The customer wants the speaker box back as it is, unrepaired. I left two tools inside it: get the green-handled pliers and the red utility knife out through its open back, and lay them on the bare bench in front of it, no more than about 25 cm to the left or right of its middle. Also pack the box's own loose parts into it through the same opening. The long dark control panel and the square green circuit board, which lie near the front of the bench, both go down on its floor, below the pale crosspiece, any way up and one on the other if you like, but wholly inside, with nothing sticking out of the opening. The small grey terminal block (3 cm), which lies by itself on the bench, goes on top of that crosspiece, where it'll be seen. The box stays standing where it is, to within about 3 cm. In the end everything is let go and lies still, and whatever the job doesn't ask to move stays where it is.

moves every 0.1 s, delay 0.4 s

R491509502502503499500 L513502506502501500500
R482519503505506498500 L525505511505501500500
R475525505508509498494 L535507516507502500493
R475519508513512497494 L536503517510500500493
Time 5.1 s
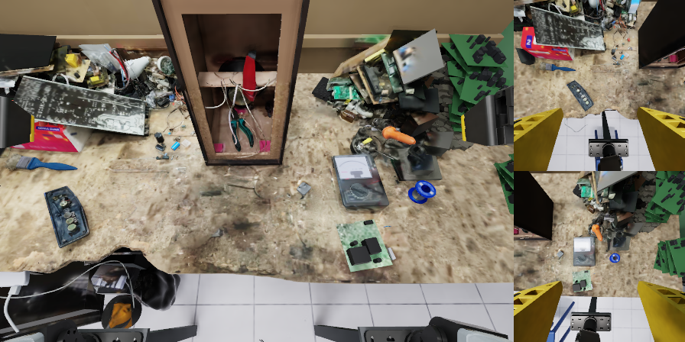C559 R586567304498588548600500502093 L409565302499587549600499502093

R478513513517515497493 L534497519513497500492
R479513516518517497500 L533496521514496500500
R480514517517518497494 L533496522514496500494
R481513517518519497500 L532497523514496500500
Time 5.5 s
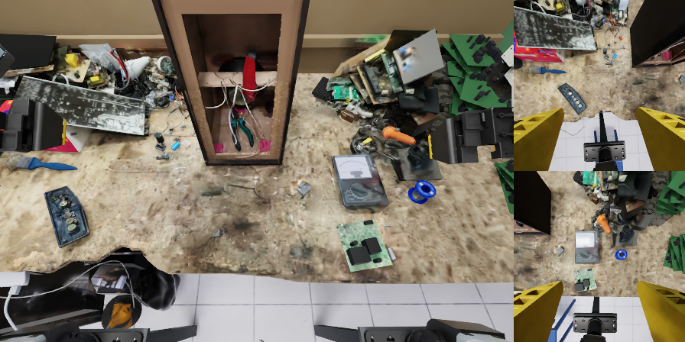C559 R578578303501589546600499501088 L420570305504587549600498496087

R481513516518519498494 L532496523514496500494
R481513515519519498500 L532497524514496499500
R481512515519519499494 L533497526514496499494
R480514516518519499500 L534500527513496499500
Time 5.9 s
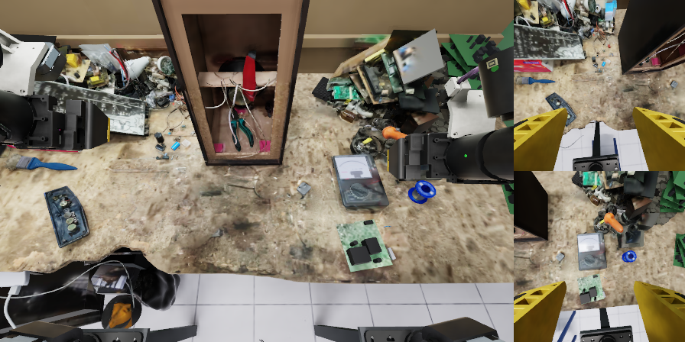C559 R568588304510585552599493492081 L434572310505583556600498493080

R479517516517518499495 L535502528512497500494
R479520515517518498500 L535502527512497500500
R479520514517518498494 L535501527513497499494
R478519513517518498500 L536500527513497499500
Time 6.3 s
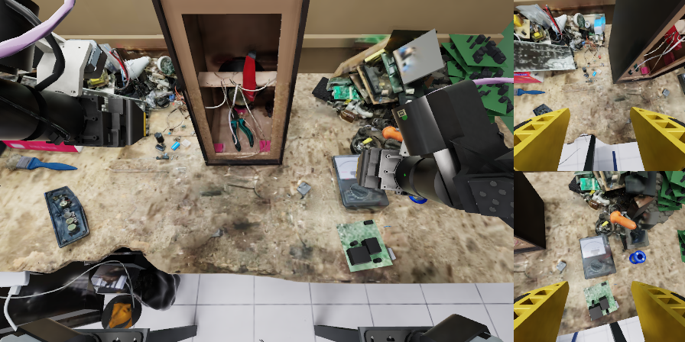C559 R559596306519578560598491480075 L446573315507577564600498491073

R478519513517517499494 L536500527513497499494
R478519511517517499500 L537500527513497499500
R479519510517517499495 L537500526513497499494
R477519510517516498500 L537499526514497498500
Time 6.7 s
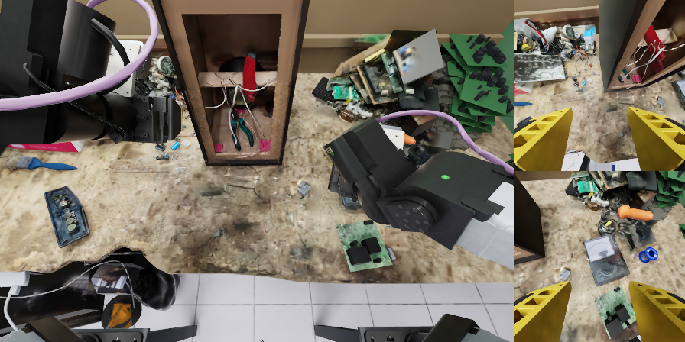C559 R550606309530571564594489468068 L459576321509571569599499489066

R475515511518515499494 L538498526514498498494
R473511512518514499500 L537496525514498498500
R482502510516511500500 L526494520511497498500
R486502508514510499500 L524490519511497497500
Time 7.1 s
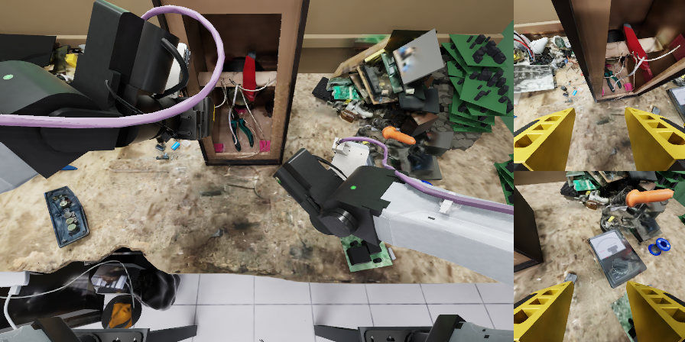C559 R543618310541565565589488456063 L472580327510566575599500487059

R491502504511509497500 L522486518511497497500
R489505503509508495500 L524485518511498497500
R493504500507506494500 L521485516510498497500
R497501499506506493494 L517484514509498497493
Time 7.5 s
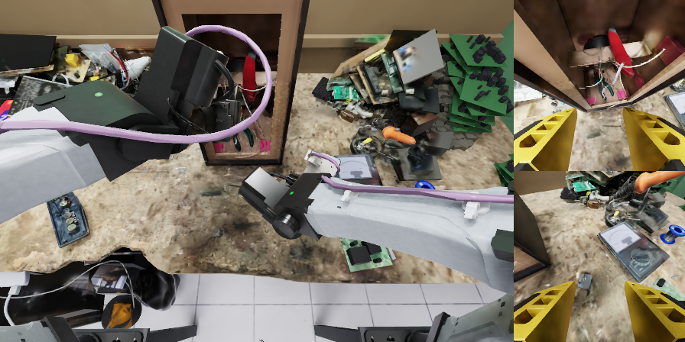C559 R534624313546558567584496446059 L481584332510561578599502486055

R499498499505505492494 L515483513509498497493
R499498499505504492500 L514483512509498497500
R500498498504502491500 L514485511508499498500
R501498497503502491500 L513486511507499498500
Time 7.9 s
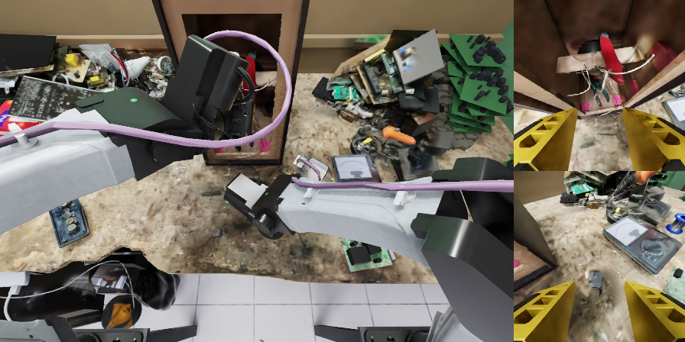C559 R530628314550554567580501440056 L487585335511558581599502486052

R500498498503502491500 L513486511507499498500
R500498499503502491500 L514486510507499498500
R502496498502501491500 L511486508507499499500
R504494497501500491500 L508486507506498499500
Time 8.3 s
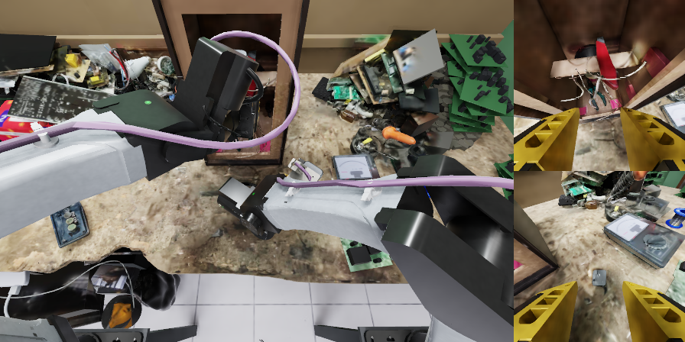C559 R528630315553552567577503437054 L490585336512555583599501485049

R505492497501499491500 L506486506506498499500
R504492497501499491500 L505486506506498499500
R504492497501499491500 L505487506505499499500
R504492497500499491500 L505487506505499499500
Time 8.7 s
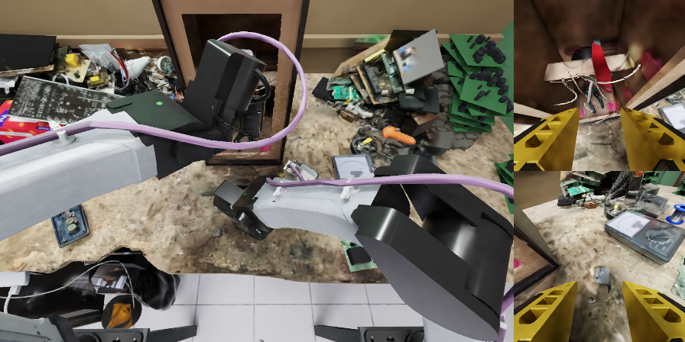C559 R526632315555551566576504435054 L492585337512554584599500485049

R504494498500499492500 L504489505504499499500
R505496498499499494500 L502492503503499500500
R504498498499499496500 L501497501
R502499499
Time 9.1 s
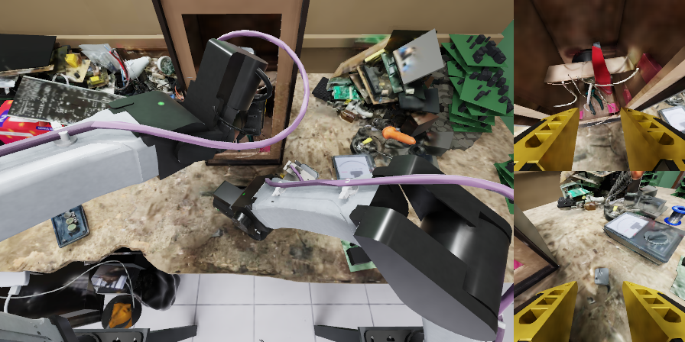C559 R526631315556549567576503435054 L493583338512552585599500486049

R502500499
hold
hold
hold
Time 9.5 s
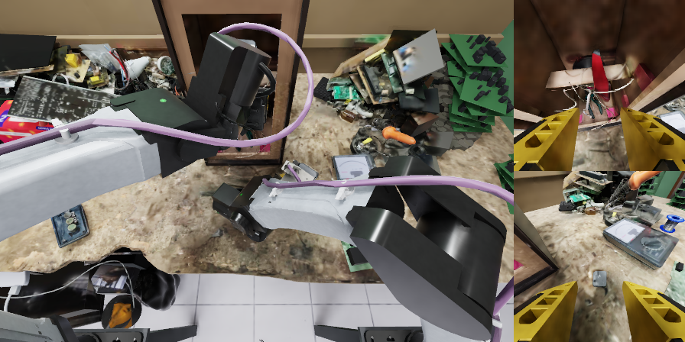C559 R527629315558546568576500435054 L493581339511549586599500487049

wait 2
R507508508499501500500 L502503513
R513514516499503501500 L504506526
R515520521500503503500 L504510535501500500500
R515524524501504504500 L502514538
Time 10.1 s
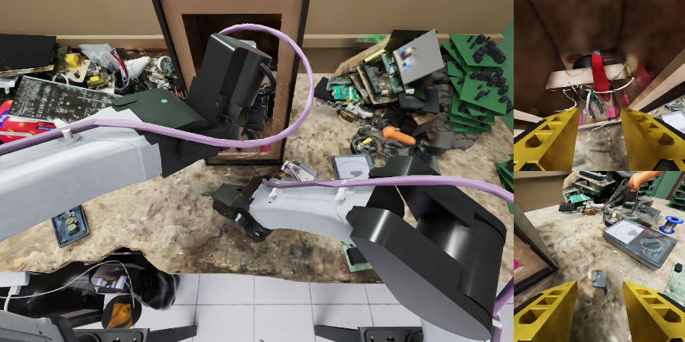C559 R527630315558546568576499435054 L493582339511549586599500487049

R510526519501502504500 L500513535
R503526516502501504500 L503508531
R500523512502500504500 L503505523500502497500
R499521511502500504500 L502504518500502497500
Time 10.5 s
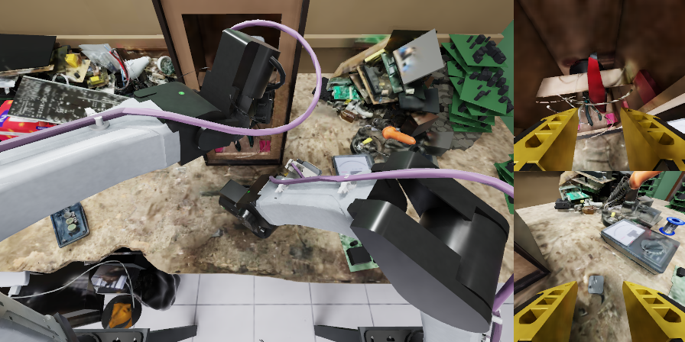C559 R532633318560546565575496434054 L496584347509548587599502488049

R500515509502501504500 L501505516
R500511508502501504500 L500506516
R500507507502502504500 L500505512
R501507506502502503500 L499504508
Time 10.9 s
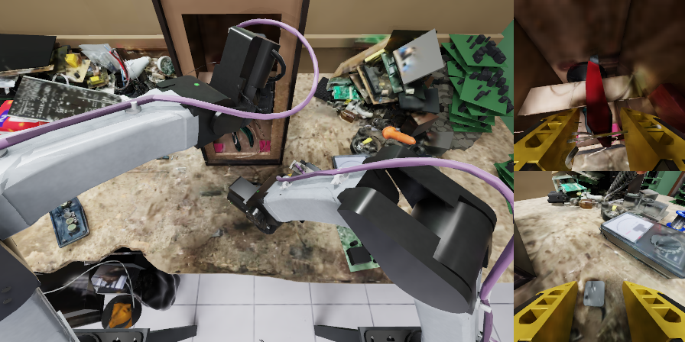C559 R533639320559547566576496435054 L497587355509548587599502489049

R501506506502502503500 L499502505
R501506506502502503500 L498501504
R500505505501502503460 L498502505
R499503503501501503460 L498502504
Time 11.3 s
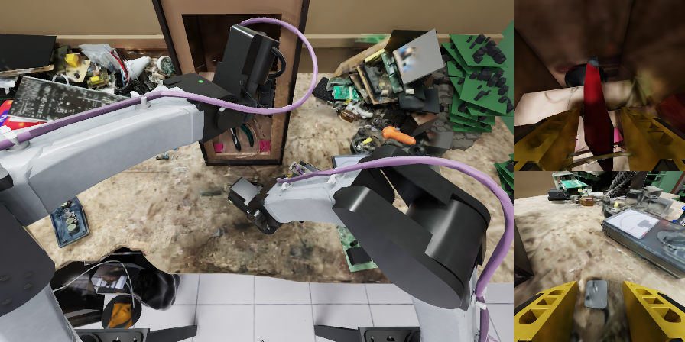C559 R533640321559547566576497435054 L497588358509548587599502488049

R498503501500500502467 L498502504
R498502501500500502475 L499502502
R498502501500500502475 L500502501
R499502500499500501475
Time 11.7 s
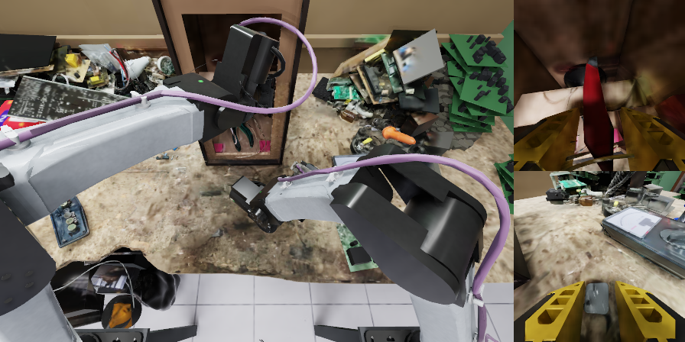C559 R534641322559546566575498434026 L497588358510548587599501488049

R499502500 L500502500500500500460
R499502499 L500501500500500501460
R499502499 L500501500500500501470
R499502500 L499501499500499501469
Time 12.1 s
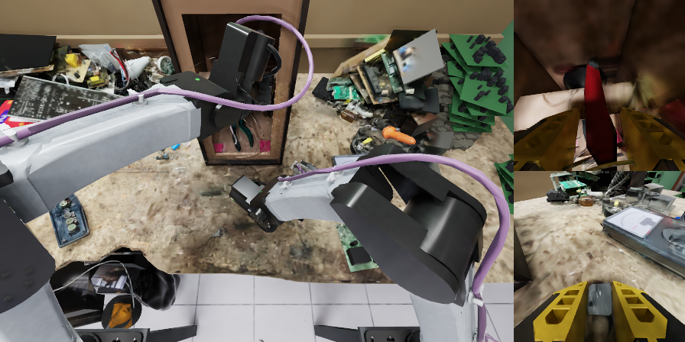C559 R534641322559546566575500434026 L497588359512548587599500487049

R499502499 L499500499500499500469
R499502499
hold
R499488500499498501490
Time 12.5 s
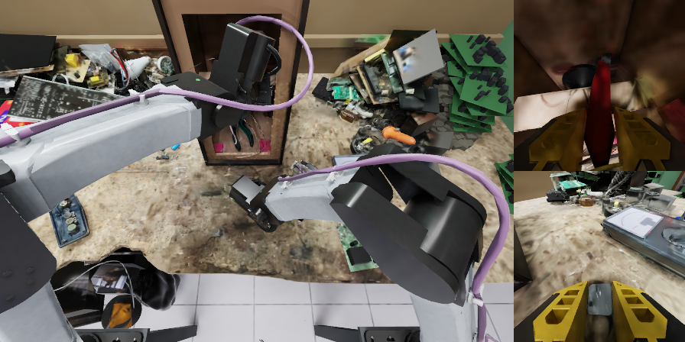C559 R534641322559546566575500434026 L497588359512548587599500486032

R499475500499496501490
R499469501500488501490 L498491496
R500464501501482501490 L498482493
R499460504504477501490 L496481479
R494459511507474502490 L493481467
R491461513508473502490 L490482455
R489460514509472502490 L490481448
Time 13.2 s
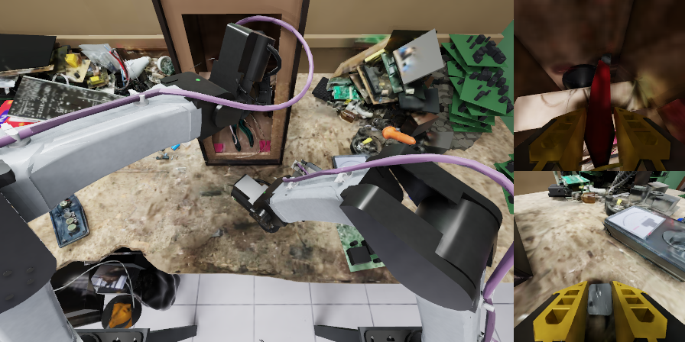C559 R535639320553550568580495440026 L497588359512548587599500486032

R487458514509472503490 L491482449
R487456514510472504490 L490483452502498498490
R487449513510472504490 L488485452502498497490
R486445512510472504490 L488486452502497497490
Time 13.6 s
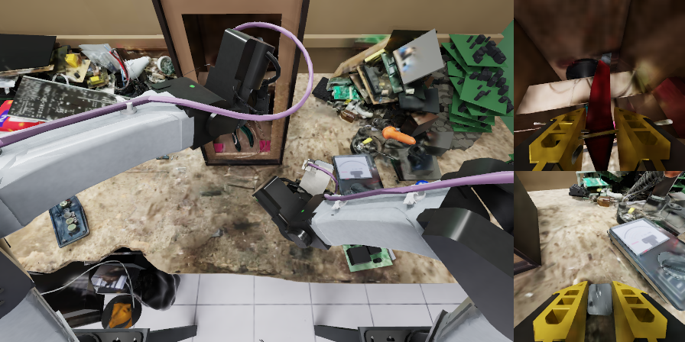C559 R536634320532553579594494466026 L495588347511550586599502486032

R484437511510476504490 L486489452502497497490
R482434509510481504490 L484491453502497497490
R483436506509485503490 L482496454501497498490
R484438506507489502490 L480502458501497498490
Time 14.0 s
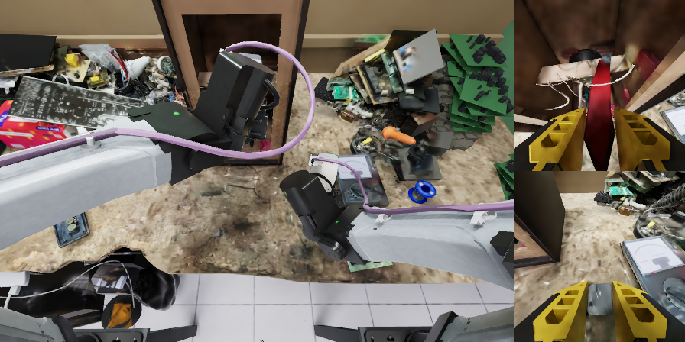C559 R536628322512553584599496488026 L494587335512550586599503485032

R485437506506492502490 L478507460501497498490
R482439505505495502490 L475517466501498498490
R480441504505497502490 L474520472502498497490
R479446502504498501490 L477519477503498496490
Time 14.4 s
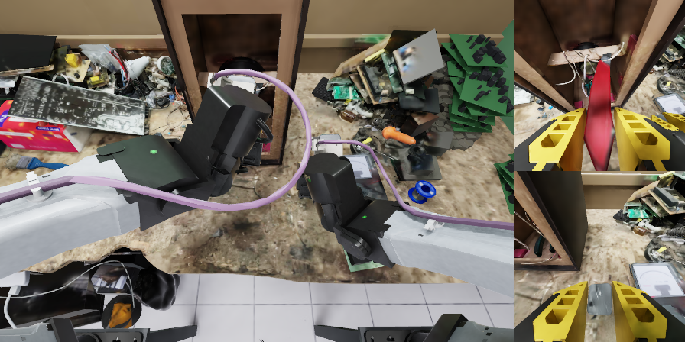C559 R531614325496549587600499506026 L492587322513549586599502484032

R472452499504499501490 L480518483504499495490
R467459499503501501490 L481519487505500494490
R467467500503503500490 L481520491505500494490
R468474501502505500490 L482521493505501494490
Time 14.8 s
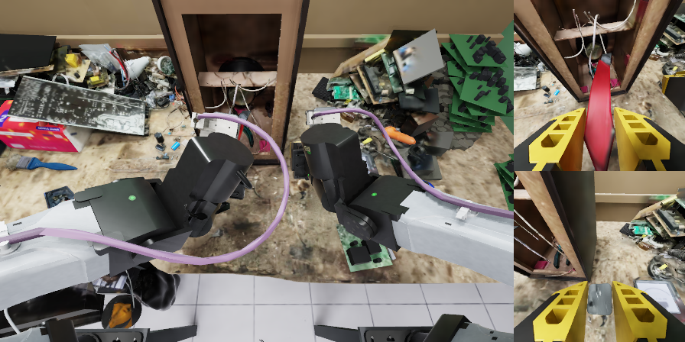C559 R524600328491547588600500510026 L483598312511552585599505484032

R469474502503507501490 L483520495505502494490
R469472502504507502490 L483519495505502494490
R469473503504507502490 L484520495505503494490
R471476504504507502490 L487519495505504493490
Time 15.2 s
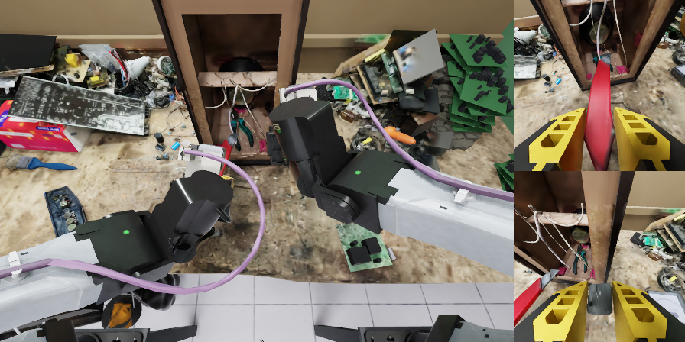C559 R509592329488548587599499514026 L476611307511552585599505484032

R475479504504507502490 L489517497504504494490
R483482502504506502490 L494511498504503494490
R492483500504506502490 L496510499503503495490
R498482499504505503490 L496510498503503496490
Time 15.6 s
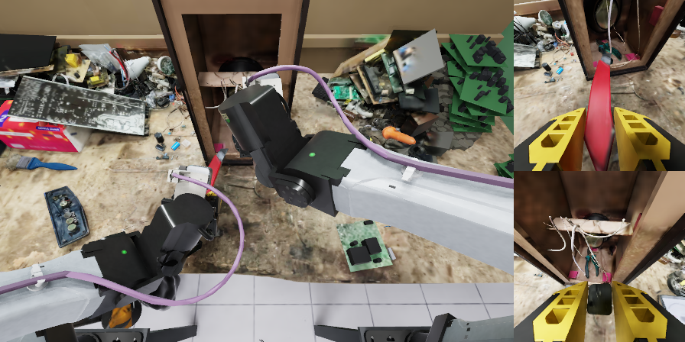C559 R498589331489548587599498513026 L470620305511551585599505484032

R499480499505505503490 L494511497502503497490
R499480499505505503490 L495510497502503498490
R498481499505504503490 L497507497502503498490
R498481498505504504490 L497505497501503498490
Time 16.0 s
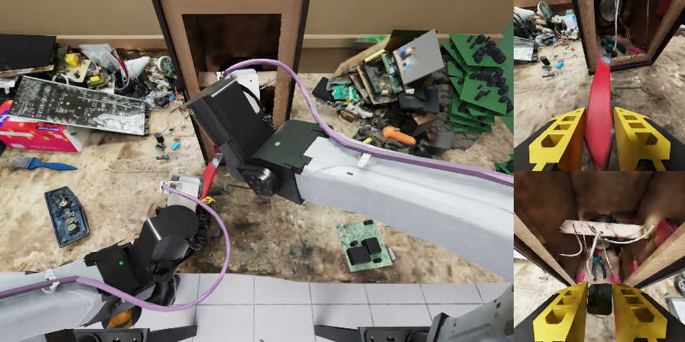C559 R492589333491549587599497512026 L466626305514549586599502483032

R498481498505504504490 L497505497501503498490
R498481498505504504490 L496506497501503498490
R497480499505504504490 L496508496
R499480498505504503490 L497506496
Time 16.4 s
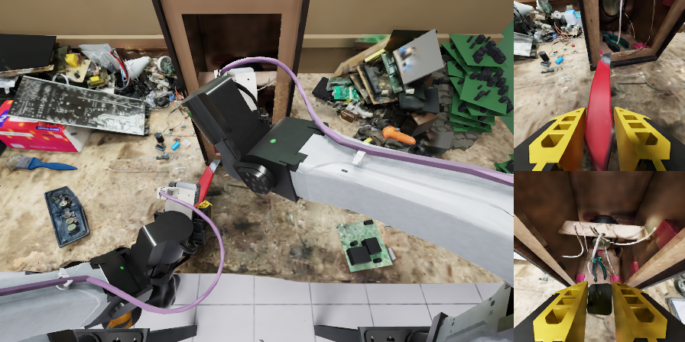C559 R492589333491549587599497512026 L465629304515549586598502483032

R500480498505504503490 L499501497
R501481498505504503490 L500499498
R501481498505504503490 L499500498
R500482498505503503490 L499501497
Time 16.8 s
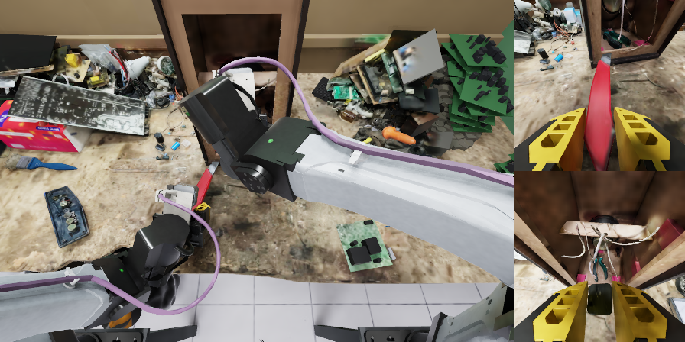C559 R491589333491549587599497512026 L464631304515549586598501482032

R501486499504503503490 L499501497
R502490500503502502490 L499501497
R502491500502501502490
R501492500
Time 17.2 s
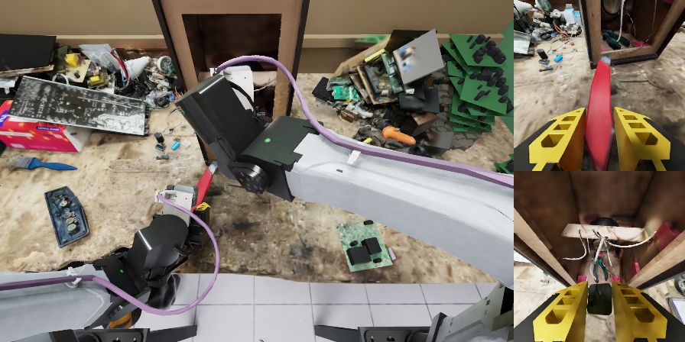C559 R490587333493547588600498510026 L464631304516547586598500481032

R500492500 L500498500
R500493500 L500497500
R500493500 L500497500
R500493500 L500497501
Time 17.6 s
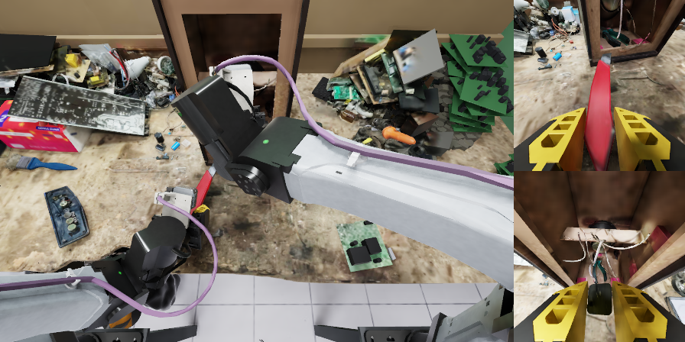C559 R491586333494545589600497508026 L464632303517549586598501480032

R500493500 L500498501
R499495500
R499497500
hold
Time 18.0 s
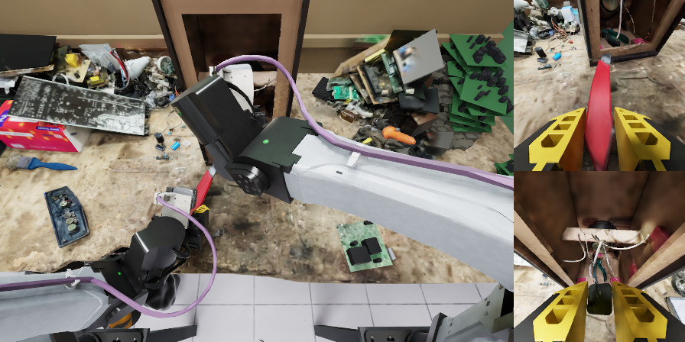C559 R491586333494545589600498508026 L464631303518548586598500480032

hold
hold
R499500513501500501490
R499499524502500501490
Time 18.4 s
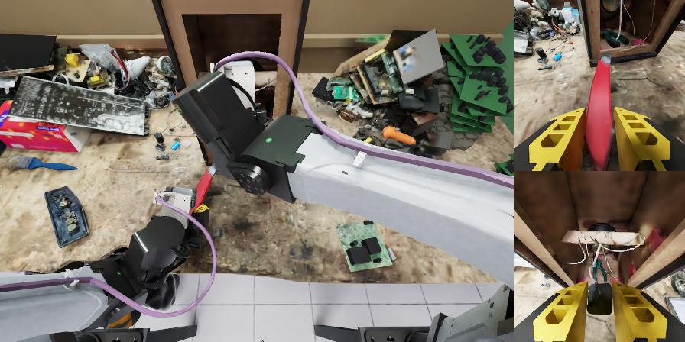C559 R491584333494544589600499508026 L464631303517548586598500480032

R498500535503500501490
R498508543503500499490
R496521546501499496490
R494528545499498494490
R492527542499497494490 L498508499
R492524541499497495490 L496517499
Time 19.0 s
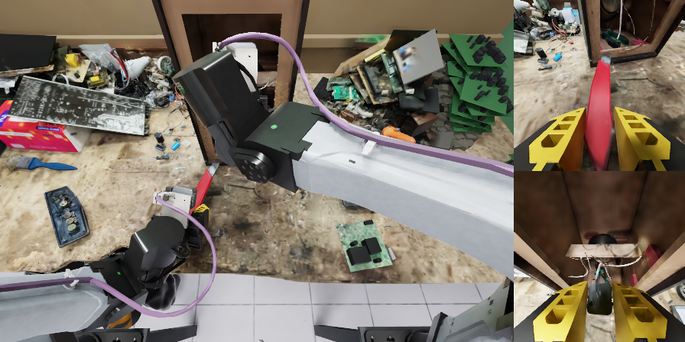C559 R491576340493538592600506506026 L464631303517548586598500480032

R493523539498496495490 L495524498
R493525538497497495490 L495527497
R494529536496497494490 L499519499
R496529536496497495490 L501513501
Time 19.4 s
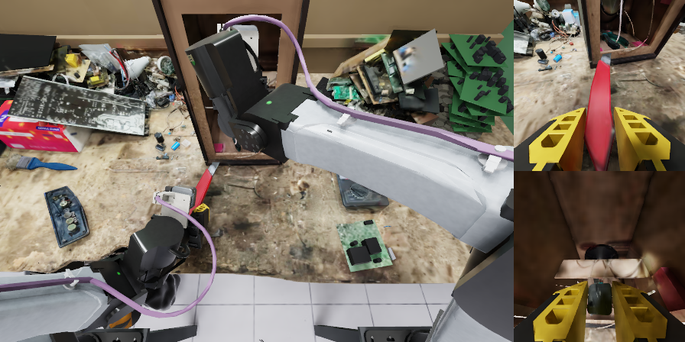C559 R491578352494535593600505505026 L464632304518546587598499480032

R502530530496498495490 L502508502
R500538521495497494490 L501505501
R495543512494497493490 L500503500
R493540509494497493490 L499505499
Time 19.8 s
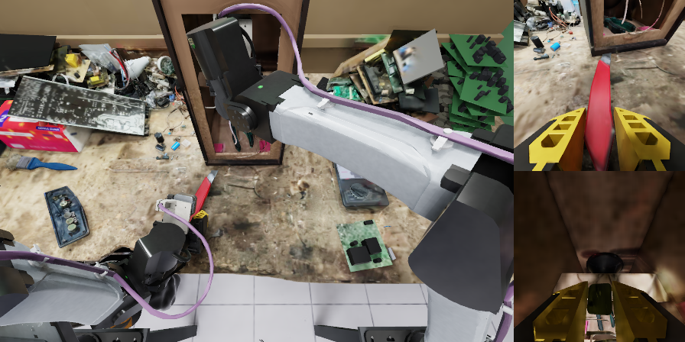C559 R489577363493533594600506506026 L462640303517549586598501480032

R494535507495497494490 L498507497498500501518
R495531506495497495490 L497508497498500502518
R495529506496497495490 L497508497498500502516
R495529506496497495490 L498508497
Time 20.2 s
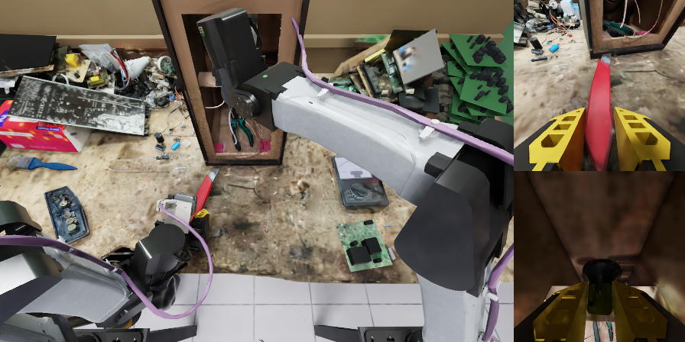C559 R490579366494534594600505505026 L463639304518546587598499480032

R496527506496498496490 L498505498
R498520504497499497490 L499502498
R501509502
R503499501
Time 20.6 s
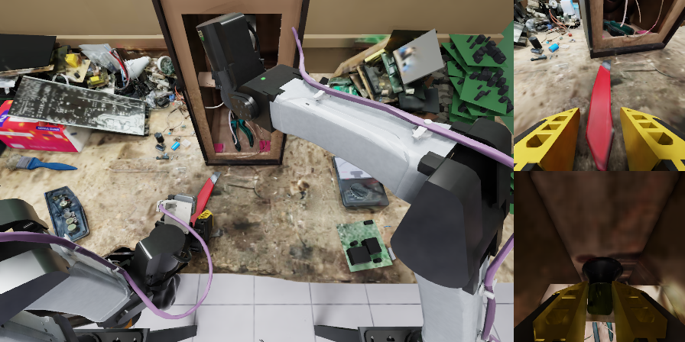C559 R489582367493535593600503507026 L462640303518547587598499480048

R503498501500500500518 L500487498
R502498500500500500518 L499473497
R501498499500500500516 L490465494499497500500
L479470491496493501500
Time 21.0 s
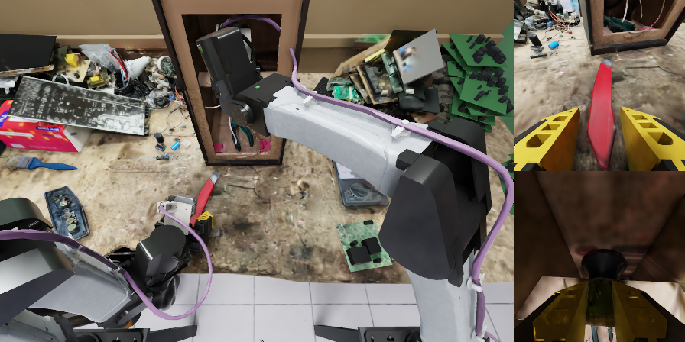C559 R488587368492538592600501508026 L462641303518547586598500480048

R500495487 L464493486491489504508
R501491475 L452510485487484505508
R503490462 L445517484487481505508
R505488452 L444517483487480504505
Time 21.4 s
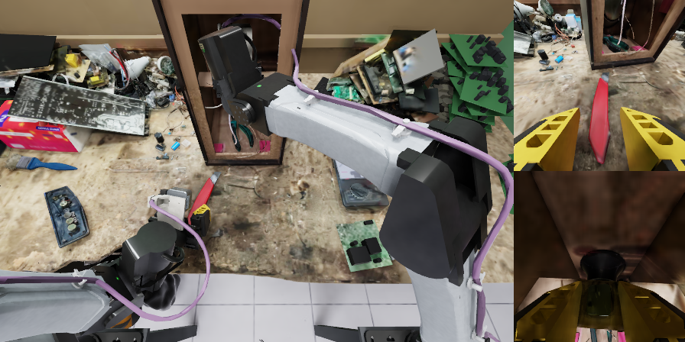C559 R489587368493538592600501508042 L462627303520541589598495480048

R503489447 L445513484489480503508
R503490447 L445510484490480502506
R505498452499502503500 L446510483490481502507
R507502456498503503500 L447511482489481501505
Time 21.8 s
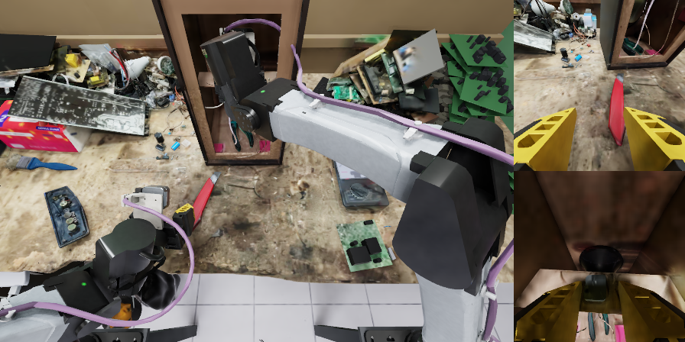C559 R490588361492539592600499509042 L449627300507549587600495494059

R508511464495502503508 L449511482489482501507
R508520470493501503508 L452512481488483500505
R508529475491500502509 L456512480488485499507
R506535477488499501506 L458510481489486498505
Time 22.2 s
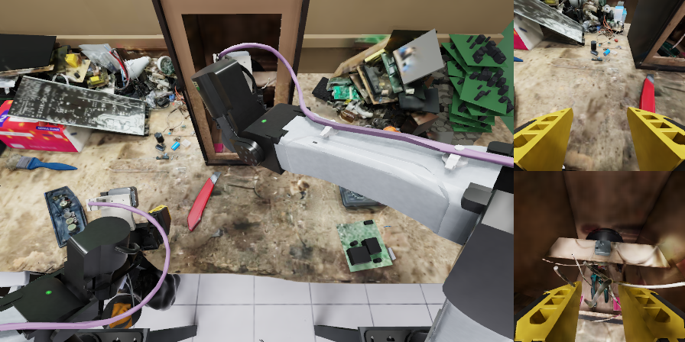C559 R490591346490543590599497512042 L433626298490552585599495515068

R502536476487497501508 L460507483490487498507
R501537476487496501505 L462505485490488498505
R502531479489497500500 L478502489492494499500
R502531480489497499505 L482497493494496499505
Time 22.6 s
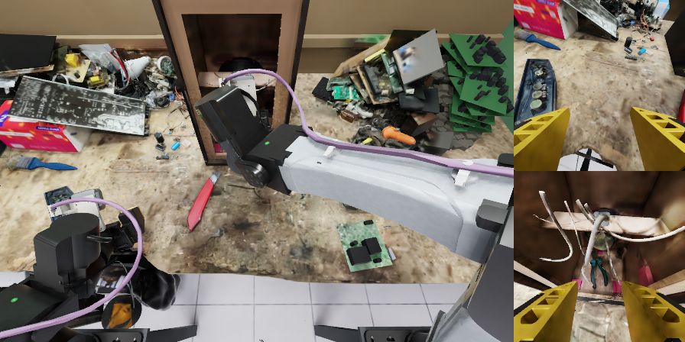C559 R492601340491550586599497512054 L417628294474559577593495536077

R502528482490498499505 L484492497497496499505
R503531482489498498500 L480489499498494499500
R504531483490498498500 L485489500499496499500
R504530484490499497505 L489489501499498500505
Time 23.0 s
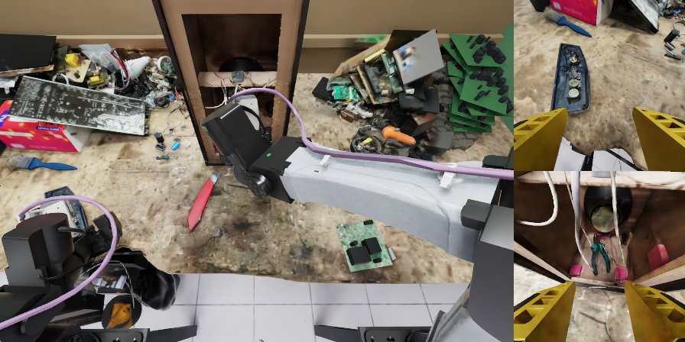C559 R492608336487557581599500516061 L406632289465566567587498548083

R505530485491499497505 L491491501499499500505
R505529486491500497500 L491491501499499500500
R506530486491500496500 L491491502499498499500
R506530487492500496500 L492490503
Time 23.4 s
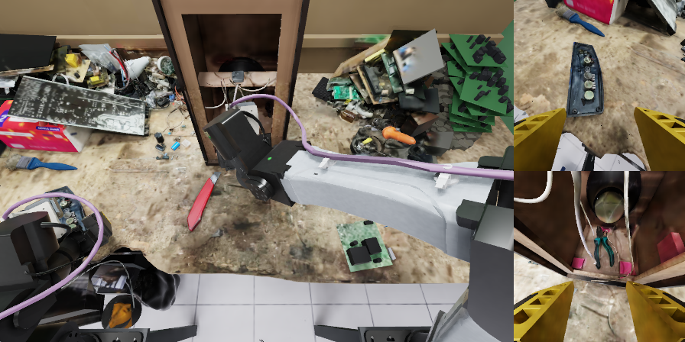C559 R491613334484561577598502519065 L400631288460567563583498556087

R507529487492500496500 L492490503499499500500
R507530487492500495500 L492489503500499500500
R506526488493501496500 L495489504
R507522489494501496500 L497489505
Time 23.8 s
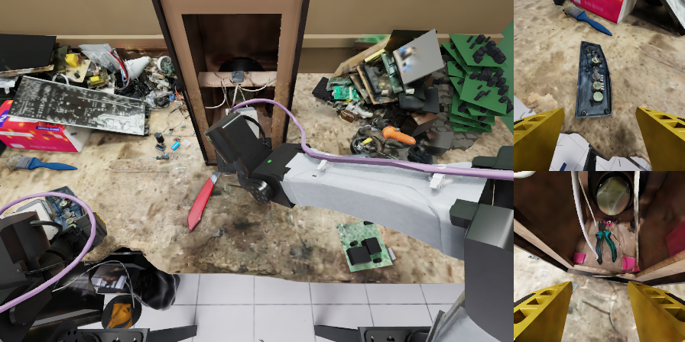C559 R491615333482563575598503520067 L396631287458568560581498559089

R507520490494501496500 L500489506
R507519490494501496500 L499489505
R507518490495501497500 L499488506
R507518490495502496500 L499488506
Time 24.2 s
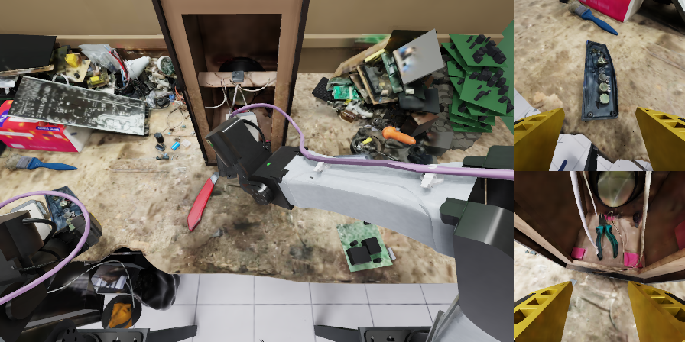C559 R491618332482565574598503521067 L395631286457569558580499560089

R507517491495502496500 L499491504
R504511494496501497500 L500496501
R502506496
R500502497
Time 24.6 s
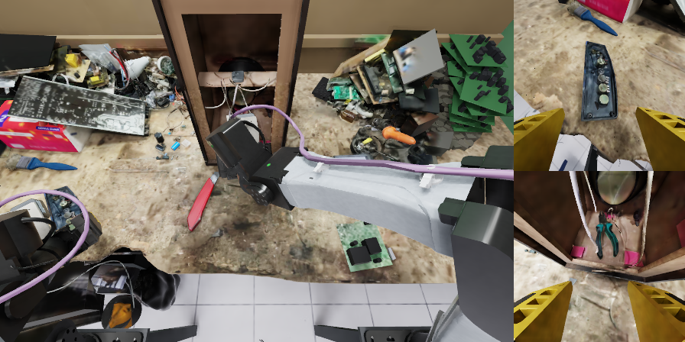C559 R492621331483567572598502521067 L394629288457568560580498559089

R499500498
hold
hold
hold
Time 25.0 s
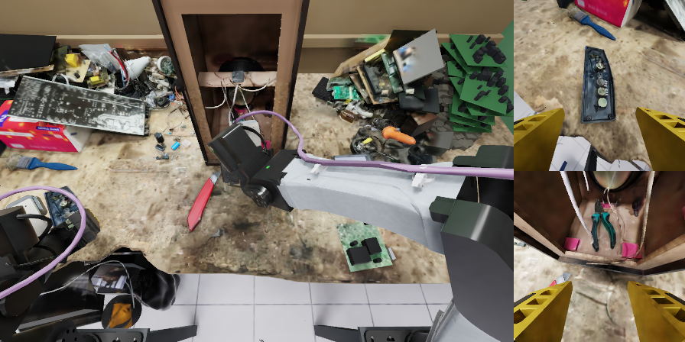C559 R493623330485570570598501520067 L394629287458569559581499559089

hold
R497505512
R493510523499501500500
R490513534499502500500
R486508541500501501500
R491502544 L497504503
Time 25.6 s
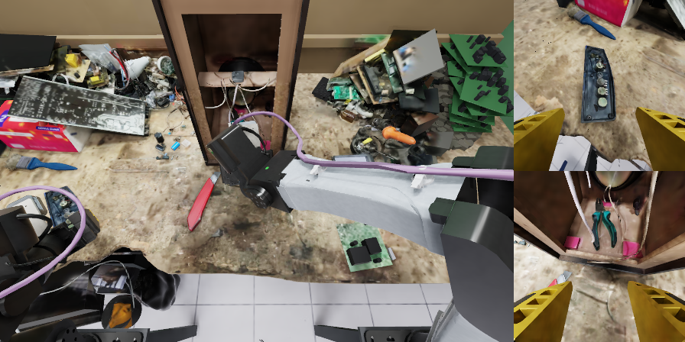C559 R492625329486571569598500520067 L394629287458569559581499559089

R494499543501500501500 L495508505499499501500
R496499541500498500500 L493511508
R497499541500496500500 L492511510501499502500
R499500539501496500500 L491508511503498502500
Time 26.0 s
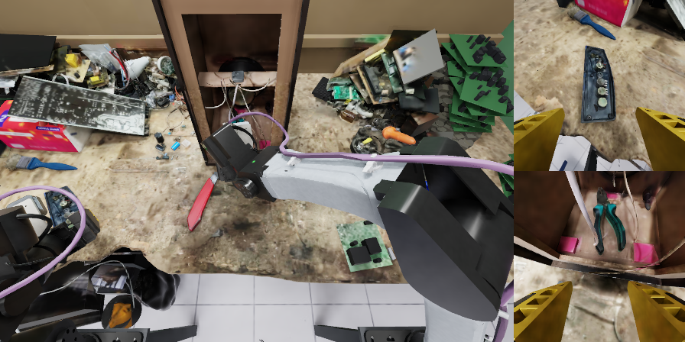C559 R489631338488572568598500518067 L394629287458569559581499559089

R503503536500496499500 L492509510504499502500
R502500525500497499500 L494506507504499502500
R503503523499497498506 L495507505504500502500
R504505521499498498506 L496509503503500501500
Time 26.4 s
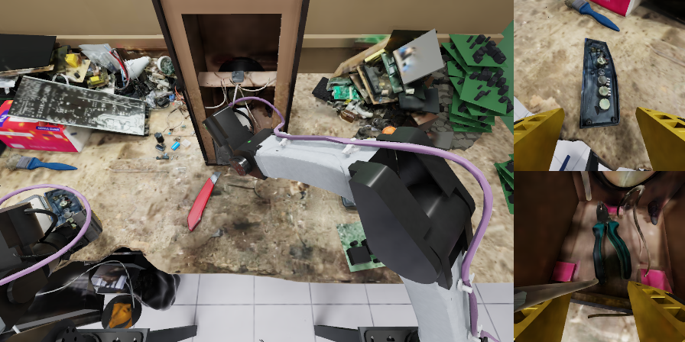C559 R487632350487572568598501518067 L393633289458572555580501560089

R504506521 L497513501
R505509518 L498514500
R505511515498498498500 L499513500
R505513512498498498500 L499512500
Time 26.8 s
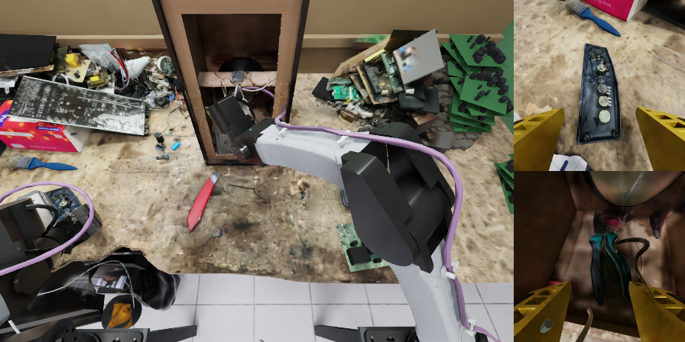C559 R486631356485571569598502519072 L390634292456570557579500561089

R505515511498498498500 L500512500
R506517510498499498500 L500511499
R506520511497499498500 L499512498
R506519510497499498500 L500510497
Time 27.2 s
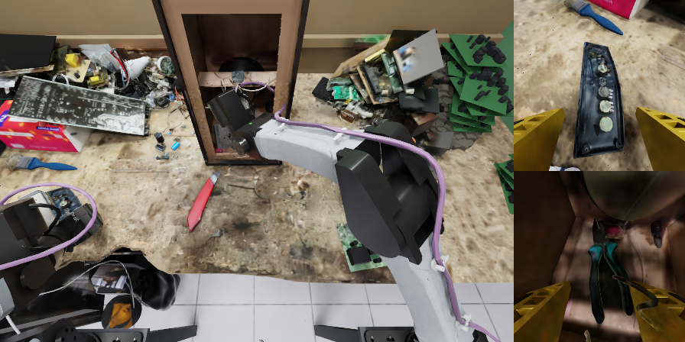C559 R486631360485570570598502519072 L389637293456570556579500561089

R506519508497499498500 L501508496
R507519505496499498500 L502506495
R507519504496499498500 L502507494
R507519504496499498500 L503508493
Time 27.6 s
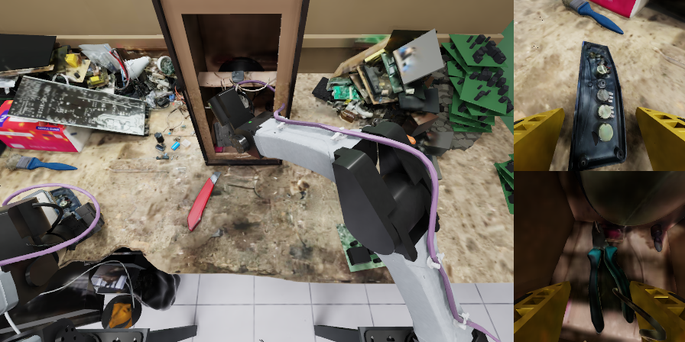C559 R486631362486569571598501519072 L389639294456570557579500561089

R507519504496499498500 L503508493
R506519503496499498500 L502507494
R504517499496498498500 L501503497
R498504496
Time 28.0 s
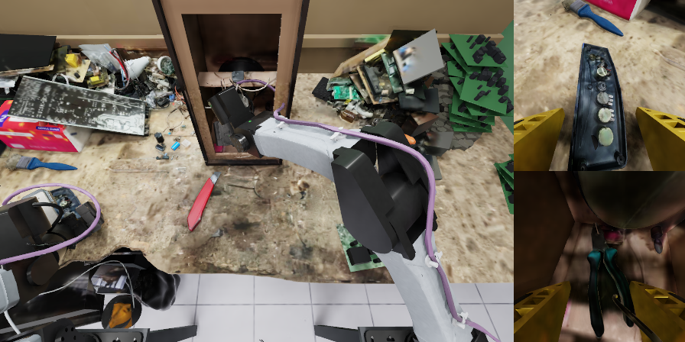C559 R486631362486569571598501519072 L388638295456569558579500561089

R497498496
R497499496
R497499496
R497498496500498500460 L500500500500500500460
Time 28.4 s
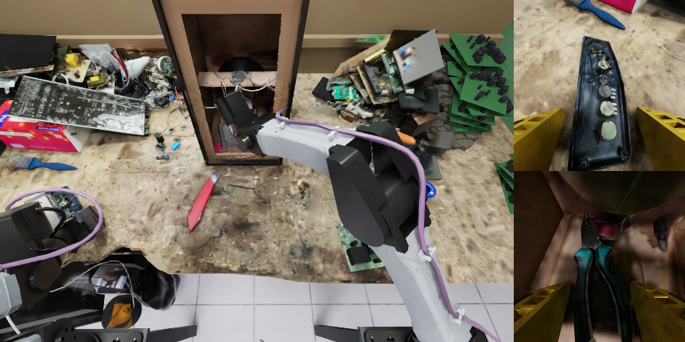C559 R488636364487571569598500519072 L389640293456569557579500561089

R497497496500498500460 L500500500500500500460
R498497496499499499460 L500500500500500500460
R498497496500499499460 L500501500499500500460
R498497496500499499460 L500501500499500500460
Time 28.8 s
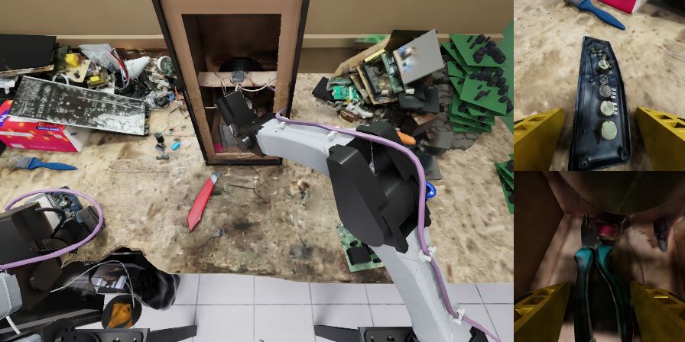C559 R488636364486571569598501519059 L389640293456569557579500561070

R499497496 L500501500499500500460
R499492497498499499490 L500488500
R500487497497499499490 L500476500499501500490
R500482498496499499490 L501472501499508500490
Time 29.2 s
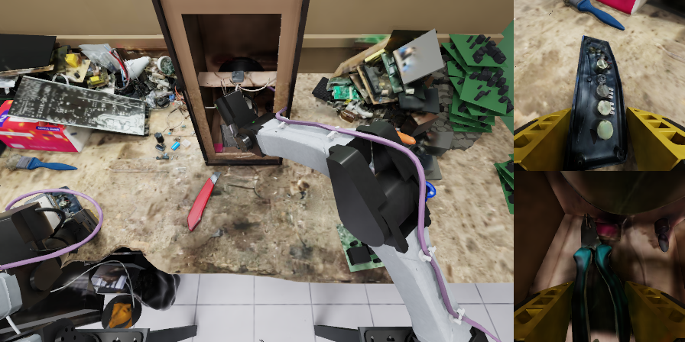C559 R488636364486571569598501519059 L389640293456569557579500561064

R498478498496499499490 L501471505500515500490
R498477498496500500490 L502480505499520500490
R498476500497500500490 L506486506499525500490
R498478502 L509485510500528500490
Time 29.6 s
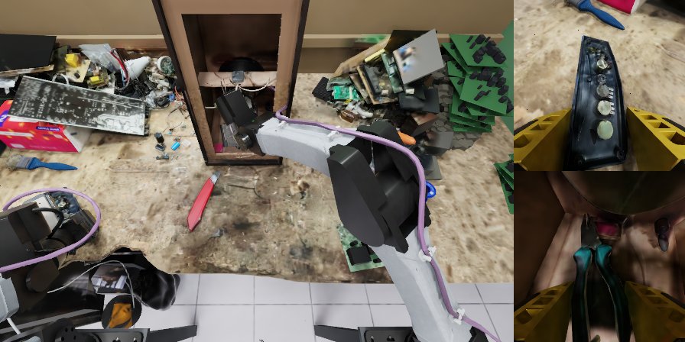C559 R488636363486574566598500520060 L389636293457569558580500559064

R498479503 L509481513502529501490
R498480496503502503490 L509476516504530501490
R498481489504502503490 L509477515504530501490
R499480479504502503490 L510480513504529500490
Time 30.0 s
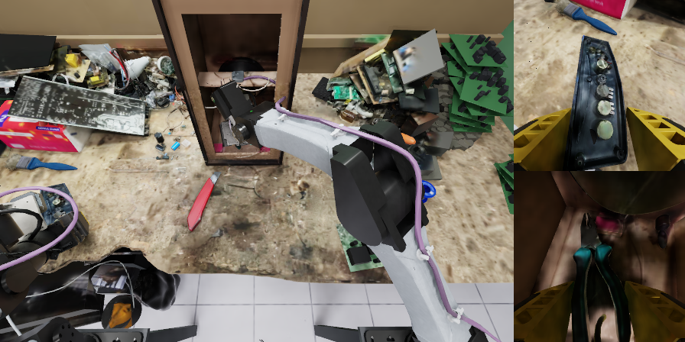C559 R488634361488579561598498522060 L388635291468572561589501546064

R501476472505502503490 L511483511503528500490
R499468466506503504490 L510486510503521500490
R497465459507501502490 L509487509503514500490
R496465446504499500490 L508488508503509499490
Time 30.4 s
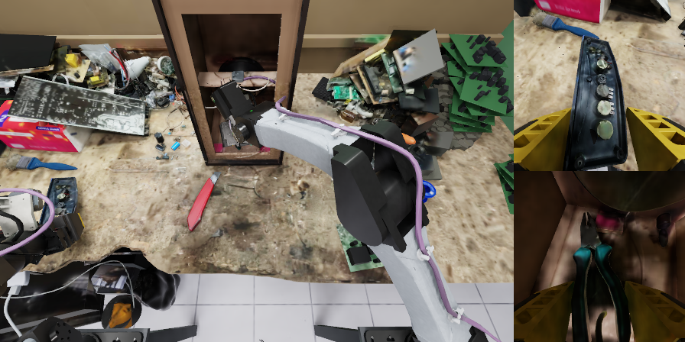C559 R489636359487579560597499522060 L388631293483571568597501524064

R493464436502497499490 L505489507503506499490
R487464429501495499490 L503488507503504499490
R480466438500493500490 L501488508503503499490
R477466437500491502490 L500490506503502499490
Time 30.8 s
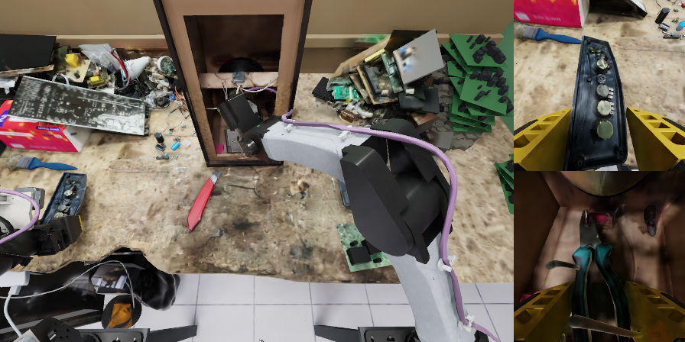C559 R494635356489572568599501514059 L390630293493571570600501510064

R479468435499491503490 L501494504
R485469430499492504490 L502498501
R482471438498491503490
R484474436497490503490
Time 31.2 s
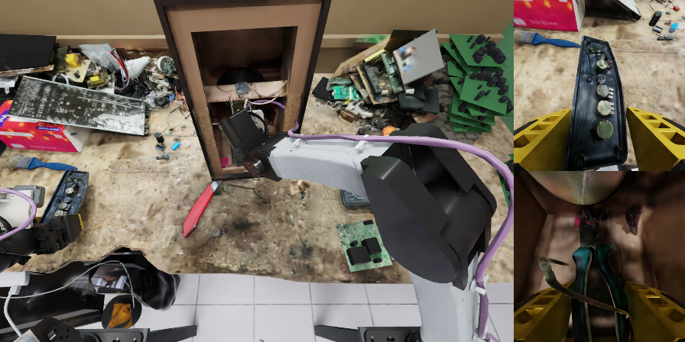C559 R497633345494570571599497511060 L390627295495570572600500507064

R488479438497492503490
R503475454502499506490
R511477462504502505490
R507475476505503506490
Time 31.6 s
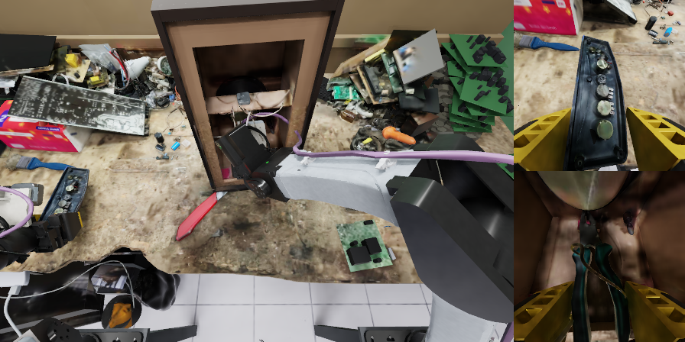C559 R495632329490573567598495519060 L391627295496570572600499506064

R507478481506502506490
R508481485506502506490
R509482484506502506490
R506482488506502506490
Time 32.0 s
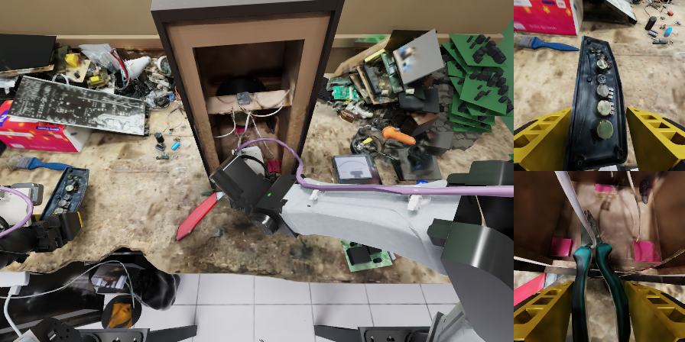C559 R497632315488576564597496523060 L391627295496570572600499506064

R503482492507503507490
R500477497508503508490
R500478498508502508490
R500478498508502507490
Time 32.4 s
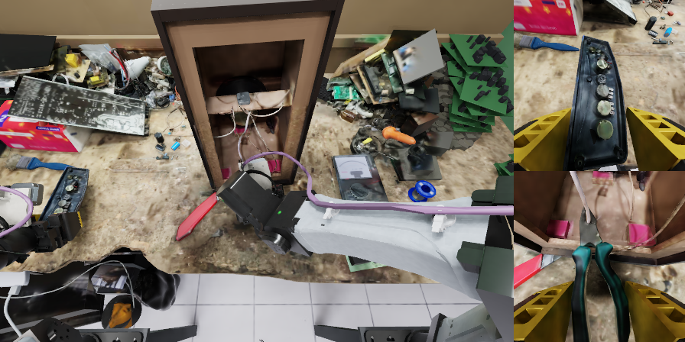C559 R501635309489577563597494524060 L391627295496570572600499506064

R500479499507502507490
R500480498507502507490
R501480498507502507490
R500480499507502506490
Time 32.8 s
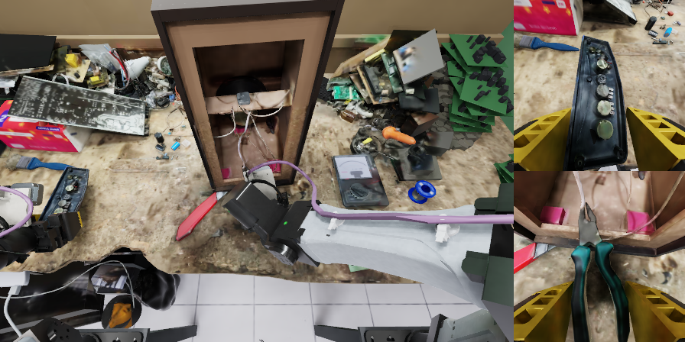C559 R503636307488576563597496524059 L391627295496570572600499506064

R498478501506502506490
R496477502506502506490
R497477502506502506490
R497477502506502506490
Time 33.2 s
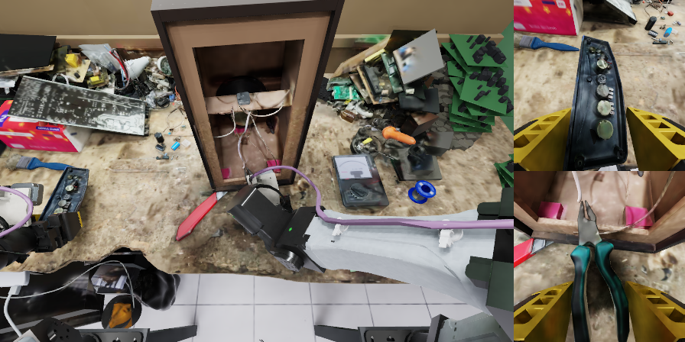C559 R504637305487576564597496524059 L391627295496570572600499506064

R496477502506502506490
R495477504506502506490
R494478506506502506490
R494480508506503506490
R496485507505503504490
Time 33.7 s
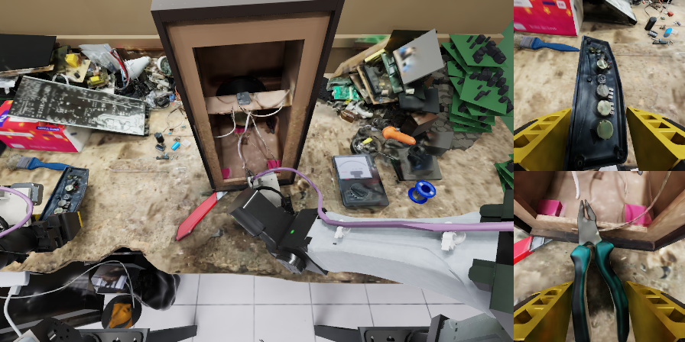C559 R505637304487576564597496525059 L391627295496570572600499506064

R496491506504502503490
R496494506503501502490
R495494505503500502490
R495494504502500502490
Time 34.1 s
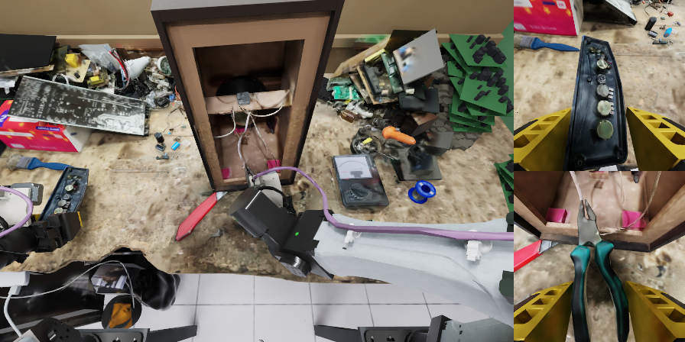C559 R504633304485574566597499524059 L391627295496570572600499506064

R495495504
R495496503
R496496503
R496497502
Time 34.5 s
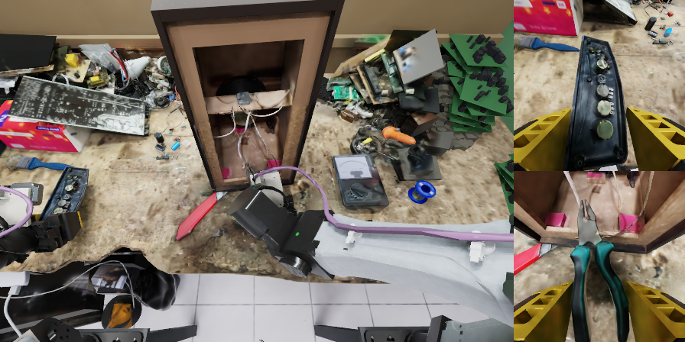C559 R504633305486573567597498523059 L391627295496570572600499506064

R498499501
hold
hold
hold
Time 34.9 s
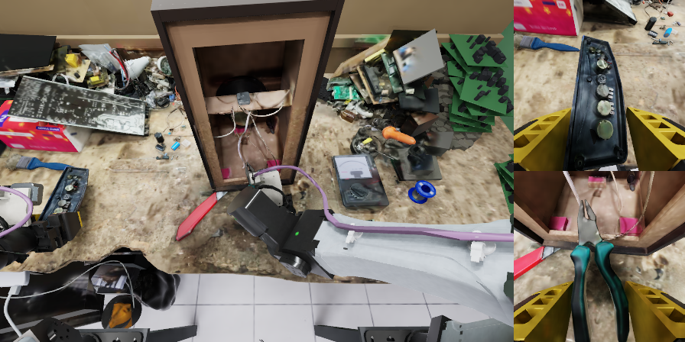C559 R503632306485572568597499522059 L391627295496570572600499506064

R503498488499501500490
R506495477497502500490
R515495468494505499490
R528499465491509497490
R545510470487513494490
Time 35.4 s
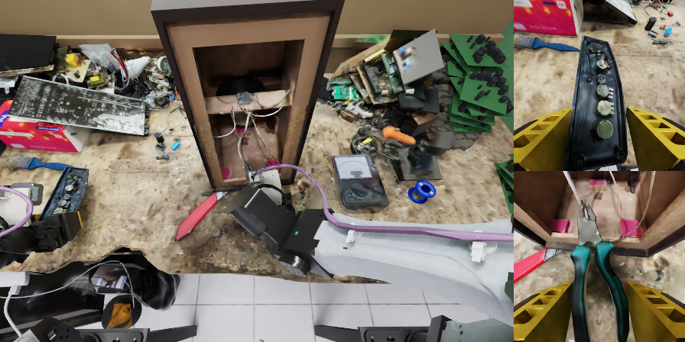C559 R503631306484572568597500523059 L391627295496570572600499506064

R556520475484515492490
R563527478481516490490
R563528479480516491490
R559532481481514492490
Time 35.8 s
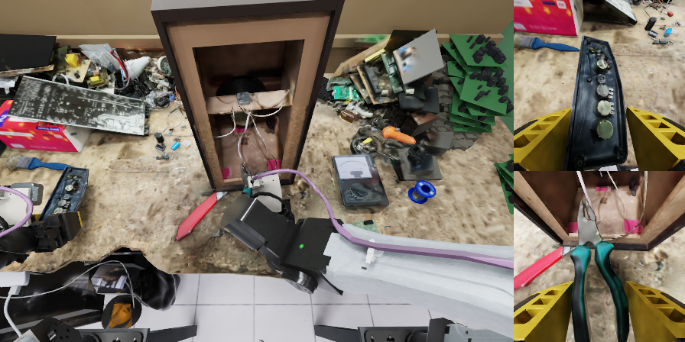C559 R502625298482572567598507519059 L391627295496570572600499506064

R553535480482512492490
R541539482485507493490
R531541484487504494490
R523538486490502495490
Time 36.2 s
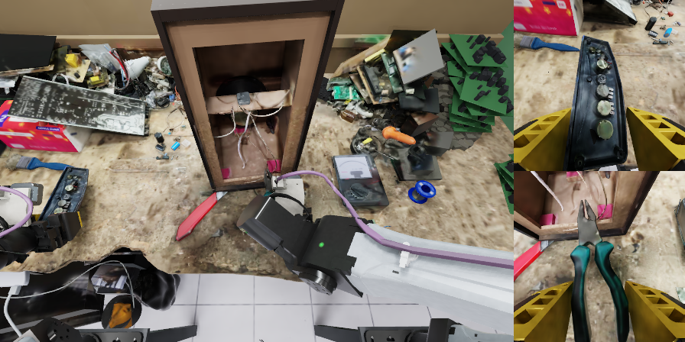C559 R515627296493579561600506504059 L391627295496570572600499506064

R515535489492502496490
R512530490493501496490
R512525490493501496490
R514522489493501496490
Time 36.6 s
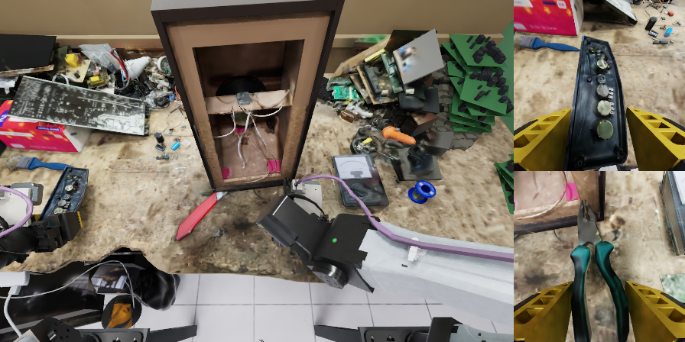C559 R523634294498583555600504498059 L391627295496570572600499506064

R514521489493501495490
R515521489492501495518
R516522488492501495518
R515519489493501495517
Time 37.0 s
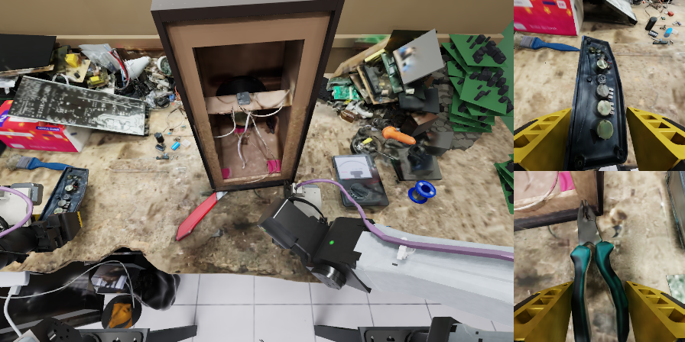C559 R522636294497583555600505498059 L391627295496570572600499506064

R511516490494501496500
R507510493495501497500
R505505495497500498500
R504503496498500498500
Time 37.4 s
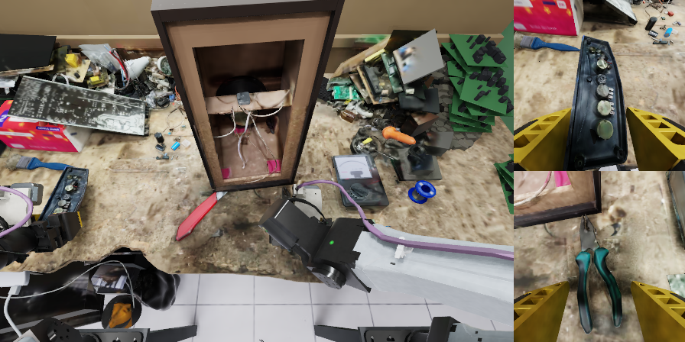C559 R524638293499585553600503497076 L391627295496570572600499506064

R504502496
R504489497
R503475498
R493468504501498499500
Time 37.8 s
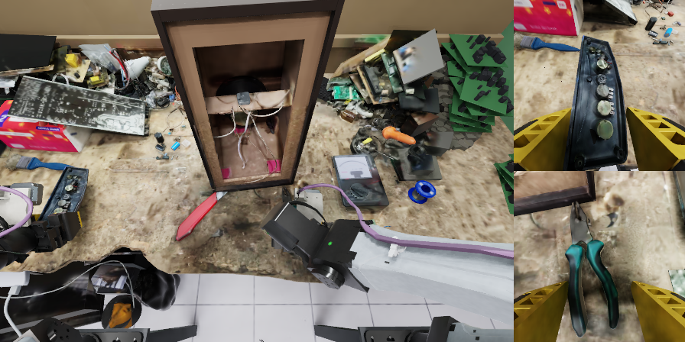C559 R525640292500586551600502497076 L391627295496570572600499506064

R480462512505496500500
R468469519508493501496
R464478522510492500500
R463487523511490498494
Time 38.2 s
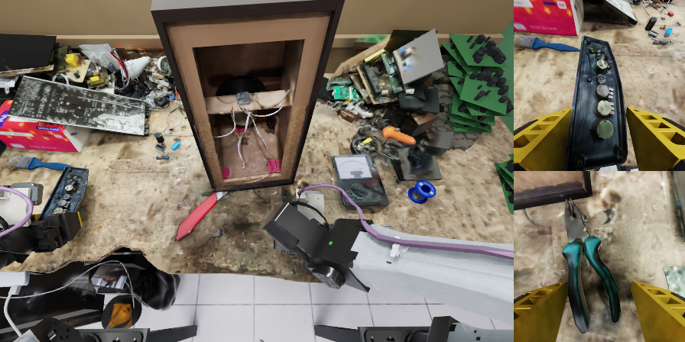C559 R526638291502587549600500496076 L391627295496570572600499506064

R460490524513489498500
R455486530515489501495
R451483533516489503500
R460482528515492503500
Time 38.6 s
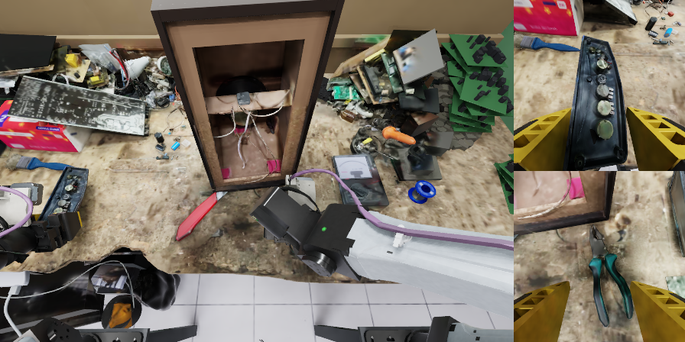C559 R518634296499585552600501500072 L391627295496570572600499506064

R465485527514493503500
R470487526513495503500
R470489527512495503500
R473488525512496503500
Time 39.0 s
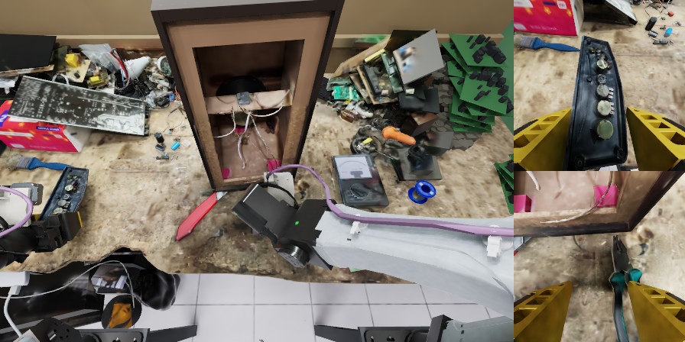C559 R509635302496582557600499509068 L391627295496570572600499506064

R477487524511497504500
R480487523511498504500
R482487522510498504500
R483487522510499503500
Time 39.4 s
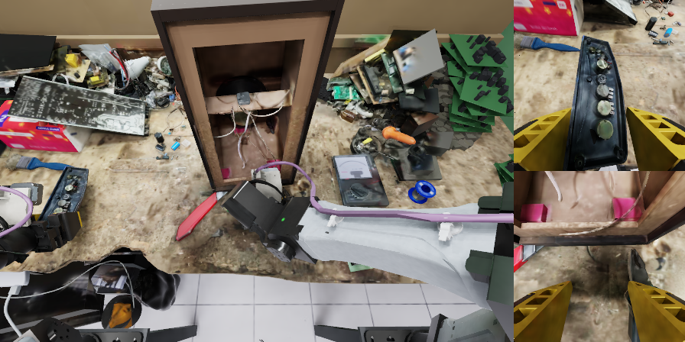C559 R504637306494579560599498513068 L391627295496570572600499506064

R484487522509499503500
R483487522509500503500
R485487521509500503500
R486486518509500503500
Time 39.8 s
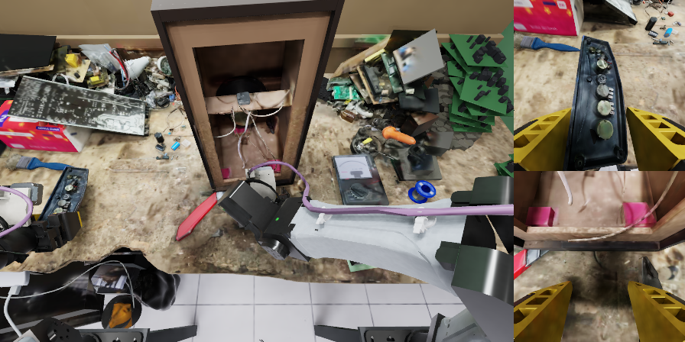C559 R502638308492578562599499515068 L391627295496570572600499506064

R488485516509499503500
R489484515508499503500
R489485514508500503500
R490486514507500503500
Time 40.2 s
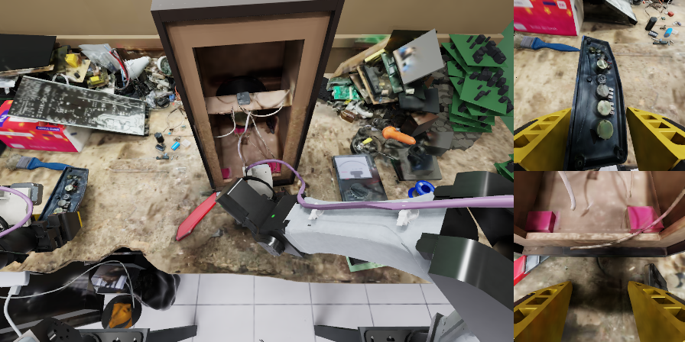C559 R500639311492577563599499515068 L391627295496570572600499506064

R490486513507500503500
R491487512506500502500
R494491508505500501500
R497496505
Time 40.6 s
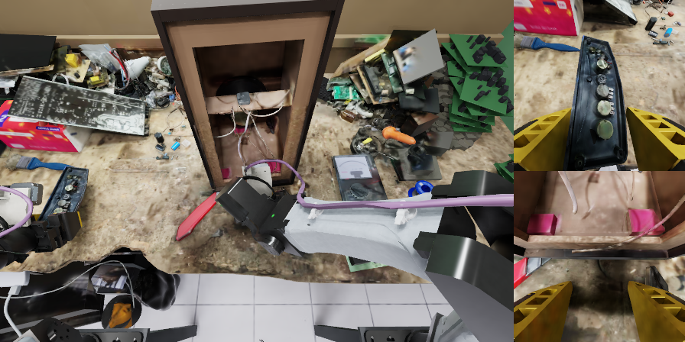C559 R500639311491576564599499515068 L391627295496570572600499506064

hold
hold
hold
hold
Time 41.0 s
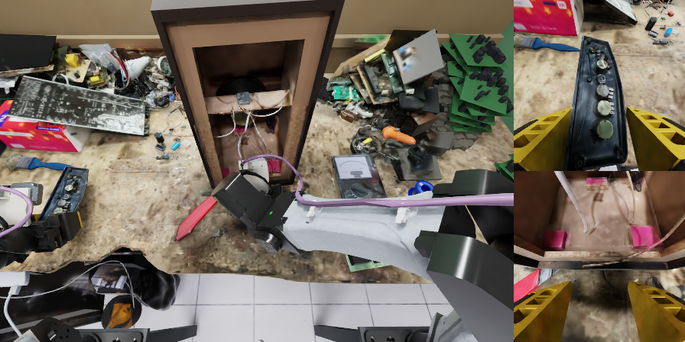C559 R497635315489572569599500515068 L391627295496570572600499506064

hold
R499503504
R497506510501500501500
R497507513
R497507515
R496503514
R494500513
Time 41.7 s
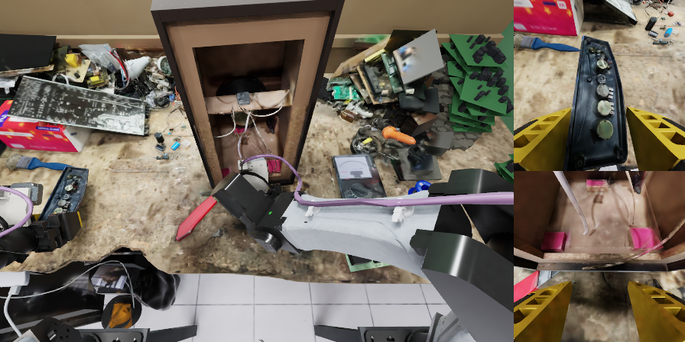C559 R497636316490572569599500515068 L391627295496570572600499506064

R493499513500500502500
R491500514500501501500
R490499518500503502500
R490498524501504503500
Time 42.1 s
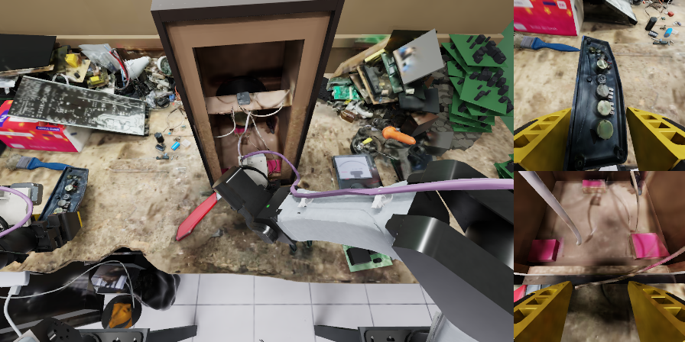C559 R497638321491571570599499513068 L391627295496570572600499506064

R488498529503506505500
R500500500500500500500
R500500500
R502500499
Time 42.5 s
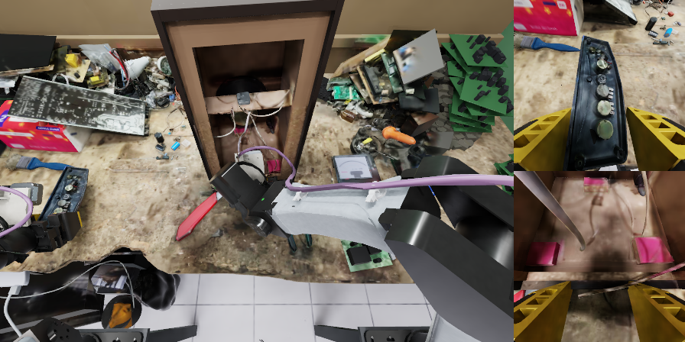C559 R496638321494574567599495514067 L391627295496570572600499506064

hold
R502495494508501506495
R502491488514502510495
R502490489519502510493
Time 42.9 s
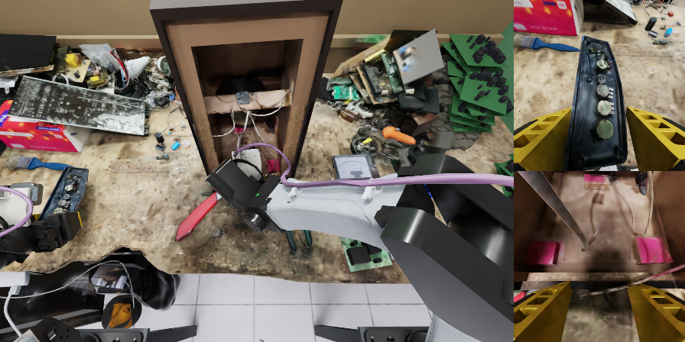C559 R496638321495574567599494514067 L391627295496570572600499506064

R499485493522501509495
R493479497524499510494
R493479499524498509500
R494480500523498508495
R494484499523498506500
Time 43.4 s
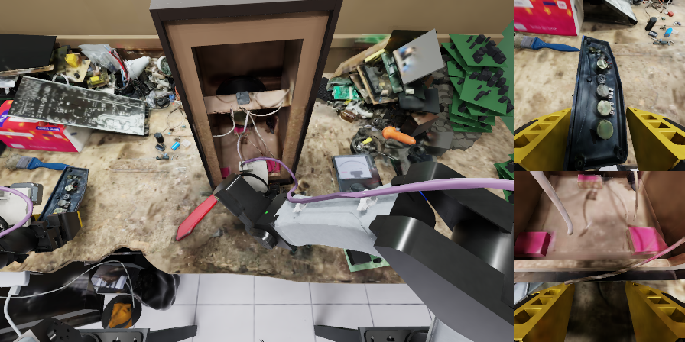C559 R498641319493565576599497512059 L391627295496570572600499506064

R495490496521498505500
R497494494520498503500
R497492495514498503500
R498490496509499503500
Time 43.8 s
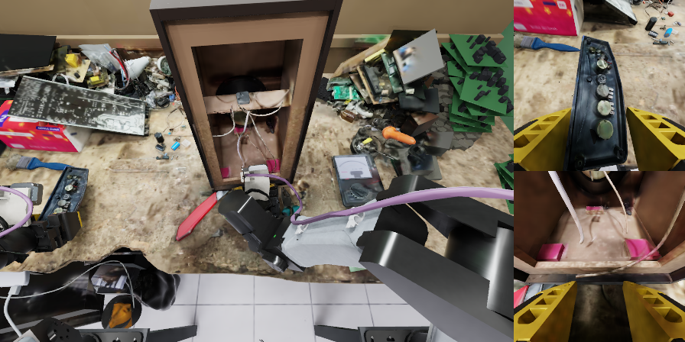C559 R497637320488546588599500513053 L391627295496570572600499506064

R498490496505499503500
R499495494503498502500
R500499493
R500502493
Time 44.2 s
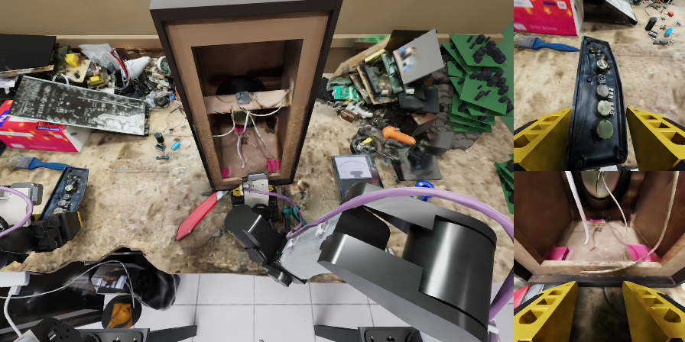C559 R496636320487533594599499514053 L391627295496570572600499506064

R500503493
R499501496
R499501498
hold
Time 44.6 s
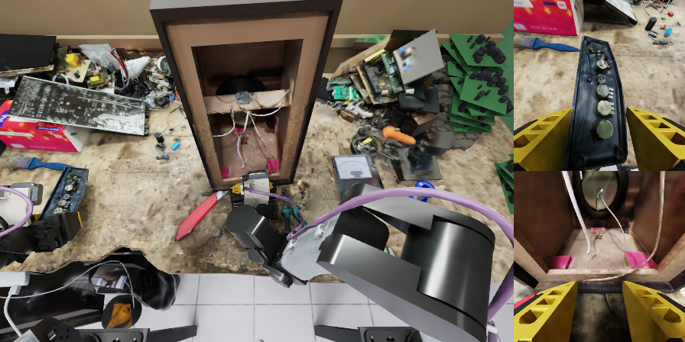C559 R496635319486530595599501514053 L391627295496570572600499506064

hold
R499501503
R498501507499500501500
R498501508
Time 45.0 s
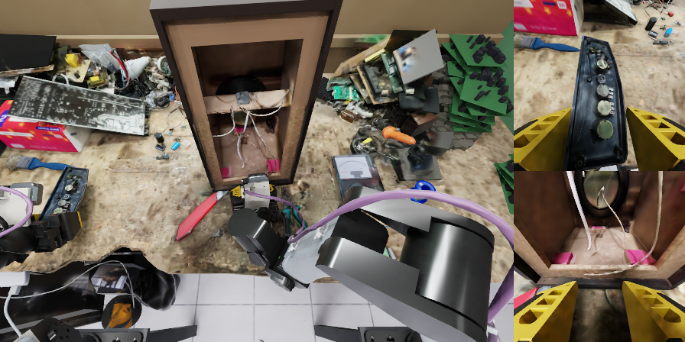C559 R496635318485529594599501515053 L391627295496570572600499506064

R497501511
R495501514
R495500514
R495500516499501501500
R494501516
R494502514
R496504514498502499500
R496505517498502499500
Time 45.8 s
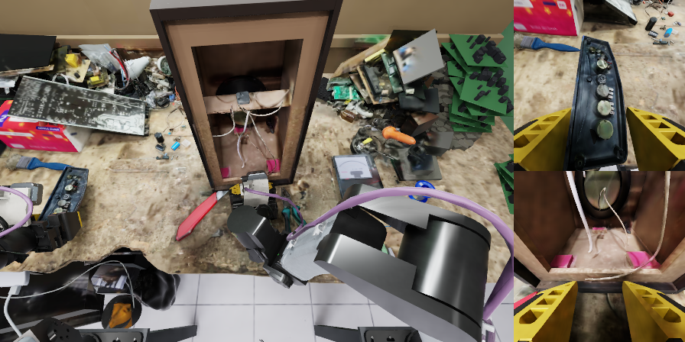C559 R495635320485529595599502515053 L391627295496570572600499506064

R496505517498502499500
R496504520498502500500
R495504524497503500500
R495504524497503500500
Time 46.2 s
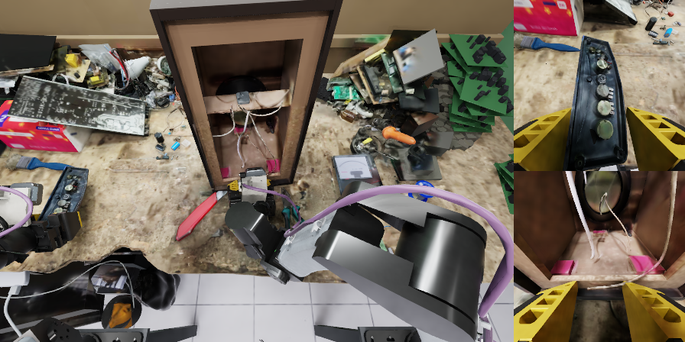C559 R494634322487528595599502513053 L391627295496570572600499506064

R496504526497503500500
R497504528497503500500
R498504528497503501500
R498504530497503501500
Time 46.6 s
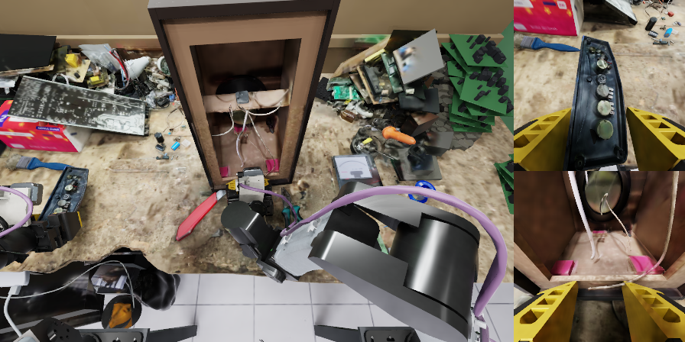C559 R493634323488528595599501512053 L391627295496570572600499506064

R500500500500500500500
R500500500500500500500
R503496499
R499492502502501502500
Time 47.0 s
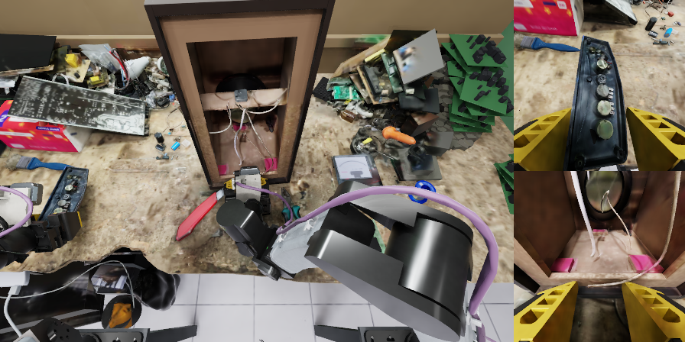C559 R492635323489529595599500511053 L391627295496570572600499506064

R499492502
R499492502
R499493502
R500494502
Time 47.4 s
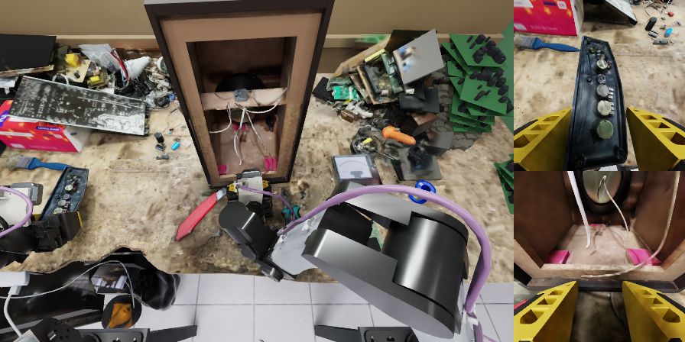C559 R494637323490530595599498511053 L391627295496570572600499506064

R500494501
R500492504501502503500
R499490506501502505500
R498490510501502505500
R497490513501501505500
R497489516502502506500
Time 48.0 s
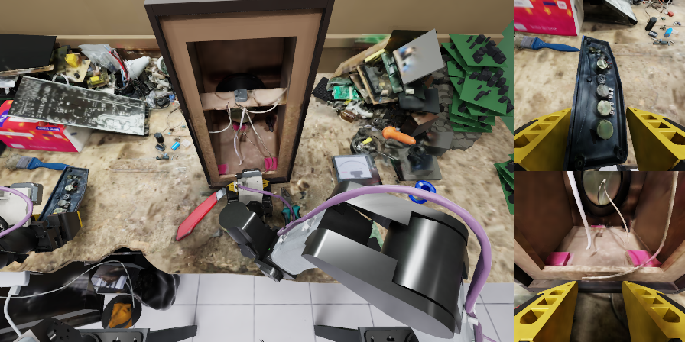C559 R494637323490529595599498511053 L391627295496570572600499506064

R496488517502502506500
R498483519504503508500
R500477520505503511500
R500467524508505515500
R501458528511506518500
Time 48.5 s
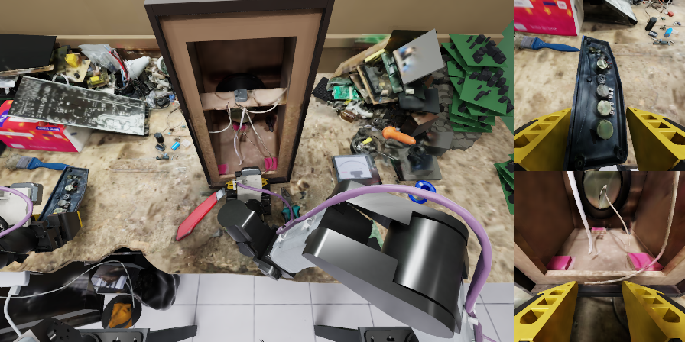C559 R493635324490528595599500510053 L391627295496570572600499506064

R502450532512507521500
R503441536514508523500
R503441540514509523500
R502441544514510522500
R502441544514510522500
R503442542514510522500
R504444544514510522500
R505447545513510521500
R500500500500500500500
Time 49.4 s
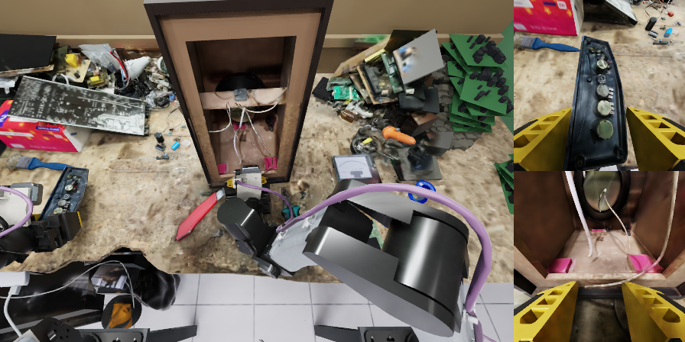C559 R492634325490528596599501510053 L391627295496570572600499506064

R500500500500500500500
R503501501
R505501503
R504501503
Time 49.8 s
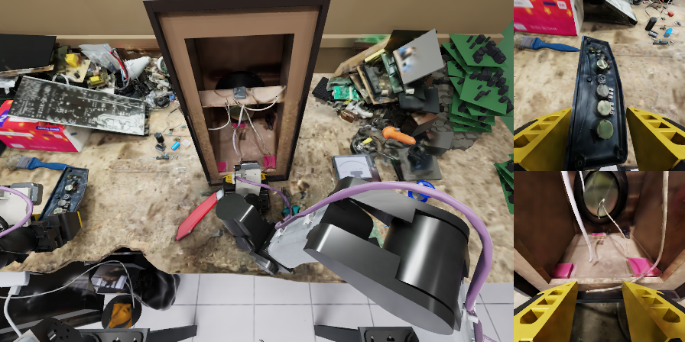C559 R492632327491526596600504509053 L391627295496570572600499506064

R504501502 L513501495
R504501503 L526501491
R504501503 L538503485
R503501502 L545511479496499497490
R503501501 L545518475493497495490
R502501501 L543521474491495494490
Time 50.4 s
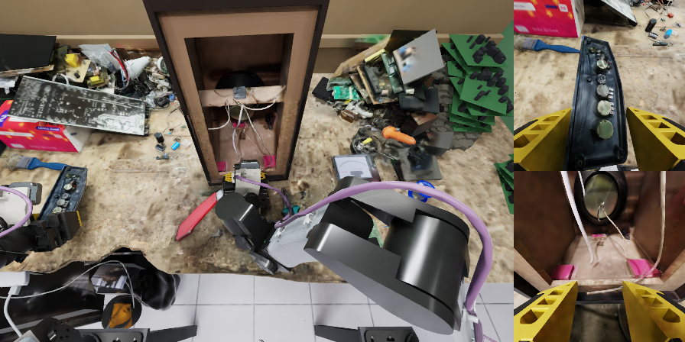C559 R492632327490525596600504509053 L394623296494566575600503505064

R502501501 L538523473490494494490
L532524473489492495490
L525524474489490496490
L520523476490489498490
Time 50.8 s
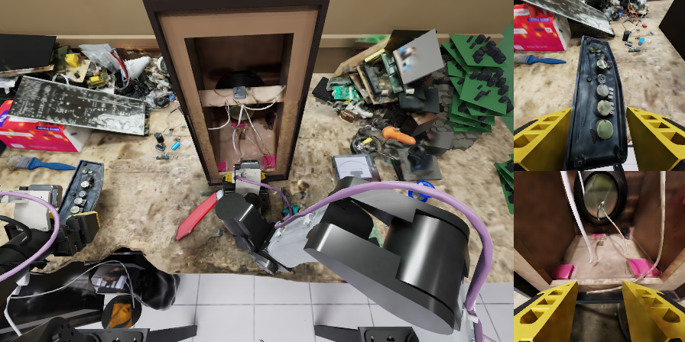C559 R492632326491526596600503509053 L408621293498563578600504499064

R503495489496498499500 L516523479490488499490
R506490478492497497500 L512521481491488501490
R515486471489496497500 L510518483493487502490
R519483471487496498500 L509515486495487503490
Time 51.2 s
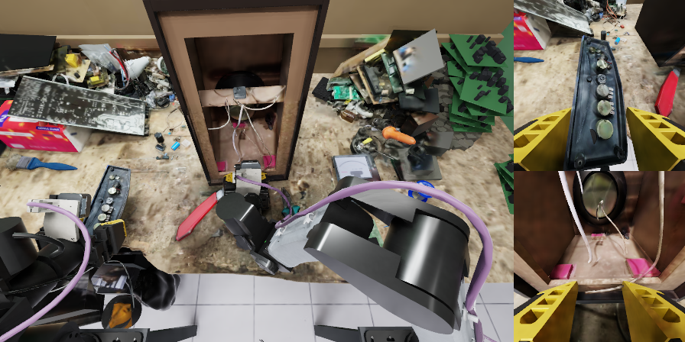C559 R492632327491526596600503509053 L423621288504563577600499495064

R524491471485495498500 L511512488496487504490
R528501472484495497500 L512508490498486504490
R532506473483496497500 L516502494500487504490
R534507474483497497500 L520495498503487502490
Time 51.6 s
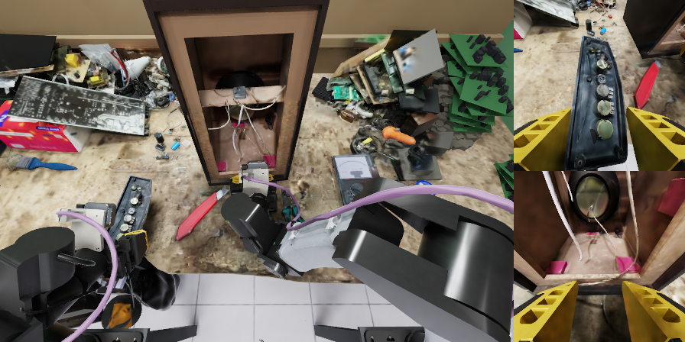C559 R499627322491531595600501508053 L434625284507568573600497493064

R536506476484498497500 L523492501505487501490
R536506475485498498500 L527491503507488501490
R536508473485498497500 L530491505508489500490
R535510471485498497500 L533490506508491499490
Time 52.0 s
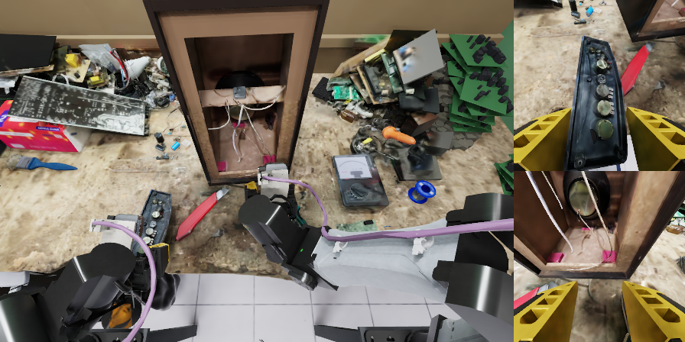C559 R508624314489542590599501512053 L444629279505573568600500494064

R535511470485498497508 L533491506508492499490
R536512469486498498508 L534491506508493500490
R536513468486498497510 L534493506507494501490
R535514468486499497506 L533494505507495503490
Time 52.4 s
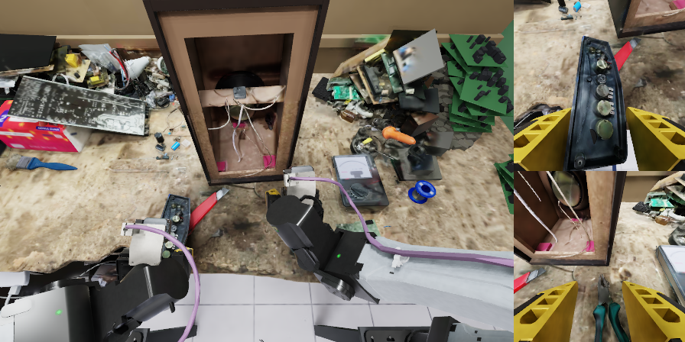C559 R520623308489551585599501512053 L457629277501574567600502496064

R534515467487499497509 L532495506507496503490
R535516466487499497506 L532496507506497504490
R537517465486499497508 L529497513506497505490
R537517465486499497506 L528497519506498506490
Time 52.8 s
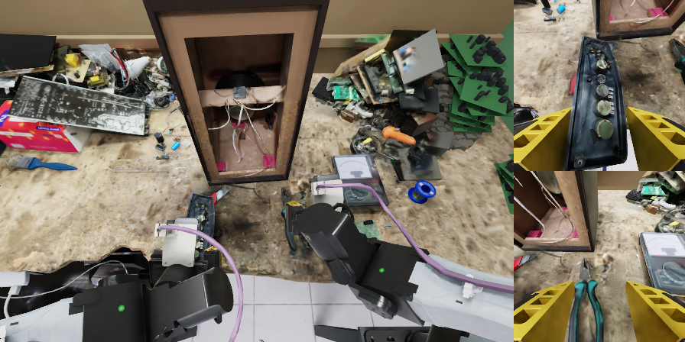C559 R531623300488558581599502513065 L472628277503573568600498498064

R536517465486499496509 L521498528506498507490
R536519464486499495506 L514499535506498507490
R526519471487498495500 L502501530506499508490
R525519472487498495506 L497502529505500509490
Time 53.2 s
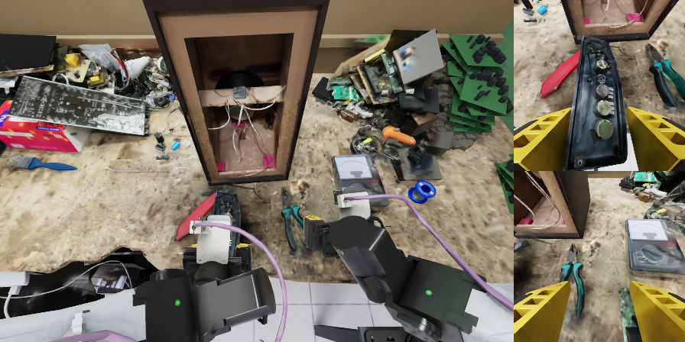C559 R541624293488563577599504513075 L486627279505573568600495499064

R523518473488498494506 L496503527504501509490
R523517473489497494500 L497503528503501509490
R518514477490497495500 L497504524502501508490
R516515479490497495505 L498505519502501508490
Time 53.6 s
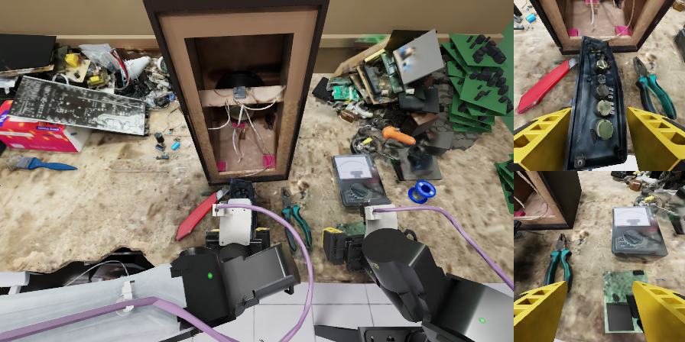C559 R550625286488567573599505512082 L492626287505571570600494500064

R514514481490497495505 L498506515501501508490
R512514482491497495500 L496506514501501508490
R511512483491497496500 L495506513501500507490
R510512483492497496500 L495506513501500507490
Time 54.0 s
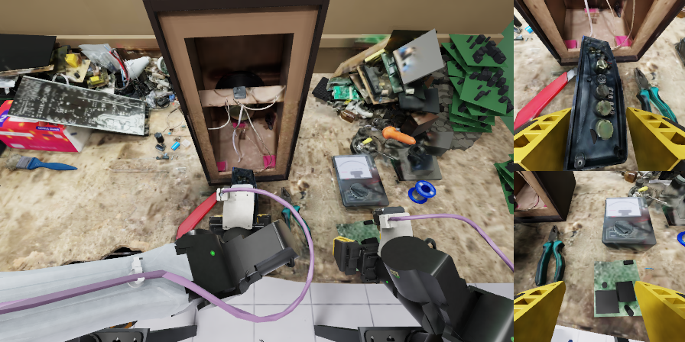C559 R555626282488570571599505511088 L493625295504570571600495500064

R510511484492497497500 L496506513501500507490
R509511484493497497500 L496507513501500507490
R507510486493497497500 L494506510501500507490
R504510487493497497500 L494507507501500507490
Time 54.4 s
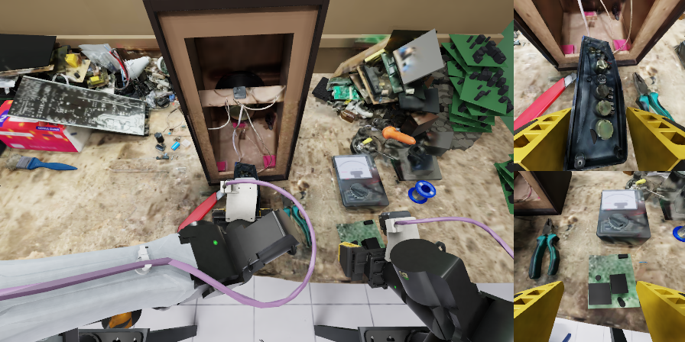C559 R558626280489571569599504511089 L494625297504570571600495499064

R502509489494498498500 L493507505501500507490
R501508490494498498500 L494507505500500507490
R501507491495498498500 L493507504500499507490
R502507492495499498500 L493507504500499506490
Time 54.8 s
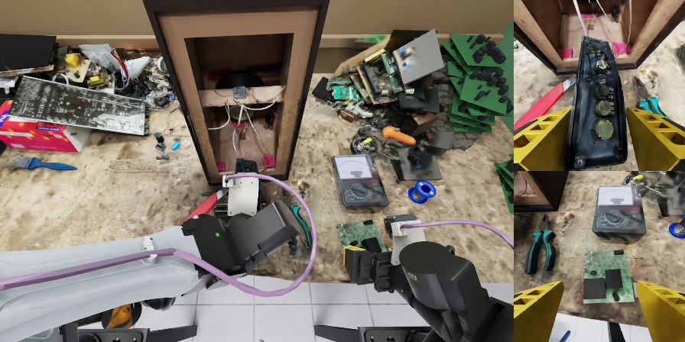C559 R560627278489573568599504512089 L495625299504570571600496499064

R501506493496499499500 L492506503501499506490
R500504495497499500500 L492504502501499505490
R499502497 L493502501501499504490
L494501501501499503490
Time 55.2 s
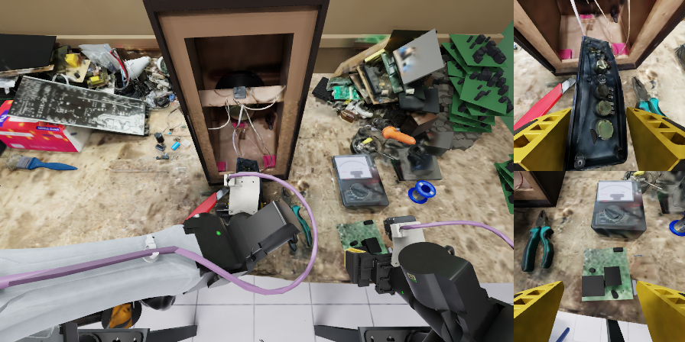C559 R560628277490574566599502512089 L495626300503570571600497499064

L495501501501499503490
L495501500
L496501499
L498501499
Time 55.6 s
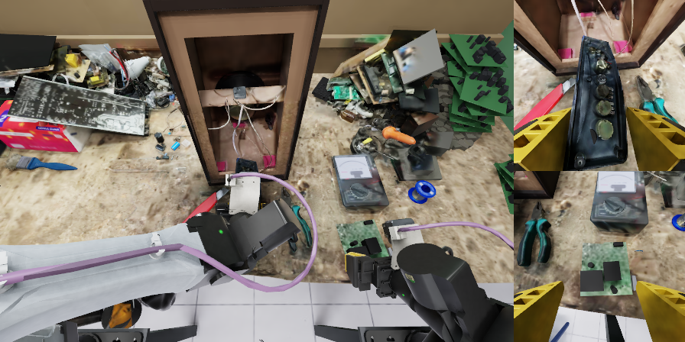C559 R561629276490576564599502513089 L494626301502570571600499498064

hold
hold
hold
hold
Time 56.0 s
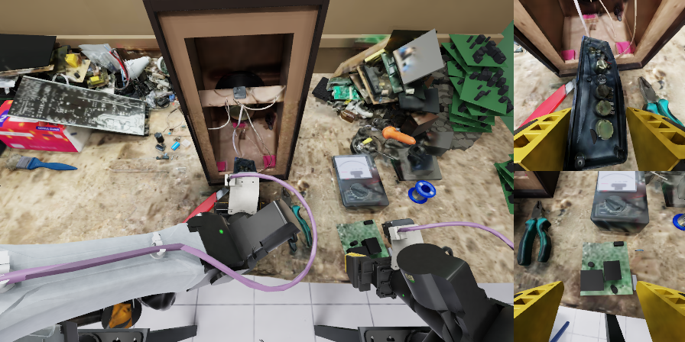C559 R560629276490576564599502513089 L493626301500569572600501499064

L500501513498500500490
L500502527497500500490
L502502540496500499490
L507500543495502497490
L512500542494504496490
L515499541494505495490
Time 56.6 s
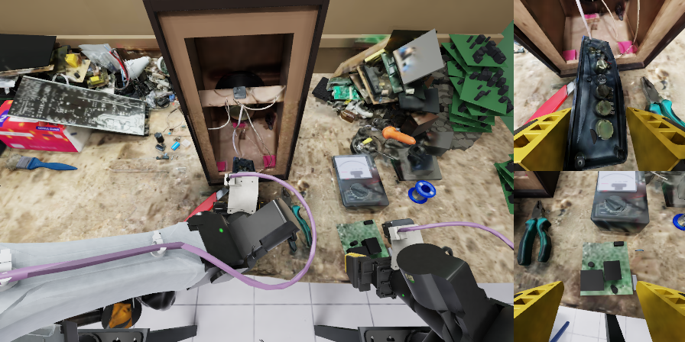C559 R560629276490576564599502513089 L491627304497570572600504501064

L515500541495505495490
L513502539495505496490
L512503534496506496490
L511504530498506496490
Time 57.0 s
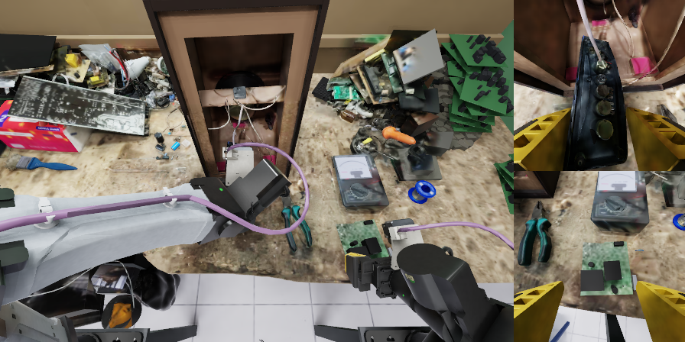C559 R560629276490576564599502513089 L490628319493572569600505505064

L511503527500506496490
L512502529502505496490
L511502530504504495490
L511502529506503495490
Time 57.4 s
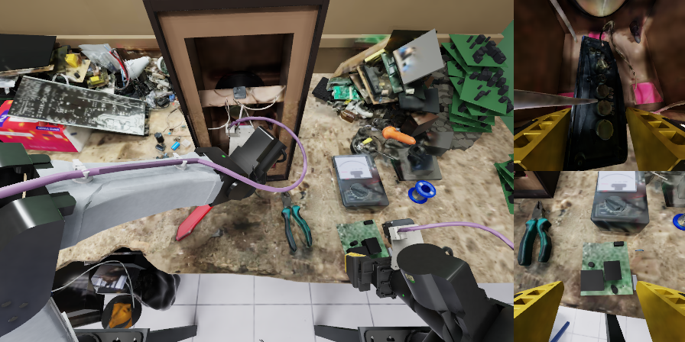C559 R560629276490576564599502513089 L490629332494574567600504504064

L511504526508503494490
L511508528510503494490
L511507528510503493490
L511506528510503492490
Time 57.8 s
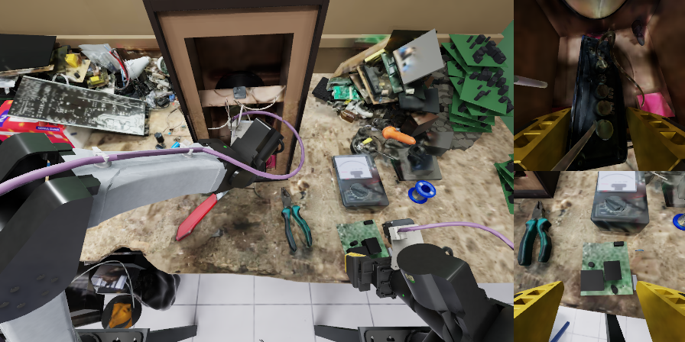C559 R560629276490576564599502513089 L490631336494575566600506503064

L511506528510502491490
L511506527509502491490
L511506527509502490514
L511506527509502490509
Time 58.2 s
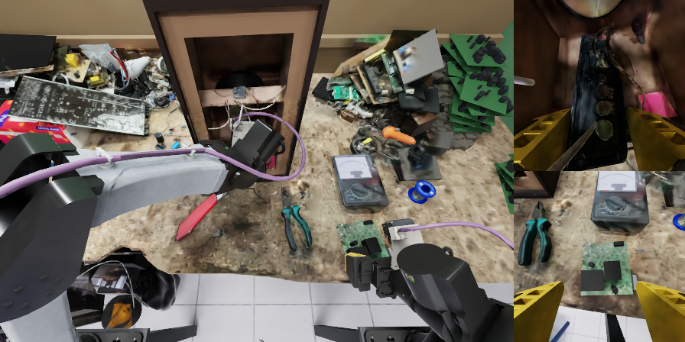C559 R560629276490576564599502513089 L490631336493574567600509501064

L511506527509501490508
L505505514504501494500
L506501504502502496500
L507500499500503497500
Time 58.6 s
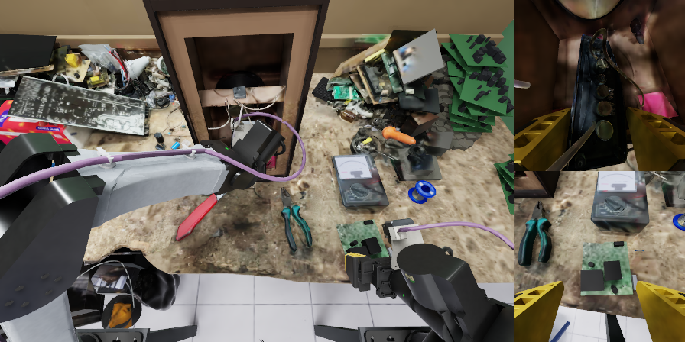C559 R560629276490576564599502513089 L492632339495571570600506501074

L507501496499503498500
L506501496
L504493488
L503485480
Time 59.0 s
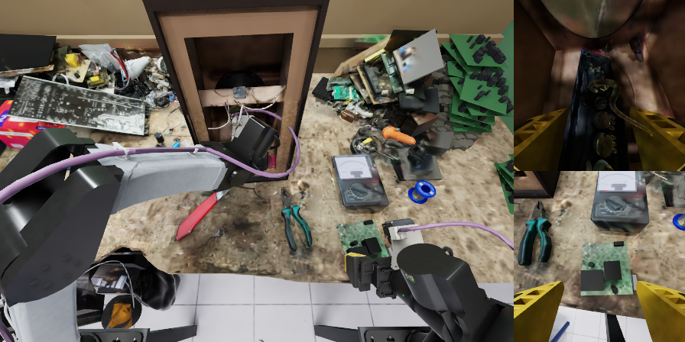C559 R560629276490576564599502513089 L491633344498568573600502501073

L502479470
L503471461
L502468456
L501469456502497498500
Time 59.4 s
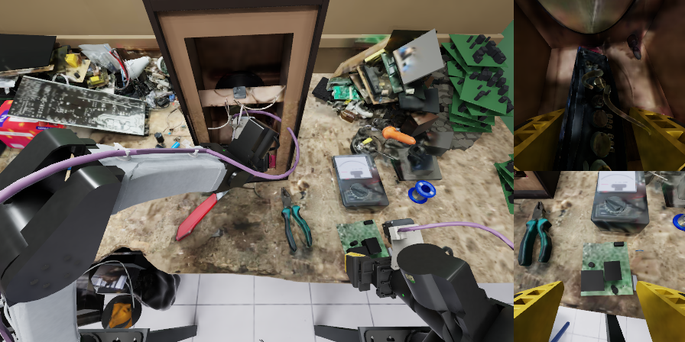C559 R560629276490576564599502513089 L491635342499569572600502500073

L497472456502496499500
L493474456502495499500
L484475459503495499500
L476475462503495500500
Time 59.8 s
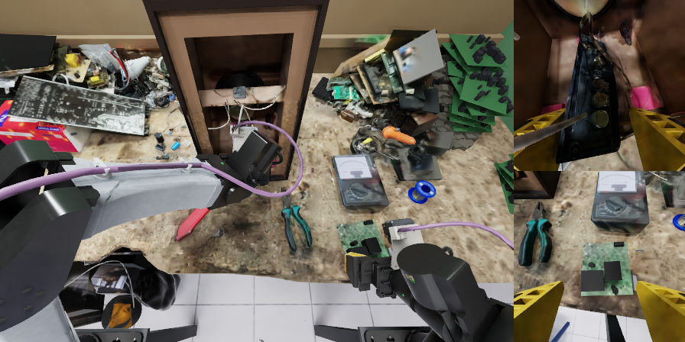C559 R560629276490576564599502513089 L493630330502570571600502496073

L466477468504495500500
L461477474505495500500
R501505504499499499500 L458480478505496500500
R502511508499498498500 L459480482506497499500
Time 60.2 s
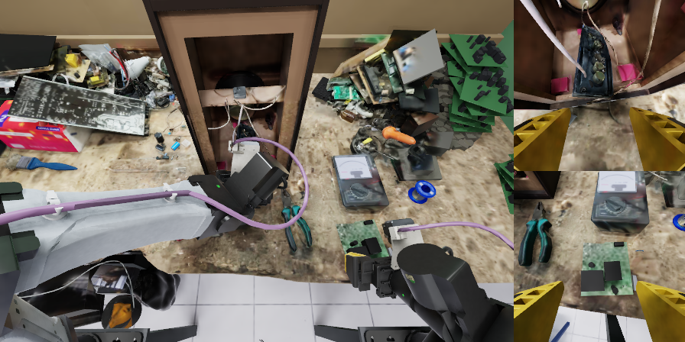C559 R560629276490576564599502513089 L492627317503570571600501495073

R501516511498497497500 L459479485506498499500
R501521511497496496500 L460479487507499499500
R498519511497495497500 L460479489507499499500
R497515513499495498500 L462482488506499499500
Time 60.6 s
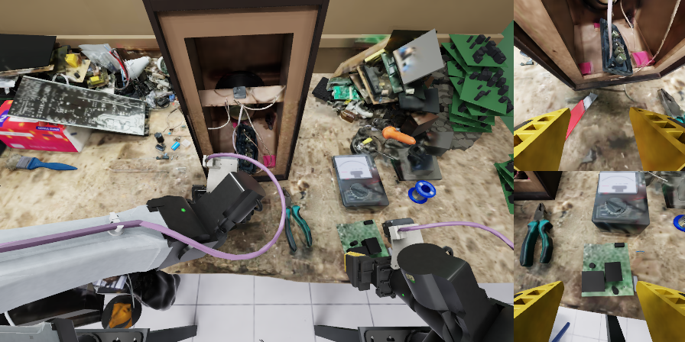C559 R560629277489575565599503512089 L480624307502570572600501496073

R496510510500495499500 L474485493505499499500
R497510506501495500500 L477487493504500499500
R498510502501496500500 L479489493503501500500
R500512500500497499500 L477490492
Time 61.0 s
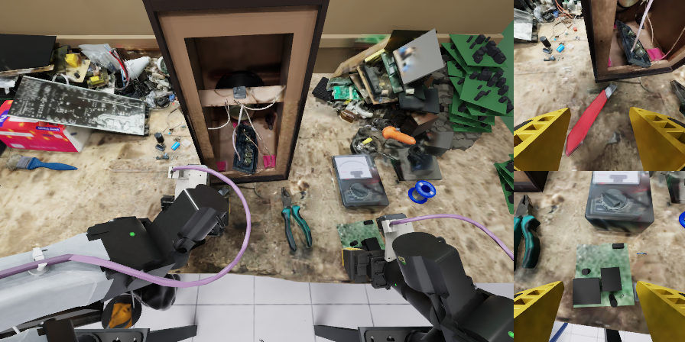C559 R561635280492578562599500512089 L467621302502567575600501496073

R500511499 L482489493
R501510498 L485492493
R502510496498498499500 L485496493
R502510495498498499500 L485498492500500502500
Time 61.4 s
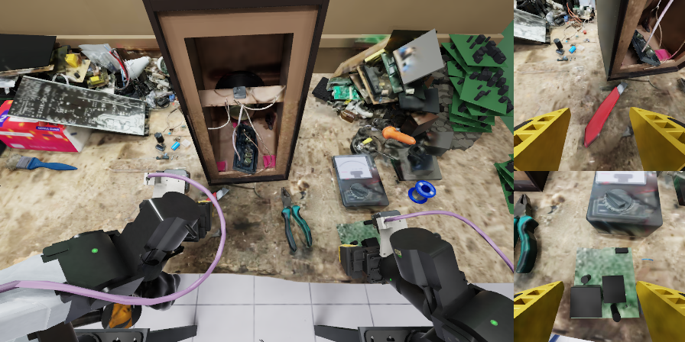C559 R560636282490577563599501515089 L460619299503564577600500496073

R502510495498498499500 L485498492
R503509495498498498500 L486498492
R503509496498498498500 L486497493
R502508496 L487497494
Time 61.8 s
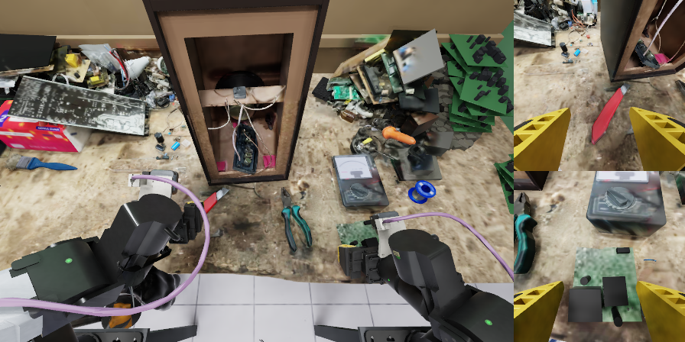C559 R561638282490577563599501515089 L457617299504563578600499495073

R502508496 L490498495
R502507496 L492499495
R502507496 L494500495
R502507496 L494499496
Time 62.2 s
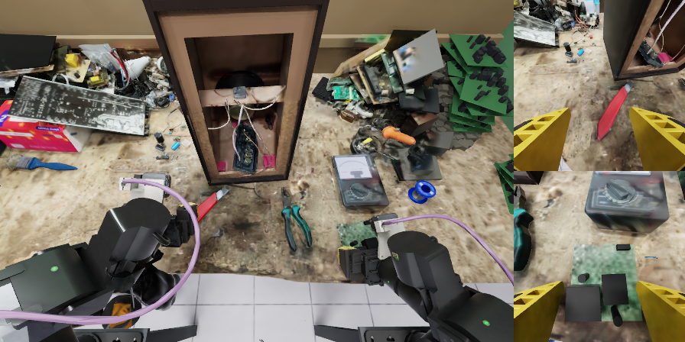C559 R561639282490577563599500515089 L454617297504562578600499495073

R501506497 L494498496
R501505497 L494498497
R501503499 L495498497
L497500498
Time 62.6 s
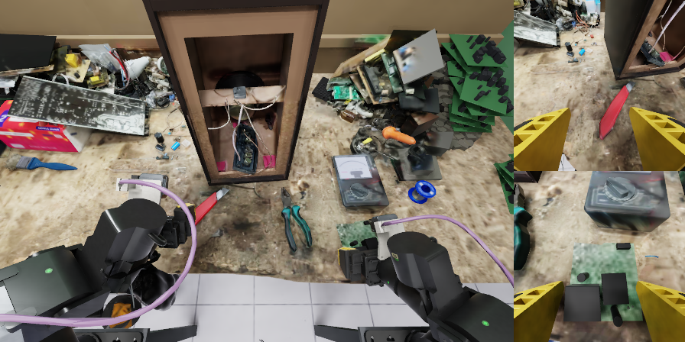C559 R561640281490577563599500515089 L454617297504562578600500495073

L499501499
hold
hold
hold
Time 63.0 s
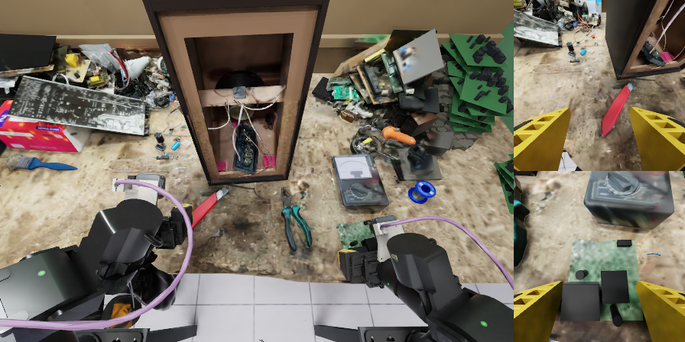C559 R561641281491578562599499516089 L452617296504563578600500495073

R498499500500501500460 L513499505
R496499499500501500460 L525499509499500500500
R496499500500501501460 L536498514498500500500
R499499500500502500460 L545490518500499498500
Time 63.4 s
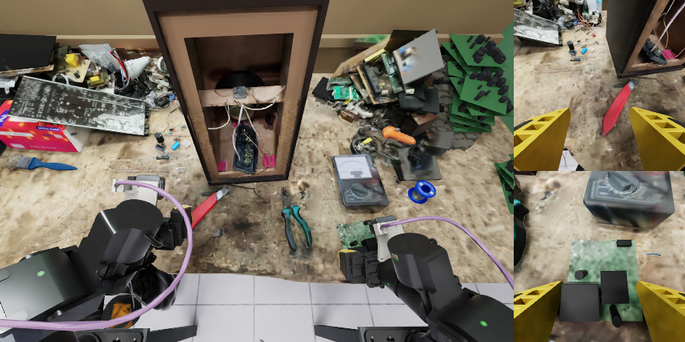C559 R561641281490578562599499517089 L452617296503563578600501495073

R501499501500503500460 L545486520502497497500
R502499501500503500460 L544486520502496497500
R500487505 L541490519501496499500
R499474509 L539493518500496500500
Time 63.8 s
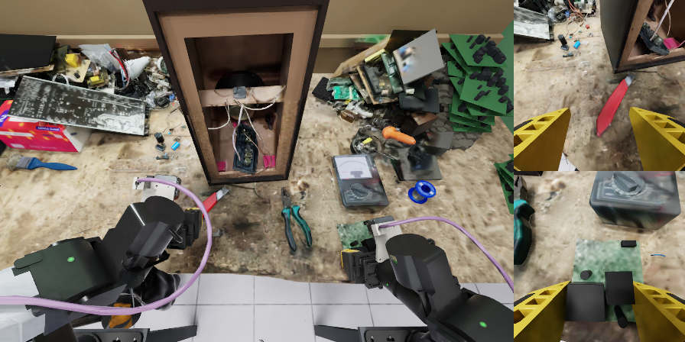C559 R560640281488578562598500518069 L462620298503568573599505491073

R497462511 L538495519499496501500
R496455512 L536496520498497502500
R498469505 L525497514499497501500
R498479499500503499490 L520498513499498502500
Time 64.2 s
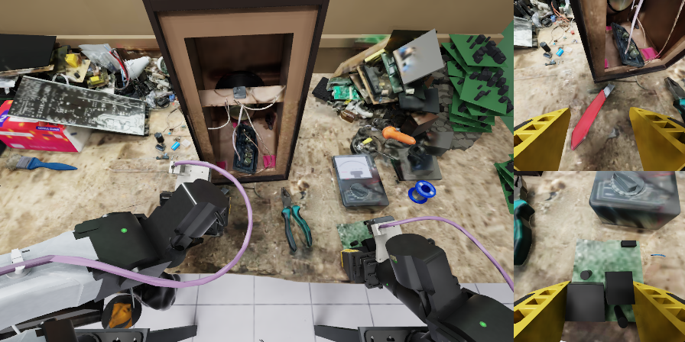C559 R560639281489578561598500518069 L474618303504569572600504491073

R497486495500503498490 L518500511498498502500
R495483496502503499490 L521500514498499502500
R497480500503505499490 L518501511
R498481503504506500490 L515501509499499502500
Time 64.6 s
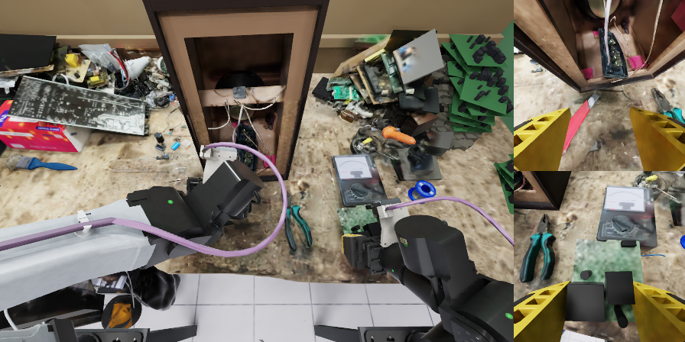C559 R557628285487576564598502518069 L483618309502571570600505492073

R498484503504506499490 L513502508498499502500
R498485504504505500490 L513502508
R498485505504505500490 L511502507
R498485505504505500490 L511502507498500501500
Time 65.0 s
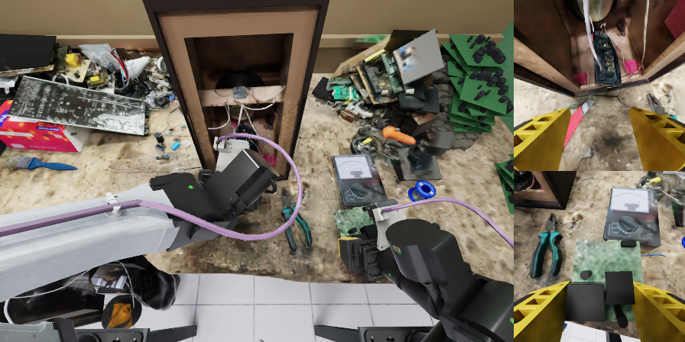C559 R554625284487575565598501519069 L487617312501572569599507492073

R496484506504504500490 L512502507
R496484506504504500490 L512502507
R498485506504504500490 L509503504
R500486506504504501490 L506503503
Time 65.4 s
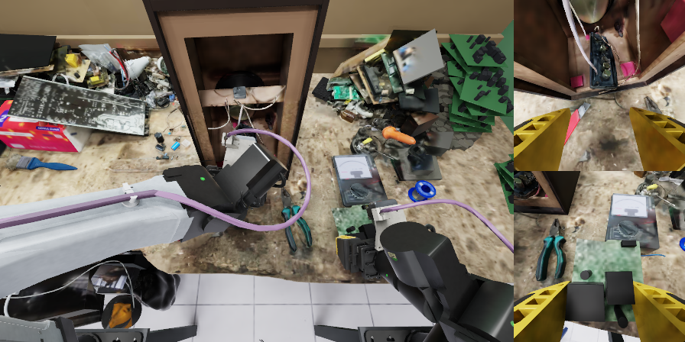C559 R553624284488574567598501517068 L490617314500573568599508492073

R500486506504504501490 L505503502
R500487506504503501490 L506502503
R500487506504503501490 L506502503
R500489504503502500490 L506502503
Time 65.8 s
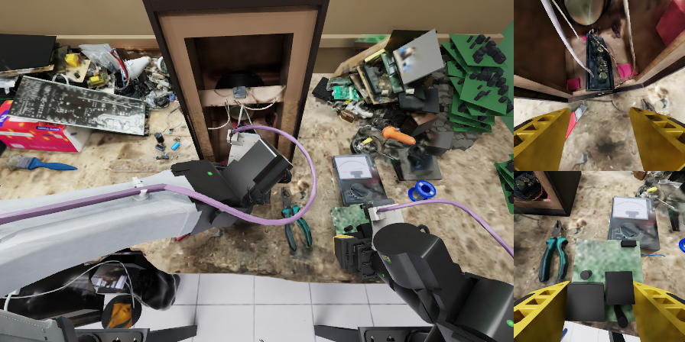C559 R552623284488573567599500517068 L492617315500573568599508491073

R500493502 L504502502
R501498500 L502502500
R502501499
R502502499
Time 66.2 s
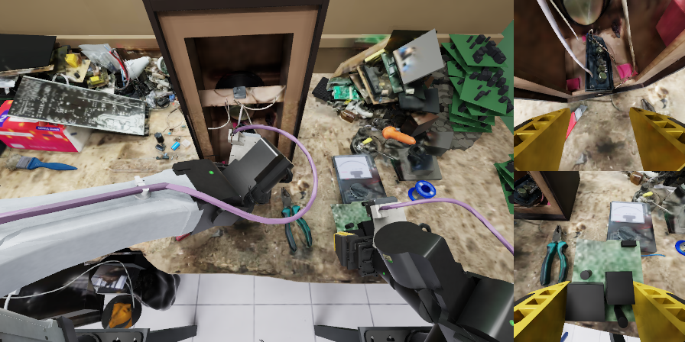C559 R552621285489571570599501515068 L493618316500574568599508491073

R501502498
R501502498
R501502499
hold
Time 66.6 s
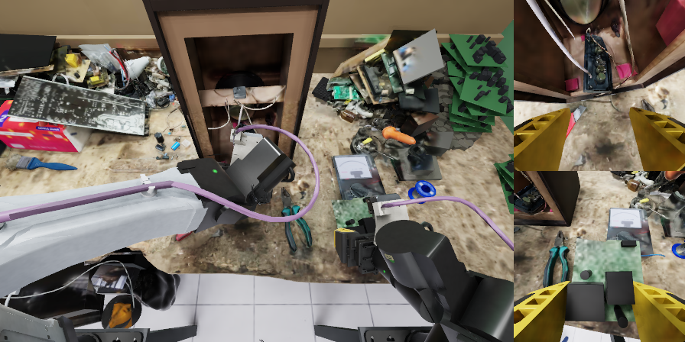C559 R551620286490570571599501514068 L493618316499574567599509491073

hold
hold
hold
L501505513504496500500
L501511525508492500500
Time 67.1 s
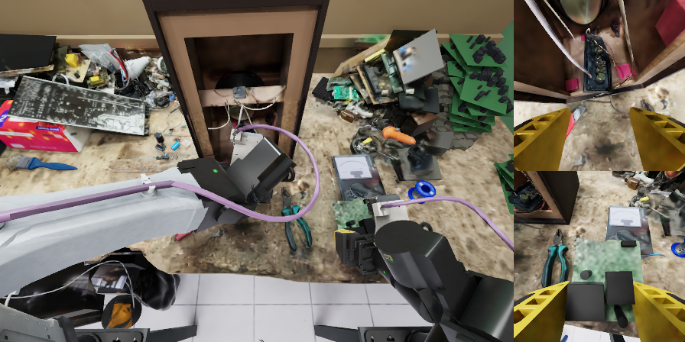C559 R552620285490571570599500514068 L493618316499574567599509491073

L502513534510491499500
L498509541513490499500
L497500544514492497500
L499494543514494497500
L500491532511497498500
L500494528509499499500
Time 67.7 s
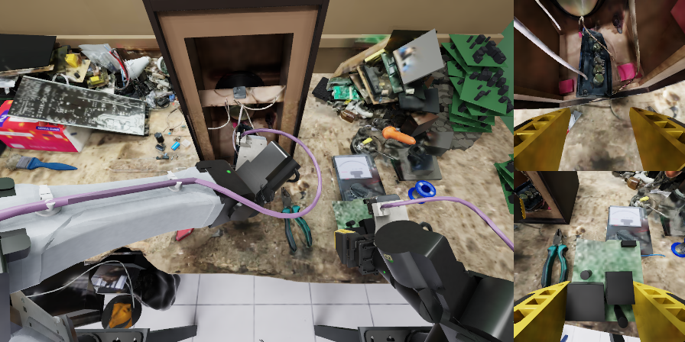C559 R552620285490571570599500514068 L494626322494573568599511496073

L499497524508500500500
L498499521507500501500
L498501519506500501500
L499500516506500501500
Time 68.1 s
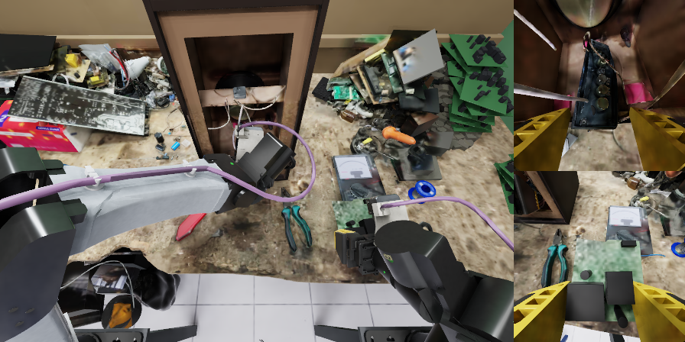C559 R552620285490571570599500514068 L494627331494568573600508502073

L500500515505500501500
L499499514505500501500
L499499513505500501500
L498500512505500500500
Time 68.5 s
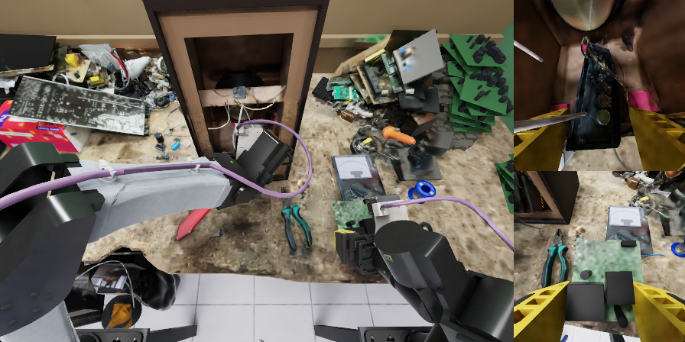C559 R552620285490571570599500514068 L493629334493567574600508502073

L498501511504500500500
L498500510504500501500
L498499508504500501500
L498498507504500501500
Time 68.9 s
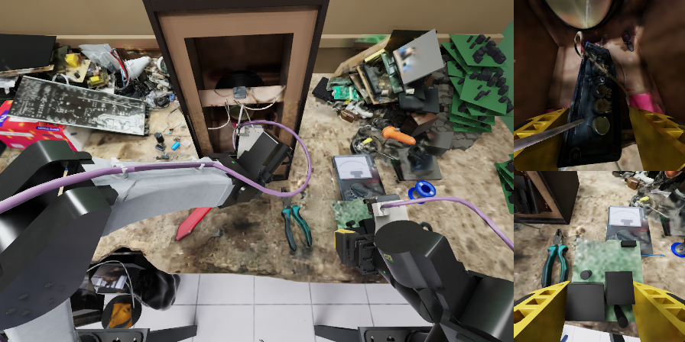C559 R552620285490571570599500514068 L494631336493566575600508502073

L498496507504500501500
L497496507503500501500
L497497506503500501500
L497498505
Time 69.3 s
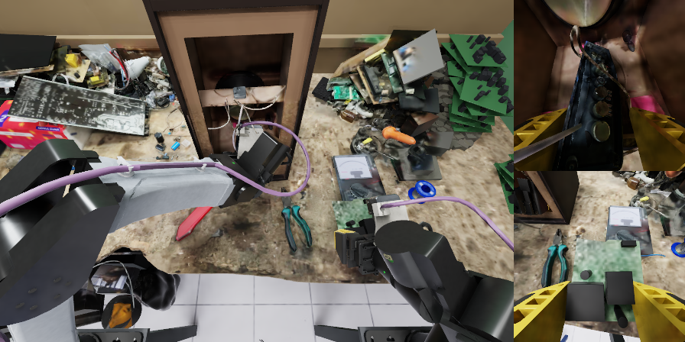C559 R552620285490571570599500514068 L494632337494566575600508502073

L497499504
L497500502
L497501500
L497502499
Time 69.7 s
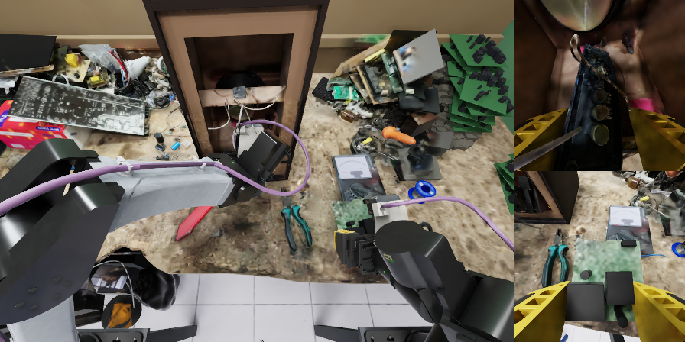C559 R552620285490571570599500514068 L494631338494564576600507501073

L498503498
L498503498
L499503498
L499503498
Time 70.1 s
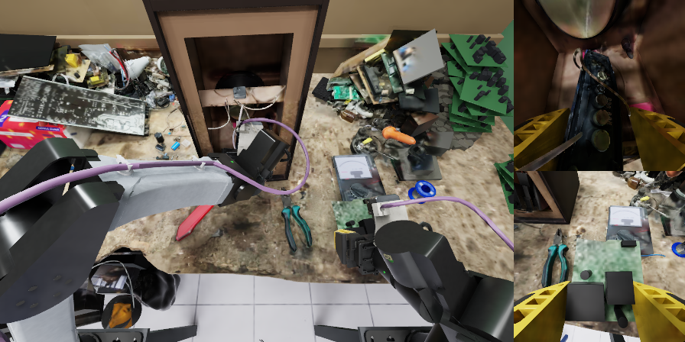C559 R552620285490571570599500514068 L494631339494563577600508502073

L499503498
L499503498
L499502499
hold
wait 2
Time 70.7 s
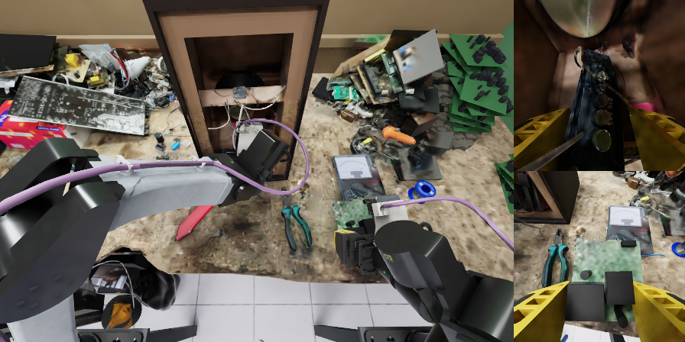C559 R552620285490571570599500514068 L493631339493563577600508502073

L500500499500500500460
L500500499500500500460
L500500499500500500460
L500500499500500500460
L500500499500500500460
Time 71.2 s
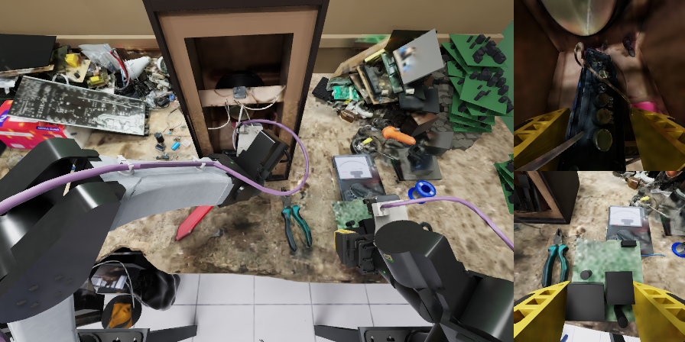C559 R552620285490571570599500514068 L493631339493563577600508502063

hold
hold
hold
hold
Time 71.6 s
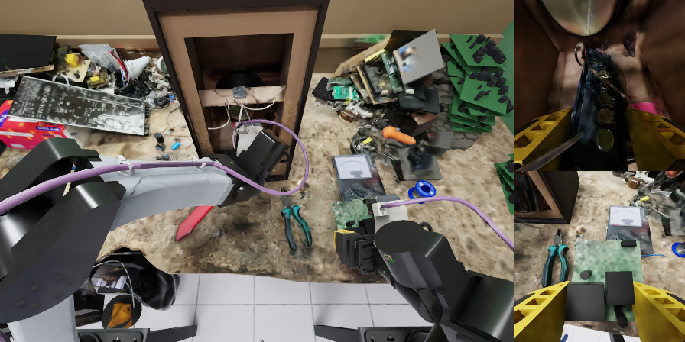C559 R552620285490571570599500514068 L493631339493563578600508502063

L500495500502500498490
L500491501504500497490
L500490506504500496490
L500489511504501495490
L500491515503501495490
L500492519502501495490
L500492520502501494490
L501495521503501494490
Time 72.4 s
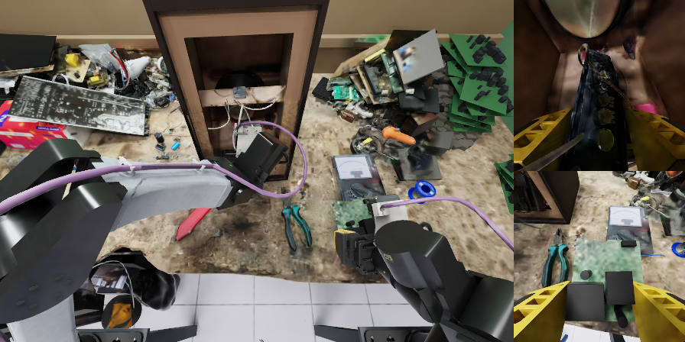C559 R552620285490571570599500514068 L493631339494561579600507503063

L501498522503501493490
L500499522503501493490
L501502522504501493490
L501505523504501492490
L501506523504501492490
L501506523504501492490
L501506523504501492490
L499505520503501494490
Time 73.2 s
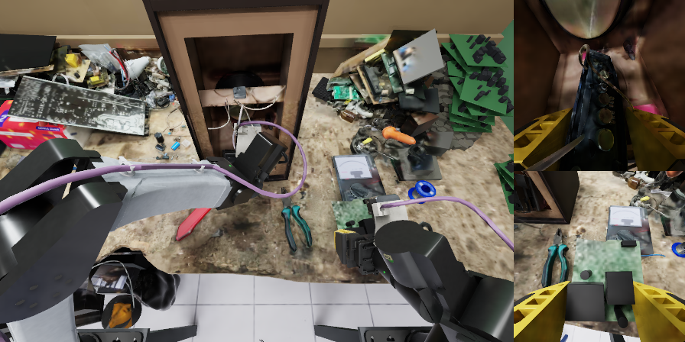C559 R552620285490571570599500514068 L493631339494561579600507503063

L502503508500502497490
L505501503499503498490
L505501503499503498490
L505501502499503499490
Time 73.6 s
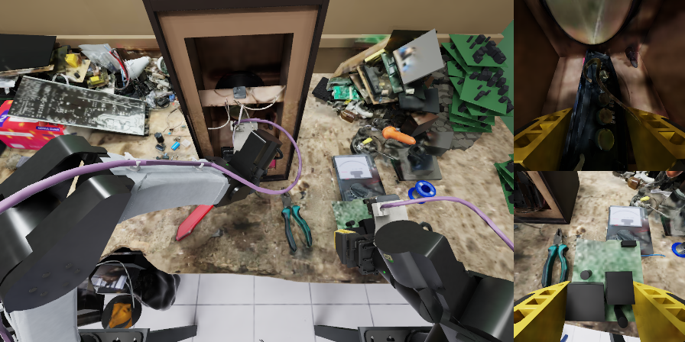C559 R552620285490571570599500514068 L492632345495558582600501505062

L505501502
L504501501
L504500501
L503500501
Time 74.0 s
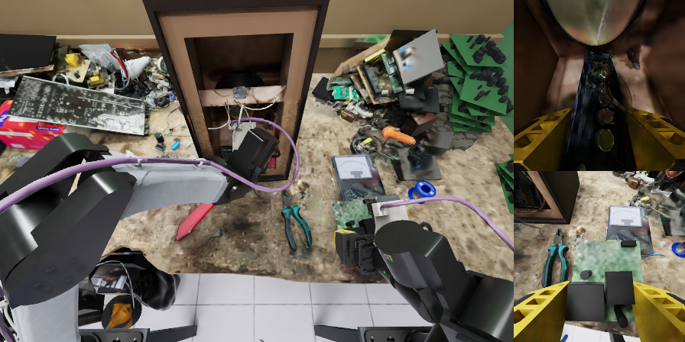C559 R552620285490571570599500514068 L492633345496558582600500504062

L503500500
L503500500
L502500500
hold
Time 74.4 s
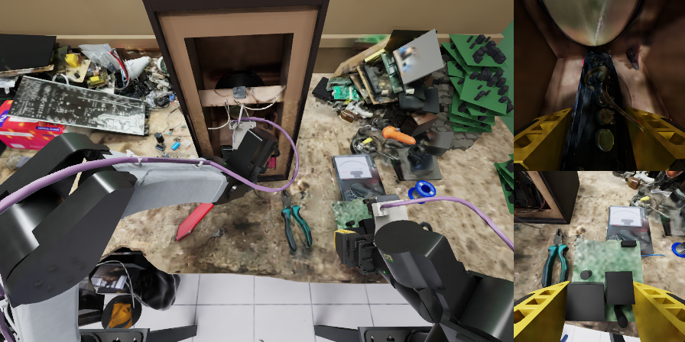C559 R552620285490571570599500514068 L492633345497558582600500503062

hold
hold
hold
hold
L500499500500500500514
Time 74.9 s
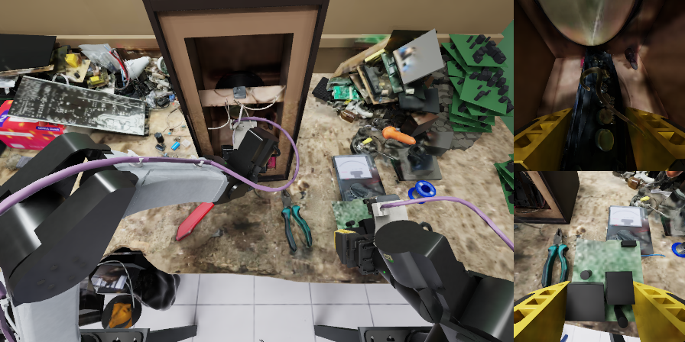C559 R552620285490571570599500514068 L493633345498558581600500503062

L499499500500500500513
L499499500500500500512
L498497501
L498496501
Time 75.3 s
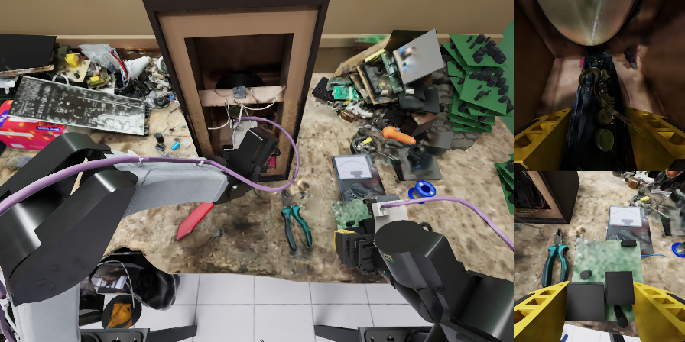C559 R552620285490571570599500514068 L493633345498558581600500502062

L498496501
L498497501
L498497501
L498489501503498500500
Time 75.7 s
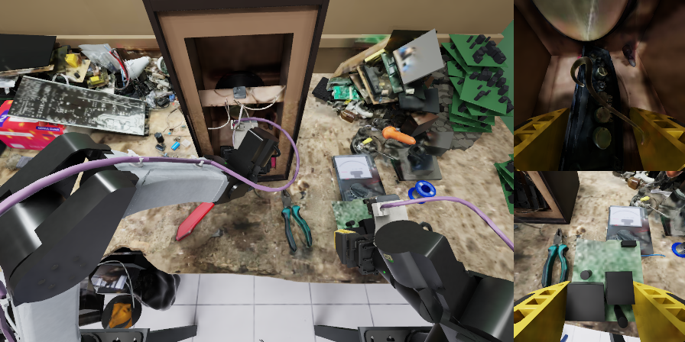C559 R552620285490571570599500514068 L493634345500559580600499501073

L498481501505497500500
L499476494505497500500
L500470487505497500500
L501468476504498499500
L503468466504498498500
L501474457502498498500
L499481454501498498500
L493485453500497499500
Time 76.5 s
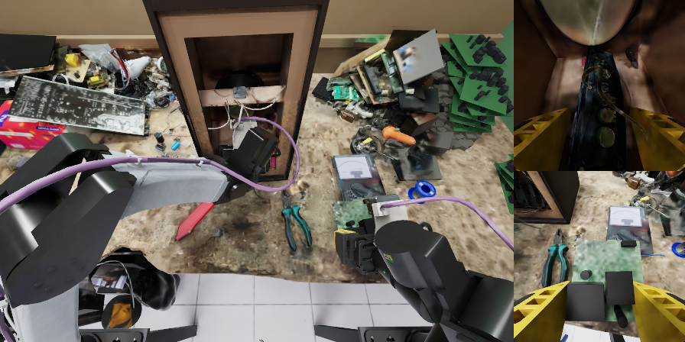C559 R552620285490571570599500514068 L493630344497558582600502503074

L490485453500497498500
L481485457501497498500
L474485459501498498500
L466486466501498498500
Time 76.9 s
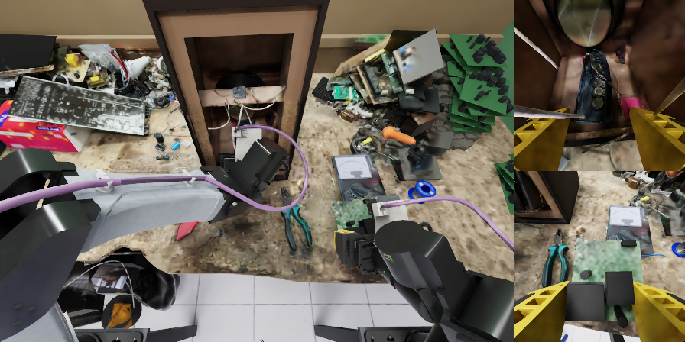C559 R552620285490571570599500514068 L495626331499557582600502500074

L463487471
L461489474501499498500
L460490475501500498500
L461491476500501497500
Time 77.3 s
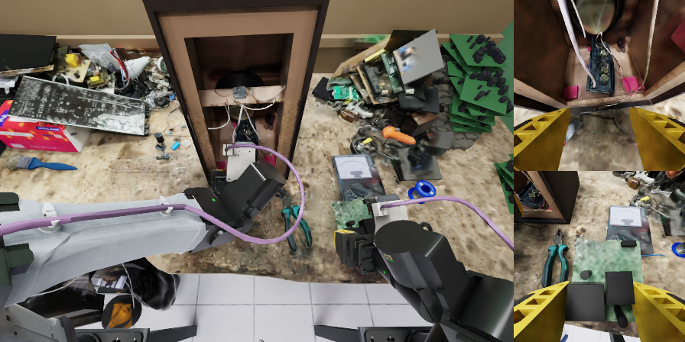C559 R552620285490571570599500514068 L489623318499558581600502500074

L462491479500502497500
L463492479500503497500
L464495479499504498500
L476498484499504499500
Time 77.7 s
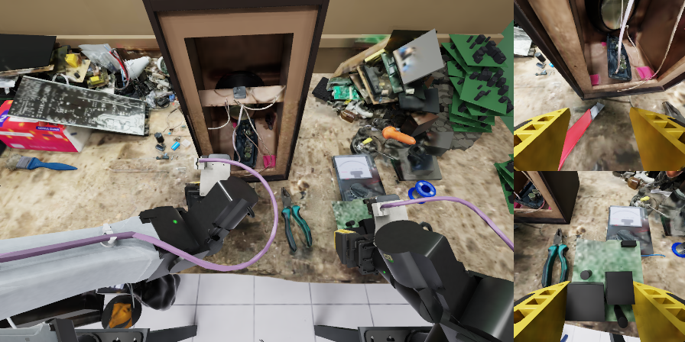C559 R552620285490571570599500514068 L476621310499558581600502500074

L479500485498504500500
L481503484498504501500
L477504482497503501500
L481502485498503500500
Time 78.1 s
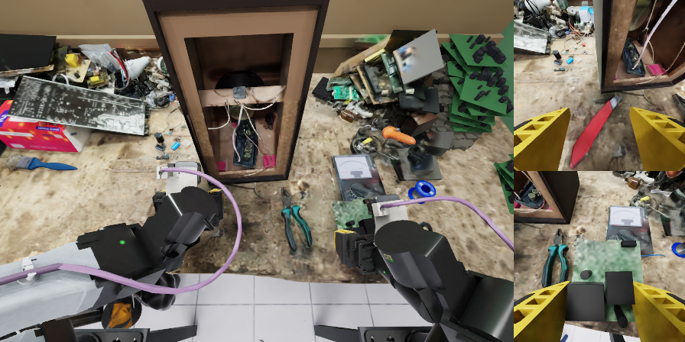C559 R552620285490571570599500514068 L465617305501557582600499499074

L484503488498503500500
L487506488497503501500
L488507488497503501500
L489506489497503500500
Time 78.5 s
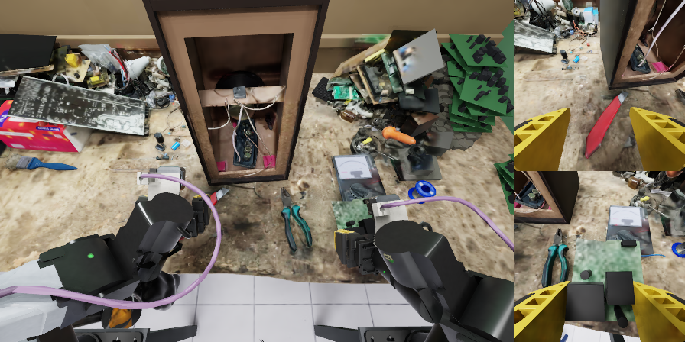C559 R552620285490571570599500514068 L459616302503557582600499498074

L489505489498502500500
L489505490498502500500
L490505490498502500500
L492506491498502500500
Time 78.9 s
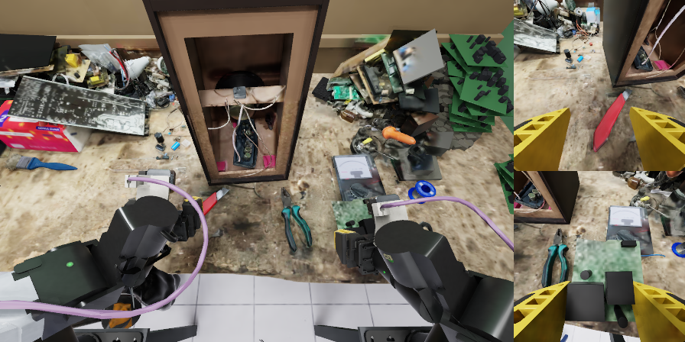C559 R552620285490571570599500514068 L456616300503558582600499496074

L495506493498502500500
L497507494498502500500
L497506494
L497506494
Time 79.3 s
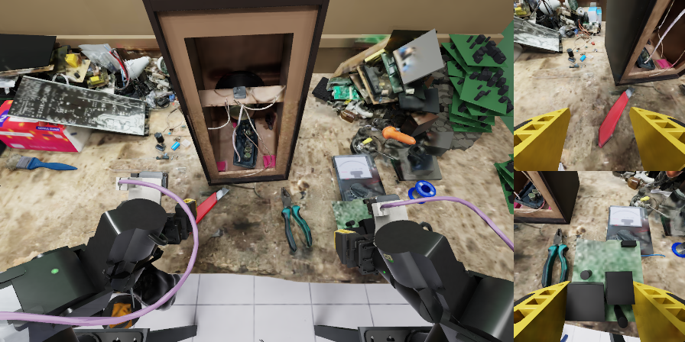C559 R552620285490571570599500514068 L454616299503558582600499496074

L497506494
L498505496
L499502498
hold
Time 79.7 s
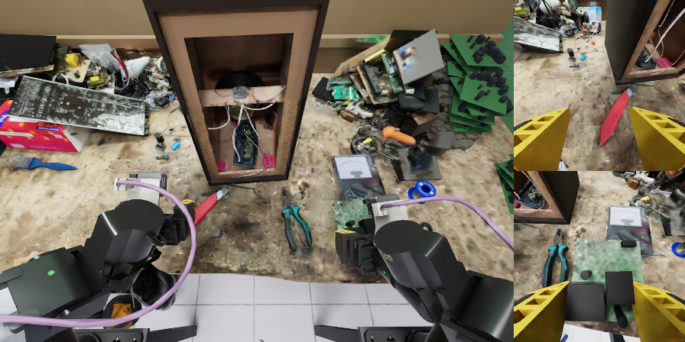C559 R552620285490571570599500514068 L453617298504558581600500495074

hold
hold
hold
hold
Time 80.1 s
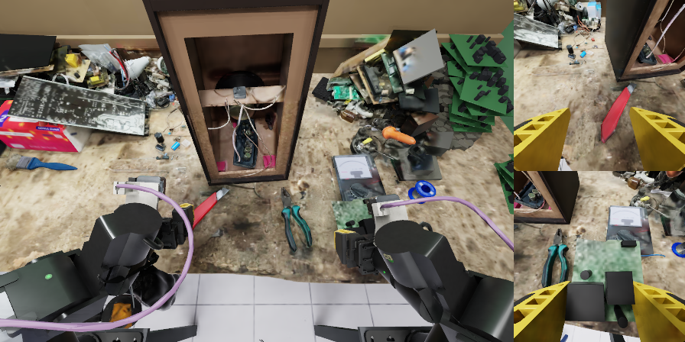C559 R552620285490571570599500514068 L453617297505559581600499495074

R487500503501500501490
R473500506503501501490
R462499510505502502490
R458493515508505504490
R459488519510507506490
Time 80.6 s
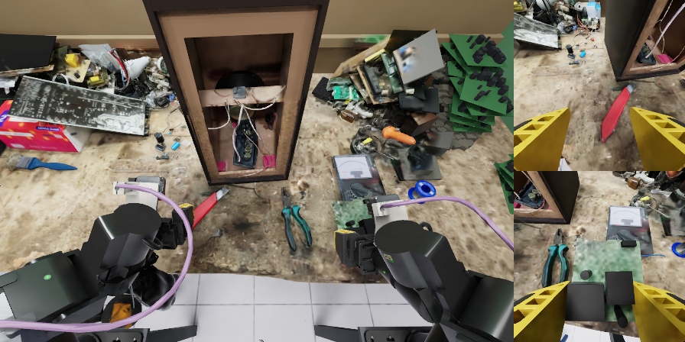C559 R551620285490571569599500515068 L453617297505559581600499494074

R458486520511508507490
R458487519511508507490
R459490518510507506490
R461491518510507506490
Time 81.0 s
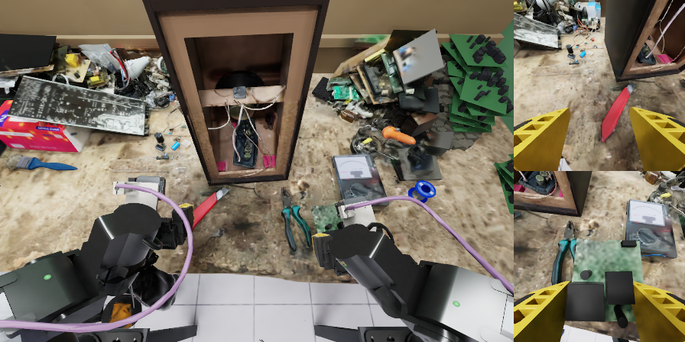C559 R538624286490573568598495519068 L453617297505559581600499494074

R462491518509507505490
R462492519508506505490
R462493520508505504490
R464494521507505503490
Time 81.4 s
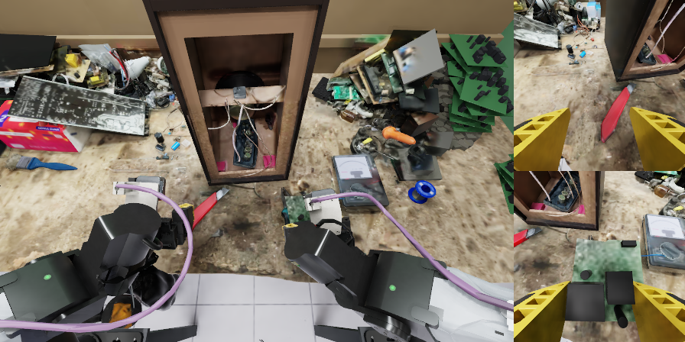C559 R524623291490568572598496517068 L453617297505559581600499494074

R466496521506505502490
R478496515505504502490
R483497515504504501490
R487499515503503500490
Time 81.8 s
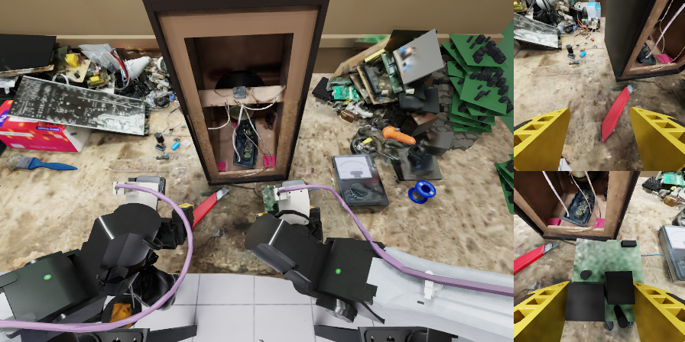C559 R511622297490564576599498515068 L453617297505559581600499494074

R485500517503503500490
R490501514503503499490
R493501512502503498490
R495501511502503498490
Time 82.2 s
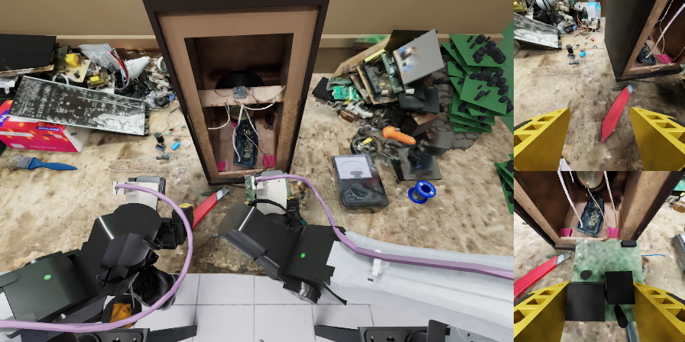C559 R502621302489563577599500514068 L453617297505559581600499494074

R497501511502503498490
R500503510501502497490
R501504509501502497490
R500504509501502497490
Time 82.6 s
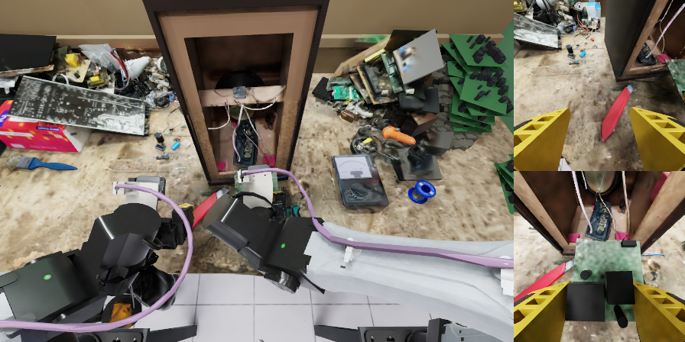C559 R496620305488562578599502514068 L453617297505559581600499494074

R498504509501502497490
R500504507501502497490
R503505505501502497490
R505505503501502496490
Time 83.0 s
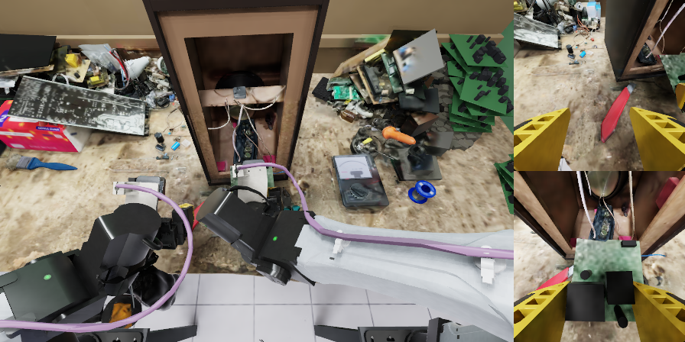C559 R494620307488561578599502513068 L453617297505559581600499494074

R506505503501502496490
R506505503501502496490
R506504503501502497490
R506504503501502497490
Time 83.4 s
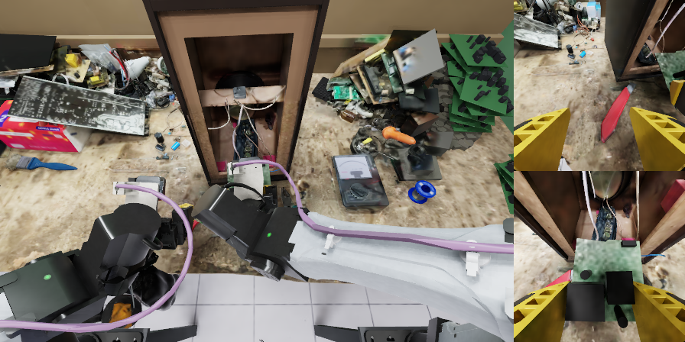C559 R493620308488561578599502513068 L453617297505559581600499494074

R505502503
R503501502
R502501501
hold
hold
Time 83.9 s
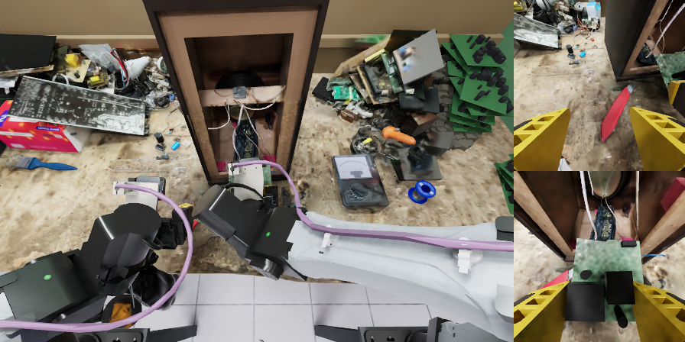C559 R494621309490561579599500512068 L453617297505559581600499494074

hold
R498501513
R497501527
R494501539501500501490
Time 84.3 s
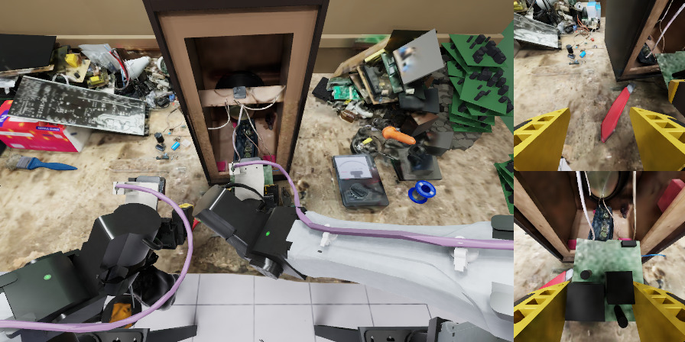C559 R495621309491560579599499512068 L453617297505559581600499494074

R490500542501499503490
R485500538502497504490
R483499534502495505490
R484499532502495505490
R485498531502495505490
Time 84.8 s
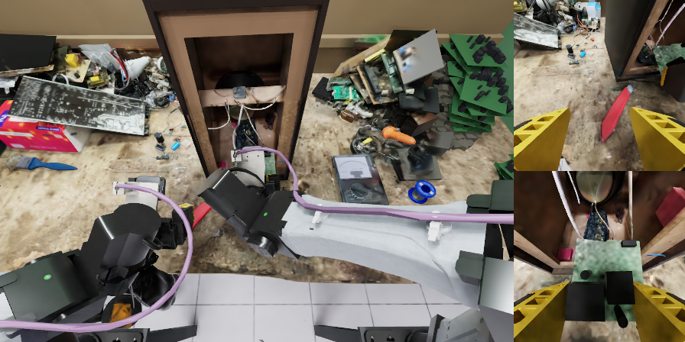C559 R497622320497560580600496507068 L453617297505559581600499494074

R486498530502495505490
R486497526502495504490
R487498520501495504490
R487497516501495504490
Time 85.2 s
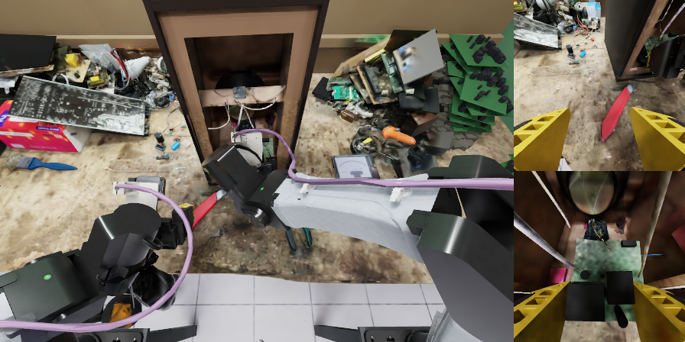C559 R495623332497558581600496507068 L453617297505559581600499494074

R488498513500495505490
R489498512500495505490
R489498511500495505490
R489498507500496505490
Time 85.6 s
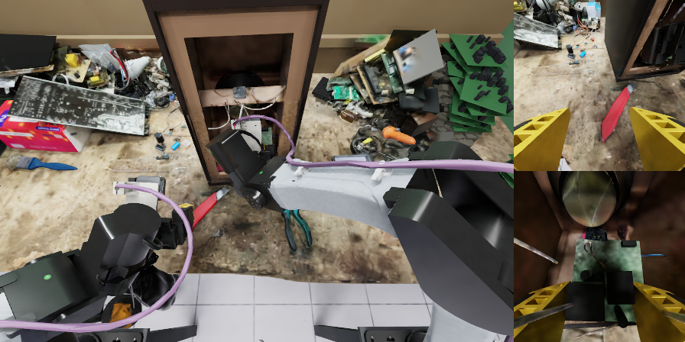C559 R495624339497557582600496507068 L453617297505559581600499494074

R488498507500496505490
R488498507500496504490
R489499509500496504490
R490499508500496504490
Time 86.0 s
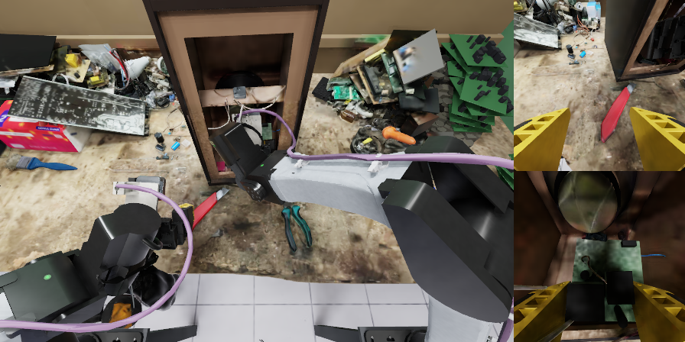C559 R495624343496557582600496508068 L453617297505559581600499494074

R490500505500496504490
R490499502500496504490
R489498501500496505490
R489497501500496505490
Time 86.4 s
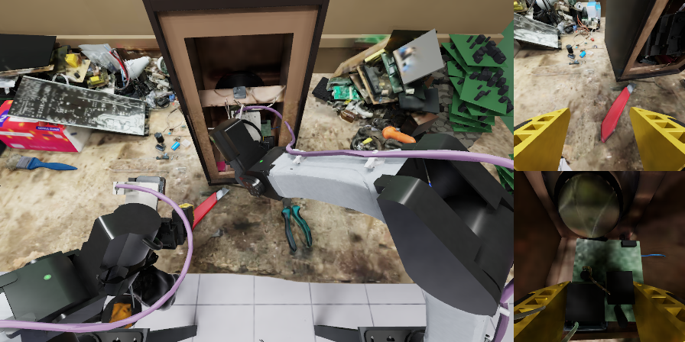C559 R495624345496557582600496508068 L453617297505559581600499494074

R489497501500496505490
R490497501500497504490
R493497501501498503490
R496498501
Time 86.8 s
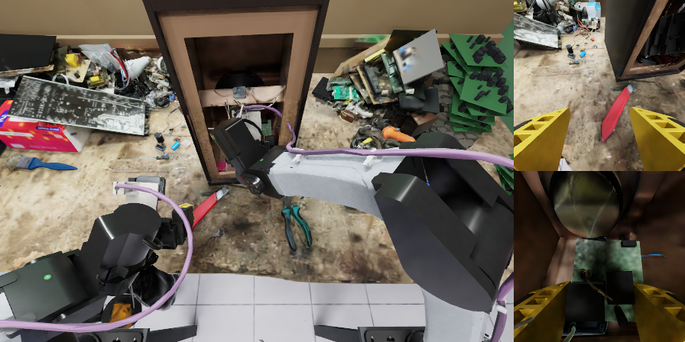C559 R495624345495557582600496508068 L453617297505559581600499494074

R498499500
hold
hold
hold
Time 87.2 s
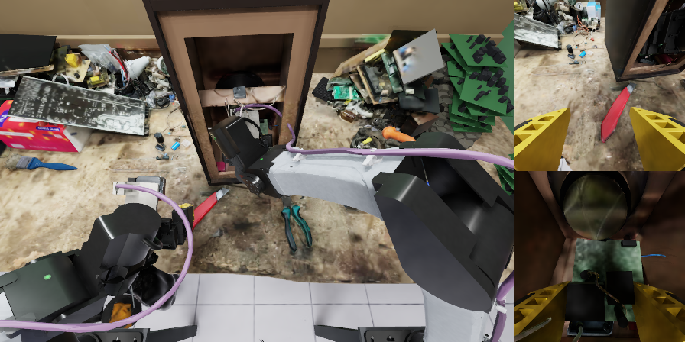C559 R493624346491557582599500511068 L453617297505559581600499494074

R500499500500500501514
R500499500500500501509
R500499500500500500508
R501502498
R502503498
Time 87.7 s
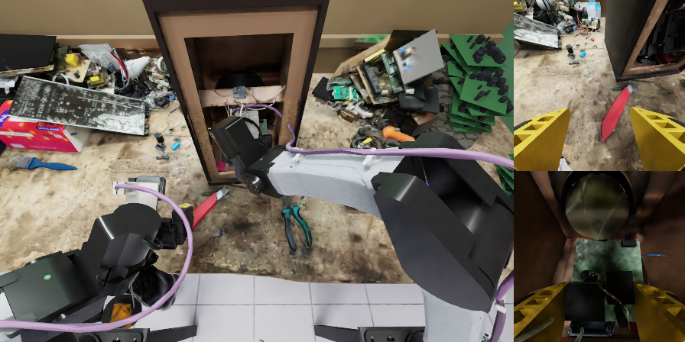C559 R492624346491557582599500511069 L453617297505559581600499494074

R502503498
R502504498
R502503498
R502500497502500499500
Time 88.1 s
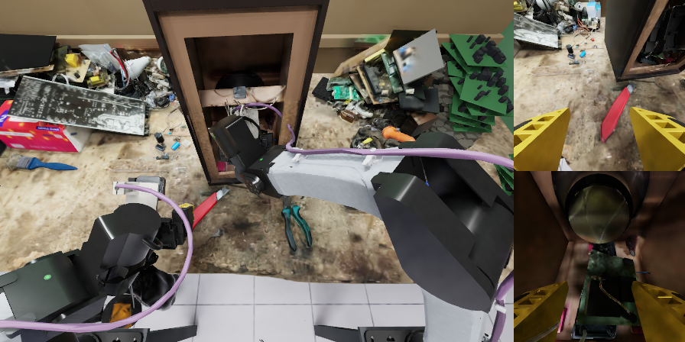C559 R492623346490555583599501511078 L453617297505559581600499494074

R502496496506500499500
R503492496510500500500
R505488496513502501500
R503481495515502502500
R500472495517501503500
R500467491516501504500
R501462488514502504500
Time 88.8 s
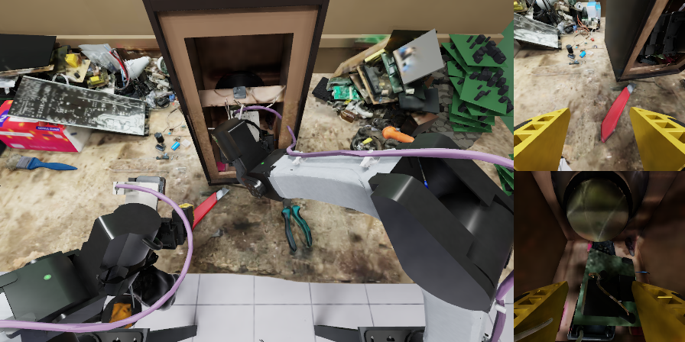C559 R493625346491553584599499511078 L453617297505559581600499494074

R503461478512502505492
R504464469510502505492
R507472462508503504487 L506503504504499500492
R509477460506503504491 L511506509507498500492
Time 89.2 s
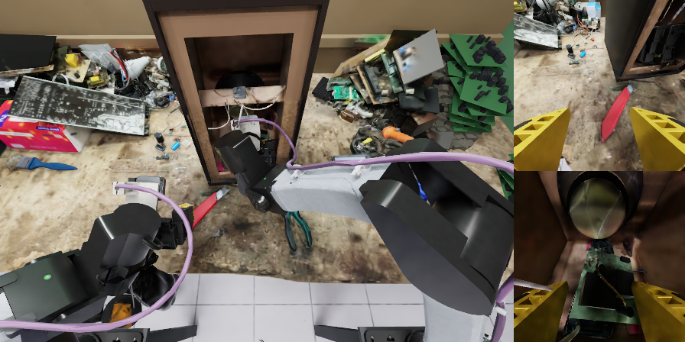C559 R493624343490545589599497512078 L453617297505559581600499494074

R516482462506504504486 L516508512511497500487
R523485464507505505490 L520504514513496498491
R530489468508506506485 L521498516516496496488
R533492472509506507490 L521494517517495495492
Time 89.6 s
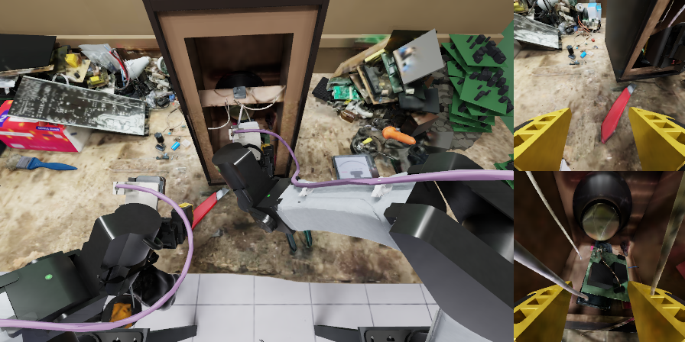C559 R493618333489540591599496514063 L453619298503558582600501496067

R535494479510505508487 L519495516517495495488
R536495485511505509492 L519495516517495495492
R535496492511504509490 L518495515516496495489
R535496497512503508493 L519495514516496495492
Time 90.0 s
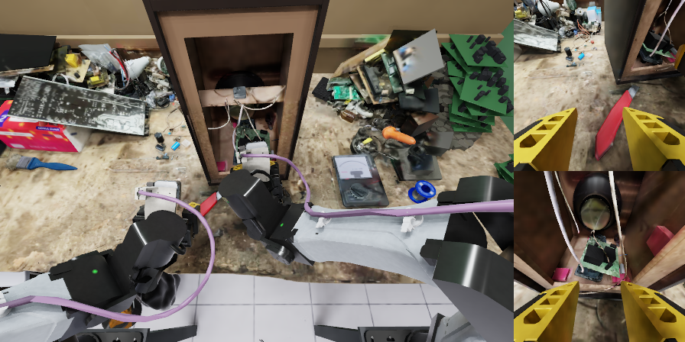C559 R502620321491538592599493512042 L458624302499549587600505499049

R532496503512502508491 L519494515516497495490
R530499506511502507494 L518494515515497496493
R519501505509500505500 L516490513513498495500
R512504505507499504500 L518488515513499495495
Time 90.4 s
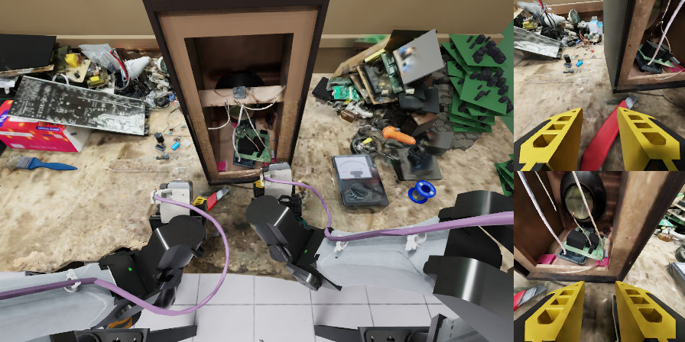C559 R511625317492533594599495511031 L462626306495540592600504503037

R507502507507498504500 L520488516512499494495
R507503506506498504500 L518492514510500496500
R506502504504498503500 L515493513509500496500
R504500501504498502500 L512494512508500497500
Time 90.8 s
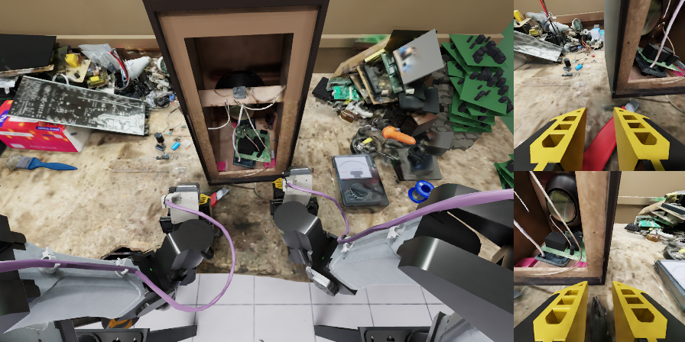C559 R519626319493526596600497507026 L463628309492531595600504507029

R504499501503499502500 L511495513507500497500
R504502500 L511496512506500497500
R505502501 L509496513506500497500
R504502501 L508498513505500498500
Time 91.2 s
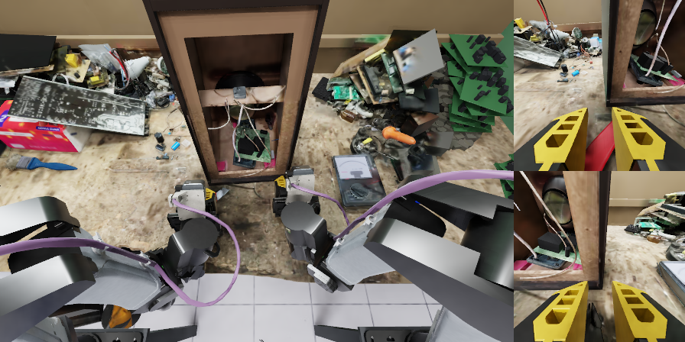C559 R520628322493522597600499508026 L466629312492525597600502507027

R504502501 L506499510504500499500
R503501500 L507498507503500498500
R502500499 L507497505503501498500
R502499499 L506497504
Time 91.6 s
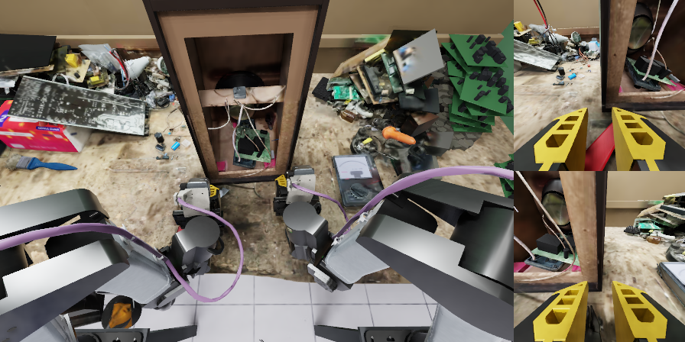C559 R520628322493521598600499507026 L468629315492521597600501508027

R502499499 L506499504
R502499499 L505500504
R502500499 L505500503
R503502498 L503499502
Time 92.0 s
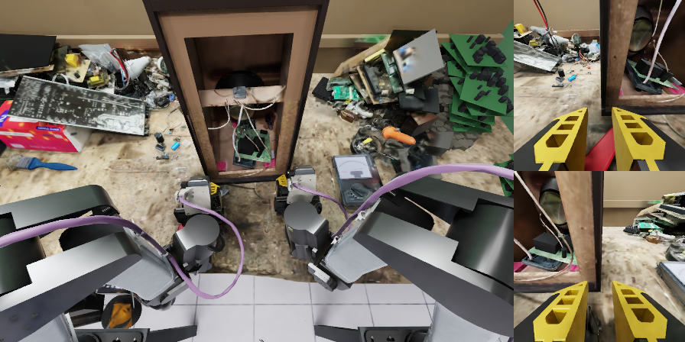C559 R521629323493521598600499507026 L468629316492519598600501508027

R503503498 L502499501
R502502498
hold
hold
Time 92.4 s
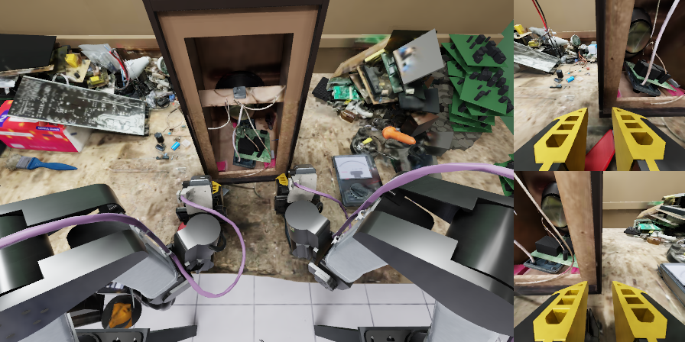C559 R521628323492519598600501508026 L469628317492518598600500508027

hold
R496500505 L501501506
R493499510500499500500 L502502511
R493499514 L502502515499500500500
R493499517 L502502515
R494500516 L502503513
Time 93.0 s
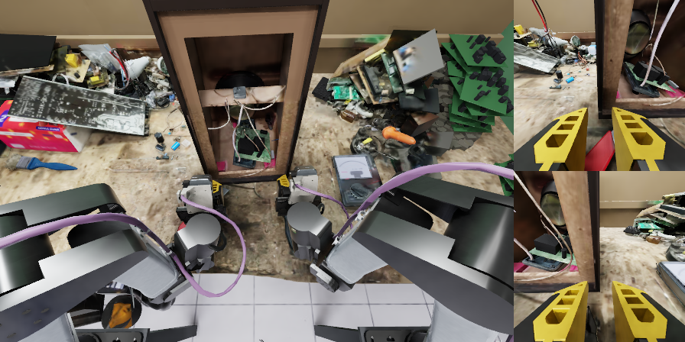C559 R521629322492520598600500508026 L469628317492518598600499508027

R494502515 L501506512498502503500
R495497515500500501500 L498504510499500502500
R496492515502501502500 L496498510500498500500
R497488514503502503500 L492493511502496498500
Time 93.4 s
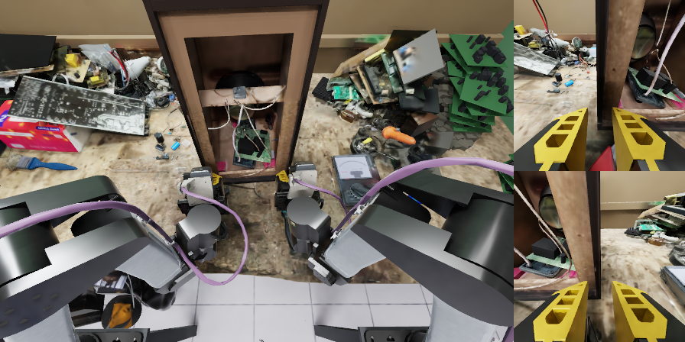C559 R521628326492518598600502508026 L469627322490516598599497511027

R498485515504503504500 L489490514503494497500
R497485519504503504500 L488489519504495497500
R497485523504504504500 L487489524504496497500
R496485525504505504500 L487489528504497497500
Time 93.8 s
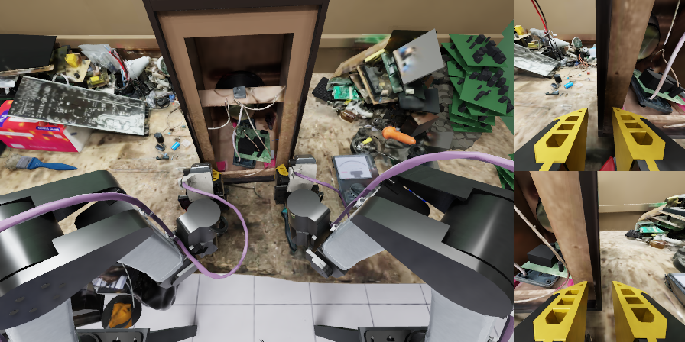C559 R520627329492517598600503508026 L468628324490516598599498511026

R497487526503505503500 L489489528504498497500
R498489525502505503500 L491489527503500498500
R499491524502505502500 L492490526503501498500
R499492524501506502500 L494490526503502498500
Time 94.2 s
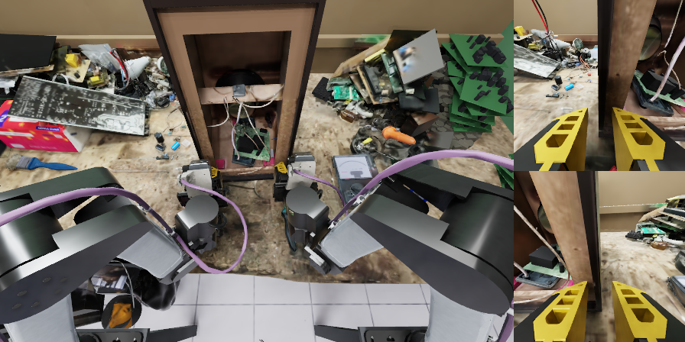C559 R519626331492516598600504507026 L467627327488515598599498512026

R500493525501506502500 L494491527503502498500
R501494525500506501500 L495491527503502498500
R502495525500507501500 L496491527503503498500
R503496524500507501500 L497491526502503498500
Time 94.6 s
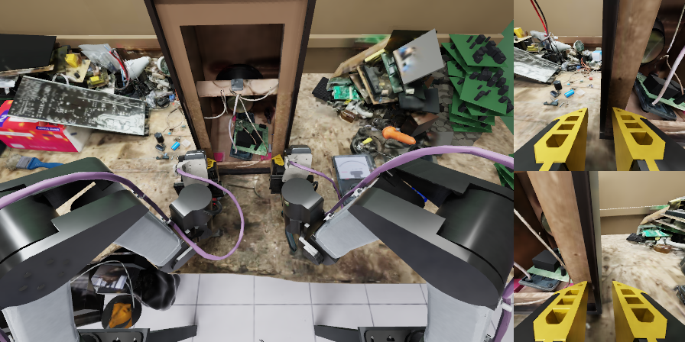C559 R518624336494514599600505506026 L464626333489514598599497512026

R503497523500507501500 L497491525502503498500
R505498520500507501500 L498493521502503499500
R506498516499506501500 L500494516502502499500
R507499513499506501500 L501494512
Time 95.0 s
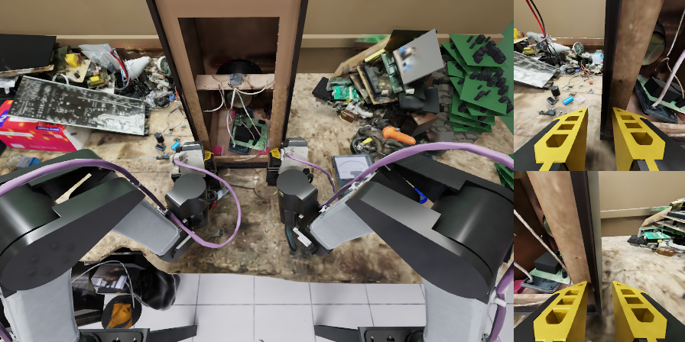C559 R516623340496514599600506504026 L463625339490513599599497511026

R507501511498505500500 L503497509501502499500
R506504509498504499500 L504499507500503500500
R505506508497504498500 L506501506499504500500
R504508506496504498500 L507503505498505501500
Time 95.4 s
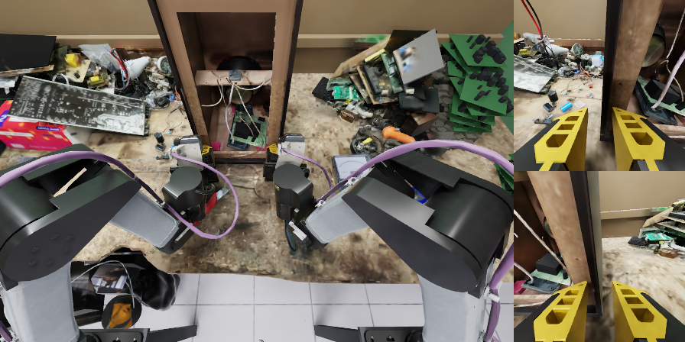C559 R515623342496513599600506503026 L462625341491513599599497510026

R504510505496503497500 L508506503497505501500
R504510505496503497500 L509506503497506501500
R504510505496503497500 L508506503497505501500
R504510505496503497500 L508506503497505501500
R504510505496503497500 L508506503497505501500
R504510505496503497500 L508506503497505501500
R504510505496503497500 L508506504497505501500
R504510505496503497500 L508506503497505501500
R504510505496503497500 L508506503497505501500
R504510505496503497500 L508506504497505501500
R502506498497502499500 L505504497498503501500
R501502491499501500500 L502502490499501500500
R500499482497501499500 L500499480497503501500
R500495474495502498500 L499497470495505501500
R504485470492502498512 L496489464492509501512
R509477467490503497512 L493481464489510501512
R521476473488502498516 L490480470488511500515
R530484478486501498510 L486487474485510500509
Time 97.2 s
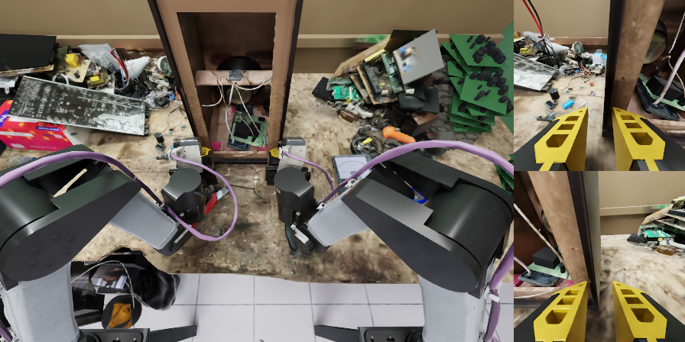C559 R516626338496517598600502503026 L461627338492516598600499508026

R537493482484499497514 L480500477482509501514
R538497484482497497510 L477507477480508502510
R537497485482495497514 L479509476479509502513
R533497484482494498510 L481510475479509501509
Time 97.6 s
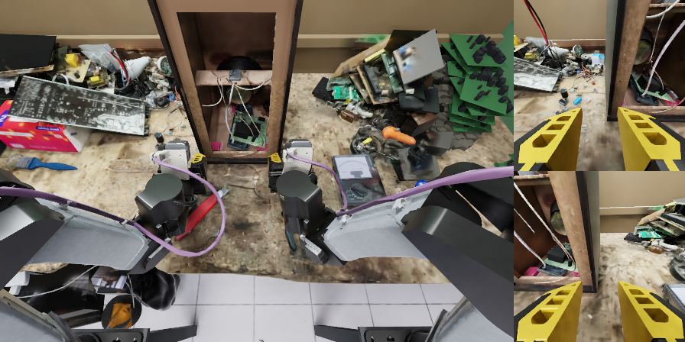C559 R520617330496524597600502504045 L457616330499520598600500501045

R521503485485494498505 L489514478482508501505
R517506485486494497510 L492515478483508501509
R516507484486494497510 L493514480485508501509
R518503485487495498505 L491506482487507500505
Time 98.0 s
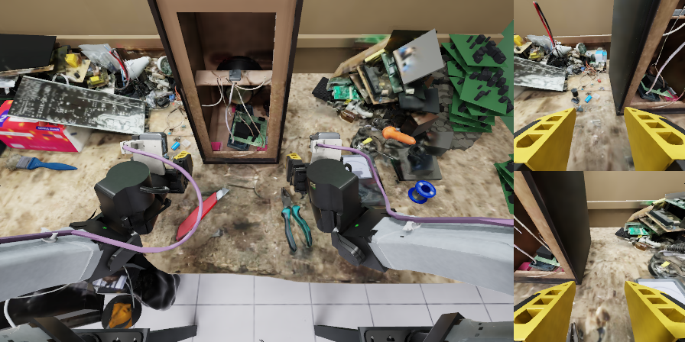C559 R533612327494536593600502505063 L448611326502532595600500497063

R516498487490496498500 L494500486491506500500
R511499488492496498508 L497499488492506500509
R509500490493496498508 L498496490493506500509
R509498491494497498500 L498492491495505499505
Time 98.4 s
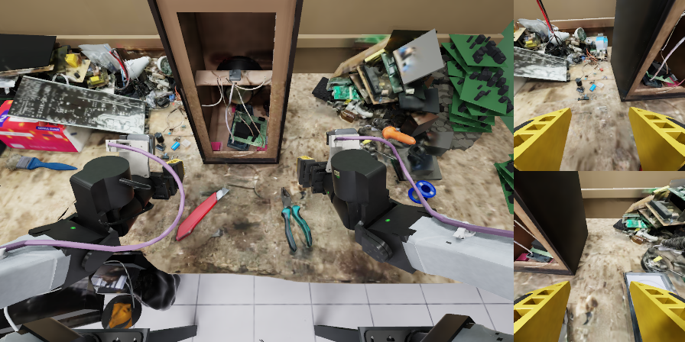C559 R539612325491545589600502509072 L443613322505544590600501494071

R509495492495498499500 L498490492496505499500
R508493492495498499500 L499490492496505499500
R508492493496498500500 L498491493496505499500
R506491494497498500500 L499491493497505499500
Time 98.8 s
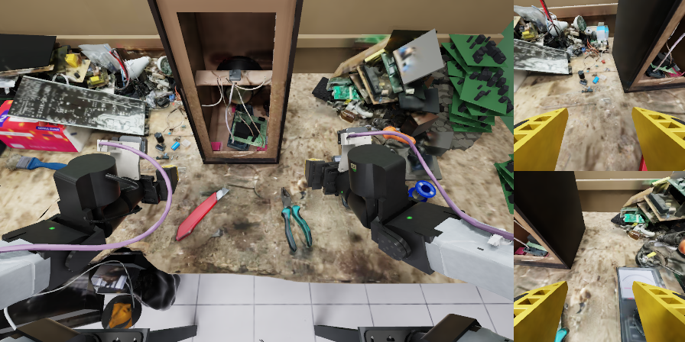C559 R542612323490551585599501511079 L440614320507550586600501491079

R503490496 L502492494498504499500
R501490497 L504493495499504498500
R500489498 L505492497500503498500
R500489499 L505491498501503498500
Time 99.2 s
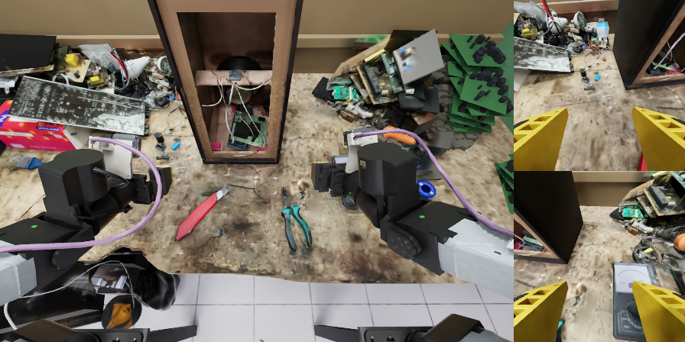C559 R545613321489555583599501512079 L438613318508554584599501490080

R500488499 L504490498502502498500
R500487500 L504490498502502498500
R500488500 L503490499502502498500
R499490501 L503494500
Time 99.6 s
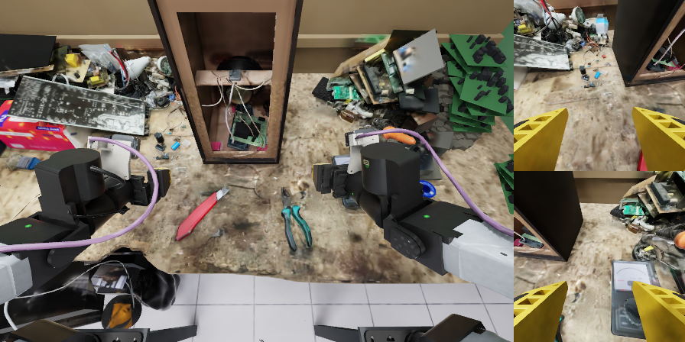C559 R545613321489556582599501513079 L438613318509556583599501488080

R500495501 L502498500
hold
hold
hold
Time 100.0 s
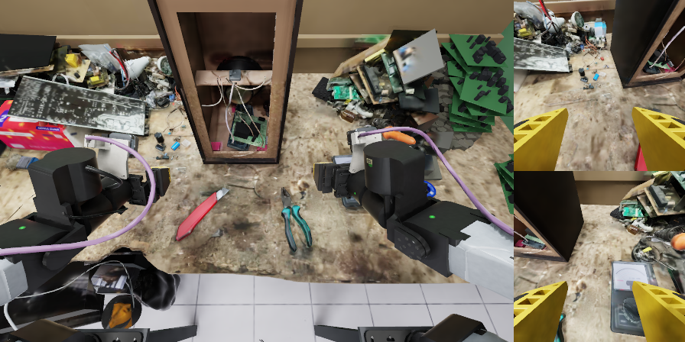C559 R545611320488555582599502513080 L439611317512554584599499487080

hold
hold
hold
hold
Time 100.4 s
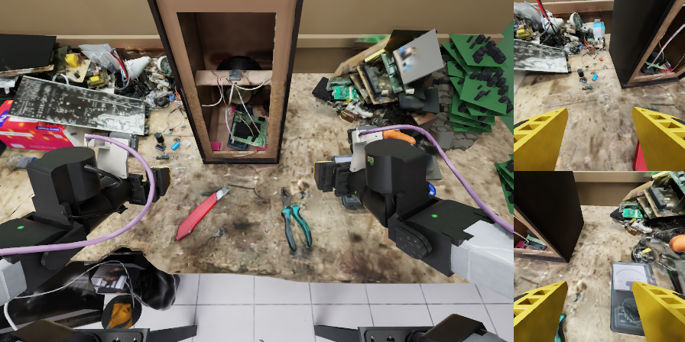C559 R546611320488556582599502513080 L439611317512554583599499486080

hold
hold
hold
hold
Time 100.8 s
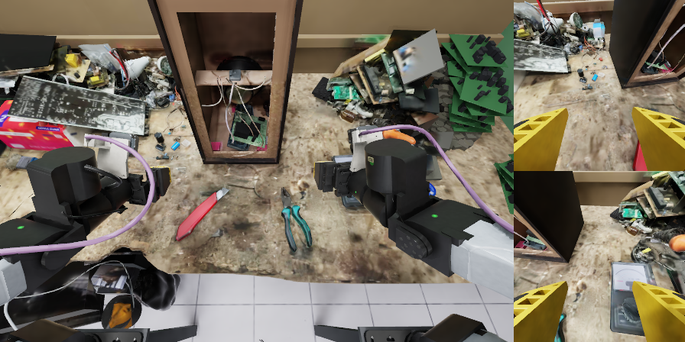C559 R546611320488556582599502513080 L439611317512554583599499486080

hold
hold
hold
hold
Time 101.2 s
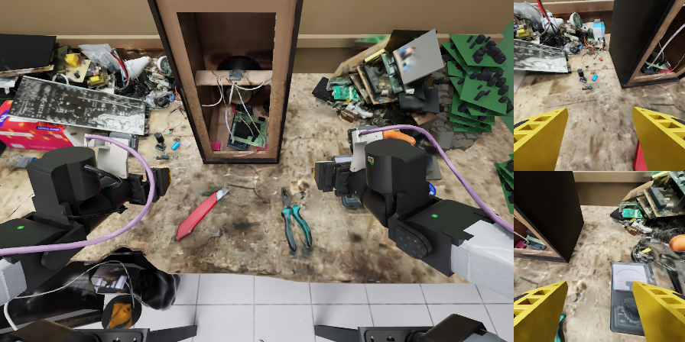C559 R546611320488556582599502513080 L439611317512554583599499486080

done
